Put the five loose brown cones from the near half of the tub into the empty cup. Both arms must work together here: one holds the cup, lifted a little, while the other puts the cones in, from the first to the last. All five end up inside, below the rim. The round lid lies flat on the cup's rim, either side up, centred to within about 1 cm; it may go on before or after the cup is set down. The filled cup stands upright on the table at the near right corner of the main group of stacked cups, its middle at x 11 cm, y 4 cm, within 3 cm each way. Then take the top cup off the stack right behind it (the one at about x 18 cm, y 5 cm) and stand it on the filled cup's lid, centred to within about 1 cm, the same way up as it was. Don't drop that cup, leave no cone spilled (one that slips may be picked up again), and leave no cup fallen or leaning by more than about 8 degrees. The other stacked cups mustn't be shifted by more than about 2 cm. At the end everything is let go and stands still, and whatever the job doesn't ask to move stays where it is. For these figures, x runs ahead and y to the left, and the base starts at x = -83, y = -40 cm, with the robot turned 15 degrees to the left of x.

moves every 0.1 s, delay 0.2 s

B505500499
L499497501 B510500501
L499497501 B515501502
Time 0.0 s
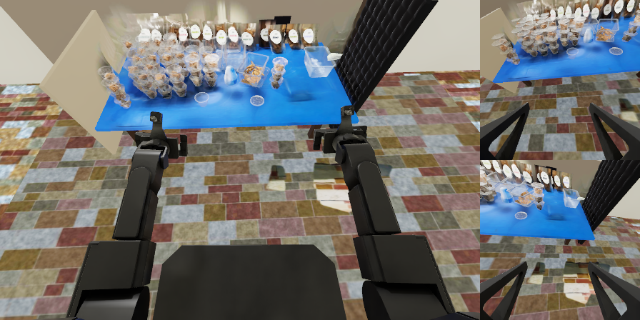C560 R576628350508552585599486499099e582607232 L440631348493554584599512501100e434608230

L499498501 B519501502
L499498501 B520501502
L499498501 B520501502
B520502502
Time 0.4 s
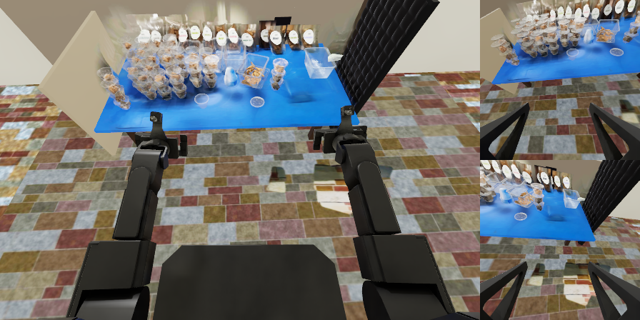C561 R574629350508552585599486499099e580608232 L439632348493554584599512501100e433609231

B520502502
B520502502
B520502503
B520502503
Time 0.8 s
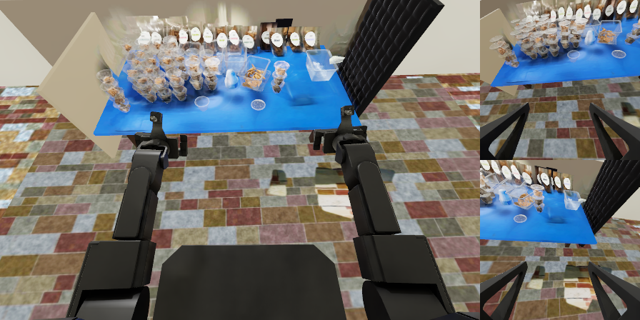C559 R573625354507552585599486500099e580604236 L438628350492554584599512502100e433605233

B520502503
B520502503
B520503502
B520503502
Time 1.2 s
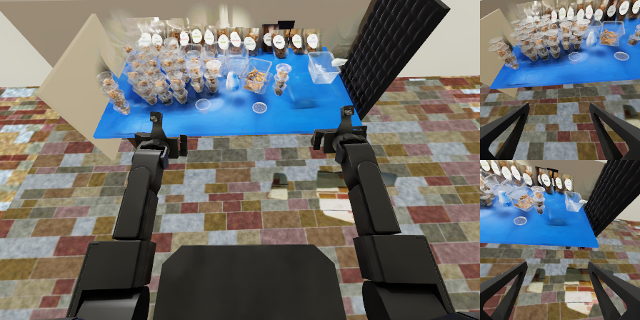C560 R577627351508552585599486499099e582606233 L441630349493554584599512501100e435607231

B520503503
B520502503
B520502503
B520502503
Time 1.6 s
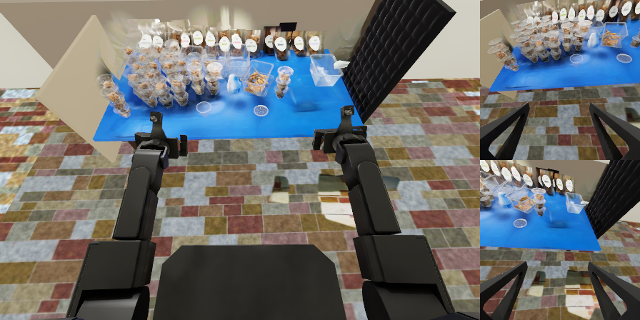C560 R575628351509552585599486499099e580607233 L439631349493554584599512500100e432608232

B520502502
B520502502
B520502503
B520502503
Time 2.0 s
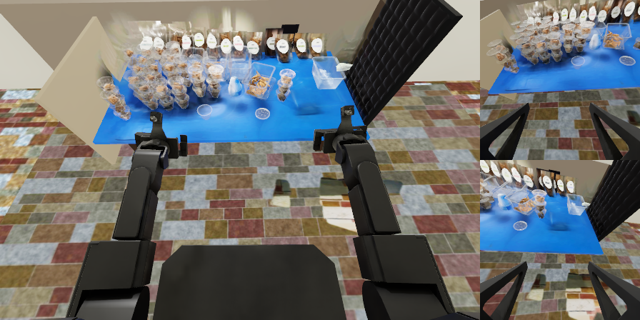C561 R577629351507552585599486500099e585608233 L442632347492554584599512502100e437609229

B520502503
B520502502
B520502502
B520503503
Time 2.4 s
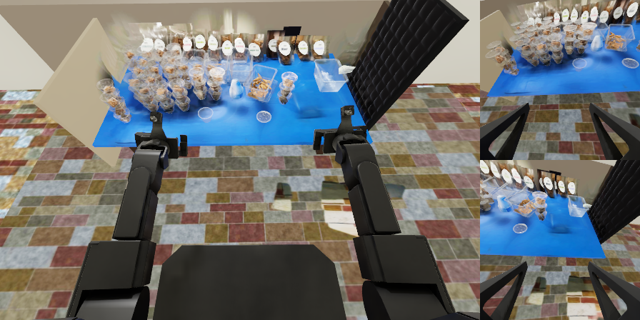C560 R573628352508552585599486499099e579607234 L438631349492554584599512501100e432608231

B520503503
B520503503
B520502503
B520502502
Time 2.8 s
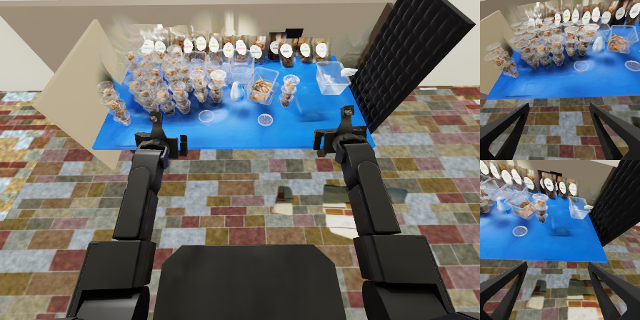C560 R576627352508552585599486499099e582606234 L441630349493554584599512501100e435607232

B520502502
B520502502
B520502503
B520502503
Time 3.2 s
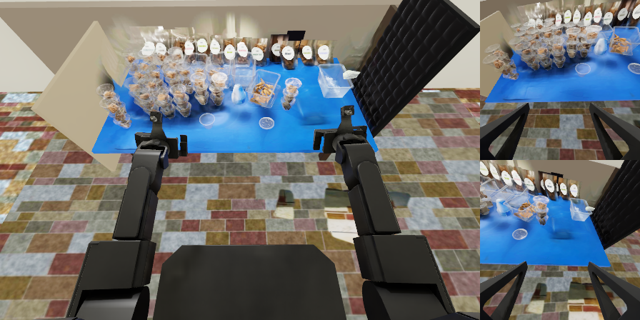C559 R578621351508552585599486500099e585600233 L443624348492554584599512502100e438601230

B520502503
B520502503
B520502503
B520503502
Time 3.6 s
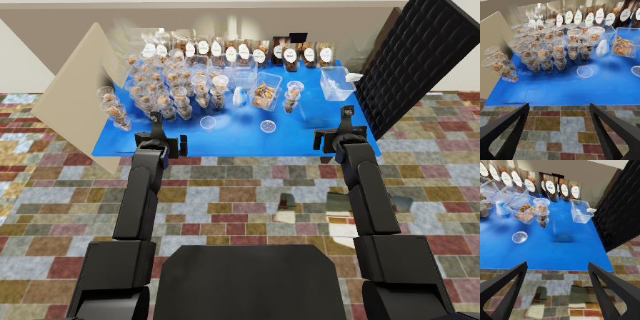C560 R575626349508552585599486500099e582606231 L440630346492554584599512501100e435606228

B520503502
B520503502
B520502503
B520502503
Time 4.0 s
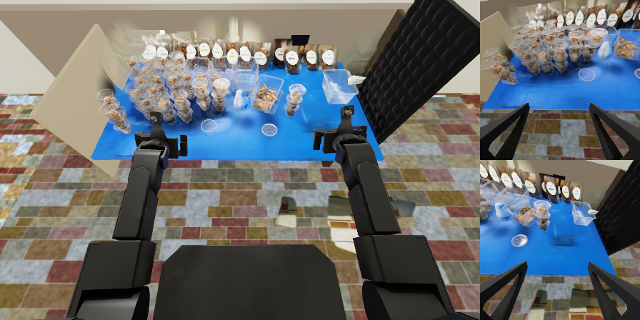C560 R575628350507552585599486500099e582607232 L439631346492554584599512502100e434608228

B520502503
B520502503
B521502502
B521502502
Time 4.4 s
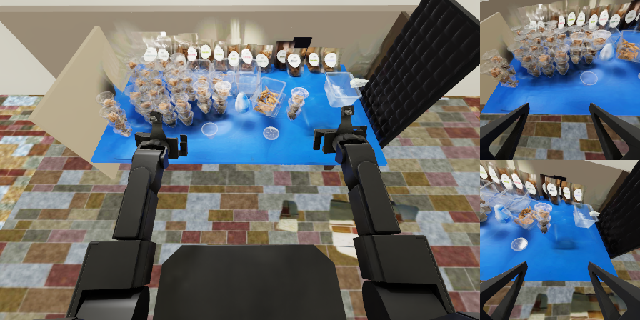C559 R572627355508552585599486499099e578606237 L436630353493554584599512501100e431607235

B521502503
B520502503
B520502503
B520502503
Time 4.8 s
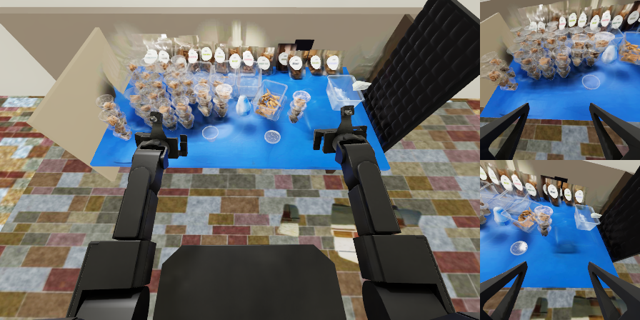C560 R577628348510552585599486497099e581608229 L441631348494554584599512499100e433608230

B520503503
B520503502
B520503502
B520502503
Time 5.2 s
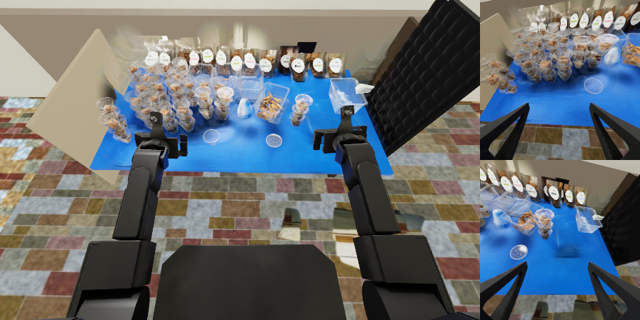C560 R575626352508552585599486499099e580605234 L439629350493554584599512500100e433606233

B520502503
B520502503
B520502503
B520502502
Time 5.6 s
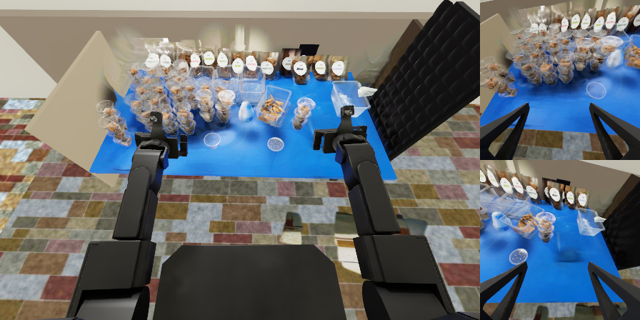C561 R575628351507552585599486500099e583607233 L440631346492554584599512502100e435608229

B520502502
B520502502
B520502503
B520502503
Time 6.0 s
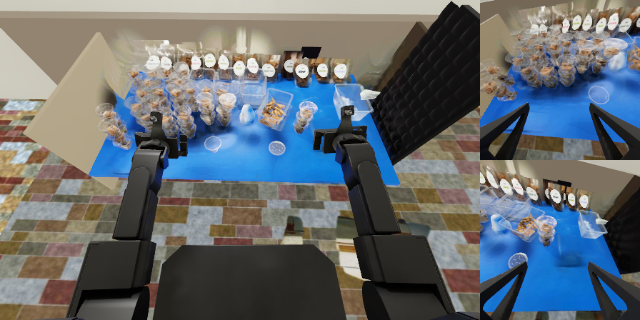C560 R575627350507552585599486500099e583606232 L440630345492554584599512502100e436607228

B520502503
B520502503
B520502502
B520503502
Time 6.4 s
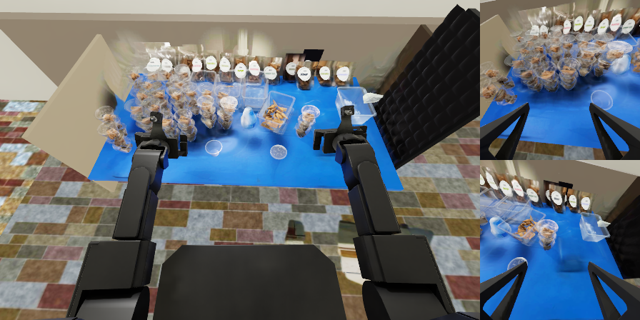C560 R571627349507552585599486500099e578606231 L436630346492554584599512502100e431607228

B520503502
B520503503
B520502503
B520502503
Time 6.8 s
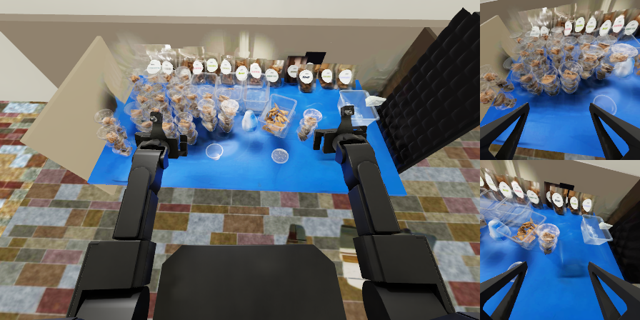C560 R571624350508552585599486500099e578603232 L435627347492554584599512502100e430604229

B520502503
B520502503
B520502502
B520502502
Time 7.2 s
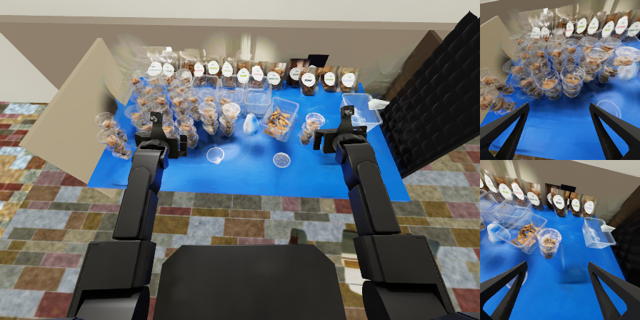C560 R574627352508552585599486499099e579606234 L438630350493554584599512501100e432607232

B521502503
B521502503
B521502503
B520502503
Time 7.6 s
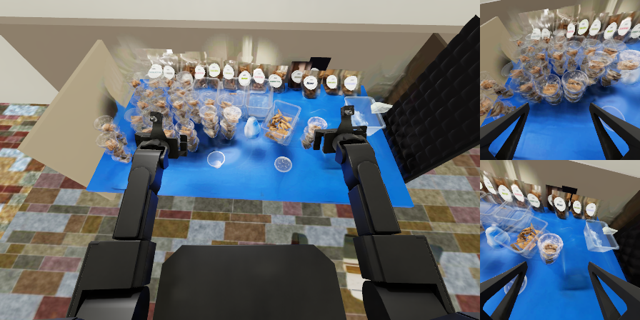C560 R576626355508552585599486500099e582605236 L440629351492554584599512502100e435606234

B520502502
B520502502
B520503502
B520503503
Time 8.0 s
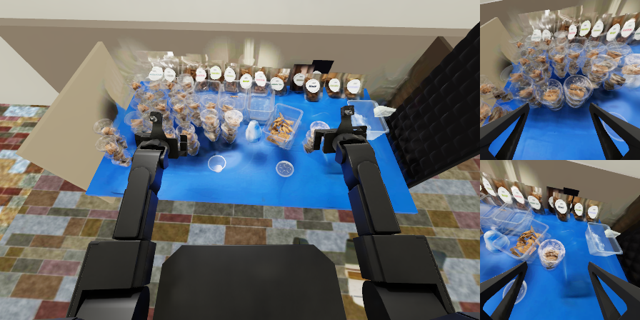C560 R577627352508552585599486499099e583606234 L442630350493554584599512501100e436607232

B520503503
B520502503
B520502503
B520502503
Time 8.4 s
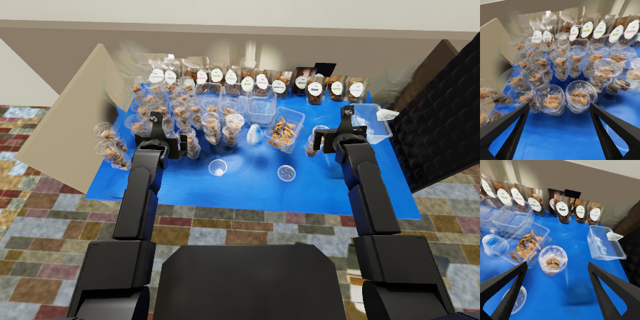C561 R575629351508552585599486499099e580608233 L439632349493554584599512501100e433609231

B520502502
B520502502
B520502503
B520502503
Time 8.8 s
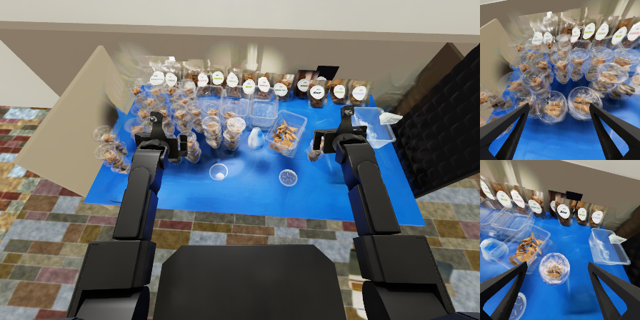C560 R575628350508552585599486500099e581607232 L439631347492554584599512501100e434608229

B520502503
B520502503
B520502502
B520502502
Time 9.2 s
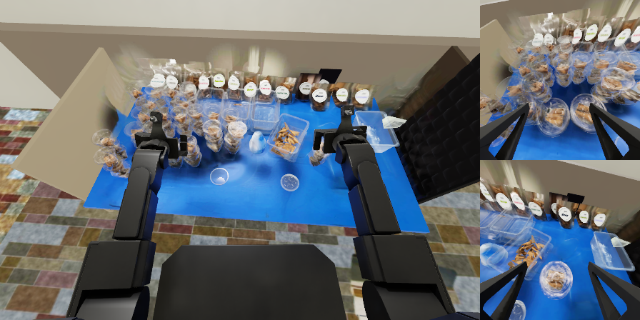C560 R576629353508552585599486500099e582608235 L440632350492554584599512501100e435609232

B520502502
B520502503
B520502503
B521503503
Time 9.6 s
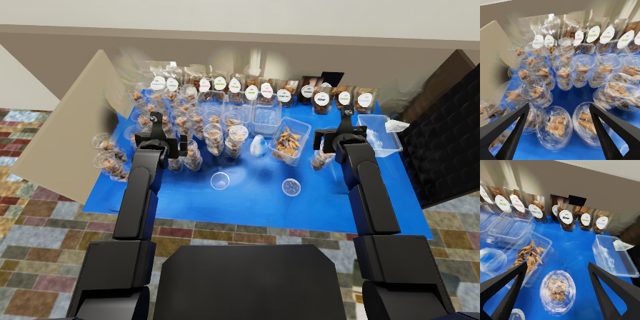C560 R577626351508552585599486499099e582606233 L441629349493554584599512501100e435606232

B521503503
B521503502
B520502502
B520502502
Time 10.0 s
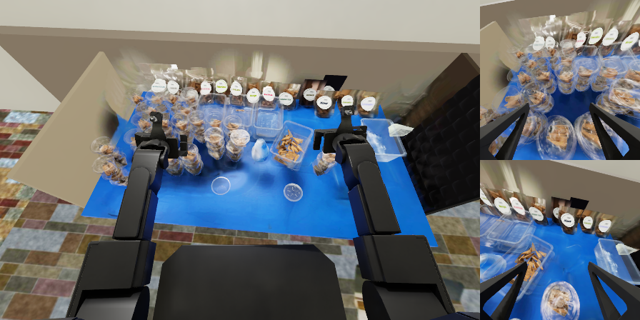C560 R573625354508552585599486499099e580604236 L438628351492554584599512501100e432605233

B520502503
B520502503
B520502503
B520502503
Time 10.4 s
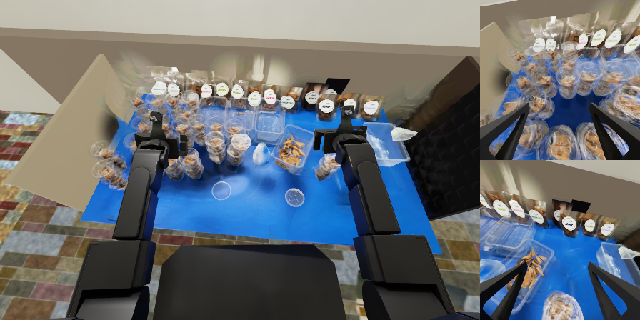C560 R575627354508552585599486499099e581606235 L440630351492554584599512501100e434607233

B520502503
B520502502
B520502502
B520502503
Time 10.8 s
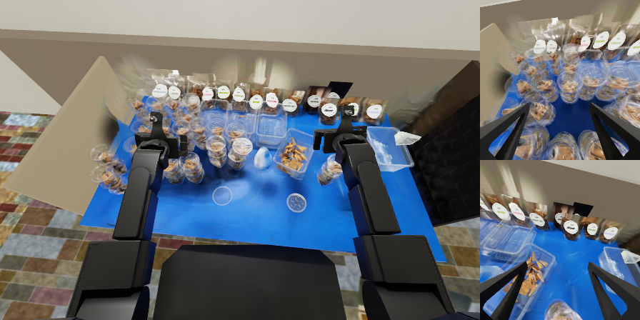C560 R575630353508552585599486500099e581610235 L439634350492554584599512501100e434610233

B516502502
B511502501
B506502501
hold
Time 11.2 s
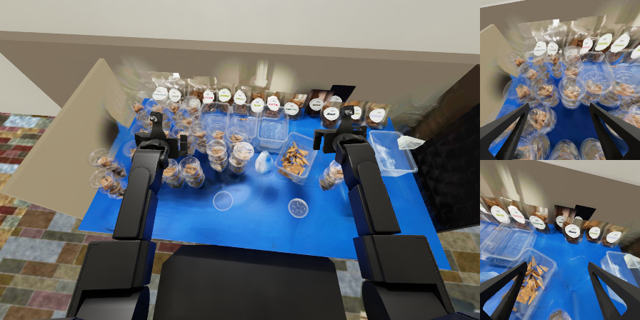C560 R576626352508552585599486499099e582605233 L440629349493554584599512501100e434606231

hold
hold
hold
R497503499496497499460 L509500488502500499486
R494505497493494497460 L518501476503500499486
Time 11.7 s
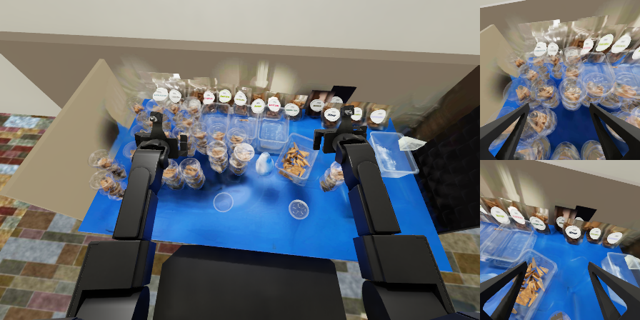C559 R574625352508552585599486500099e581604234 L439628349492554584599512501100e434605231

R498501500496496497460 L517503478502501499493
R498499501496495497460 L521504477502501498500
R495500501494493497466 L522498476504501498500
R495499502493492496482 L529496471505501497500
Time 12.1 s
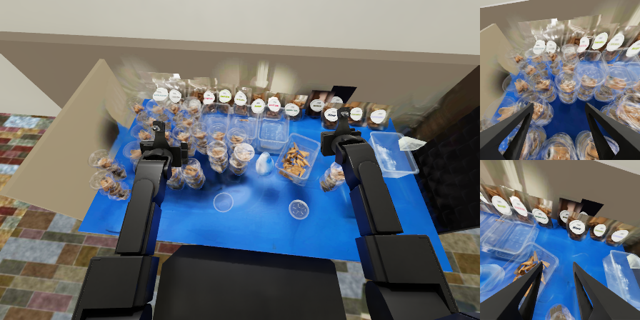C559 R573628350505559581599484506040e582604235 L442629343492552585599511502085e436606224

R498496504497495497500 L521503476
R497496504497495498500 L520502478502501498500
R494501500493493497500 L520496477504501499500
R494500502493492496500 L528497470504501497500
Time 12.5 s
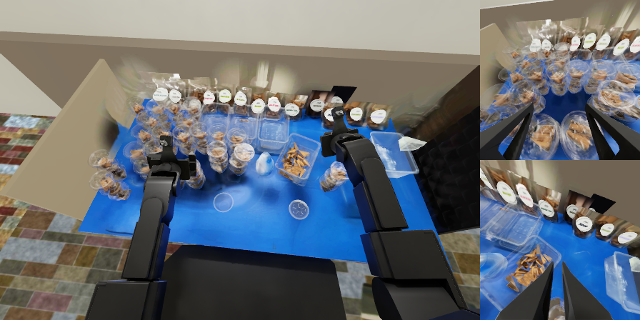C559 R571630349500566575597481516014e586602237 L449629333494548587600509502085e441606214

R498498504496495497500 L521504476
R498501503495495497500 L519501478502501498500
R496505500493493497500 L520496477505501499500e504495478
R496504501492492496500 L527498469504501497500e507493471
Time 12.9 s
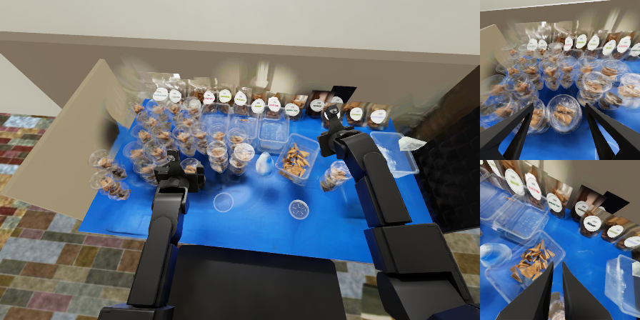C559 R568631349497572569594480526014e588601240 L456629325495545589600507502085e445605205

R500500502495495497500 L521505476
R498500503496495498500 L518500479502500499500
R496504499493494497500 L521495477505500499500
R496505500491493496500 L529499468503501496500e506491474
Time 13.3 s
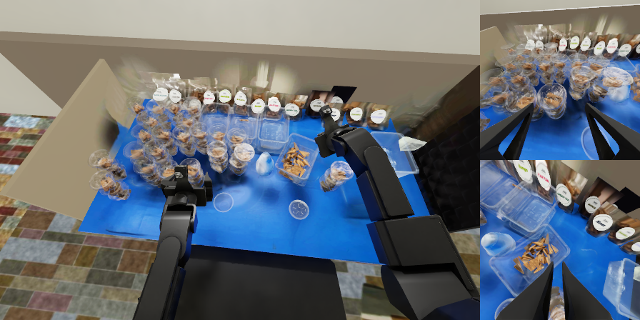C559 R566632348493579561591480536014e590599243 L463629316496540591600506502085e447603196

R499501503495495497500 L519505475e497493483
R500501503496495497500 L519500480502502499500
R498505499493493496500 L517497478505501499500
R496506500491493496500 L524501468503502498500
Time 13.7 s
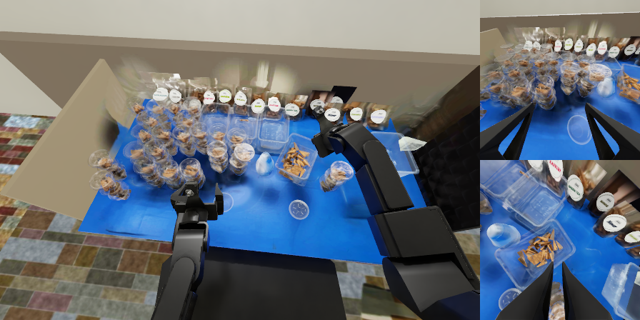C559 R564634346492585553587480545014e592598247 L471629306497536593600503502085e449600188

R499501503495496498500 L519505475e500493484
R499501503495495497500 L518507480501500498500e498496491
R498505498492493496500 L521509480505501498500
R496505500492493496500 L523519473502502498500
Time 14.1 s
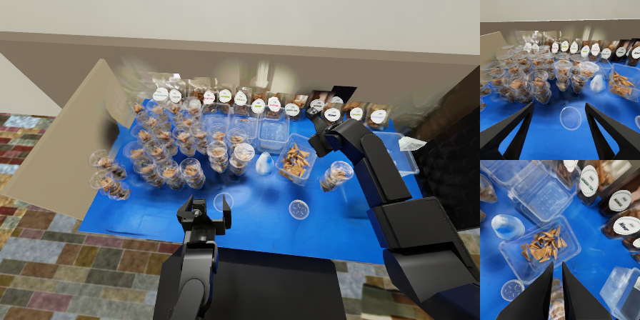C559 R561636345491590543582482554014e592596251 L477628297497531595600502502085e451597182

R497504501492493496500 L517535476
R497506500491492496500 L512541487e499504508
R497507500491492496500 L508543495e496509517
R497508501491493496500 L508540503
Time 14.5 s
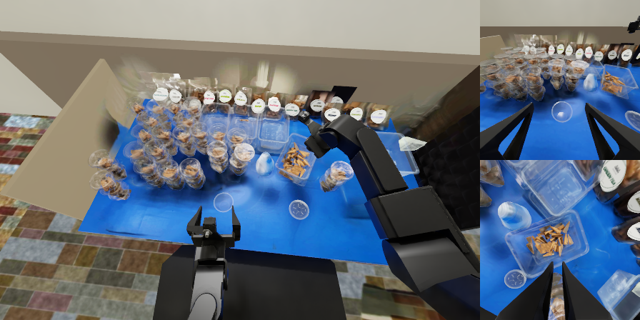C559 R559639343492595531575486565014e592594256 L483635290498526596600500502085e452596180

R496509500491493496500 L502542504
R493510499491493497500 L500544503
R494506501494496499500 L499530501
R490512500492494498500e498490520 L499530502e496508520
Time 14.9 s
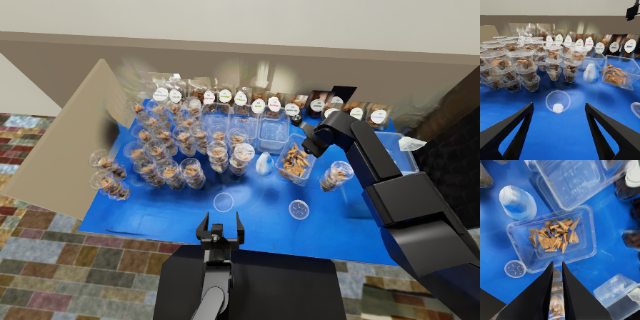C559 R558642342495598518567490574014e592592263 L485649290500526597600499500085e451600187

R486519498489490496500e494487528 L501533504e498509525
R493514500492492496500 L504526505500503502500
R497518500495497498500 L499514500
R494523499496497499500 L500504498
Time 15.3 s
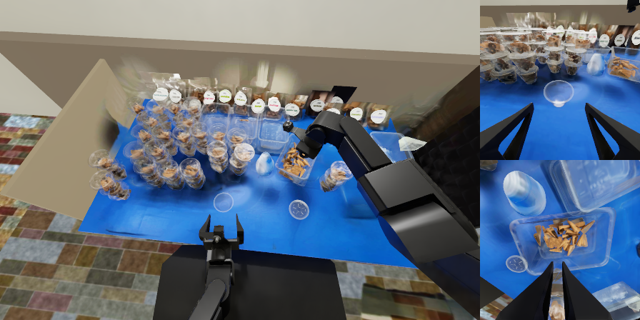C559 R555647341498600506558496581014e591588269 L485660292499526596600500501085e451603193

R494525498495496498500 L499503498
R494515501496497499500 L499503498
R498511503 L500502499e492501505
R498510503 L500502499e491501506
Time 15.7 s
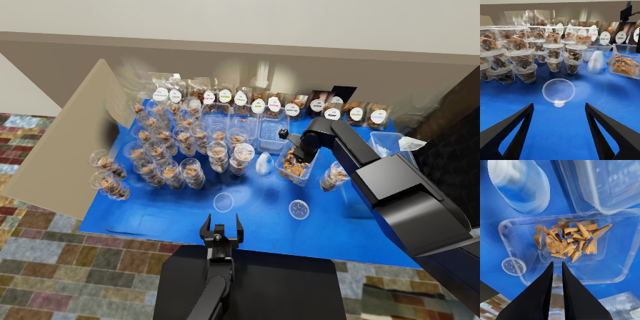C559 R554656340498600500555501583014e589587273 L485661293499526596600500501085e451603196

R497510501 L501501499
R496508502 L498501501
R496506503 L499501502
R496505504 L499501502
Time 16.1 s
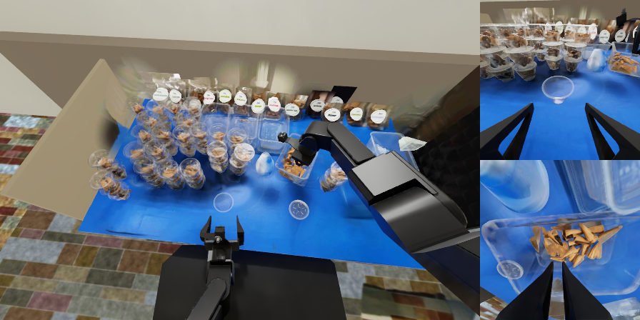C559 R554660339499600499555502584014e587586275 L485662291499527596600500501085e450603196

R496506504 L499500502
R497506503
R497502503 Le492501506
R497499503 Le492501506
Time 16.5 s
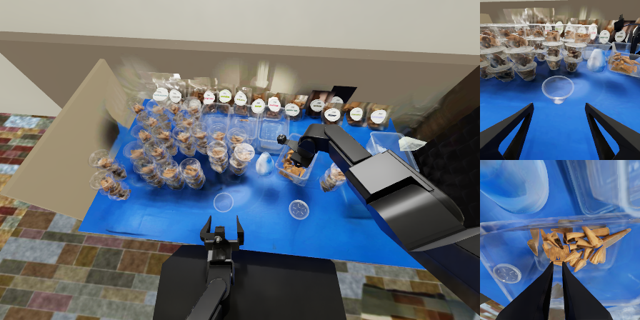C559 R554663340499600499554502584014e586586276 L485662291499527596600500501085e449603196

R496498504 L500499503
R496498504 L499499503
R496498504 L499499503
R496498504 L499499503
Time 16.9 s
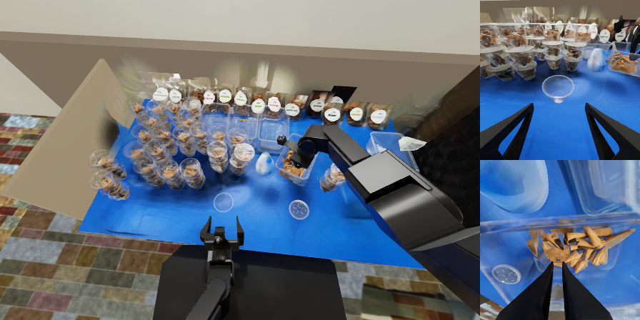C559 R554664339499600499554502584014e586586276 L485662291499528596600500501085e448604197

R496498504 L499499502
R497498504 L499499503
R499499502 L499499503
L499499502
L499499503
L499499503
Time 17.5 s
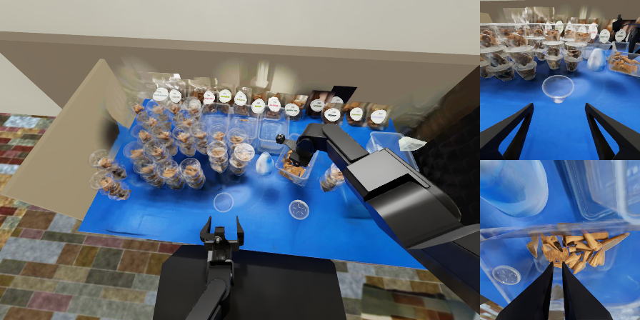C559 R553663340499600499554501584014e585585277 L485662291499528596600500501085e448604197

L499499502
L499499502
L499500502
L499499502
L499500502
L499500503
L499500502
L499500502
L499500502
L499500502
L499500502
L499500502
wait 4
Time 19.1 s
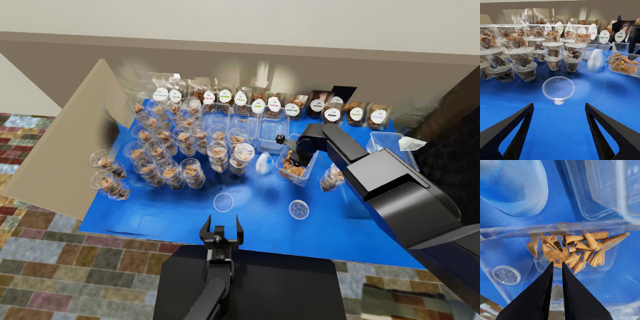C559 R554663340499600499554501584014e585585277 L485662292500527596600500500085e448604198

R497505500 L500502506
R494510501500501500500 L500504513
R492513500 L499504518
R490512501 L500505518
R495507501 L500506514
R499502501 L501506511
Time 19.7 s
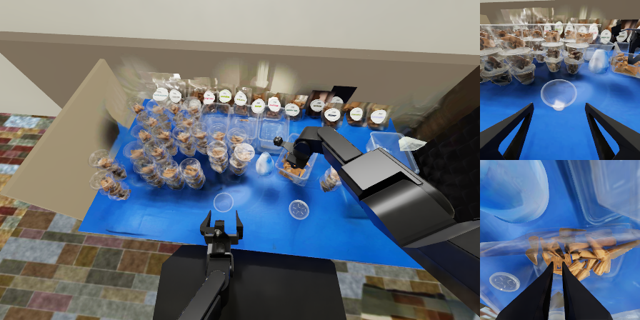C559 R551667340499600500555501584014e583585279 L485663297500526596600501500085e448605202

L501504510
R500498502 L501502506
R500498502 L501501506e499502509
R500498502 L501502506e499502509
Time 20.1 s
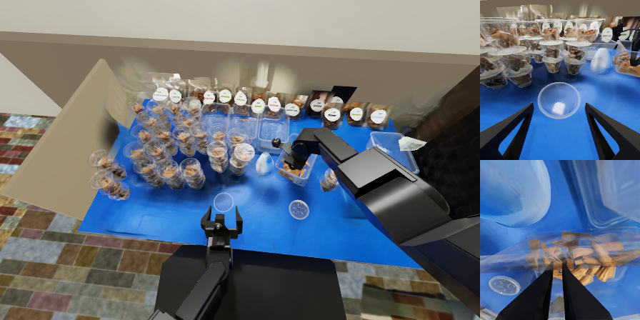C559 R551669340499600499555502584014e581585280 L484665301501526596600502499085e448606207

R500499502 L504501508
R500498502 L500502508
R500498502 L501503505
R500498502 L501502502
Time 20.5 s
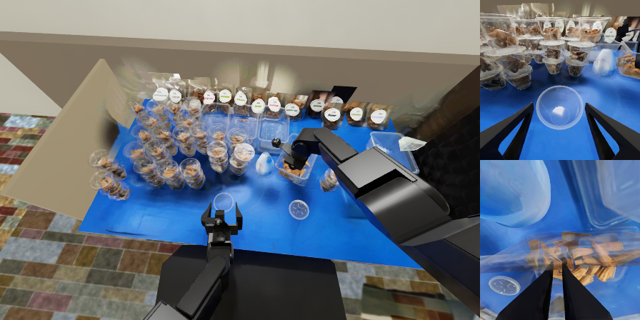C559 R551669340499600499555502584014e581585280 L484665304499527596600501500085e447607210

R499498502
R499498502
R499498502
R500498502
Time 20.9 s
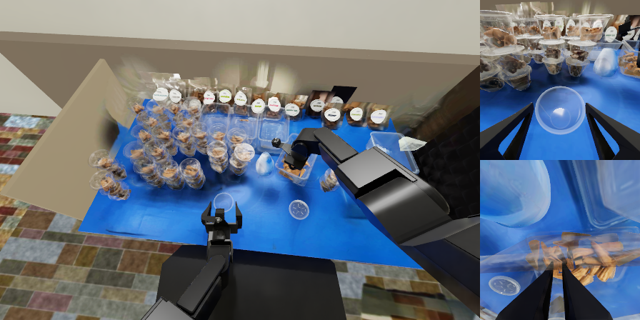C559 R551669340499600499555502584014e581585280 L484666305500527596600501500085e447607211

R499498502
R500499502
R500499502
R500498502
R500498501
R500499502
R500499501
hold
R499499502
R500499501
hold
R499499502
R501502501501501500500
R502504501500502500500
R502506499
R501508499
R500507500
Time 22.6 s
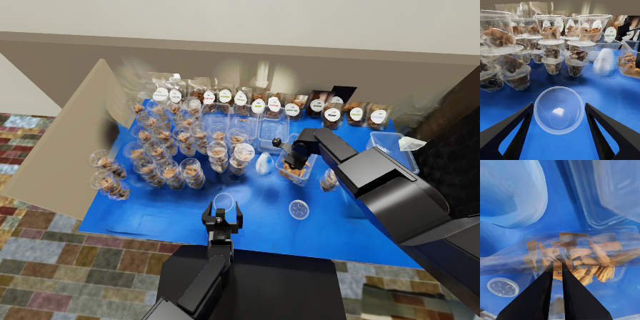C559 R551670341499600499556501583014e581585280 L484666305500527596600501500085e448607211

R499504501
hold
hold
hold
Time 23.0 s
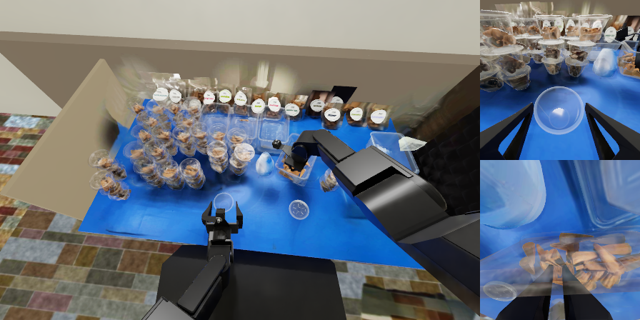C559 R552672340499600499556502583014e580584281 L484666305500527596600501500085e448607211

hold
R499500500
R499501500
R499503500
R500503499
R500503499
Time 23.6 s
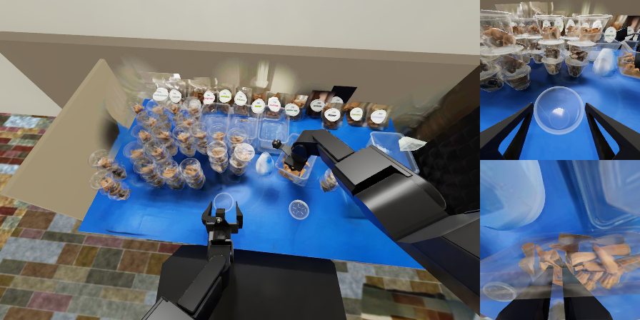C559 R551672341499600499556501583014e580584281 L484666305500527596600501500085e448607211

R501503499
R500500500
R500500500
hold
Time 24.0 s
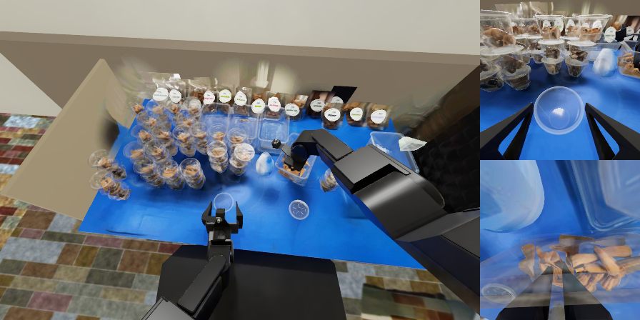C559 R551672341499600499556501583014e579584282 L484666305500527596600501500085e448607211

hold
hold
R500500500500500500495 L499500500500500500495
R500500500501500500495 L500500501500500500495
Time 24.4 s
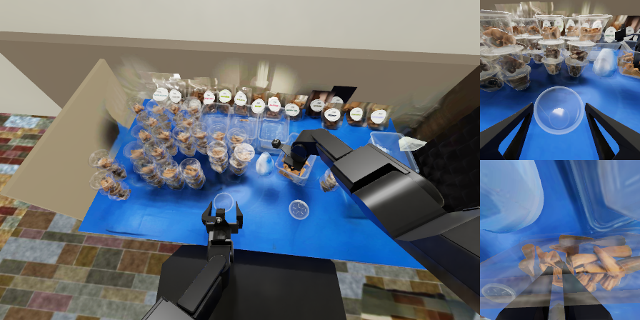C559 R551672341499600499556501583014e579584282 L484666305500527596600501500085e448607211

R500500499500500500495 L499500501500500500495
R500501499500500500495 L500500500500500500495
R500501499500500501495 L499500499500500500495
R500500499500500500509 L499500500500500500495
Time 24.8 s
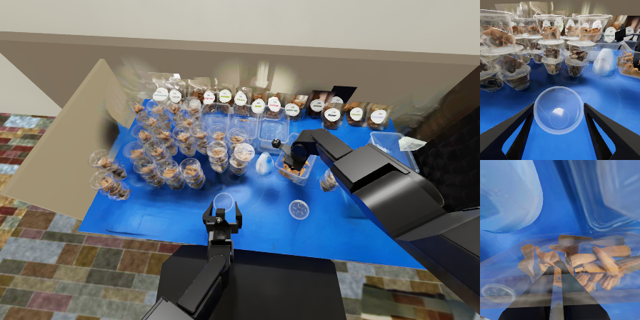C559 R551672341499600499556501583011e579584282 L484666305500527596600501500078e448607211

L499500501500500500495
L499500501500500500495
L499500500500500500495
L500500500500500500495
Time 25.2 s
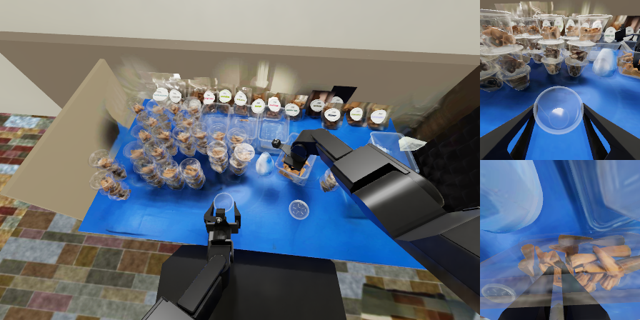C559 R551672341499600499556501583011e579584282 L485666305500527596600500500071e448607211

L499500500500500500495
L499500500500500500495
R500501498 L499500500500500500495
L499500500500500500495
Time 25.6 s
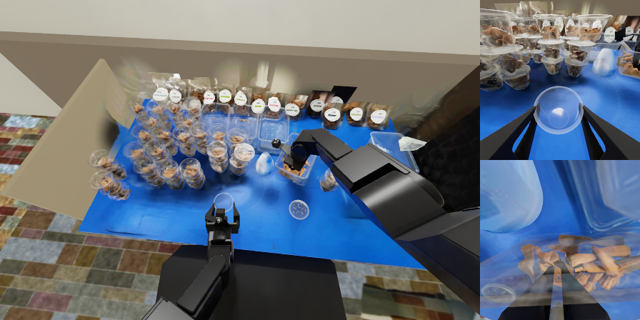C559 R551672341499600499556501583011e579584282 L485666305500527596600500500063e448607211

R501502499 L499500501500500500495
R501502498 L499499501500500500495
R501502498 L499500500500500500495
R501502498 L499499500501500500508
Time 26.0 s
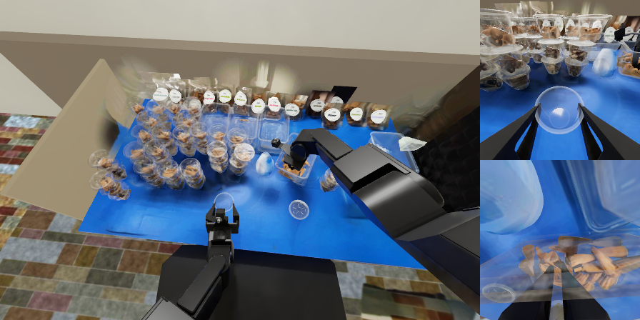C559 R551672342499600500556501583011e579584282 L485666305500527596600500500060e448607211

R502502498
R501502498
R501502498
R501502498
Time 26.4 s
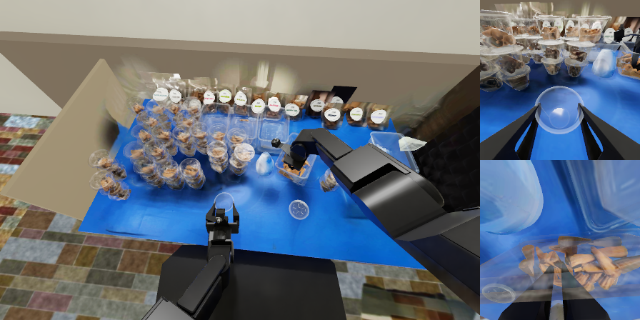C559 R551672342499600500556501583011e579584282 L485666305500526596600500500060e448607211

R501502498
R501502498
R501502498
R501501498
R501502498
R501502498
R501502498
R501502498
R501502498
R501501498
R501502498
R501502498
R501502498
R501502498
R501501498
R501501498
R501502498
R501502498
R501502498
R501502498
R500497500 L502492502
R499493501 L504484504
R497488501 L517474503501501500500
R499485501 L527474497501503500500
R501491499 L526483493500503498500
R508487495 L531489494500509498500
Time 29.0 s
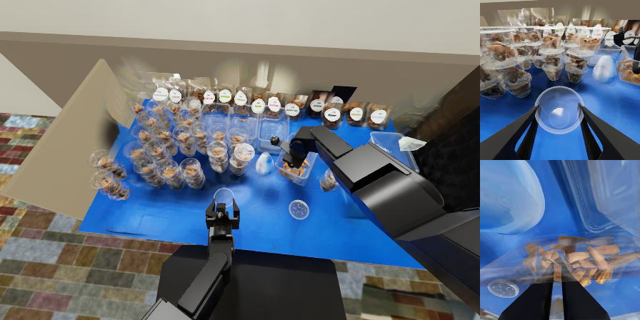C559 R549668343500600499556500583011e580584282 L486660307499527596600502501060e448607210

R510479493 L536492497500515499500
R509472496 L537495498501519499500
R507469499 L530497499501519501500e482501519
R506470499 L527497503502518502500
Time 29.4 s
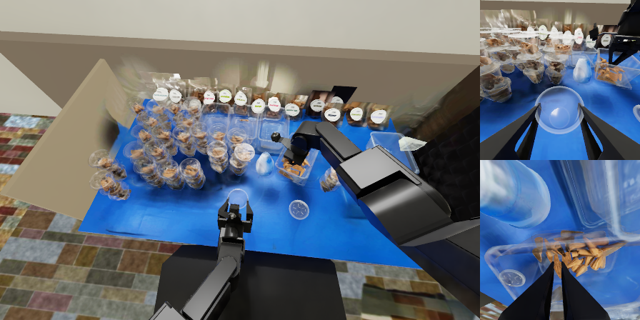C559 R550661341501600498556501583011e583586278 L499657304513528595599498487060e448607210

R506472498 L531497503502519501500
R507484497 L532499500501519501500
R507496498 L530501499501519502500
R507503496 L527503499500519502500
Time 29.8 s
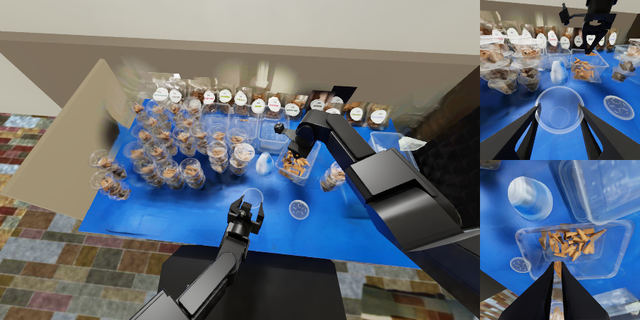C559 R550649342500600499556501583011e586587275 L512655305537526589593498462060e443607217

R507504495 L526503500500518502500
R507504495e510496499 L515502501501511502500
R507503495e511495500 L512503500501509502500
R510503496 L514505496500510502500
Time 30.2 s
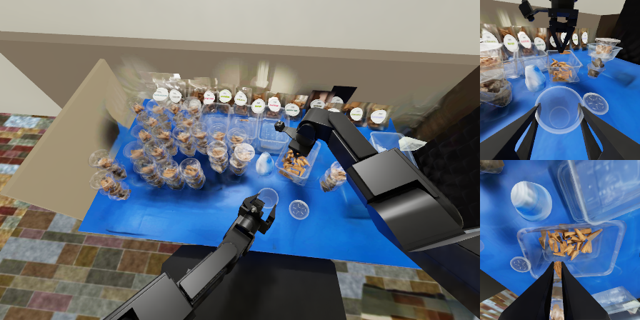C559 R550648342498600500556501583011e587587275 L523654305557526578581498442060e441607226

R506499500 L514504498500510502500
R504499500 L511502501501508502500
R504499500 L505503501501505502500
R504500500 L505504499500505502500
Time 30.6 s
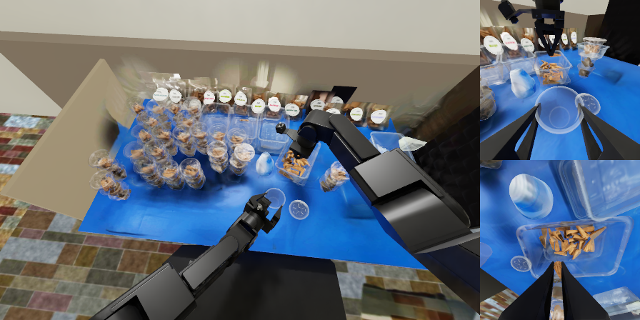C559 R551649341499600499556501583011e588586275 L529655304566525571574498433060e441607231

R504500500e509493503 L506504498500506501500
R504500500e510492504 L507502499501506501500
R509497502 L506503500500505502500
R508493507 L507503499500506502500
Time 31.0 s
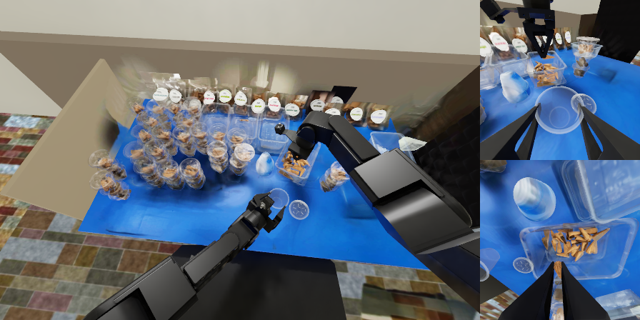C559 R550650340498600498557503582011e589586275 L531655304570526567569498428060e441606234

R505493507 L505502499501504501500
R505494506 L501502500
R505494505 L500503499
R505494505 L501503498
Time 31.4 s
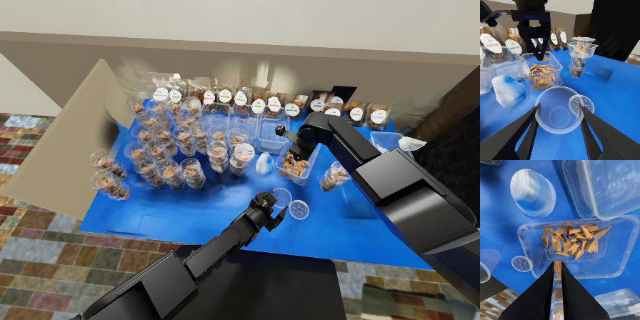C559 R551651339499600498556502583011e590585275 L533655304573526563566499425060e441606236

R504496505 L501503499
R503497503 L501502499
R504497503 L501501498
R504497503 L501501499
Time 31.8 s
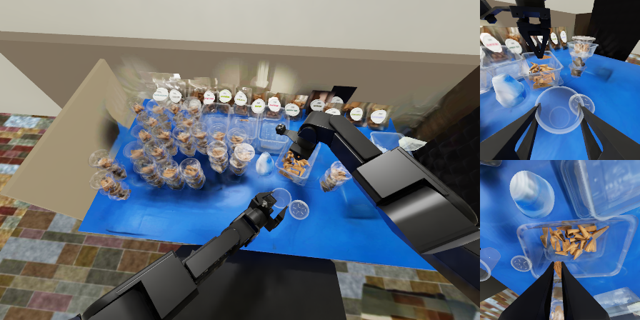C559 R551650340499600499556502583011e590585275 L533655304573526563566499425060e441606237

R503497503 L502501499
R503497503 L501501499
R504497503 L501501499
R503497503 L501501499
R504497503 L501501499
R504497503 L501501499
R504497503
R504497503
R503497503
R503498503
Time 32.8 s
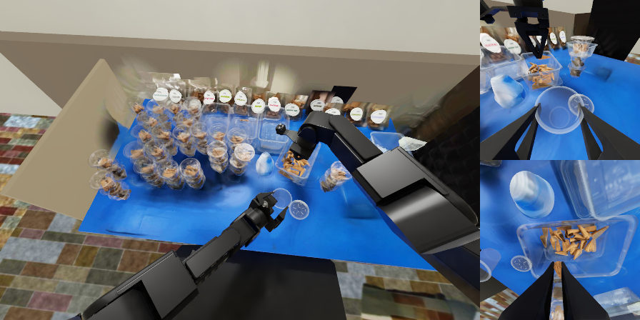C559 R551650340499600499556502583011e590585275 L534655304573526563565499424060e441606237

hold
hold
hold
R493498487498500502500
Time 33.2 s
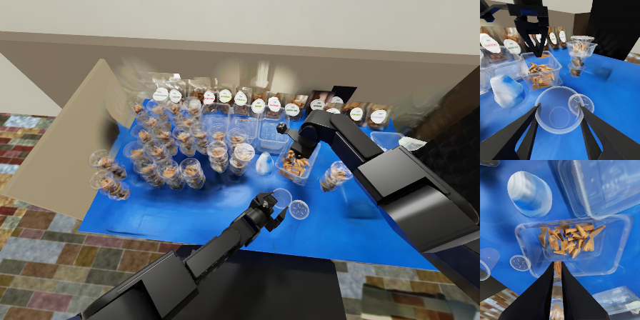C559 R552649341499600499556501583011e591584275 L534655304573526563565499424060e441606237

R485496474496500503500
R486500477498499503500
R485507469496500503500
R484503466494501503500e507507485
R476500462495500505500e509506484
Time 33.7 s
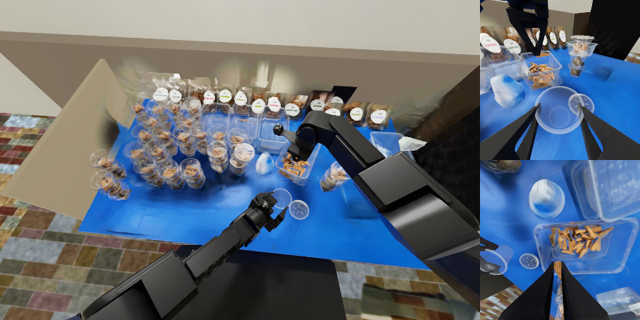C559 R548646335498600497556504583011e591586272 L534655304573526563565500424060e441606237

R490503473497497500500
R487505470496498503500
R483504464494500503500
R478503457494500504500e508504486
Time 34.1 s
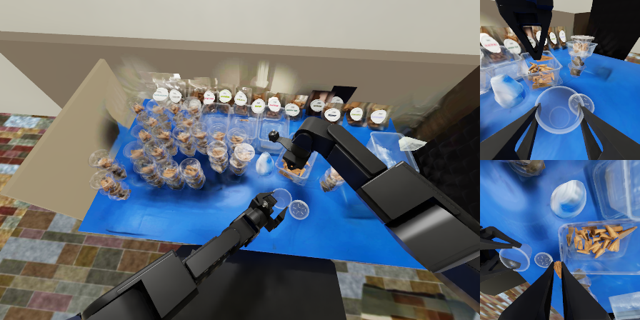C559 R542645327493599492556510582011e593587269 L534655304573526563565500424060e441606237

R483503470496500504500e511496497
R490506473498497500500
R488508475497499501500
R483508471496499503500e502501496
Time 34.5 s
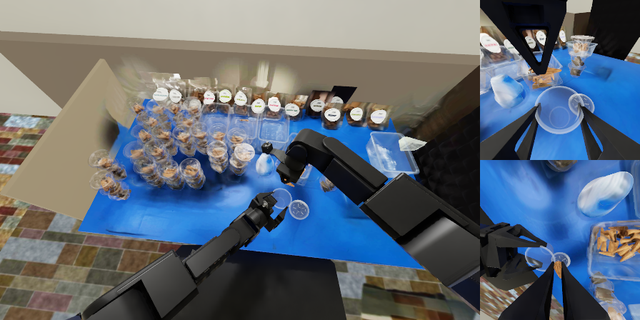C559 R535645315489598486556518581011e596588266 L534655304573526563565500424060e441606237

R484513468495499503500e504499498
R493514478497497500500
R498514489
R498515491e502496506
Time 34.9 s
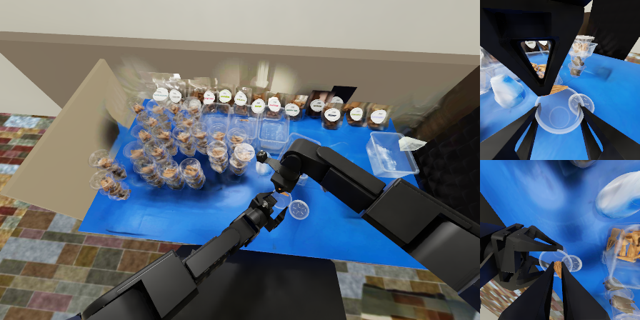C559 R530647308486598483555522581011e597588266 L534655304573526563565500424060e441606237

R499516490e502494508
R504513494498499497500
R504509502
R501509501
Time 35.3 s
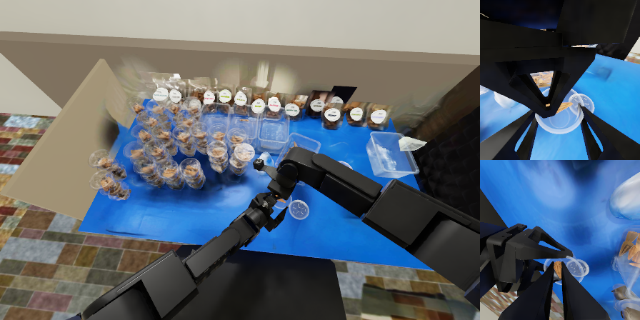C559 R528652304486597481554524581011e597587267 L534655304573526563565500424060e441606237

R499510498e501494509
R499508497e502492511
R502504499
R503502500 L502498500
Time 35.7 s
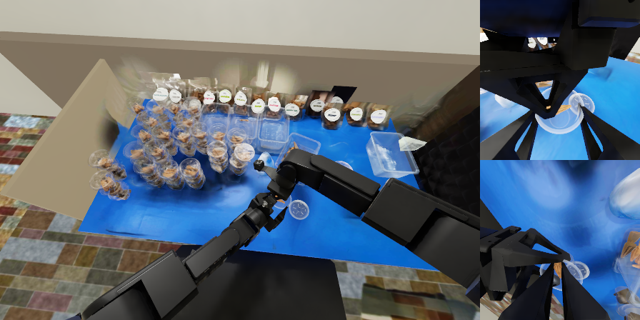C559 R528654304485597482555523580011e597586269 L533656304573527563565500424060e441606237

R502502499 L502498500
R502502499 L502498500
R502502499 L502499500
R502502499
R502502499
R502502499
R502502499
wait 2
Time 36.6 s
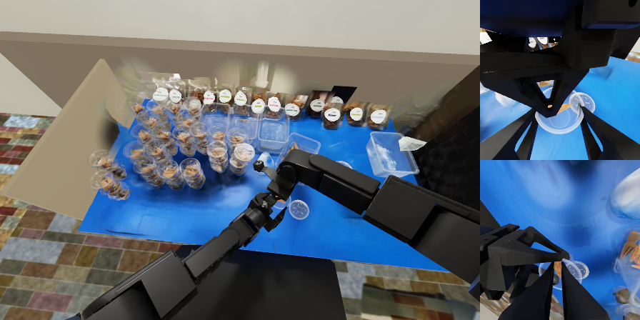C559 R529655304486597482555523580011e597584270 L533656304573527563565500424060e441606237

hold
hold
R500501499500500500514
R499501499500500500509
hold
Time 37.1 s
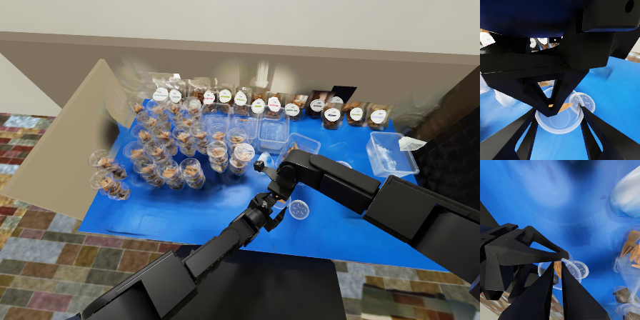C559 R529655304487597481555523580014e597584270 L533656304573527563565500424060e441606237

hold
hold
hold
R497495500
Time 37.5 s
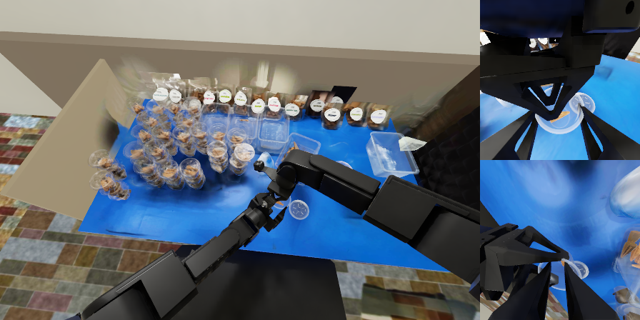C559 R529655304487597481555523580021e597584270 L533656304573527563565500424060e441606237

R495489500
R499474507501499501508
R504460514502499502508e516478515
R515467531506499500506e518470522
R523479541510496497500
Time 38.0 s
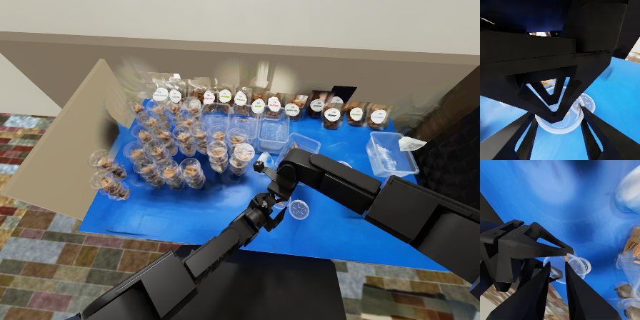C559 R529651303487597478556525579025e598583271 L533656304573527563565500424060e441606237

R521492535507496497500
R516500518503498497500
R519499524504499496500e504481515
R521498531506498497500e504478518
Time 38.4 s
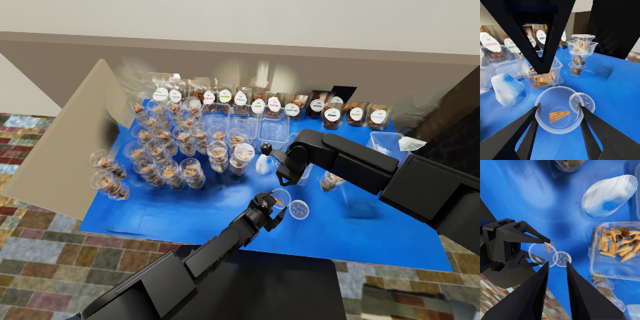C559 R536644315489598486553518583028e603574278 L533656304573527563565500424060e441606237

R527495538507498495500
R520496527504500496500
R518504522504499497500
R518510526505497497500
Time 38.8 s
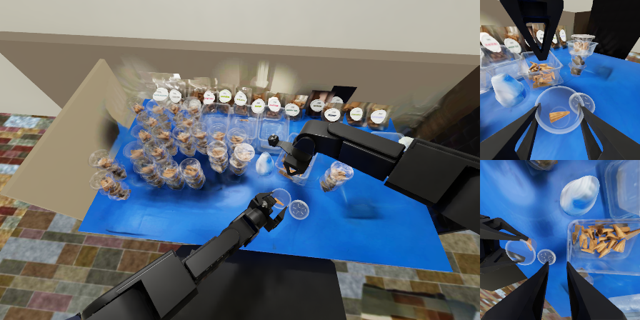C559 R543644325493599492552511585028e604568283 L533656304573527563565500424060e441606237

R523510531505499495500
R514514525504500497500
R501519515
R495522506
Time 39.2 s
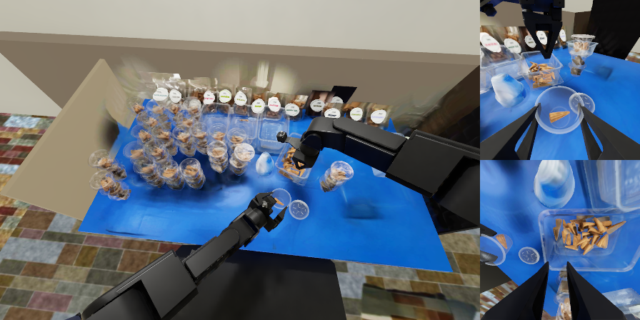C559 R552648333498600497550504586028e603566285 L533656304573527563565500424060e441606237

R495516505
R496513503
R495512502
R493511501
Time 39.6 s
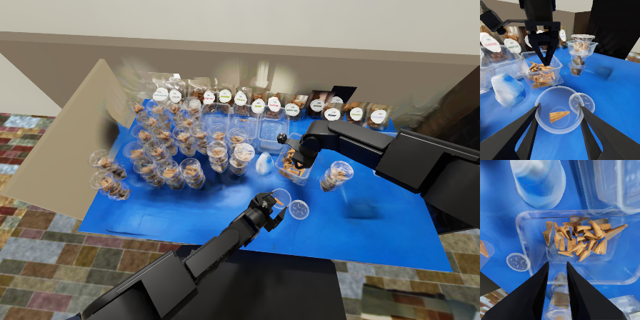C559 R553656336498600498550503586028e599567287 L533656304573527563565500424060e441606237

R492510500
R493509499
R492509499
R492509498
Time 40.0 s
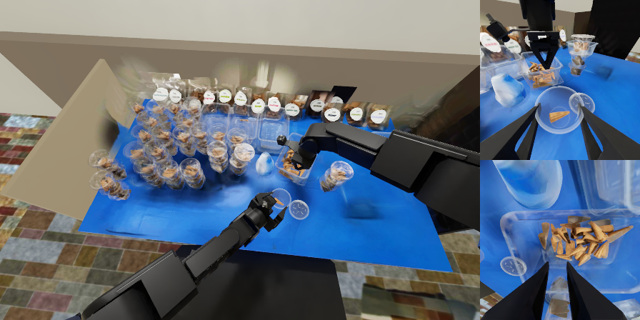C559 R554659337498600498551502586028e597568288 L533656304573527563565500424060e441606237

R492510497
R492507497
R492505496
R491503496
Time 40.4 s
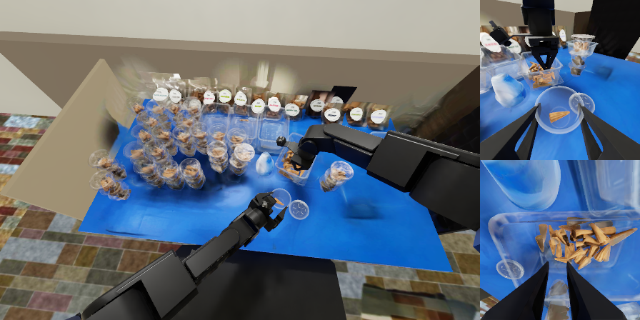C559 R554661337498600499551502586028e595569289 L533656304573527563565500424060e441606237

R491503496
R490503496
R491503496
R491503496
R492503496
R494503496
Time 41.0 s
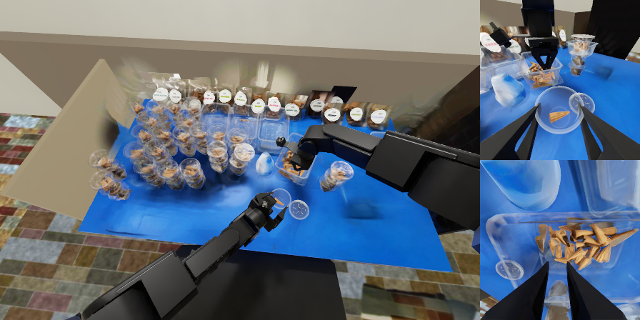C559 R553662337498600499550502586028e595569289 L533656304573527563565500424060e441606237

R495503496
R494503496
R494503496
R494503496
R494503496
R496503496
R499502497
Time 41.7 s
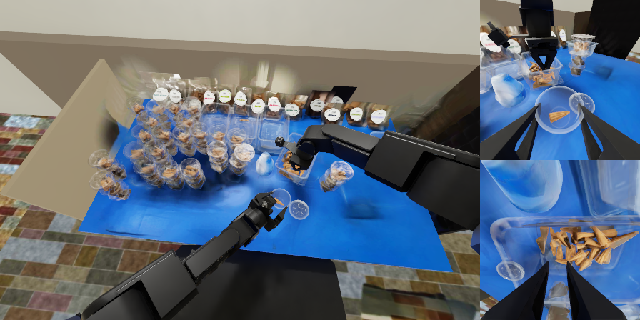C559 R552662337498600499550502587028e594569289 L533656304573527563565500424060e441606237

hold
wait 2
R499503500501499500500
R500506501
R500507499499499500500
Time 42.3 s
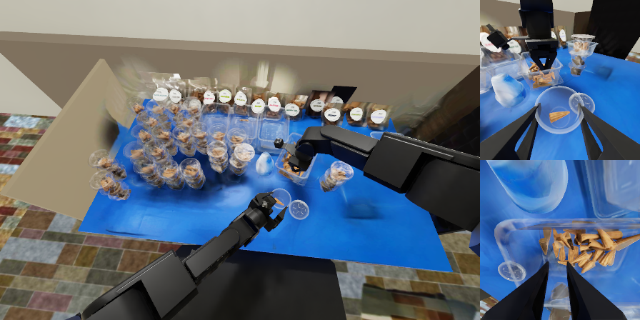C559 R552663336498600499549502587028e594570289 L533656304573527563565500424060e441606237

R501508499
R501508501500499499500
R502507501
R501507501
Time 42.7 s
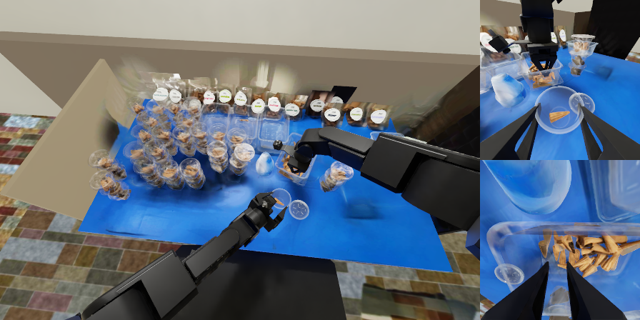C559 R551665336498600499548502588028e592570289 L533656304573527563565500424060e441606237

R501507501
R501507501500499499500
R501507500
R501507501
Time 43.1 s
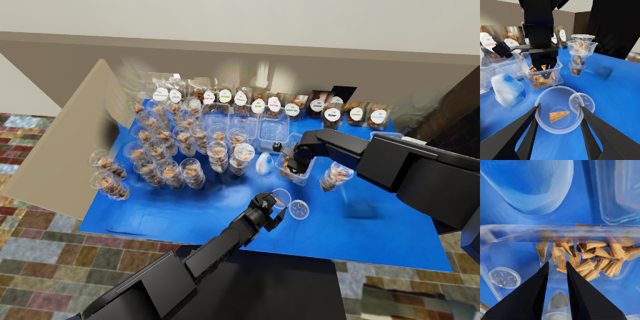C559 R551668336498600499547502588028e590571290 L533656304573527563565500424060e441606237

R502507502
R502507501
R502507501
R501507501
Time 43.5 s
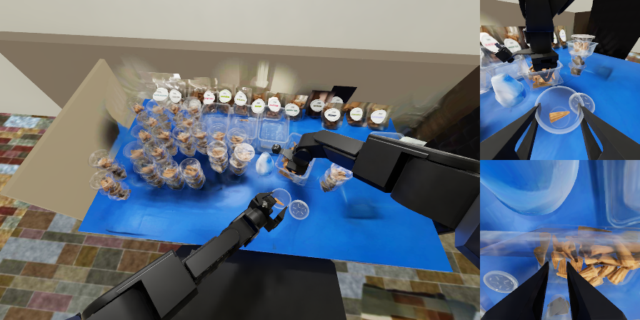C559 R551671336498600499546502589028e588571291 L533656304573527563565500424060e441606237

R501506500
R501505500
R501504500
R502505500
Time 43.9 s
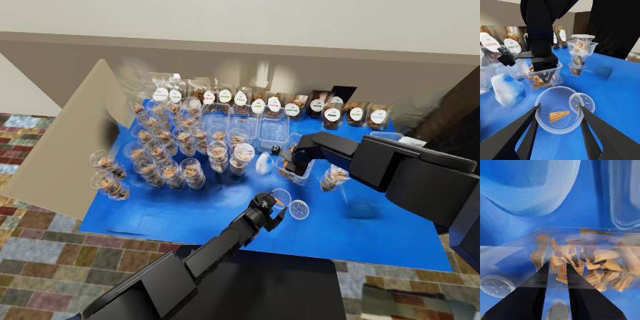C559 R551673336499600499546502589028e585572291 L533656304573527563565500424060e441606237

R501503500
R500500500
hold
R499499500
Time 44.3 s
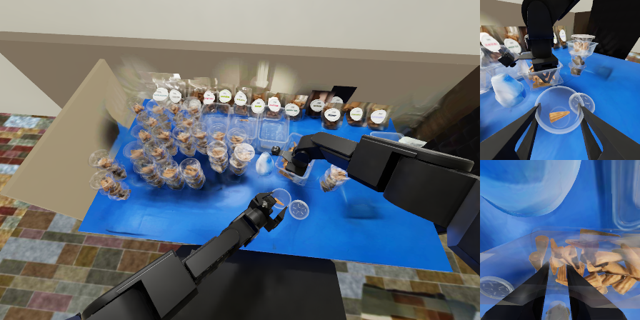C559 R551673336498600499546502589028e585572291 L533656304573527563565500424060e441606237

R499498500
R499498500
hold
hold
hold
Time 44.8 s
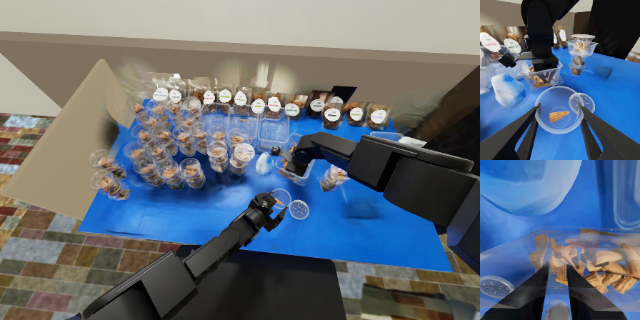C559 R551673336499600498545502589028e585572291 L533656304573527563565500424060e441606237

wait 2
R500499501500500501495
R500499501500500501495
R502499501500500500495
R502499501500500500495
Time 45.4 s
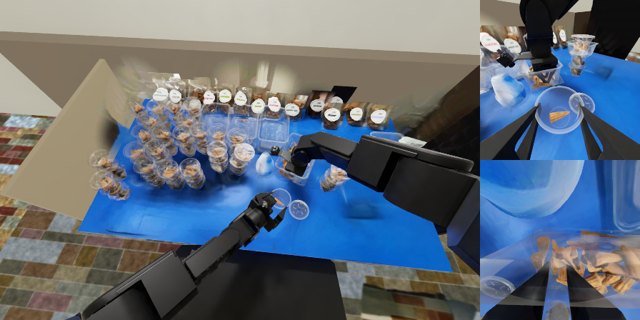C559 R551673336499600499545502589026e585572291 L533656304573527563565500424060e441606237

R502499501500500500495
R502499501500500500495
R502499501500500500495
R502499502501501500495
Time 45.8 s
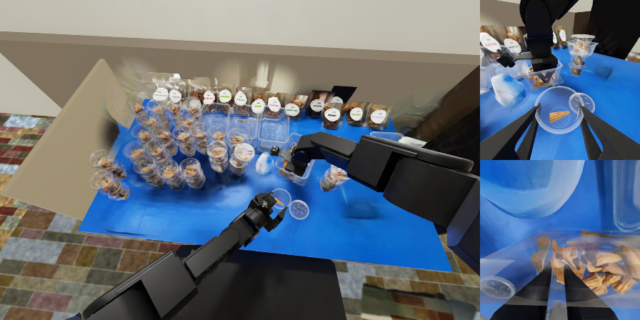C559 R551673336499600499545502589018e585572291 L533656304573527563565500424060e441606237

R502499502501501500495
R502500501500500500495
R503500500500500500495
R504500501500501500495
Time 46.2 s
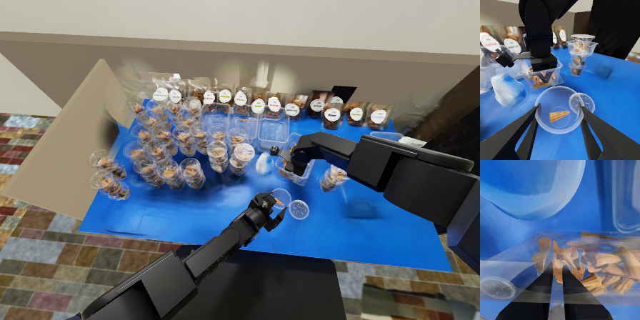C559 R550673336498600499545502589014e585572291 L533656304573527563565500424060e441606237

R502496501500501500509
R499491501
R499479502
R500470503
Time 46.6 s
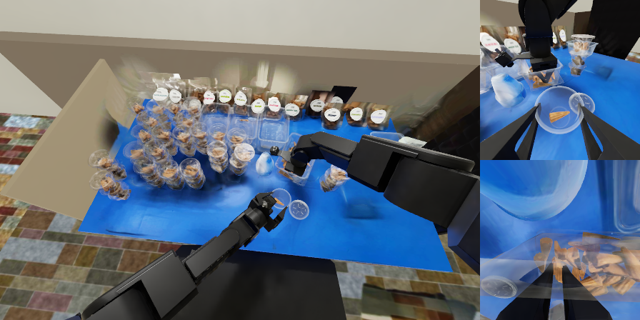C559 R550672336498600498545502589013e586572291 L533656304573527563565500424060e441606237

R501455506
R500444508
R493439505502500503500
R487438501502501504500
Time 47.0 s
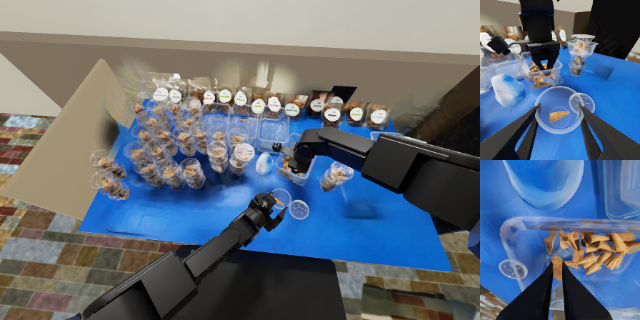C559 R552662333500600495546504589013e594569289 L533656304573527563565500424060e441606237

R480458490501501505500e518497489
R478478480499502505500
R477493470496503505500
R480502462494502504500
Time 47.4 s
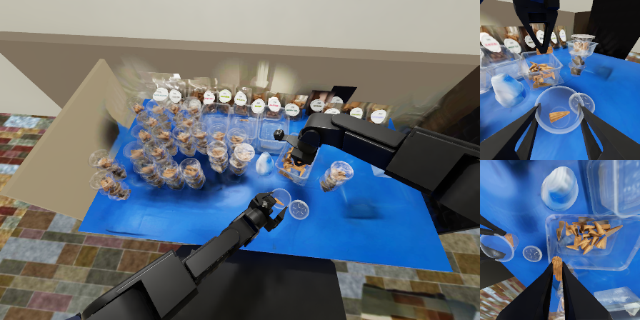C559 R547643331497600494549506587013e603566285 L533656304573527563565500424060e441606237

R482501465495503504500
R482499469496504505500
R489499481498502503500e504498499
R490505481498502502500e501498501
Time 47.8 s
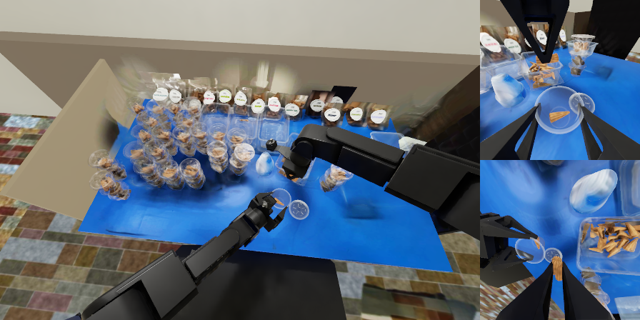C559 R539644317492599487552515584013e604571281 L533656304573527563565500424060e441606237

R493507482498501500500
R488506483498502502500
R488509480497502502500
R491513483497500501500
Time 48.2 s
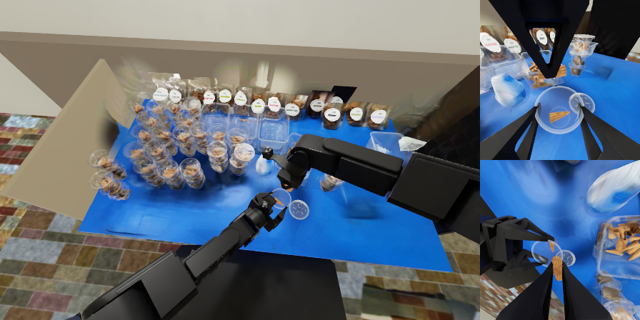C559 R535645310488598485555520581013e604572279 L533656304573527563565500424060e441606237

R491513491e494501504
R492512496e493499507
R497510499
R497505508
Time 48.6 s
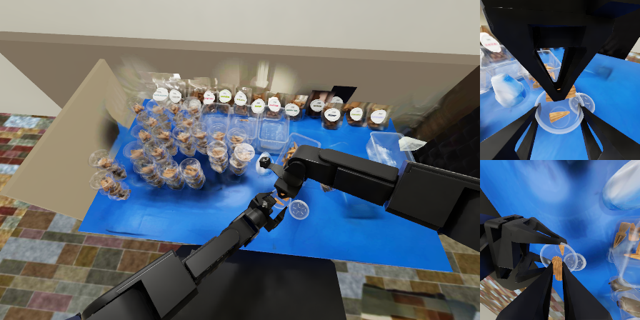C559 R532650303486597481555524580013e604574277 L533656304573527563565500424060e441606237

R496505508
R495506505
R496507504
R498506504
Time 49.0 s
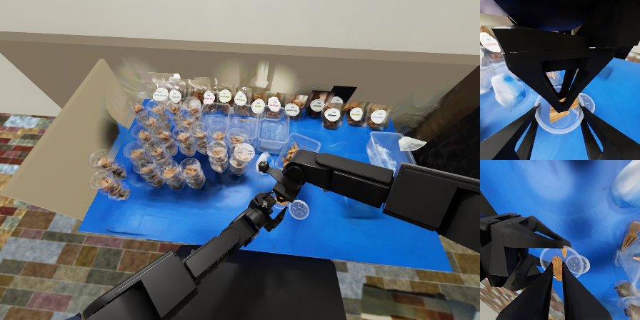C559 R532653302486597481555524580013e603575278 L533656304573527563565500424060e441606237

R498504504
R498502503
R497501503
R497501503
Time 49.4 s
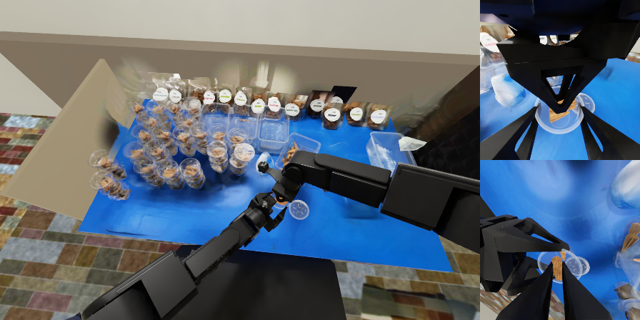C559 R532654303486597481556524580013e602575278 L533656304573527563565500424060e441606237

R497501503
R497501503
R497501503
R498501503
R500501502
hold
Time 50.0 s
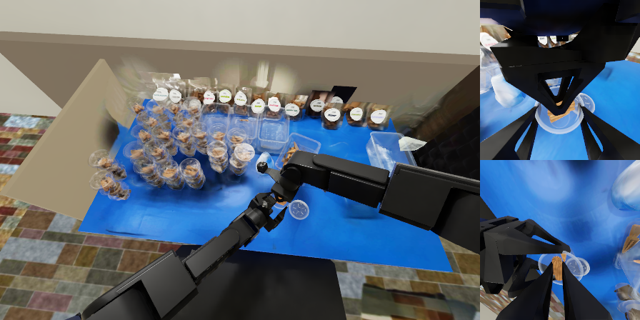C559 R531654303486597481555523580013e601575278 L533656304573527563565500424060e441606237

hold
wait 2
R500500501500500500514
R500500501500500500510
hold
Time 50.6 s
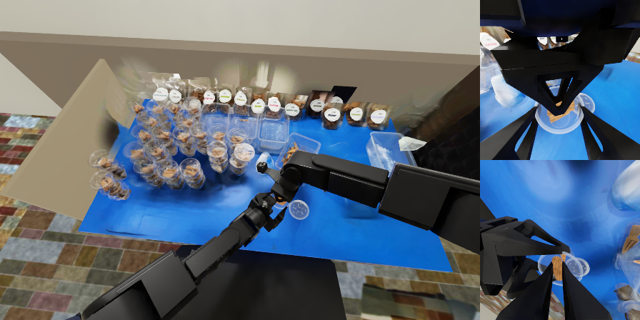C559 R531654303486597482555523580016e601575278 L533656304573527563565500424060e441606237

hold
hold
hold
R497494500
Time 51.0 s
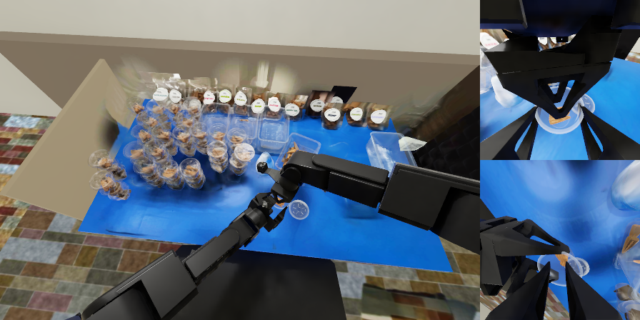C559 R531655303486597482555523580024e601575278 L533656304573527563565500424060e441606237

R494489500
R499473508502500501500
R506458517504499501500
R515465532508498499500
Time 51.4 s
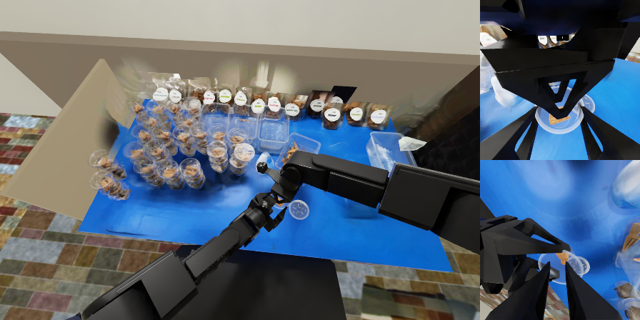C559 R531653302488597481555523580024e601575279 L533656304573527563565500424060e441606237

R524481543512499496500
R525494541513499494500e506480513
R520498525507500496500e505484510
R524498525507499494500
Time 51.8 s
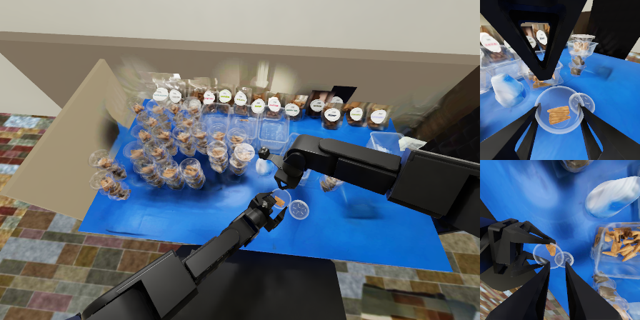C559 R533644312490599491552513584024e604569282 L533656304573527563565500424060e441606237

R525500530510499494500
R529499537511499492500
R523498526507500494500
R522501526508500495500
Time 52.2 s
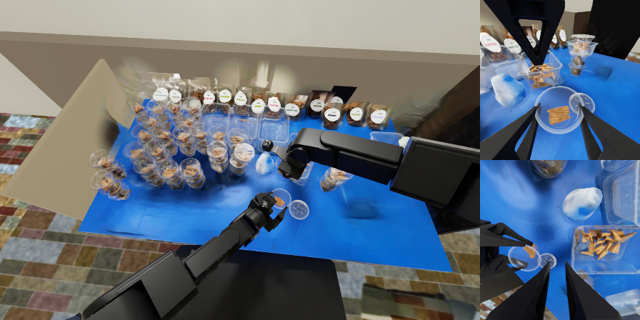C559 R539644323496600503549499587024e604565286 L533656304573527563565500424060e441606237

R523505529510498495500
R527507534510499493500
R522516530508500494500
R514526521505500496500
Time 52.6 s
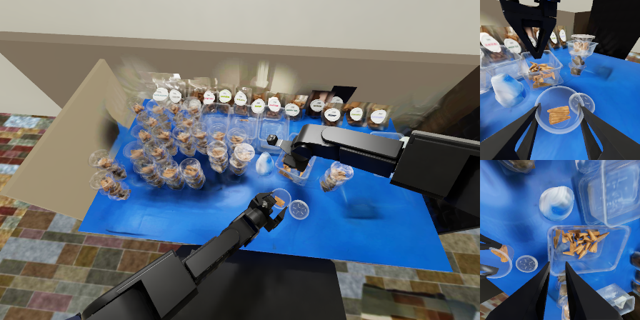C559 R545646333502599516546485588024e603563288 L533656304573527563565500424060e441606237

R506525510502500497500
R505525502
R504527498
R504529493
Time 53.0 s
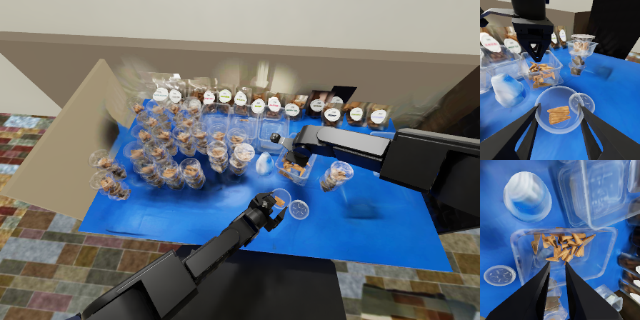C559 R549652342506597524544476586024e599564290 L533656304573527563565500424060e441606237

R503527490e491516494
R503519492e495512494
R503515495
R501511499
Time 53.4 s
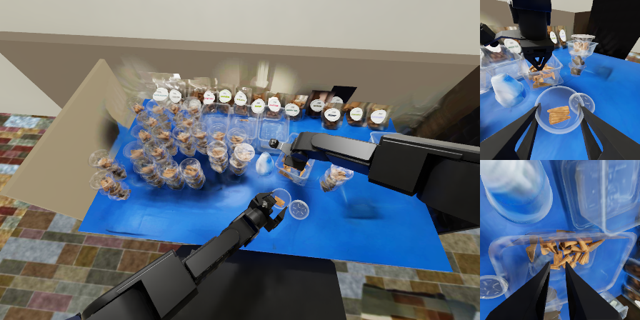C559 R550661342507597524543475587024e595567290 L533656304573527563565500424060e441606237

R501511499
R501511498
R502512496
R503513496
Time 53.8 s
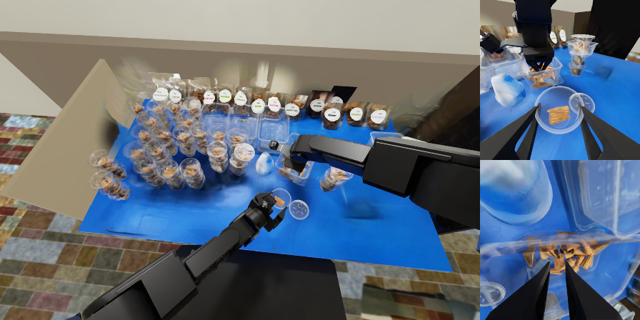C559 R550664343507597524544476586024e593569290 L533656304573527563565500424060e441606237

R503512495
R502509494
R501507493
R500506493
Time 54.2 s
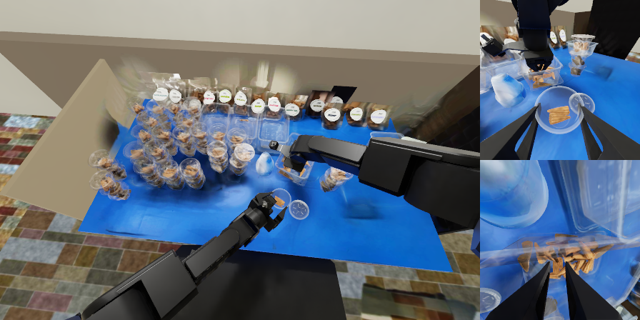C559 R551666344507597524545475586024e591570291 L533656304573527563565500424060e441606237

R500506492
R500505494
R500502498
hold
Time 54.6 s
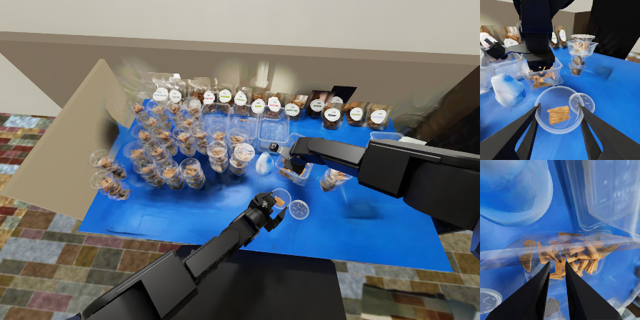C559 R551667342507597523545476586024e591570290 L533656304573527563565500424060e441606237

hold
R501501501
R501503503
R502504503
R502504504
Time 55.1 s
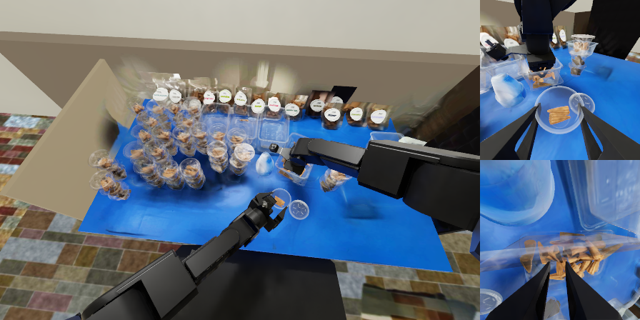C559 R551668342507597523545477586024e590571290 L533656304573527563565500424060e441606237

R503504505501501500500
R504503505
R503504503
R503504503
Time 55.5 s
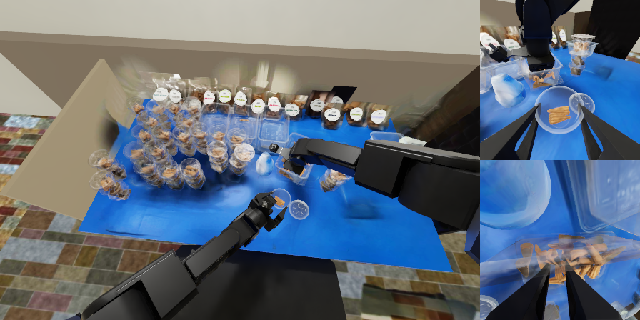C559 R551670343506597523545476586024e589571290 L533656304573527563565500424060e441606237

R504504501
R505504499
R506504497
R507504496
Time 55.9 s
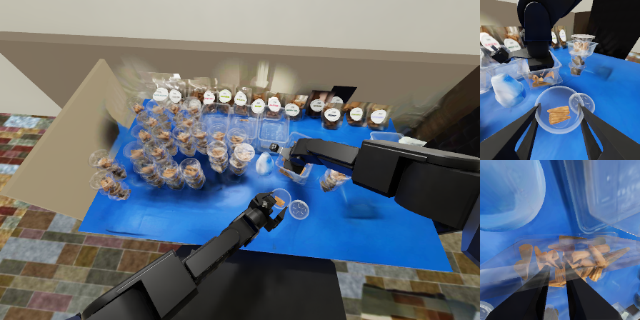C559 R552671344506597524546476586024e587571291 L533656304573527563565500424060e441606237

R507504496
R507503496
R507503497
R507503496
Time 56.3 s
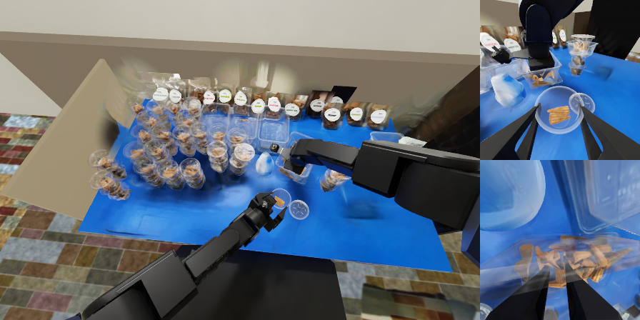C559 R552671344506597524545476586024e587572291 L533656304573527563565500424060e441606237

R507503497
R507503497
R507503496
R507503496
R506503496
R506503496
R507503497
R507503496
R507503496
R506503496
R506503496
R506503496
R506503496
R506503496
R506503496
R506503496
R505503496
R505502497
R505502497
R505502497
R504502497
R504502496498501500495
R503501495497502500495
R502500495497502501495
R500498499498503502495
R499495502499503502495
R497494503499502502500
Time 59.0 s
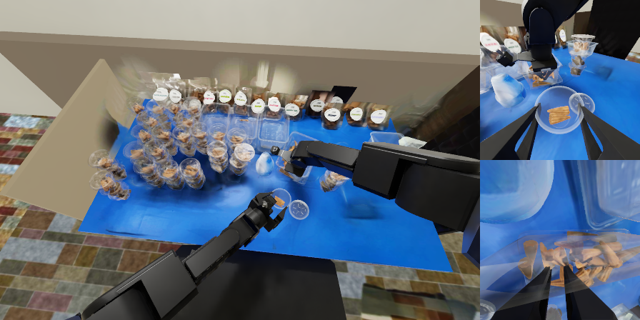C559 R553673342507598521546479586017e588572290 L533656304573527563565500424060e441606237

R493491503
R489488504
R488480505501501503500
R491473506502501503500
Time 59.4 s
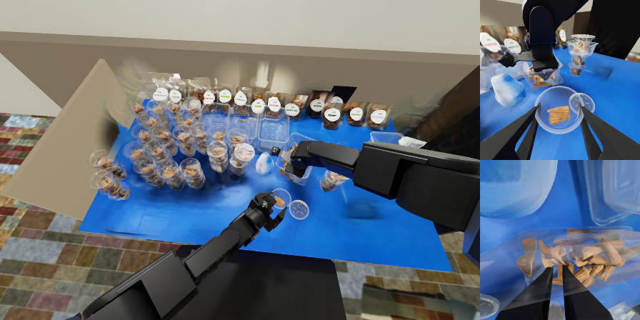C559 R553673340508598518546480586014e588572290 L533656304573527563565500424060e441606237

R496470509504501502507
R497469511506501501507
R494482513505500502505
R492493513504499503500
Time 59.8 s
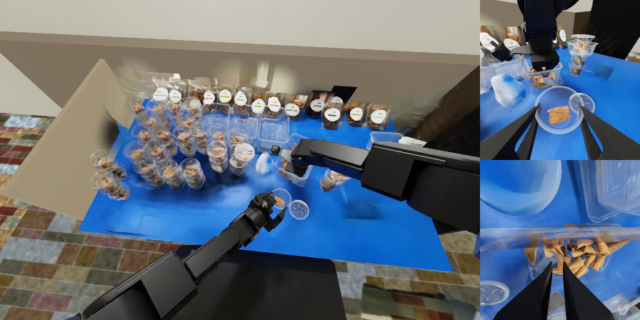C559 R553667338510598519547479586018e593571289 L533656304573527563565500424060e441606237

R495499513503501501500
R496500512
R492500511
R492501510
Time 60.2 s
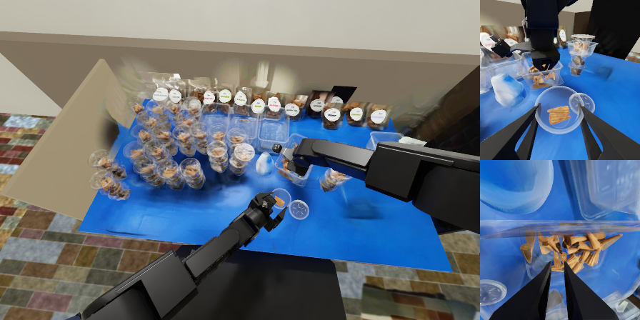C559 R554666340509597521548477585020e594570288 L533656304573527563565500424060e441606237

R493502510
R494502510
R493500508
R493498507
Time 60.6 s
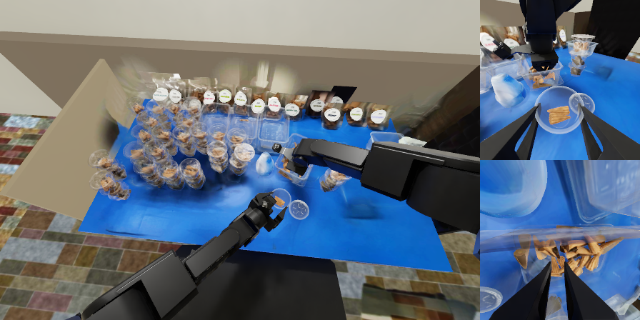C559 R554668341509597522548477584020e592571289 L533656304573527563565500424060e441606237

R492497506
R492496506
R491496506
R491496506
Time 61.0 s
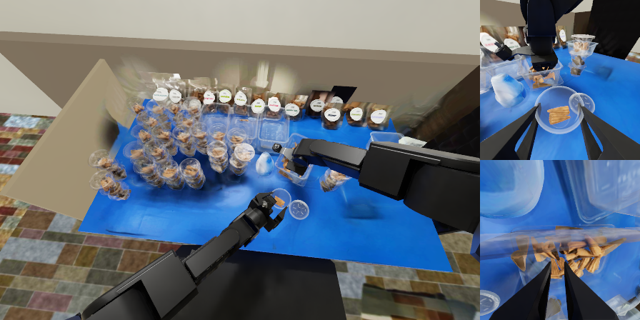C559 R554669342509597522548476584020e591571289 L533656304573527563565500424060e441606237

R492496506
R491496506
R491496506
R491496506
R491496506
R492496506
R493496506
R497496506
R498496506
R498496506
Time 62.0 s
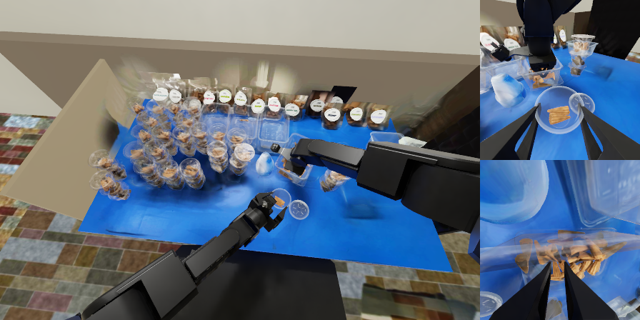C559 R552669342508597522548477585020e590571289 L533656304573527563565500424060e441606237

R497496506
R498496505
R498496505
R498496505
R498496505
R498496505
R498496504
R498497504
R499497504
R499497504
R500497504
R500497504
R500498504501500499506
R500500505502501498506
R499501505502501498500
R499502503501501498500
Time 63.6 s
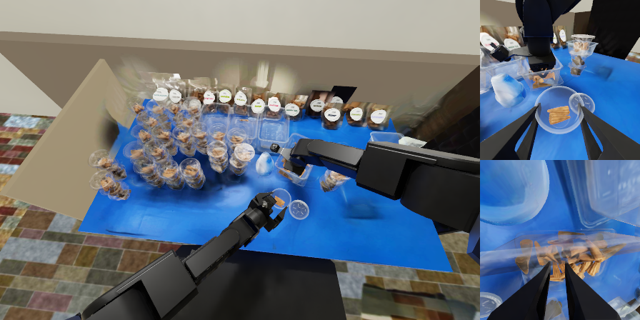C559 R552669342509597523548476584024e590571290 L533656304573527563565500424060e441606237

R501503502501501497500
R503504501502502496500
R502504499
R501504497
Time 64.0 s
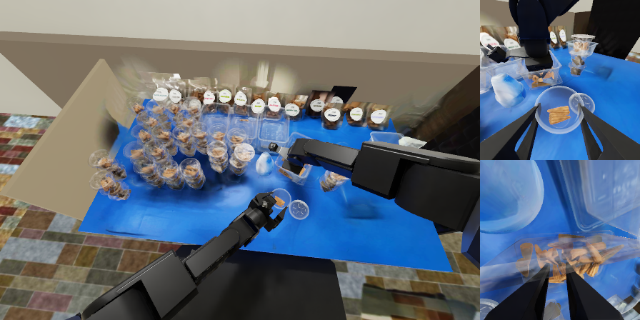C559 R551669344512596525548472583025e588572290 L533656304573527563565500424060e441606237

R502504496
R501504495
R501504495
R501504496
R501504496
R501504495
R501504495
R501504495
R501504496
R501504496
R501503496
R501503497
R501503497
R501503497
R501503496
R501503496
R500503497
R500503497
R500503497
R500502497
R500502497
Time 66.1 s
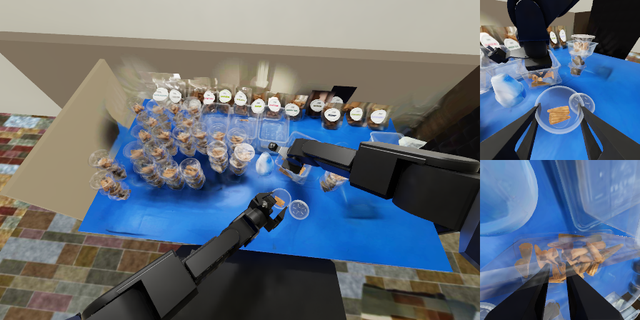C559 R552670345514596526549471582025e587572290 L533656304573527563565500424060e441606237

R500502497
R500502497
R502504497
R503505497
R505506497
R505507497
R505508496
R504508495
R504508495
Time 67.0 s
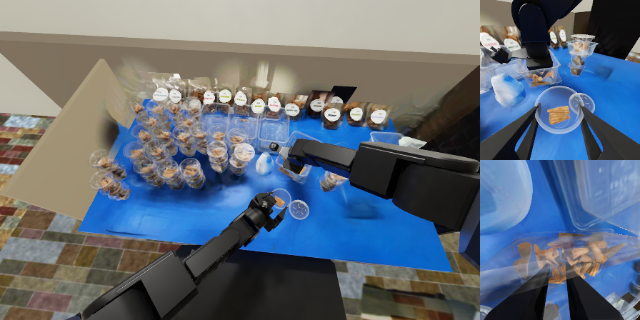C559 R553670345514595526549470582025e587572290 L533656304573527563565500424060e441606237

R503508494
R503508494
R502508494
R502507495
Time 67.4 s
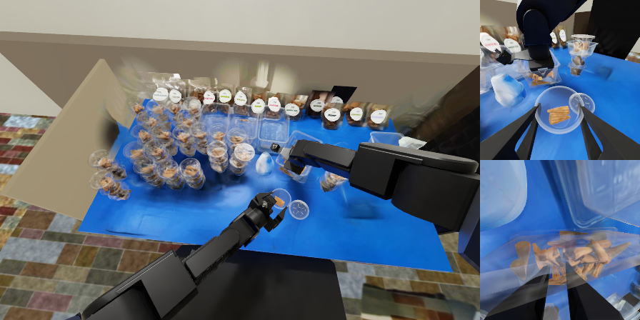C559 R554672345514595526549470582025e586573290 L533656304573527563565500424060e441606237

R502507494
R500500500500500500500
hold
R500499500
hold
R501499498496500502500
R501499496491500504500
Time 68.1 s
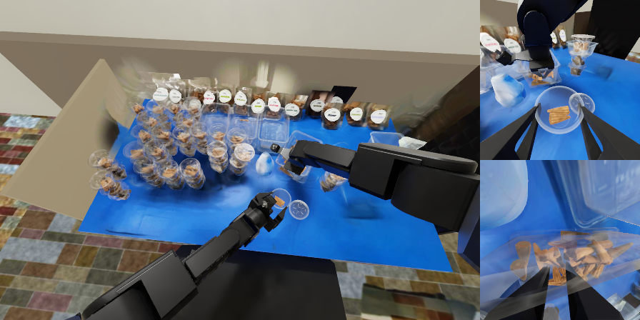C559 R554672345514596526549470582025e586573290 L533656304573527563565500424060e441606237

R505497498488501506500
R507497499486500507500
R506496503488501507500
R506495507491502505500
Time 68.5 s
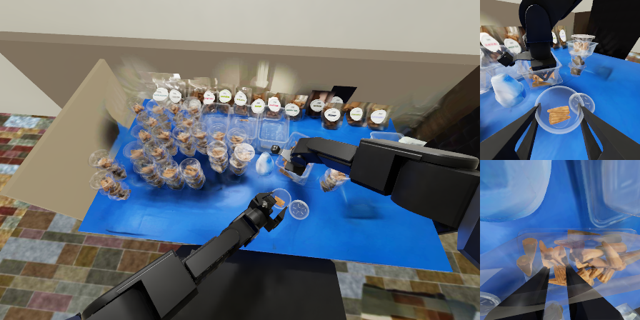C559 R553673340506599511547487587025e586571292 L533656304573527563565500424060e441606237

R504495509496502503500
R503496511
R502497509
R501499507
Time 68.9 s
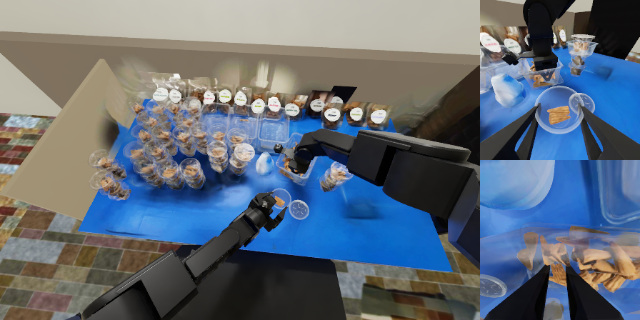C559 R555673339501600499547501588025e582569294 L533656304573527563565500424060e441606237

R501499506
R501498505
R501498504
R501498504
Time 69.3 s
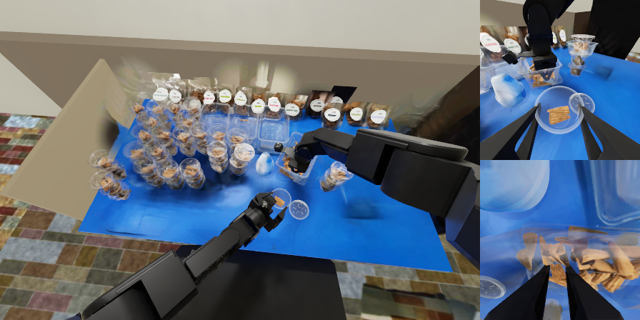C559 R555673340500600499547501588025e581569295 L533656304573527563565500424060e441606237

R501498504
R501498504
R501498504
R501498504
R501498504
R501498504
R501498504500501500495
R501498504500501500495
R501498504501501501495
R500498503501501501495
R500498503501501501495
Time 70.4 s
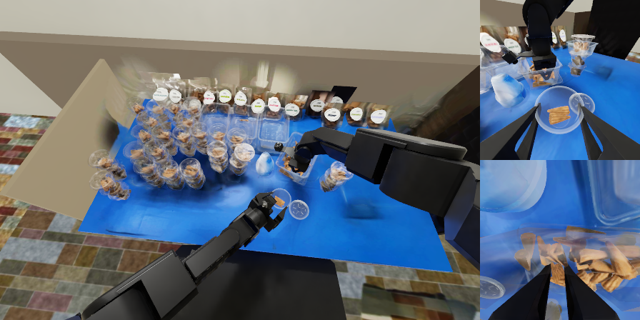C559 R555673340500600499547501588021e581569295 L533656304573527563565500424060e441606237

R501497503500500500495
R502497502500500500495
R500498503501501501495
R500498503501501501495
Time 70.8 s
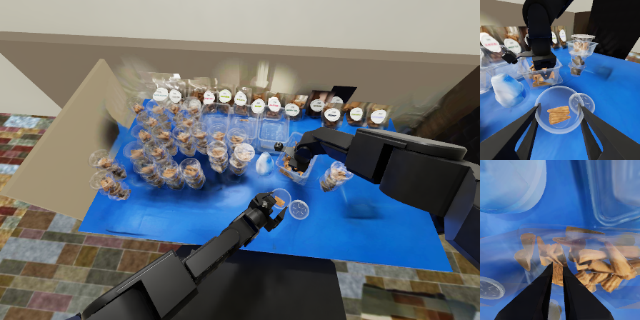C559 R555673341500600499547500588014e581569295 L533656304573527563565500424060e441606237

R501498502500500500495
R502497502500500500509
R498494501
R496492498
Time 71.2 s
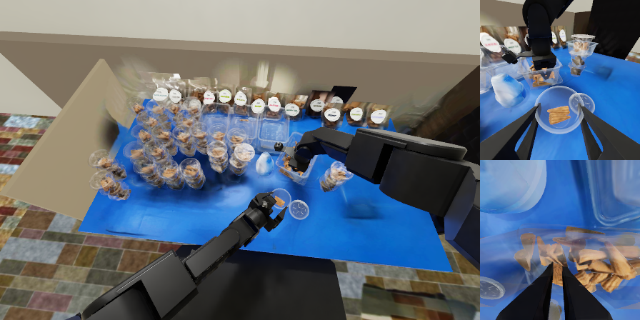C559 R555673341500600499547500588013e581569295 L533656304573527563565500424060e441606237

R494483498
R499476497
R501464498501501503500
R499455499501501503500
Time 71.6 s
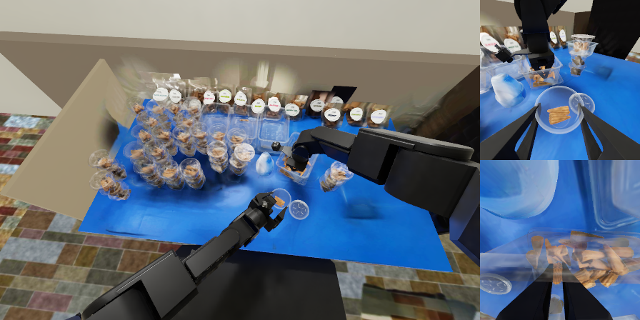C559 R553670340502600499547500588014e585568294 L533656304573527563565500424060e441606237

R495451501502500504500
R494451504503499504500
R495465508503499503500
R498479510503500502500
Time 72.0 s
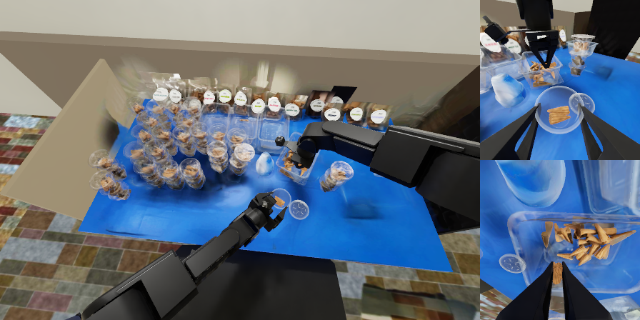C559 R553657336502600497548502588014e596565291 L533656304573527563565500424060e441606237

R501490508
R501492506
R501492506
R501492506
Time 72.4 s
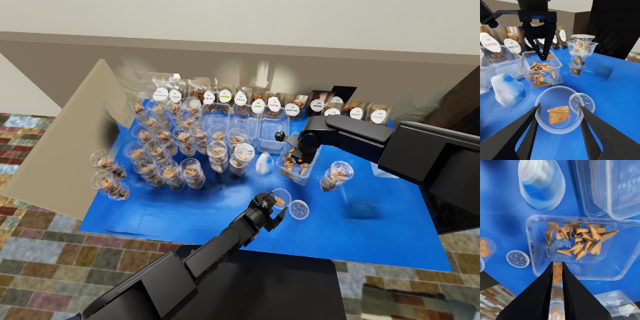C559 R552652337501600499547501588014e599563291 L533656304573527563565500424060e441606237

R501492506
R501492506
R502492506
R503493506
R504495505
R503496504
R503496504
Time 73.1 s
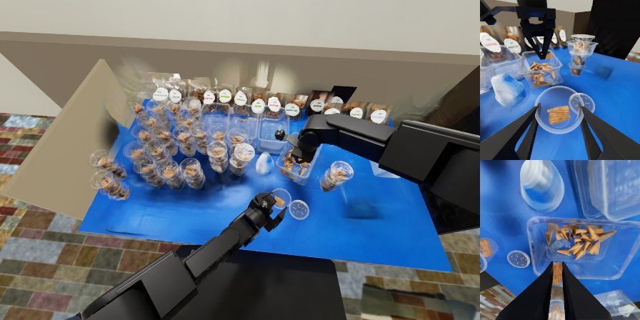C559 R552651337500600499547501588014e599563291 L533656304573527563565500424060e441606237

R503496504
R503496504
R502497504
R501499502
R500500500
hold
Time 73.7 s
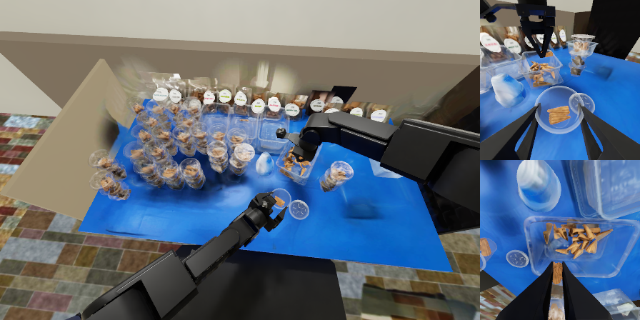C559 R552650338500600500548500588014e600562291 L533656304573527563565500424060e441606237

hold
R491498488498501502500
R483496475496502503500
R476497466494502504500
R474503457492501505500
R476505456493501504500
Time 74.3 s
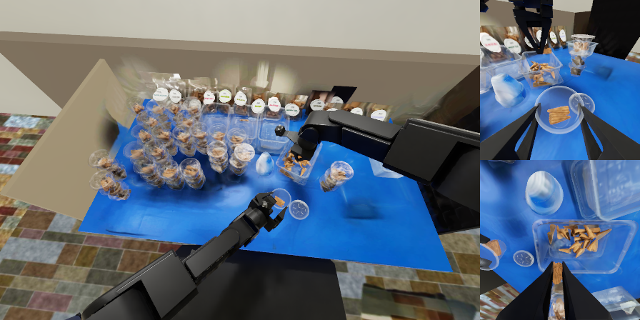C559 R549646336498600498551502586014e601562290 L533656304573527563565500424060e441606237

R478503458494501504500
R476501459493501505500
R476501459493501504500
R477507461494501504500
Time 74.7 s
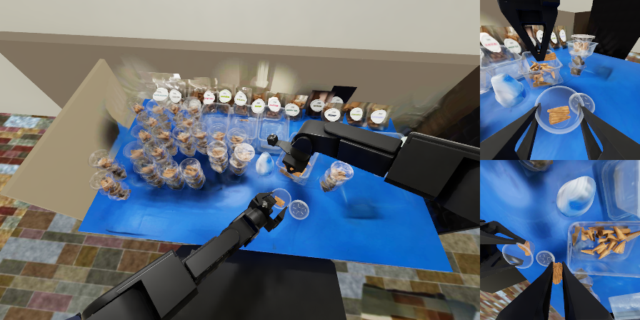C559 R540645323493599491553511584014e603566286 L533656304573527563565500424060e441606237

R479511463494501504500
R482514466494501503500
R482512472495500503500e494508497
R484514479496499502500e492506501
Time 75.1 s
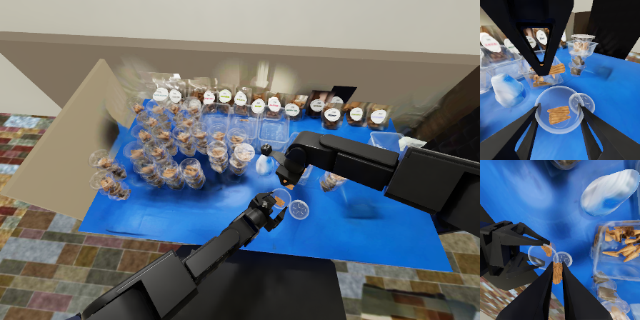C559 R534645312489598485556518581014e603570282 L533656304573527563565500424060e441606237

R489516484498497500500
R491515490
R494516491
R496517489
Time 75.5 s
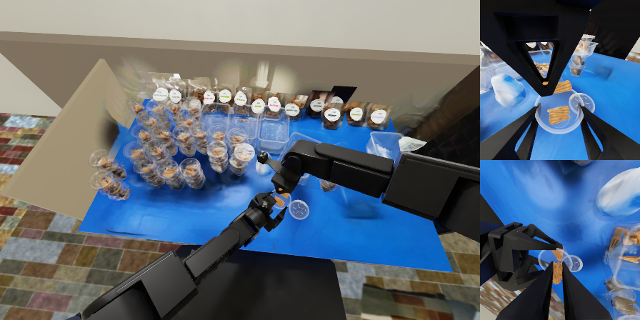C559 R530648308486598483556522580014e602572282 L533656304573527563565500424060e441606237

R495517487
R495518485497499499500
R495519485497499499500e491507501
R494516486e492505501
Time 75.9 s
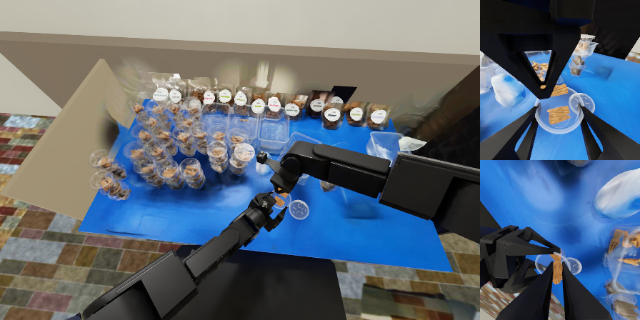C559 R530650308486598484557521580014e601572282 L533656304573527563565500424060e441606237

R495511488497498499500
R496508490
R496507492
R495506492
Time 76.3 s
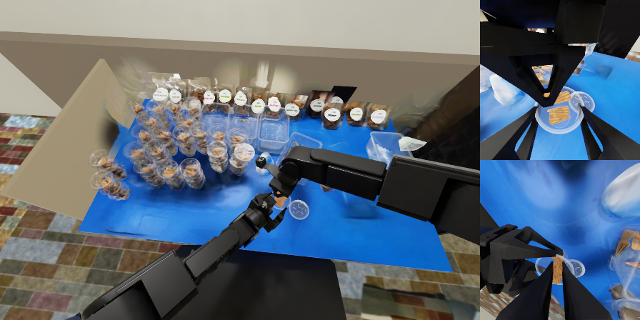C559 R530653307486598483556522580014e600573282 L533657304573527562565500424060e441606237

R496506492
R495506493
R495506492
R495506492
R495506492
R495506492
R495506492
R496505494
R498504495
R498504496
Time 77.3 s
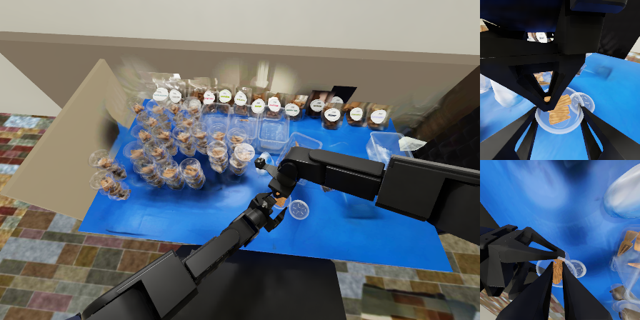C559 R529654306487598482556522580014e599573282 L533656304573527563565500424060e441606237

R499503496
R499503496
R499503496
R499503496
R499503496
R499502496
R499503496
R499502496
R499502496
R499502496
R500502494
R501501492
R501501492500500500514
R501499495500500500507
R502499498
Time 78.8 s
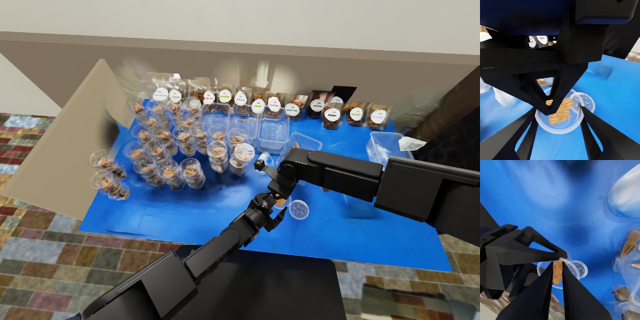C559 R529655305487597481556523580016e599574282 L533656304573527563565500424060e441606237

R502499499
R503499499
R503499500
R503499500
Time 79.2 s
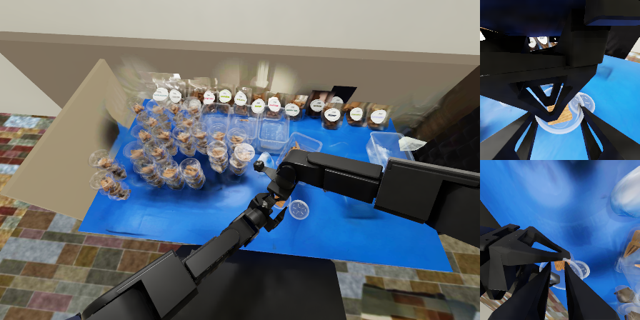C559 R529655304487597481556523580021e599574282 L533656304573527563565500424060e441606237

R502494499
R500488499
R504475502503501501500
R511465507504502503500
R519472505509506504540 L486501505500494500500
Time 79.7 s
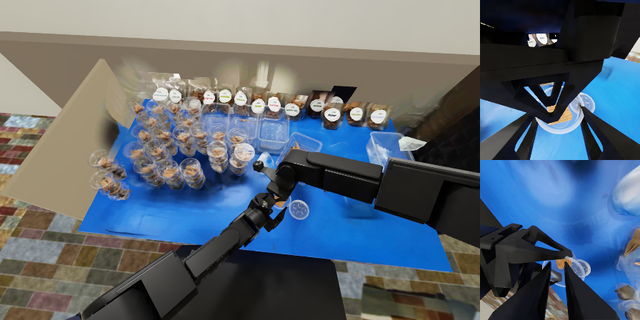C559 R528653303488597481556523579021e600573281 L533656304573527563565500424060e441606237

R523484506514511504540 L471502509500489500500
R521494496513510504540 L464501510499486500500
R517501486509508504533 L458505507498486501500
R514500490508507504522 L461504507499487500500
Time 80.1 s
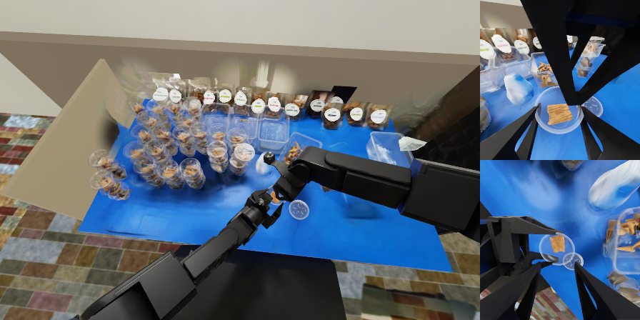C559 R533646305481598495564516576060e608571276 L528655308567525569572501430060e440606235

R516497496509508503509 L462503509500486500500
R518498497510508503500 L461502509500486500500
R517499494509507503500 L463503507499487500500
R519500492509508502500 L463508509499487500500
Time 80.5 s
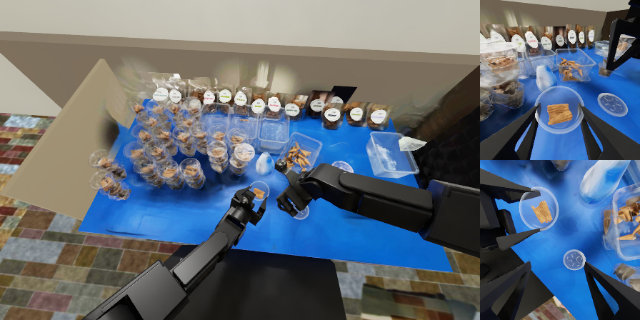C559 R537647301476597509571511570086e615572267 L514656312553526581584500445060e437606230

R518499494510510503500 L463512511500486500500
R517499494508508502500 L470513509499489501500
R518500493509508502500 L483525506497493501500
R520499496512510504500 L494530508499496500500
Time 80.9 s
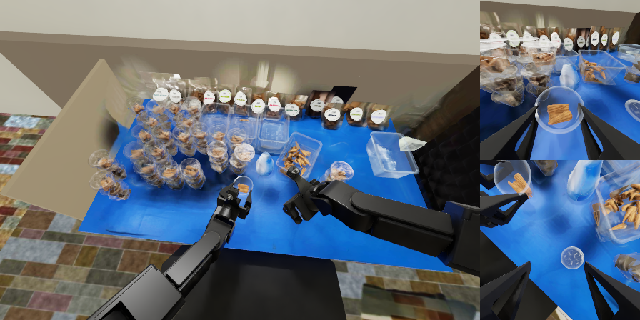C559 R542649298473593524578506562086e619573258 L500657317538525589592501461060e437606227

R524503491512512504500 L498524506498498500500
R526506490512512503500 L497510506
R521512494511510502500 L497502502
R519516498509508501500
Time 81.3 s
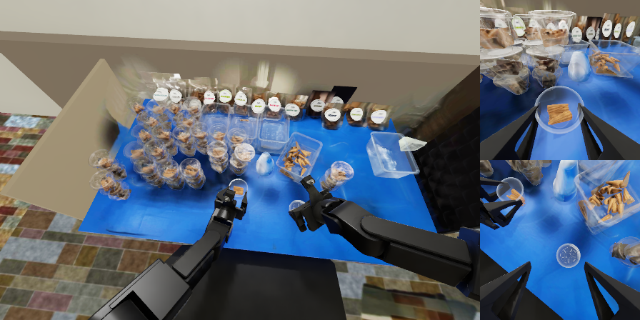C559 R548651295472586543587503550086e622575249 L497666318534527590594500465060e440606230

R519518502507508500500 L498501501
R511516504503505499500 L498501500
R503513504 L498501501
R503509507
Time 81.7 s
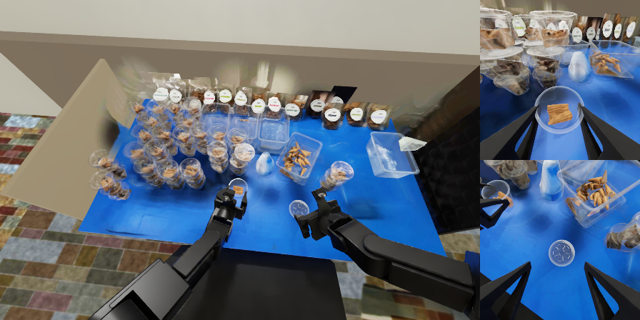C559 R553656294474579555591500541086e622577241 L497666318533527590594500465060e440606230

R504507507
R504506508
R502505508
R502505509
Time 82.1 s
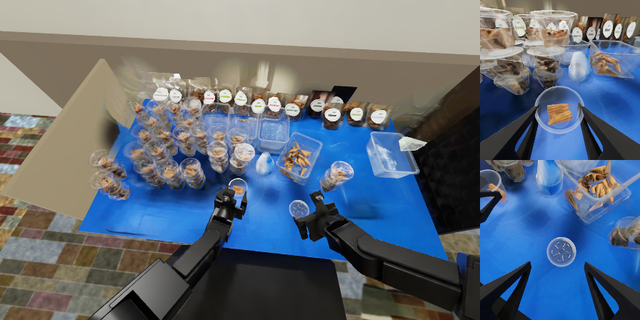C559 R553661293475580555591500541086e621579241 L497666318533527590594500465060e440606230

R502503509502501500500
R503500508
R503498507
R503497508
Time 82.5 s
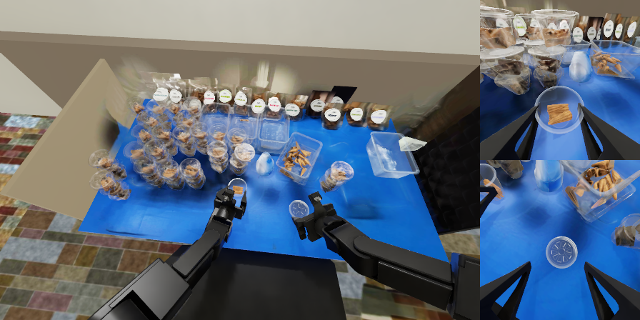C559 R553664294475580555591500540086e619581241 L497666318533527591594500466060e440606230

R503497507
R502497507
R502497507
R502497508
R502496508
R503496508
R503496508
R503496508
R503496508
R502496507
R502497506
R502498505
R502498505
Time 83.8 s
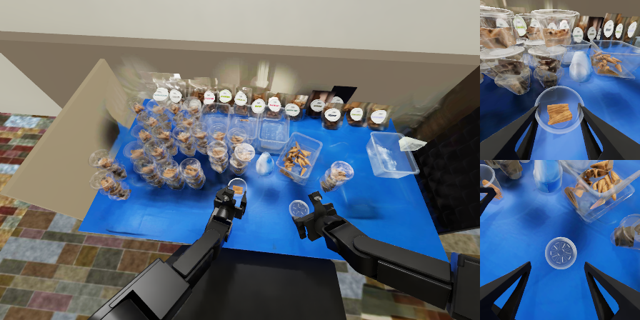C559 R553664294476579556592500540086e619581241 L497666319533527591594500466060e440606230

R502498504
R502498505
R502498505
R502498505
R502498505
R502498505
R501498504
R501498503
R501498503
R501498503 L500501499
R501498503 L500502500
R501499503 L500502500500500500523
R501499503 L500502499499500501523
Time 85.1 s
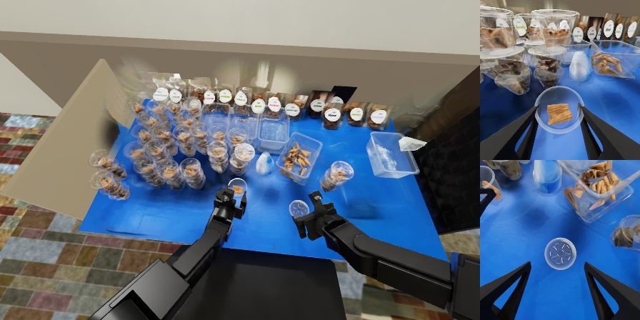C559 R553663295476579556592500540086e619581241 L497666319533527591594500466060e440606230

R501499503 L500501499499500500515
R501499503
R501499502
hold
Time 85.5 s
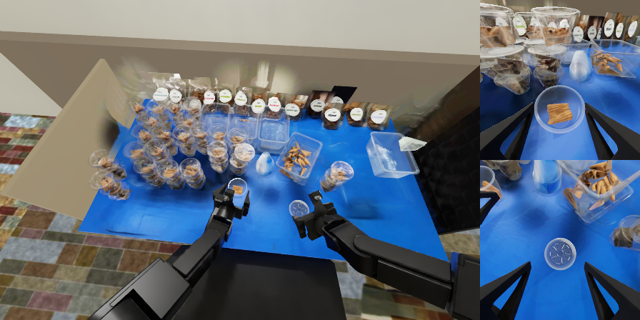C559 R553663295476579556592500540086e619581241 L497667319533527590594500466083e440606230

hold
R499507506 L499494495
R498514512 L498489490
R496518515 L493485478
R494518514 L484490464
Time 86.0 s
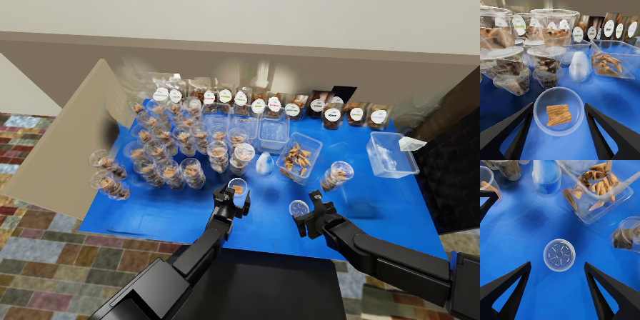C559 R553665296476579556592500540086e619581242 L498665319533527590594499466083e439606229

R497513508 L485497469
R499510504 L484492475
R498508502 L481485478501500501500
R496507501 L479484482
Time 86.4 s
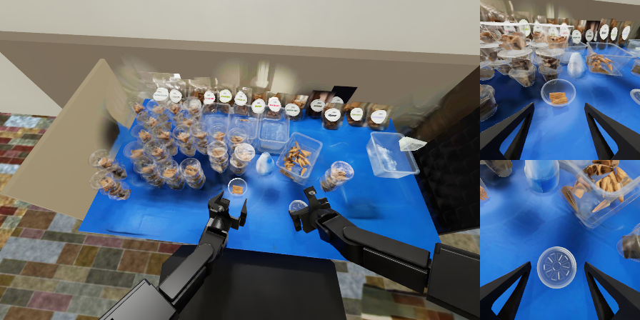C559 R553670301476579557592499540086e615584245 L494662309533528590594498466083e434605219

R496506500 L475489479499499502500
R497506500 L472485483498499502500
R497506500 L469481487
R496504500 L468483487500499501500
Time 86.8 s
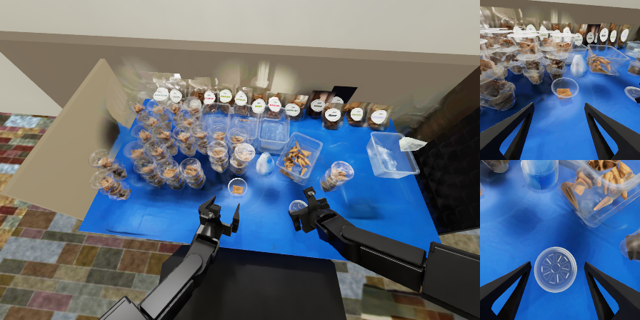C559 R553672301476579557592499540086e614585245 L487656303532528591594499467083e427602212

R495502500 L472485487499498501500
R495501499 L476486487
R495501499 L481489490
R495501499 L484491492499500501500
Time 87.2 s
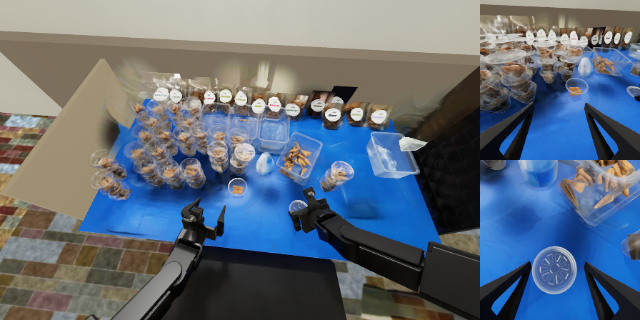C559 R553673302476579557592499540086e613585245 L476650299529529591595499470083e418598206

R495501500 L486493492
R495501500 L488494492
R495501500 L489496492499500501500
R495501499 L490497493e495494491
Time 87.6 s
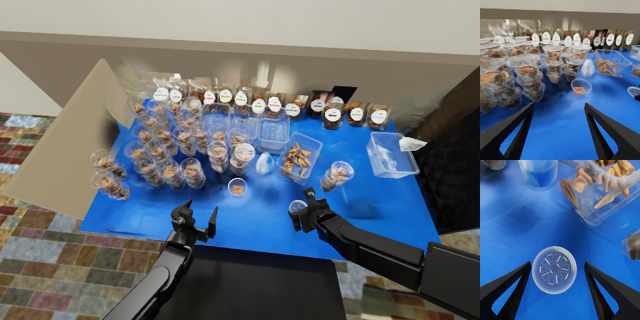C559 R553673302476579557592499540086e613585245 L470647297528530591596499471083e414595202

R495501499 L491497493
R495501499 L490498493499499501500
R495501499 L492497493
R495501499 L494498494
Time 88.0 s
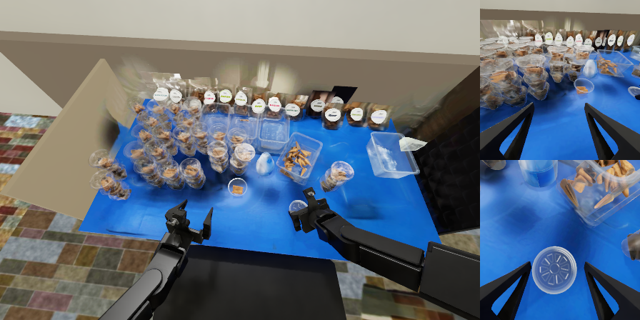C559 R553673302476579557592499540086e613585245 L467645296528530591596499471083e412593200

R495501499 L495500495
R495501499 L497501496
R496501499 L497501496
R496501500 L497501496
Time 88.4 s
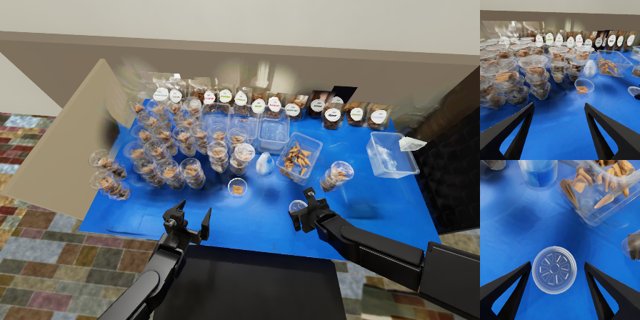C559 R553673302476579557592499540086e613585245 L466644296527530591596499471083e411592199

R497501500 L497501496
R497501500 L497501496
R497501500 L498501496
R497501500 L499500497
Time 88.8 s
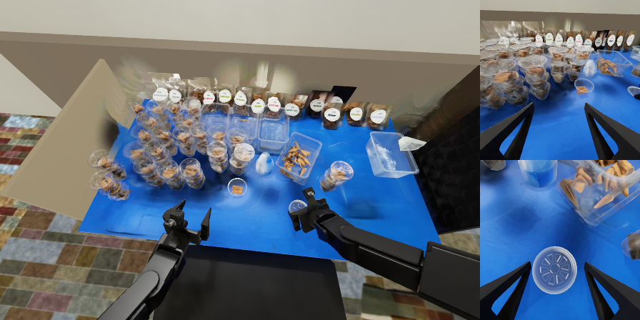C559 R553673302476579557592499540086e613585245 L466644295527530591596500471083e411592199

R497501500
R497501500
R497501500
R497501500
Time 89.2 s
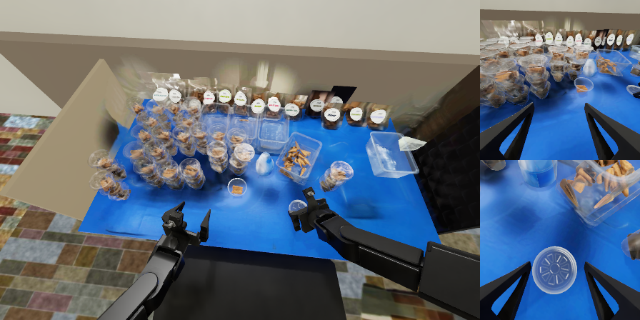C559 R553673302476579557592499540086e613585245 L466644295528531591596500471083e411592199

R497500500
R497499500
R497499500500500501495
R497499500500500501495
R498500499500500501495
R501499500500500500495
R503500499500500499495
R503499500500500499495
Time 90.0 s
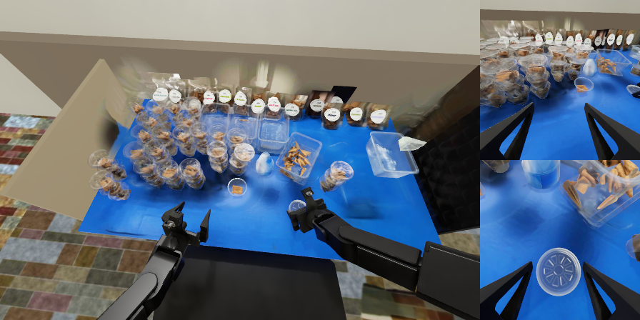C559 R551673302475579557592500540080e612586245 L466644295528531591596500471083e411592199

R502499499500500500495
R502499500500499500495
R502500499500500500495
R504499500500500499495
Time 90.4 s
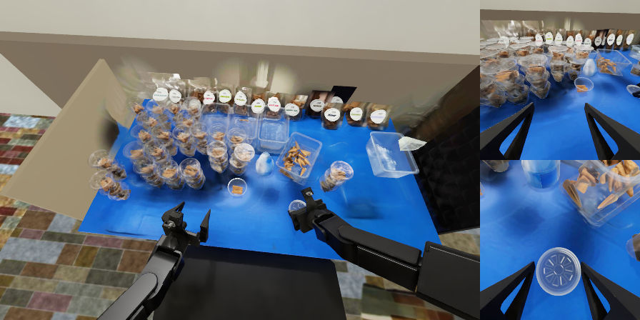C559 R551673301475579556592501540073e612586245 L466644295528531591596500471083e411592199

R503500500500500499495
R503499500500500499495
R503499500500500500495
R502499500501500500495
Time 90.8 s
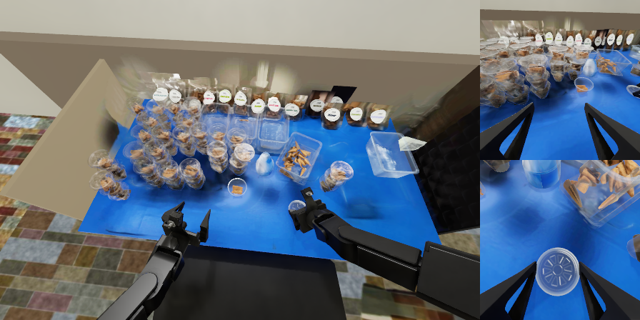C559 R551673301475579556592501540067e612586245 L466644295528531591596500471083e411592199

R503499500500500499495
R500495499500500499508
R496490500
R489477502
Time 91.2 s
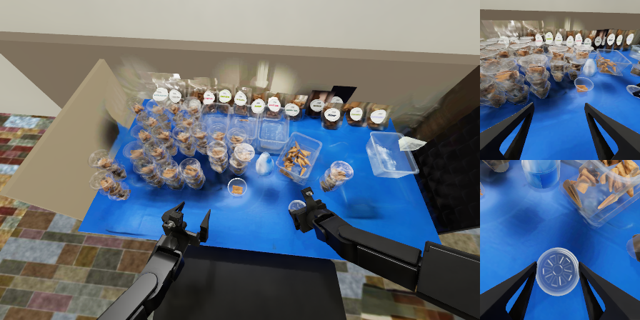C559 R551673302476579556592500539066e612586245 L466644295528531591596500471083e411592199

R484465504
R475464509502497502500
R472470511502498501500
R474479509
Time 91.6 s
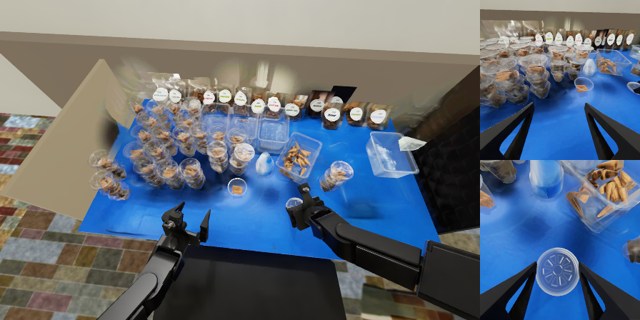C559 R546666303477580556592501538066e612586246 L466644295528531591596500471083e411592199

R462484505502497502500
R460487504501497501500
R461489506
R460487509e474514508
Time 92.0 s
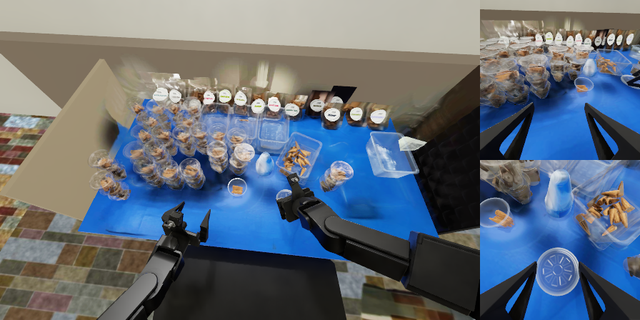C559 R536659307477580556592500538066e607588250 L466644295528531591596500471083e411592199

R462489508e474513507
R464492507
R470493511
R469492512
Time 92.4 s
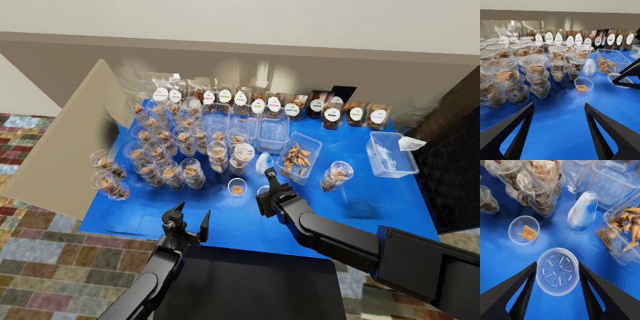C559 R520655309475579555592501540066e596593255 L466644295528531591596500471083e411592199

R466493509
R468497507
R474500507
R482501507
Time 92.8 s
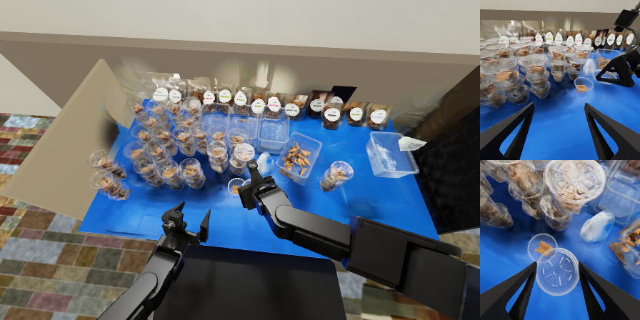C559 R506652314475579556592502539066e585596260 L466644295528531591596500471083e411592199

R486502506
R492502503e490503499
R497506503e494503497
R501510502
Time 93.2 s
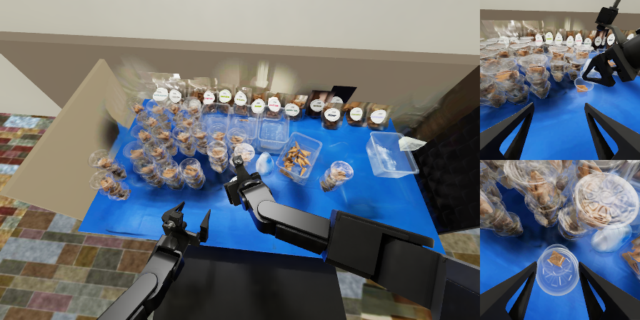C559 R497651317475579556592501540066e576597263 L466644295528531591596500471083e411592199

R503513501
R502512500
R501511500
R502510500
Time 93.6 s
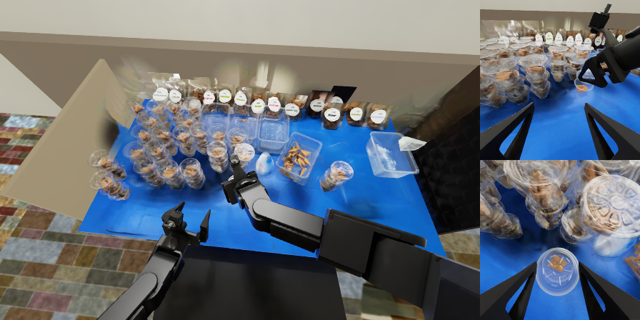C559 R495653318475578557591500540066e574597264 L466644295528531591596500471083e411592199

R502510500
R503508500
R503505499
R504503498
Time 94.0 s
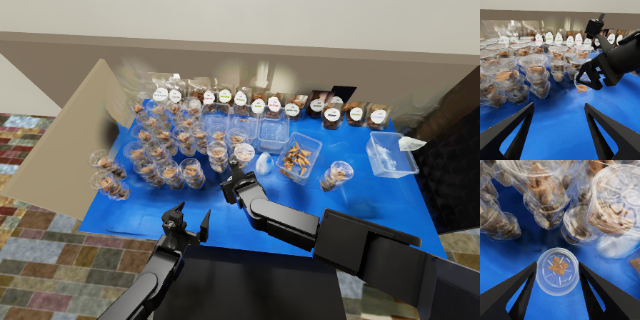C559 R494656319475579557592500540066e572598264 L466644295528531591596500471083e411592199

R504502499
R503502498
R504503498
R503502499
R504503498
R503502498
R503502498
R503502498
R503502498
R503502498
R503502498
R503502498
R503502499
R503502498
R502502498
R502502498
R502502498
R501502498
R502502498
R501502498
R501502498
R502502498
R501502498
R503506498
R504509497
R506512496
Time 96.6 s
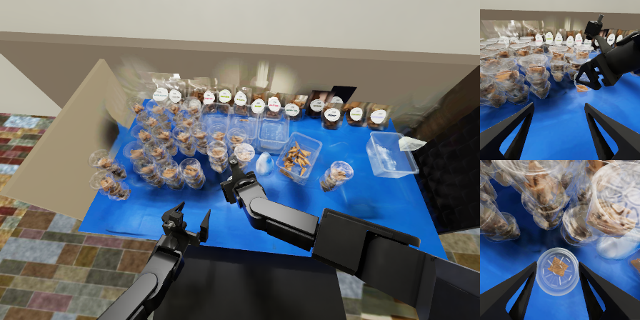C559 R494656320475578557592500540066e572598264 L466644295528531591596500471083e411592199

R505514495
R505515494
R504512495
R503511494
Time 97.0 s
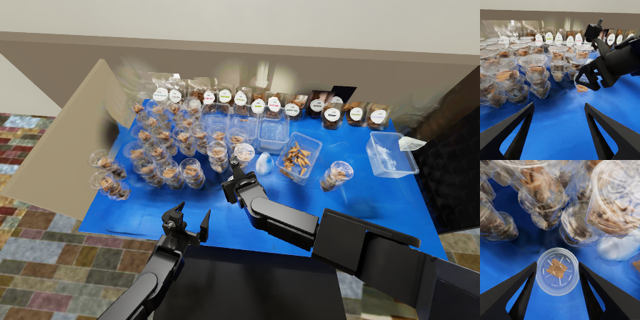C559 R495658320475578557592500540066e572598264 L466644295528531591596500471083e411592199

R501510495
R500509494
R500507494
R498504494
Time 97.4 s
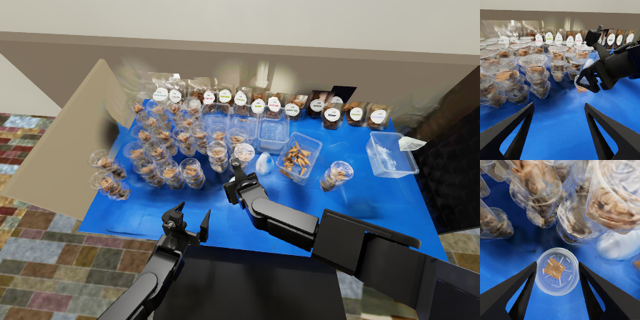C559 R497661320476578557592499540066e572598263 L466644295528531591596500471083e411592199

R497504494
R497504494
R498504494
R497504494
R498504494
R497504494
R497504494
R497504494
R497504494
R498504494
R498503496
R499502497
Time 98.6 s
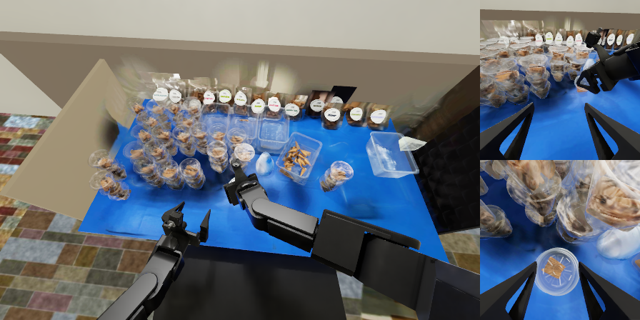C559 R497661320476579557592499540066e572598263 L466644295528531591596500471083e411592199

R499503497
R499502497
R499502497
R500502497
R499502497
R500502497
R499502497
R500502497
R500502497
R499502497
R498502497
R496502496
R496502496
R498502496
R500502497500500500521
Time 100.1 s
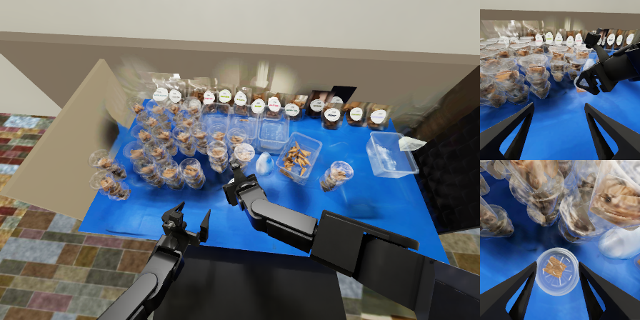C559 R496661319476579557592500540066e571598263 L466644295528531591596500471083e411592199

R500502498500500500521
R500502498500500500513
R500502499
R500502498
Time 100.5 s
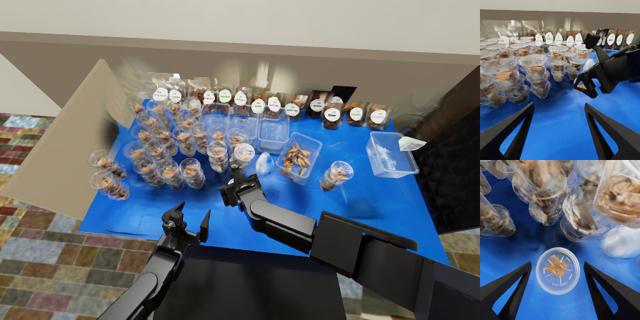C559 R495662319475579557592500540086e571599262 L466644294528531591596500471083e411592199

R500502498
R500501498
R498488498
R497474499
R495454503502498501500
R500444508503498501500
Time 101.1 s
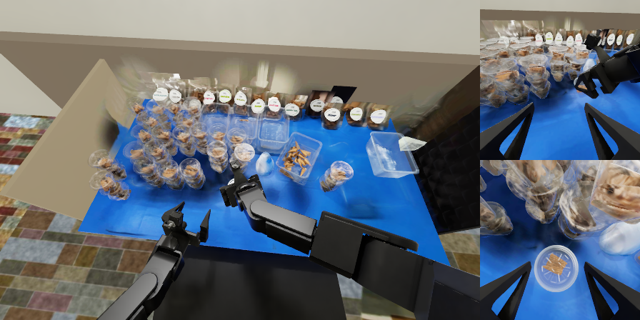C559 R496661318477580555592500538086e571598263 L466644295528531591596500471083e411592199

R507435517505498501500
R508430520506498501500
R513448525507494502500e525483517
R516470527506491502500e528485511
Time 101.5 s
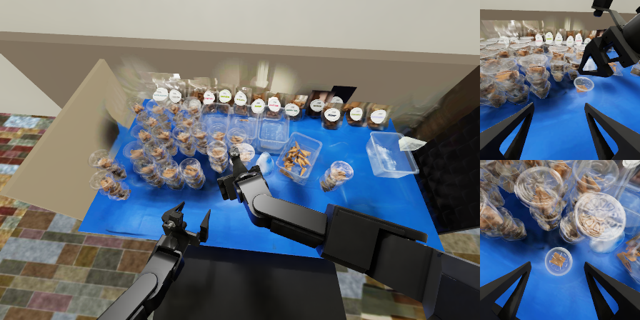C559 R496643319477581554593501537086e576596266 L466644294528531591596500471083e411592199

R528488527503496500500
R526488528504497499500
R517492525504499499500
R511498522504499499500
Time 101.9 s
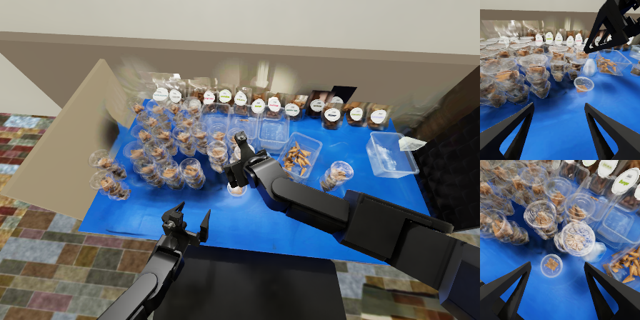C559 R500634325469579554588502547086e583591270 L466644294528531591596500471083e411592199

R509504517
R511503517
R509500517502500498500
R508498517
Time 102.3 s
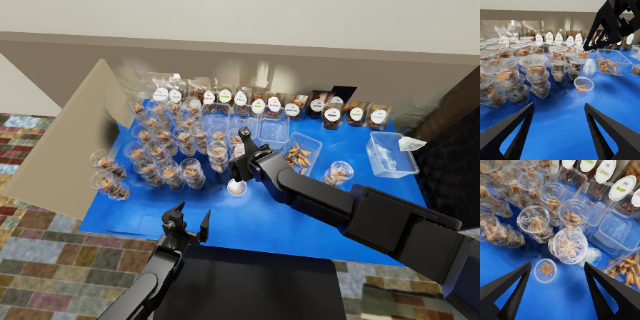C559 R502634329467577554587502549086e586590271 L466644295528531591596500471083e411592199

R508499517502499499500
R508499517
R510498515
R509496513502501498500
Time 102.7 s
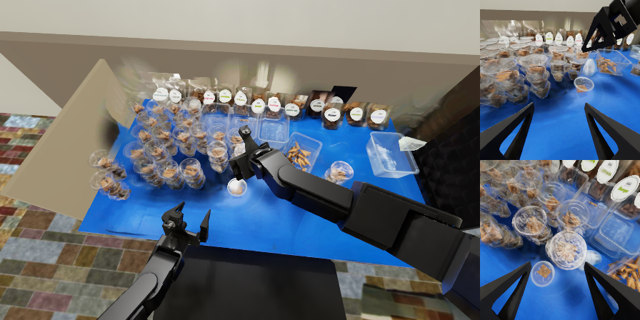C559 R502636331466577554586502551086e586589272 L466644295528531591596500471083e411592199

R507495510
R507494510
R506495510
R506494510
R506495509
R506494510
R506494509
R506494509
R506494509
R506494509
R506494509
R506496508
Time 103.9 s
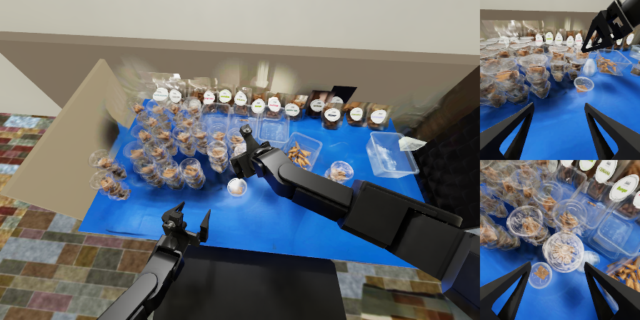C559 R503637333467577554586502551086e586588273 L466644295528531591596500471083e411592199

R504499504
hold
hold
hold
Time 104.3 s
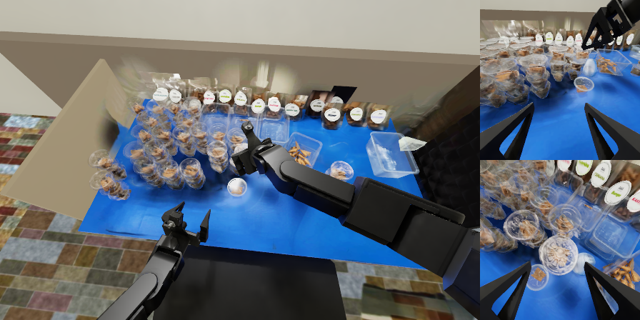C559 R504635335468577555586500550086e586587274 L466644295528531591596500471083e411592199

R498506505
R496511509
R495513509
R490506504
R488503503
R489503504
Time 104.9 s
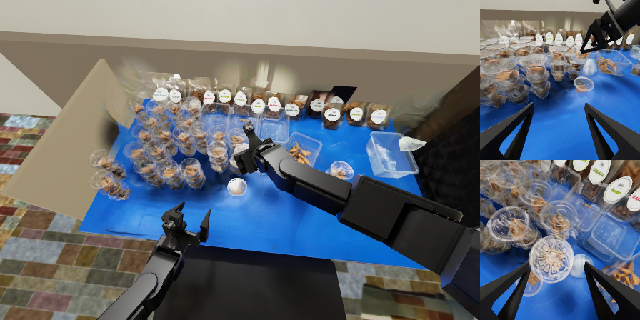C559 R506640338469577556587498550086e585587275 L466644295528531591596500471083e411592199

R489504504
R490504503
R489503504
R489504504
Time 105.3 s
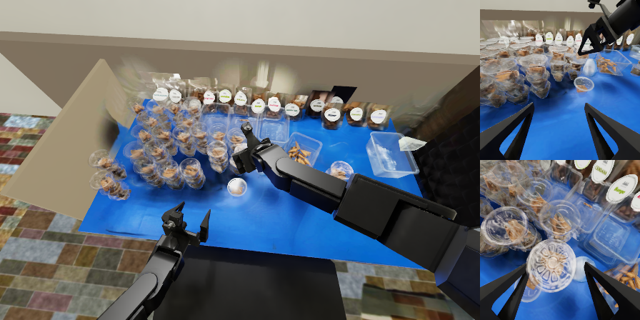C559 R505642339469577555586498550086e583588275 L466644295528531591596500471083e411592199

R490502503
R491499501
R491497500
R491497500
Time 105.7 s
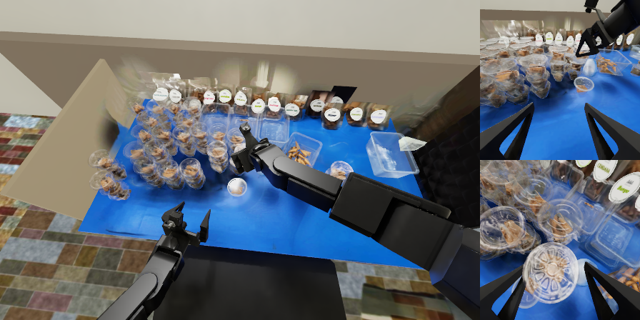C559 R504644341469577555586498550086e582588276 L466644295528531591596500471083e411592199

R491497499
R491497499
R491497499
R491497499
R491497499
R493497500
R496498500
hold
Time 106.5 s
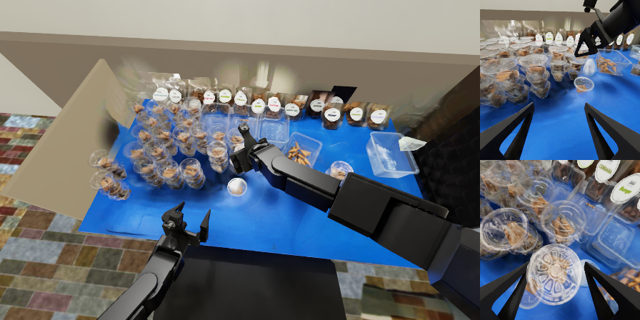C559 R502643341468577555586499550086e581588276 L466644295528531591596500471083e411592199

hold
R499499500501500501495
R499499500501500501495
R499500499500500500495
R499501498499500500495
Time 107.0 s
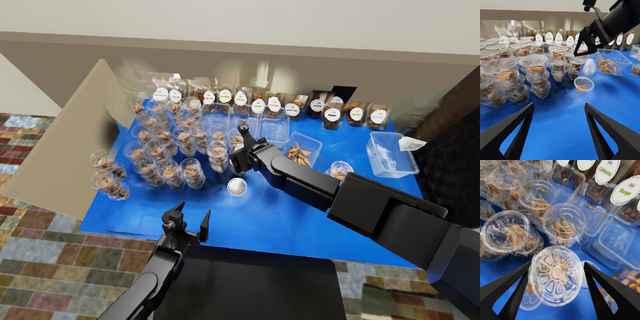C559 R502643341468576556586500550083e581588276 L466644295528531591596500471083e411592199

R499501499500500500495
R499501499500500500495
R499501499500500500495
R500501498500500500495
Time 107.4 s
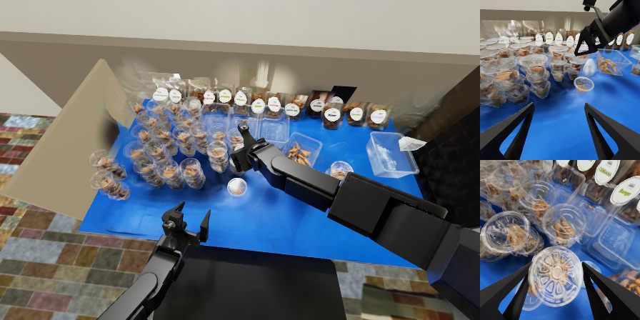C559 R502643341468576556586500550076e581588276 L466644294528531591596500471083e411592199

R500501498500500500495
R499501498500500500495
R499501498500500500495
R499501498500499500495
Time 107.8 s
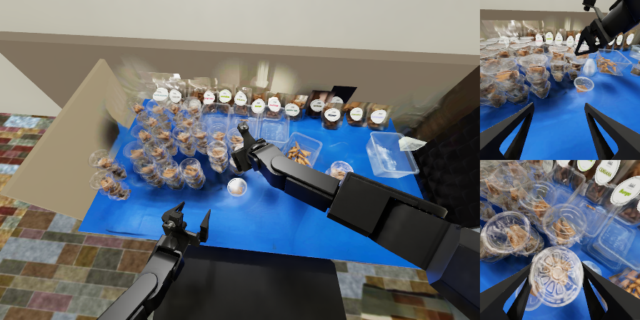C559 R502643341468576556586500550069e581588276 L466644295528531591596500471083e411592199

R499501498500499500495
R500501499500500500495
R500501499500500500495
R500501499500500500495
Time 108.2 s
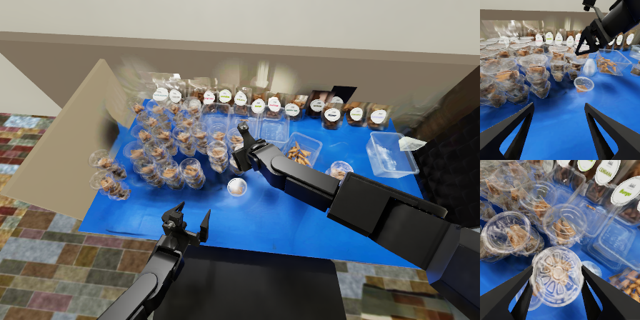C559 R502643341468576556586500550062e581588276 L466644295528531591596500471083e411592199

R500501499500500500495
R500501499499500500495
R501501499499500500495
R500501499500500500495
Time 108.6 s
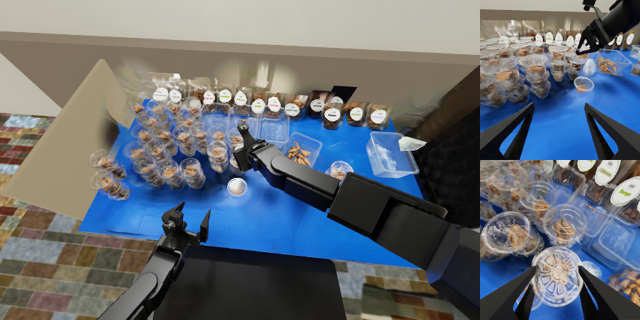C559 R501643341468576556586500550056e581588276 L466644295528531591596500471083e411592199

R500501499500500500495
R498497498500500500508
R495493497
R494487498
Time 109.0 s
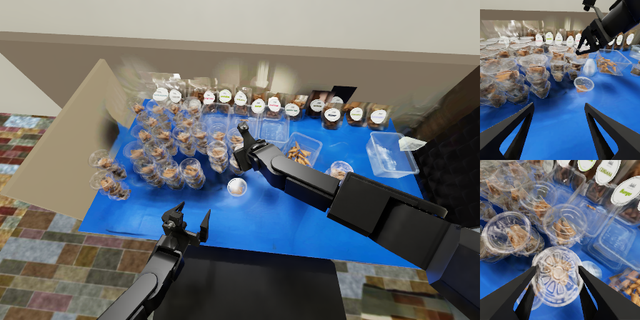C559 R501643341468577556586500550055e581588276 L466644295528531591596500471083e411592199

R492481498
R492482489
R493485479
R492495465
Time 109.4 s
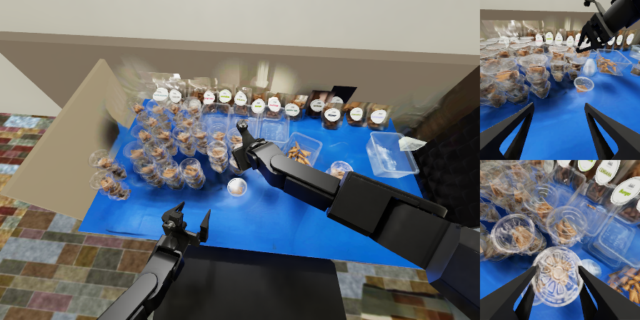C559 R501639340468577555587501549055e580588276 L466644294528531591596500471083e411592199

R493506454
R495515446497498499500
R497513449498498499500
R497517460
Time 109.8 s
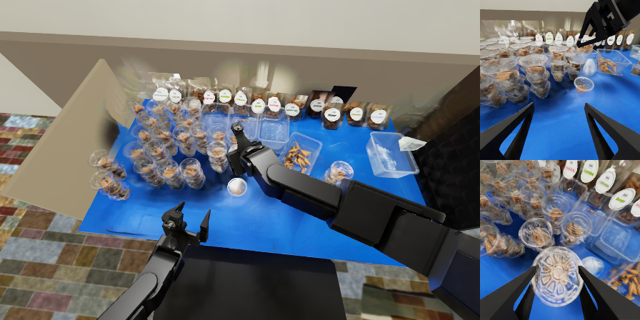C559 R497634332468575558587500549055e580590273 L466644294528531591596500471083e411592199

R499525468e500514475
R503534478498499498500e498513478
R504538485496500498500
R504528493497501498500
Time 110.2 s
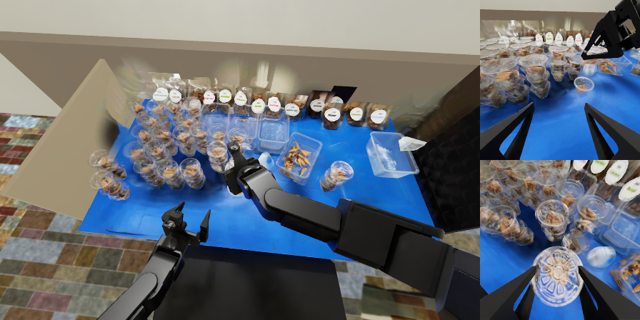C559 R495639320466574558586500551055e580594267 L466644294528531591596500471083e411592199

R502521495
R500521492
R501523490497501499500
R501521489497501499500
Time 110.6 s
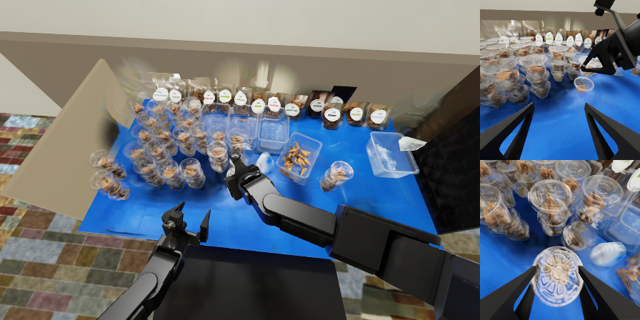C559 R495646320467575558586499551055e579596264 L466644294528531591596500471083e411592199

R500518490
R500516491
R501516491
R501516490
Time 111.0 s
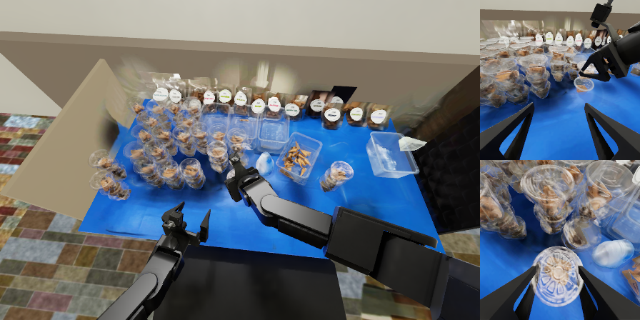C559 R495651321468575558586499550055e578596264 L466644294528531591596500471083e411592199

R500516490
R500513489
R500511489
R500508489
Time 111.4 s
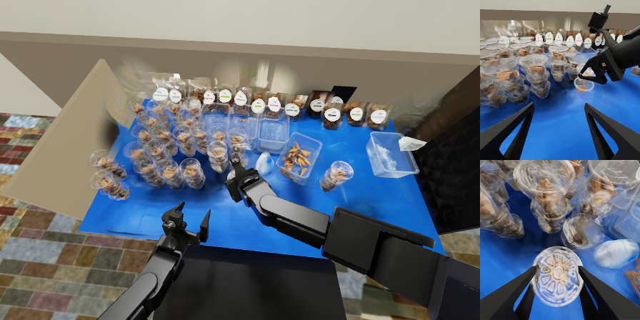C559 R495653321468575557586499550055e577597264 L466644294528531591596500471083e411592199

R500509489
R500508489
R500508489
R500508489
R500508489
R500508489
R500507491
R500504495
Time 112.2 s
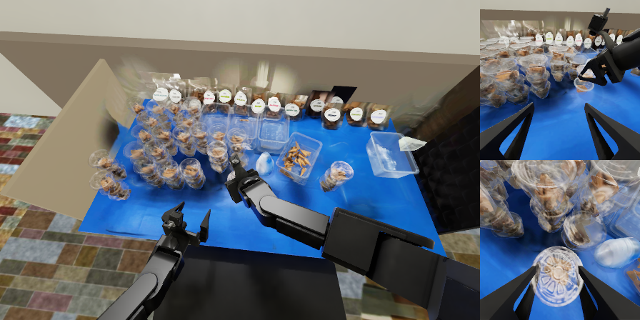C559 R496654320468576557587499550055e577597263 L466644294528531591596500471083e411592199

R500504495
R500504495
R500504495
R500504495
R500503495
R500503496
R500503497
R501503497
R501502497
R501502497
R501502497
R501502497
R501502497
R501502498
R501502498
R501502498
R501502499
R501502499
R501501499500500500540
R501501499500500500540
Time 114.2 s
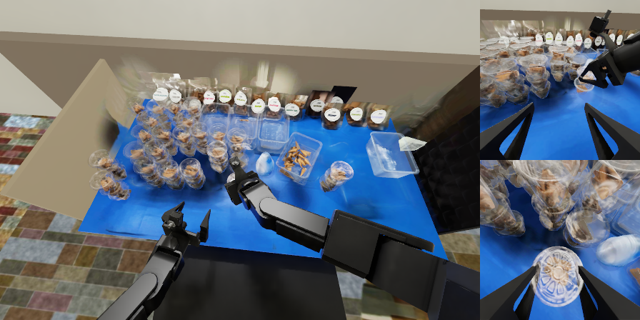C559 R495655319468576557587500550055e577598262 L466644294528531591596500471083e411592199

R501499502500500500528
R501495508502500500508
R501494509
R501494509
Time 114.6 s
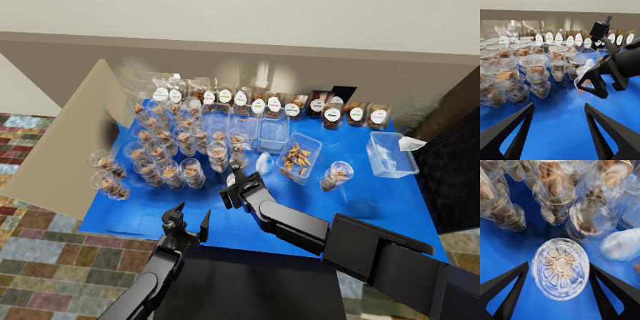C559 R495657316468577554587501550095e577598261 L466644294528531591596500471083e411592199

R501494509
R501494509
R500487507
R500481504
R503472495503499501500
R510468488503498501500
R521472483
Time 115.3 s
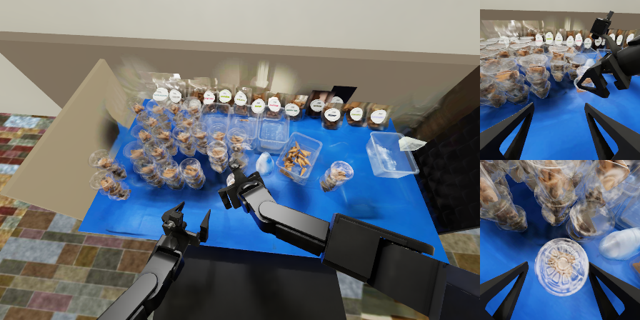C559 R495654315468578554587501549095e578598260 L466644294528531591596500471083e411592199

R523477476
R517484480
R517485482
R519485486
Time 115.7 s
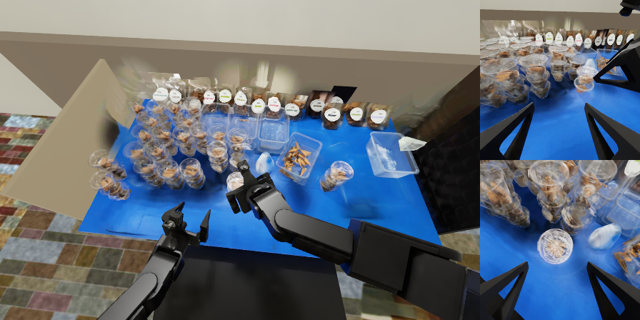C559 R502645309468577555587500550095e587596257 L466644294528531591596500471083e411592199

R522487484
R518490486
R513490489e514497487
R511491492e512498489
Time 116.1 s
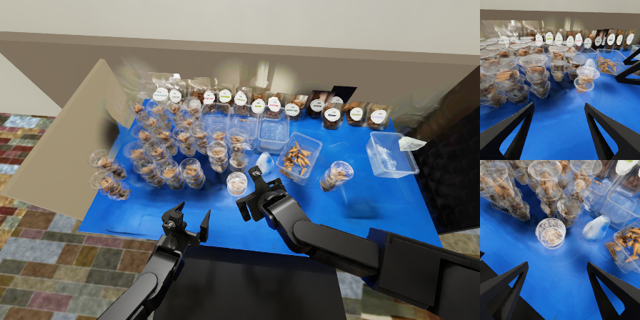C559 R509642303468577555587500550095e594595253 L466644294528531591596500471083e411592199

R511493494
R511491499
R510491501
R510492499
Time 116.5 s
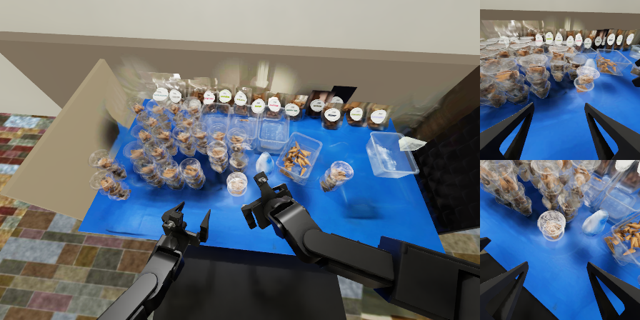C559 R512640299467577554586501551095e598594249 L466644294528531591596500471083e411592199

R511493499
R511493499
R508494501
R506494503
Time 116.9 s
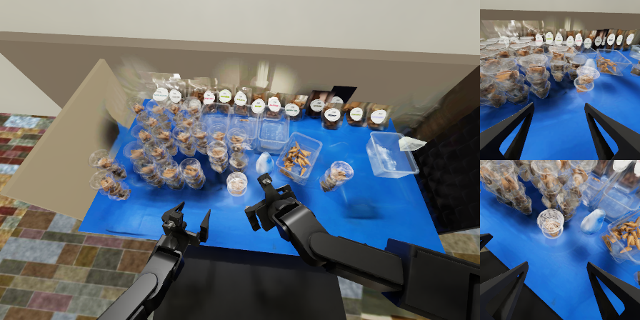C559 R515639297466577554586501552095e601593248 L466644294528531591596500471083e411592199

R504494504
R504494504
R504495504
R504495504
R503497503
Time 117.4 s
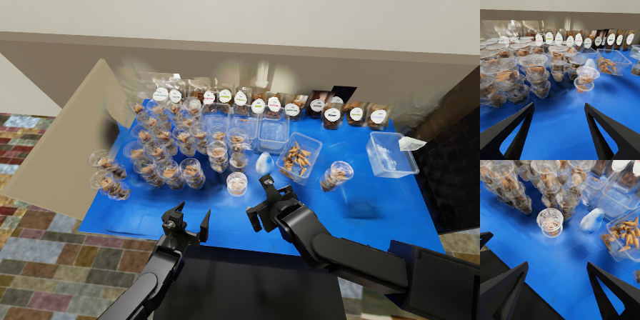C559 R515639297467577554586501551095e602592248 L466644294528531591596500471083e411592199

R503498503
R503497503
R503498502
R502498502
R502498502
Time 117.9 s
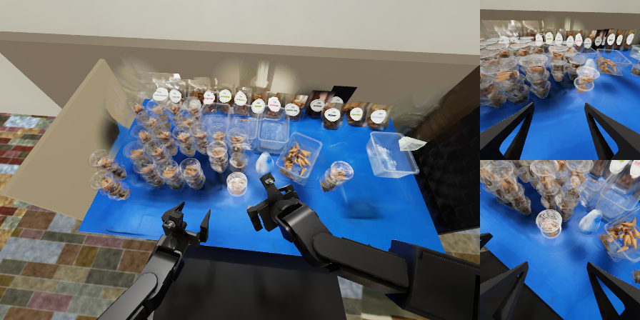C559 R516638297467577555586501551095e602592248 L466644294528531591596500471083e411592199

R502498502
R502498502
R502498502
R502499501
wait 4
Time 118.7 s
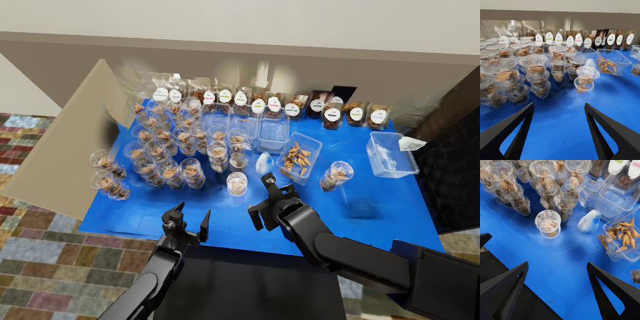C559 R516638298467576555586500551095e602592248 L466644294528531591596500471083e411592199

hold
hold
hold
hold
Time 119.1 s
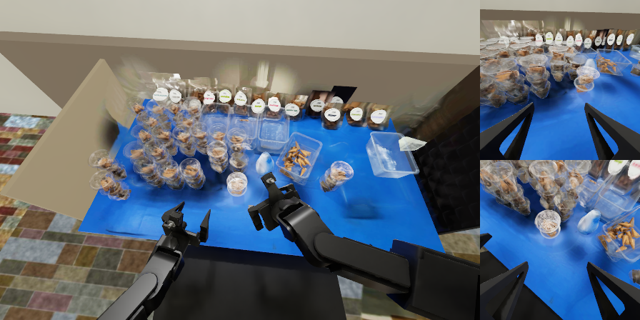C559 R516638298467576555586500551095e602592248 L466644294528531591596500471083e411592199

hold
hold
hold
hold
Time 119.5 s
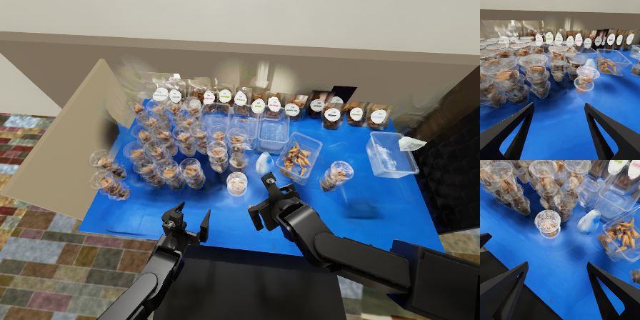C559 R516638298467576555586500551095e602592248 L466644294528531591596500471083e411592199

done
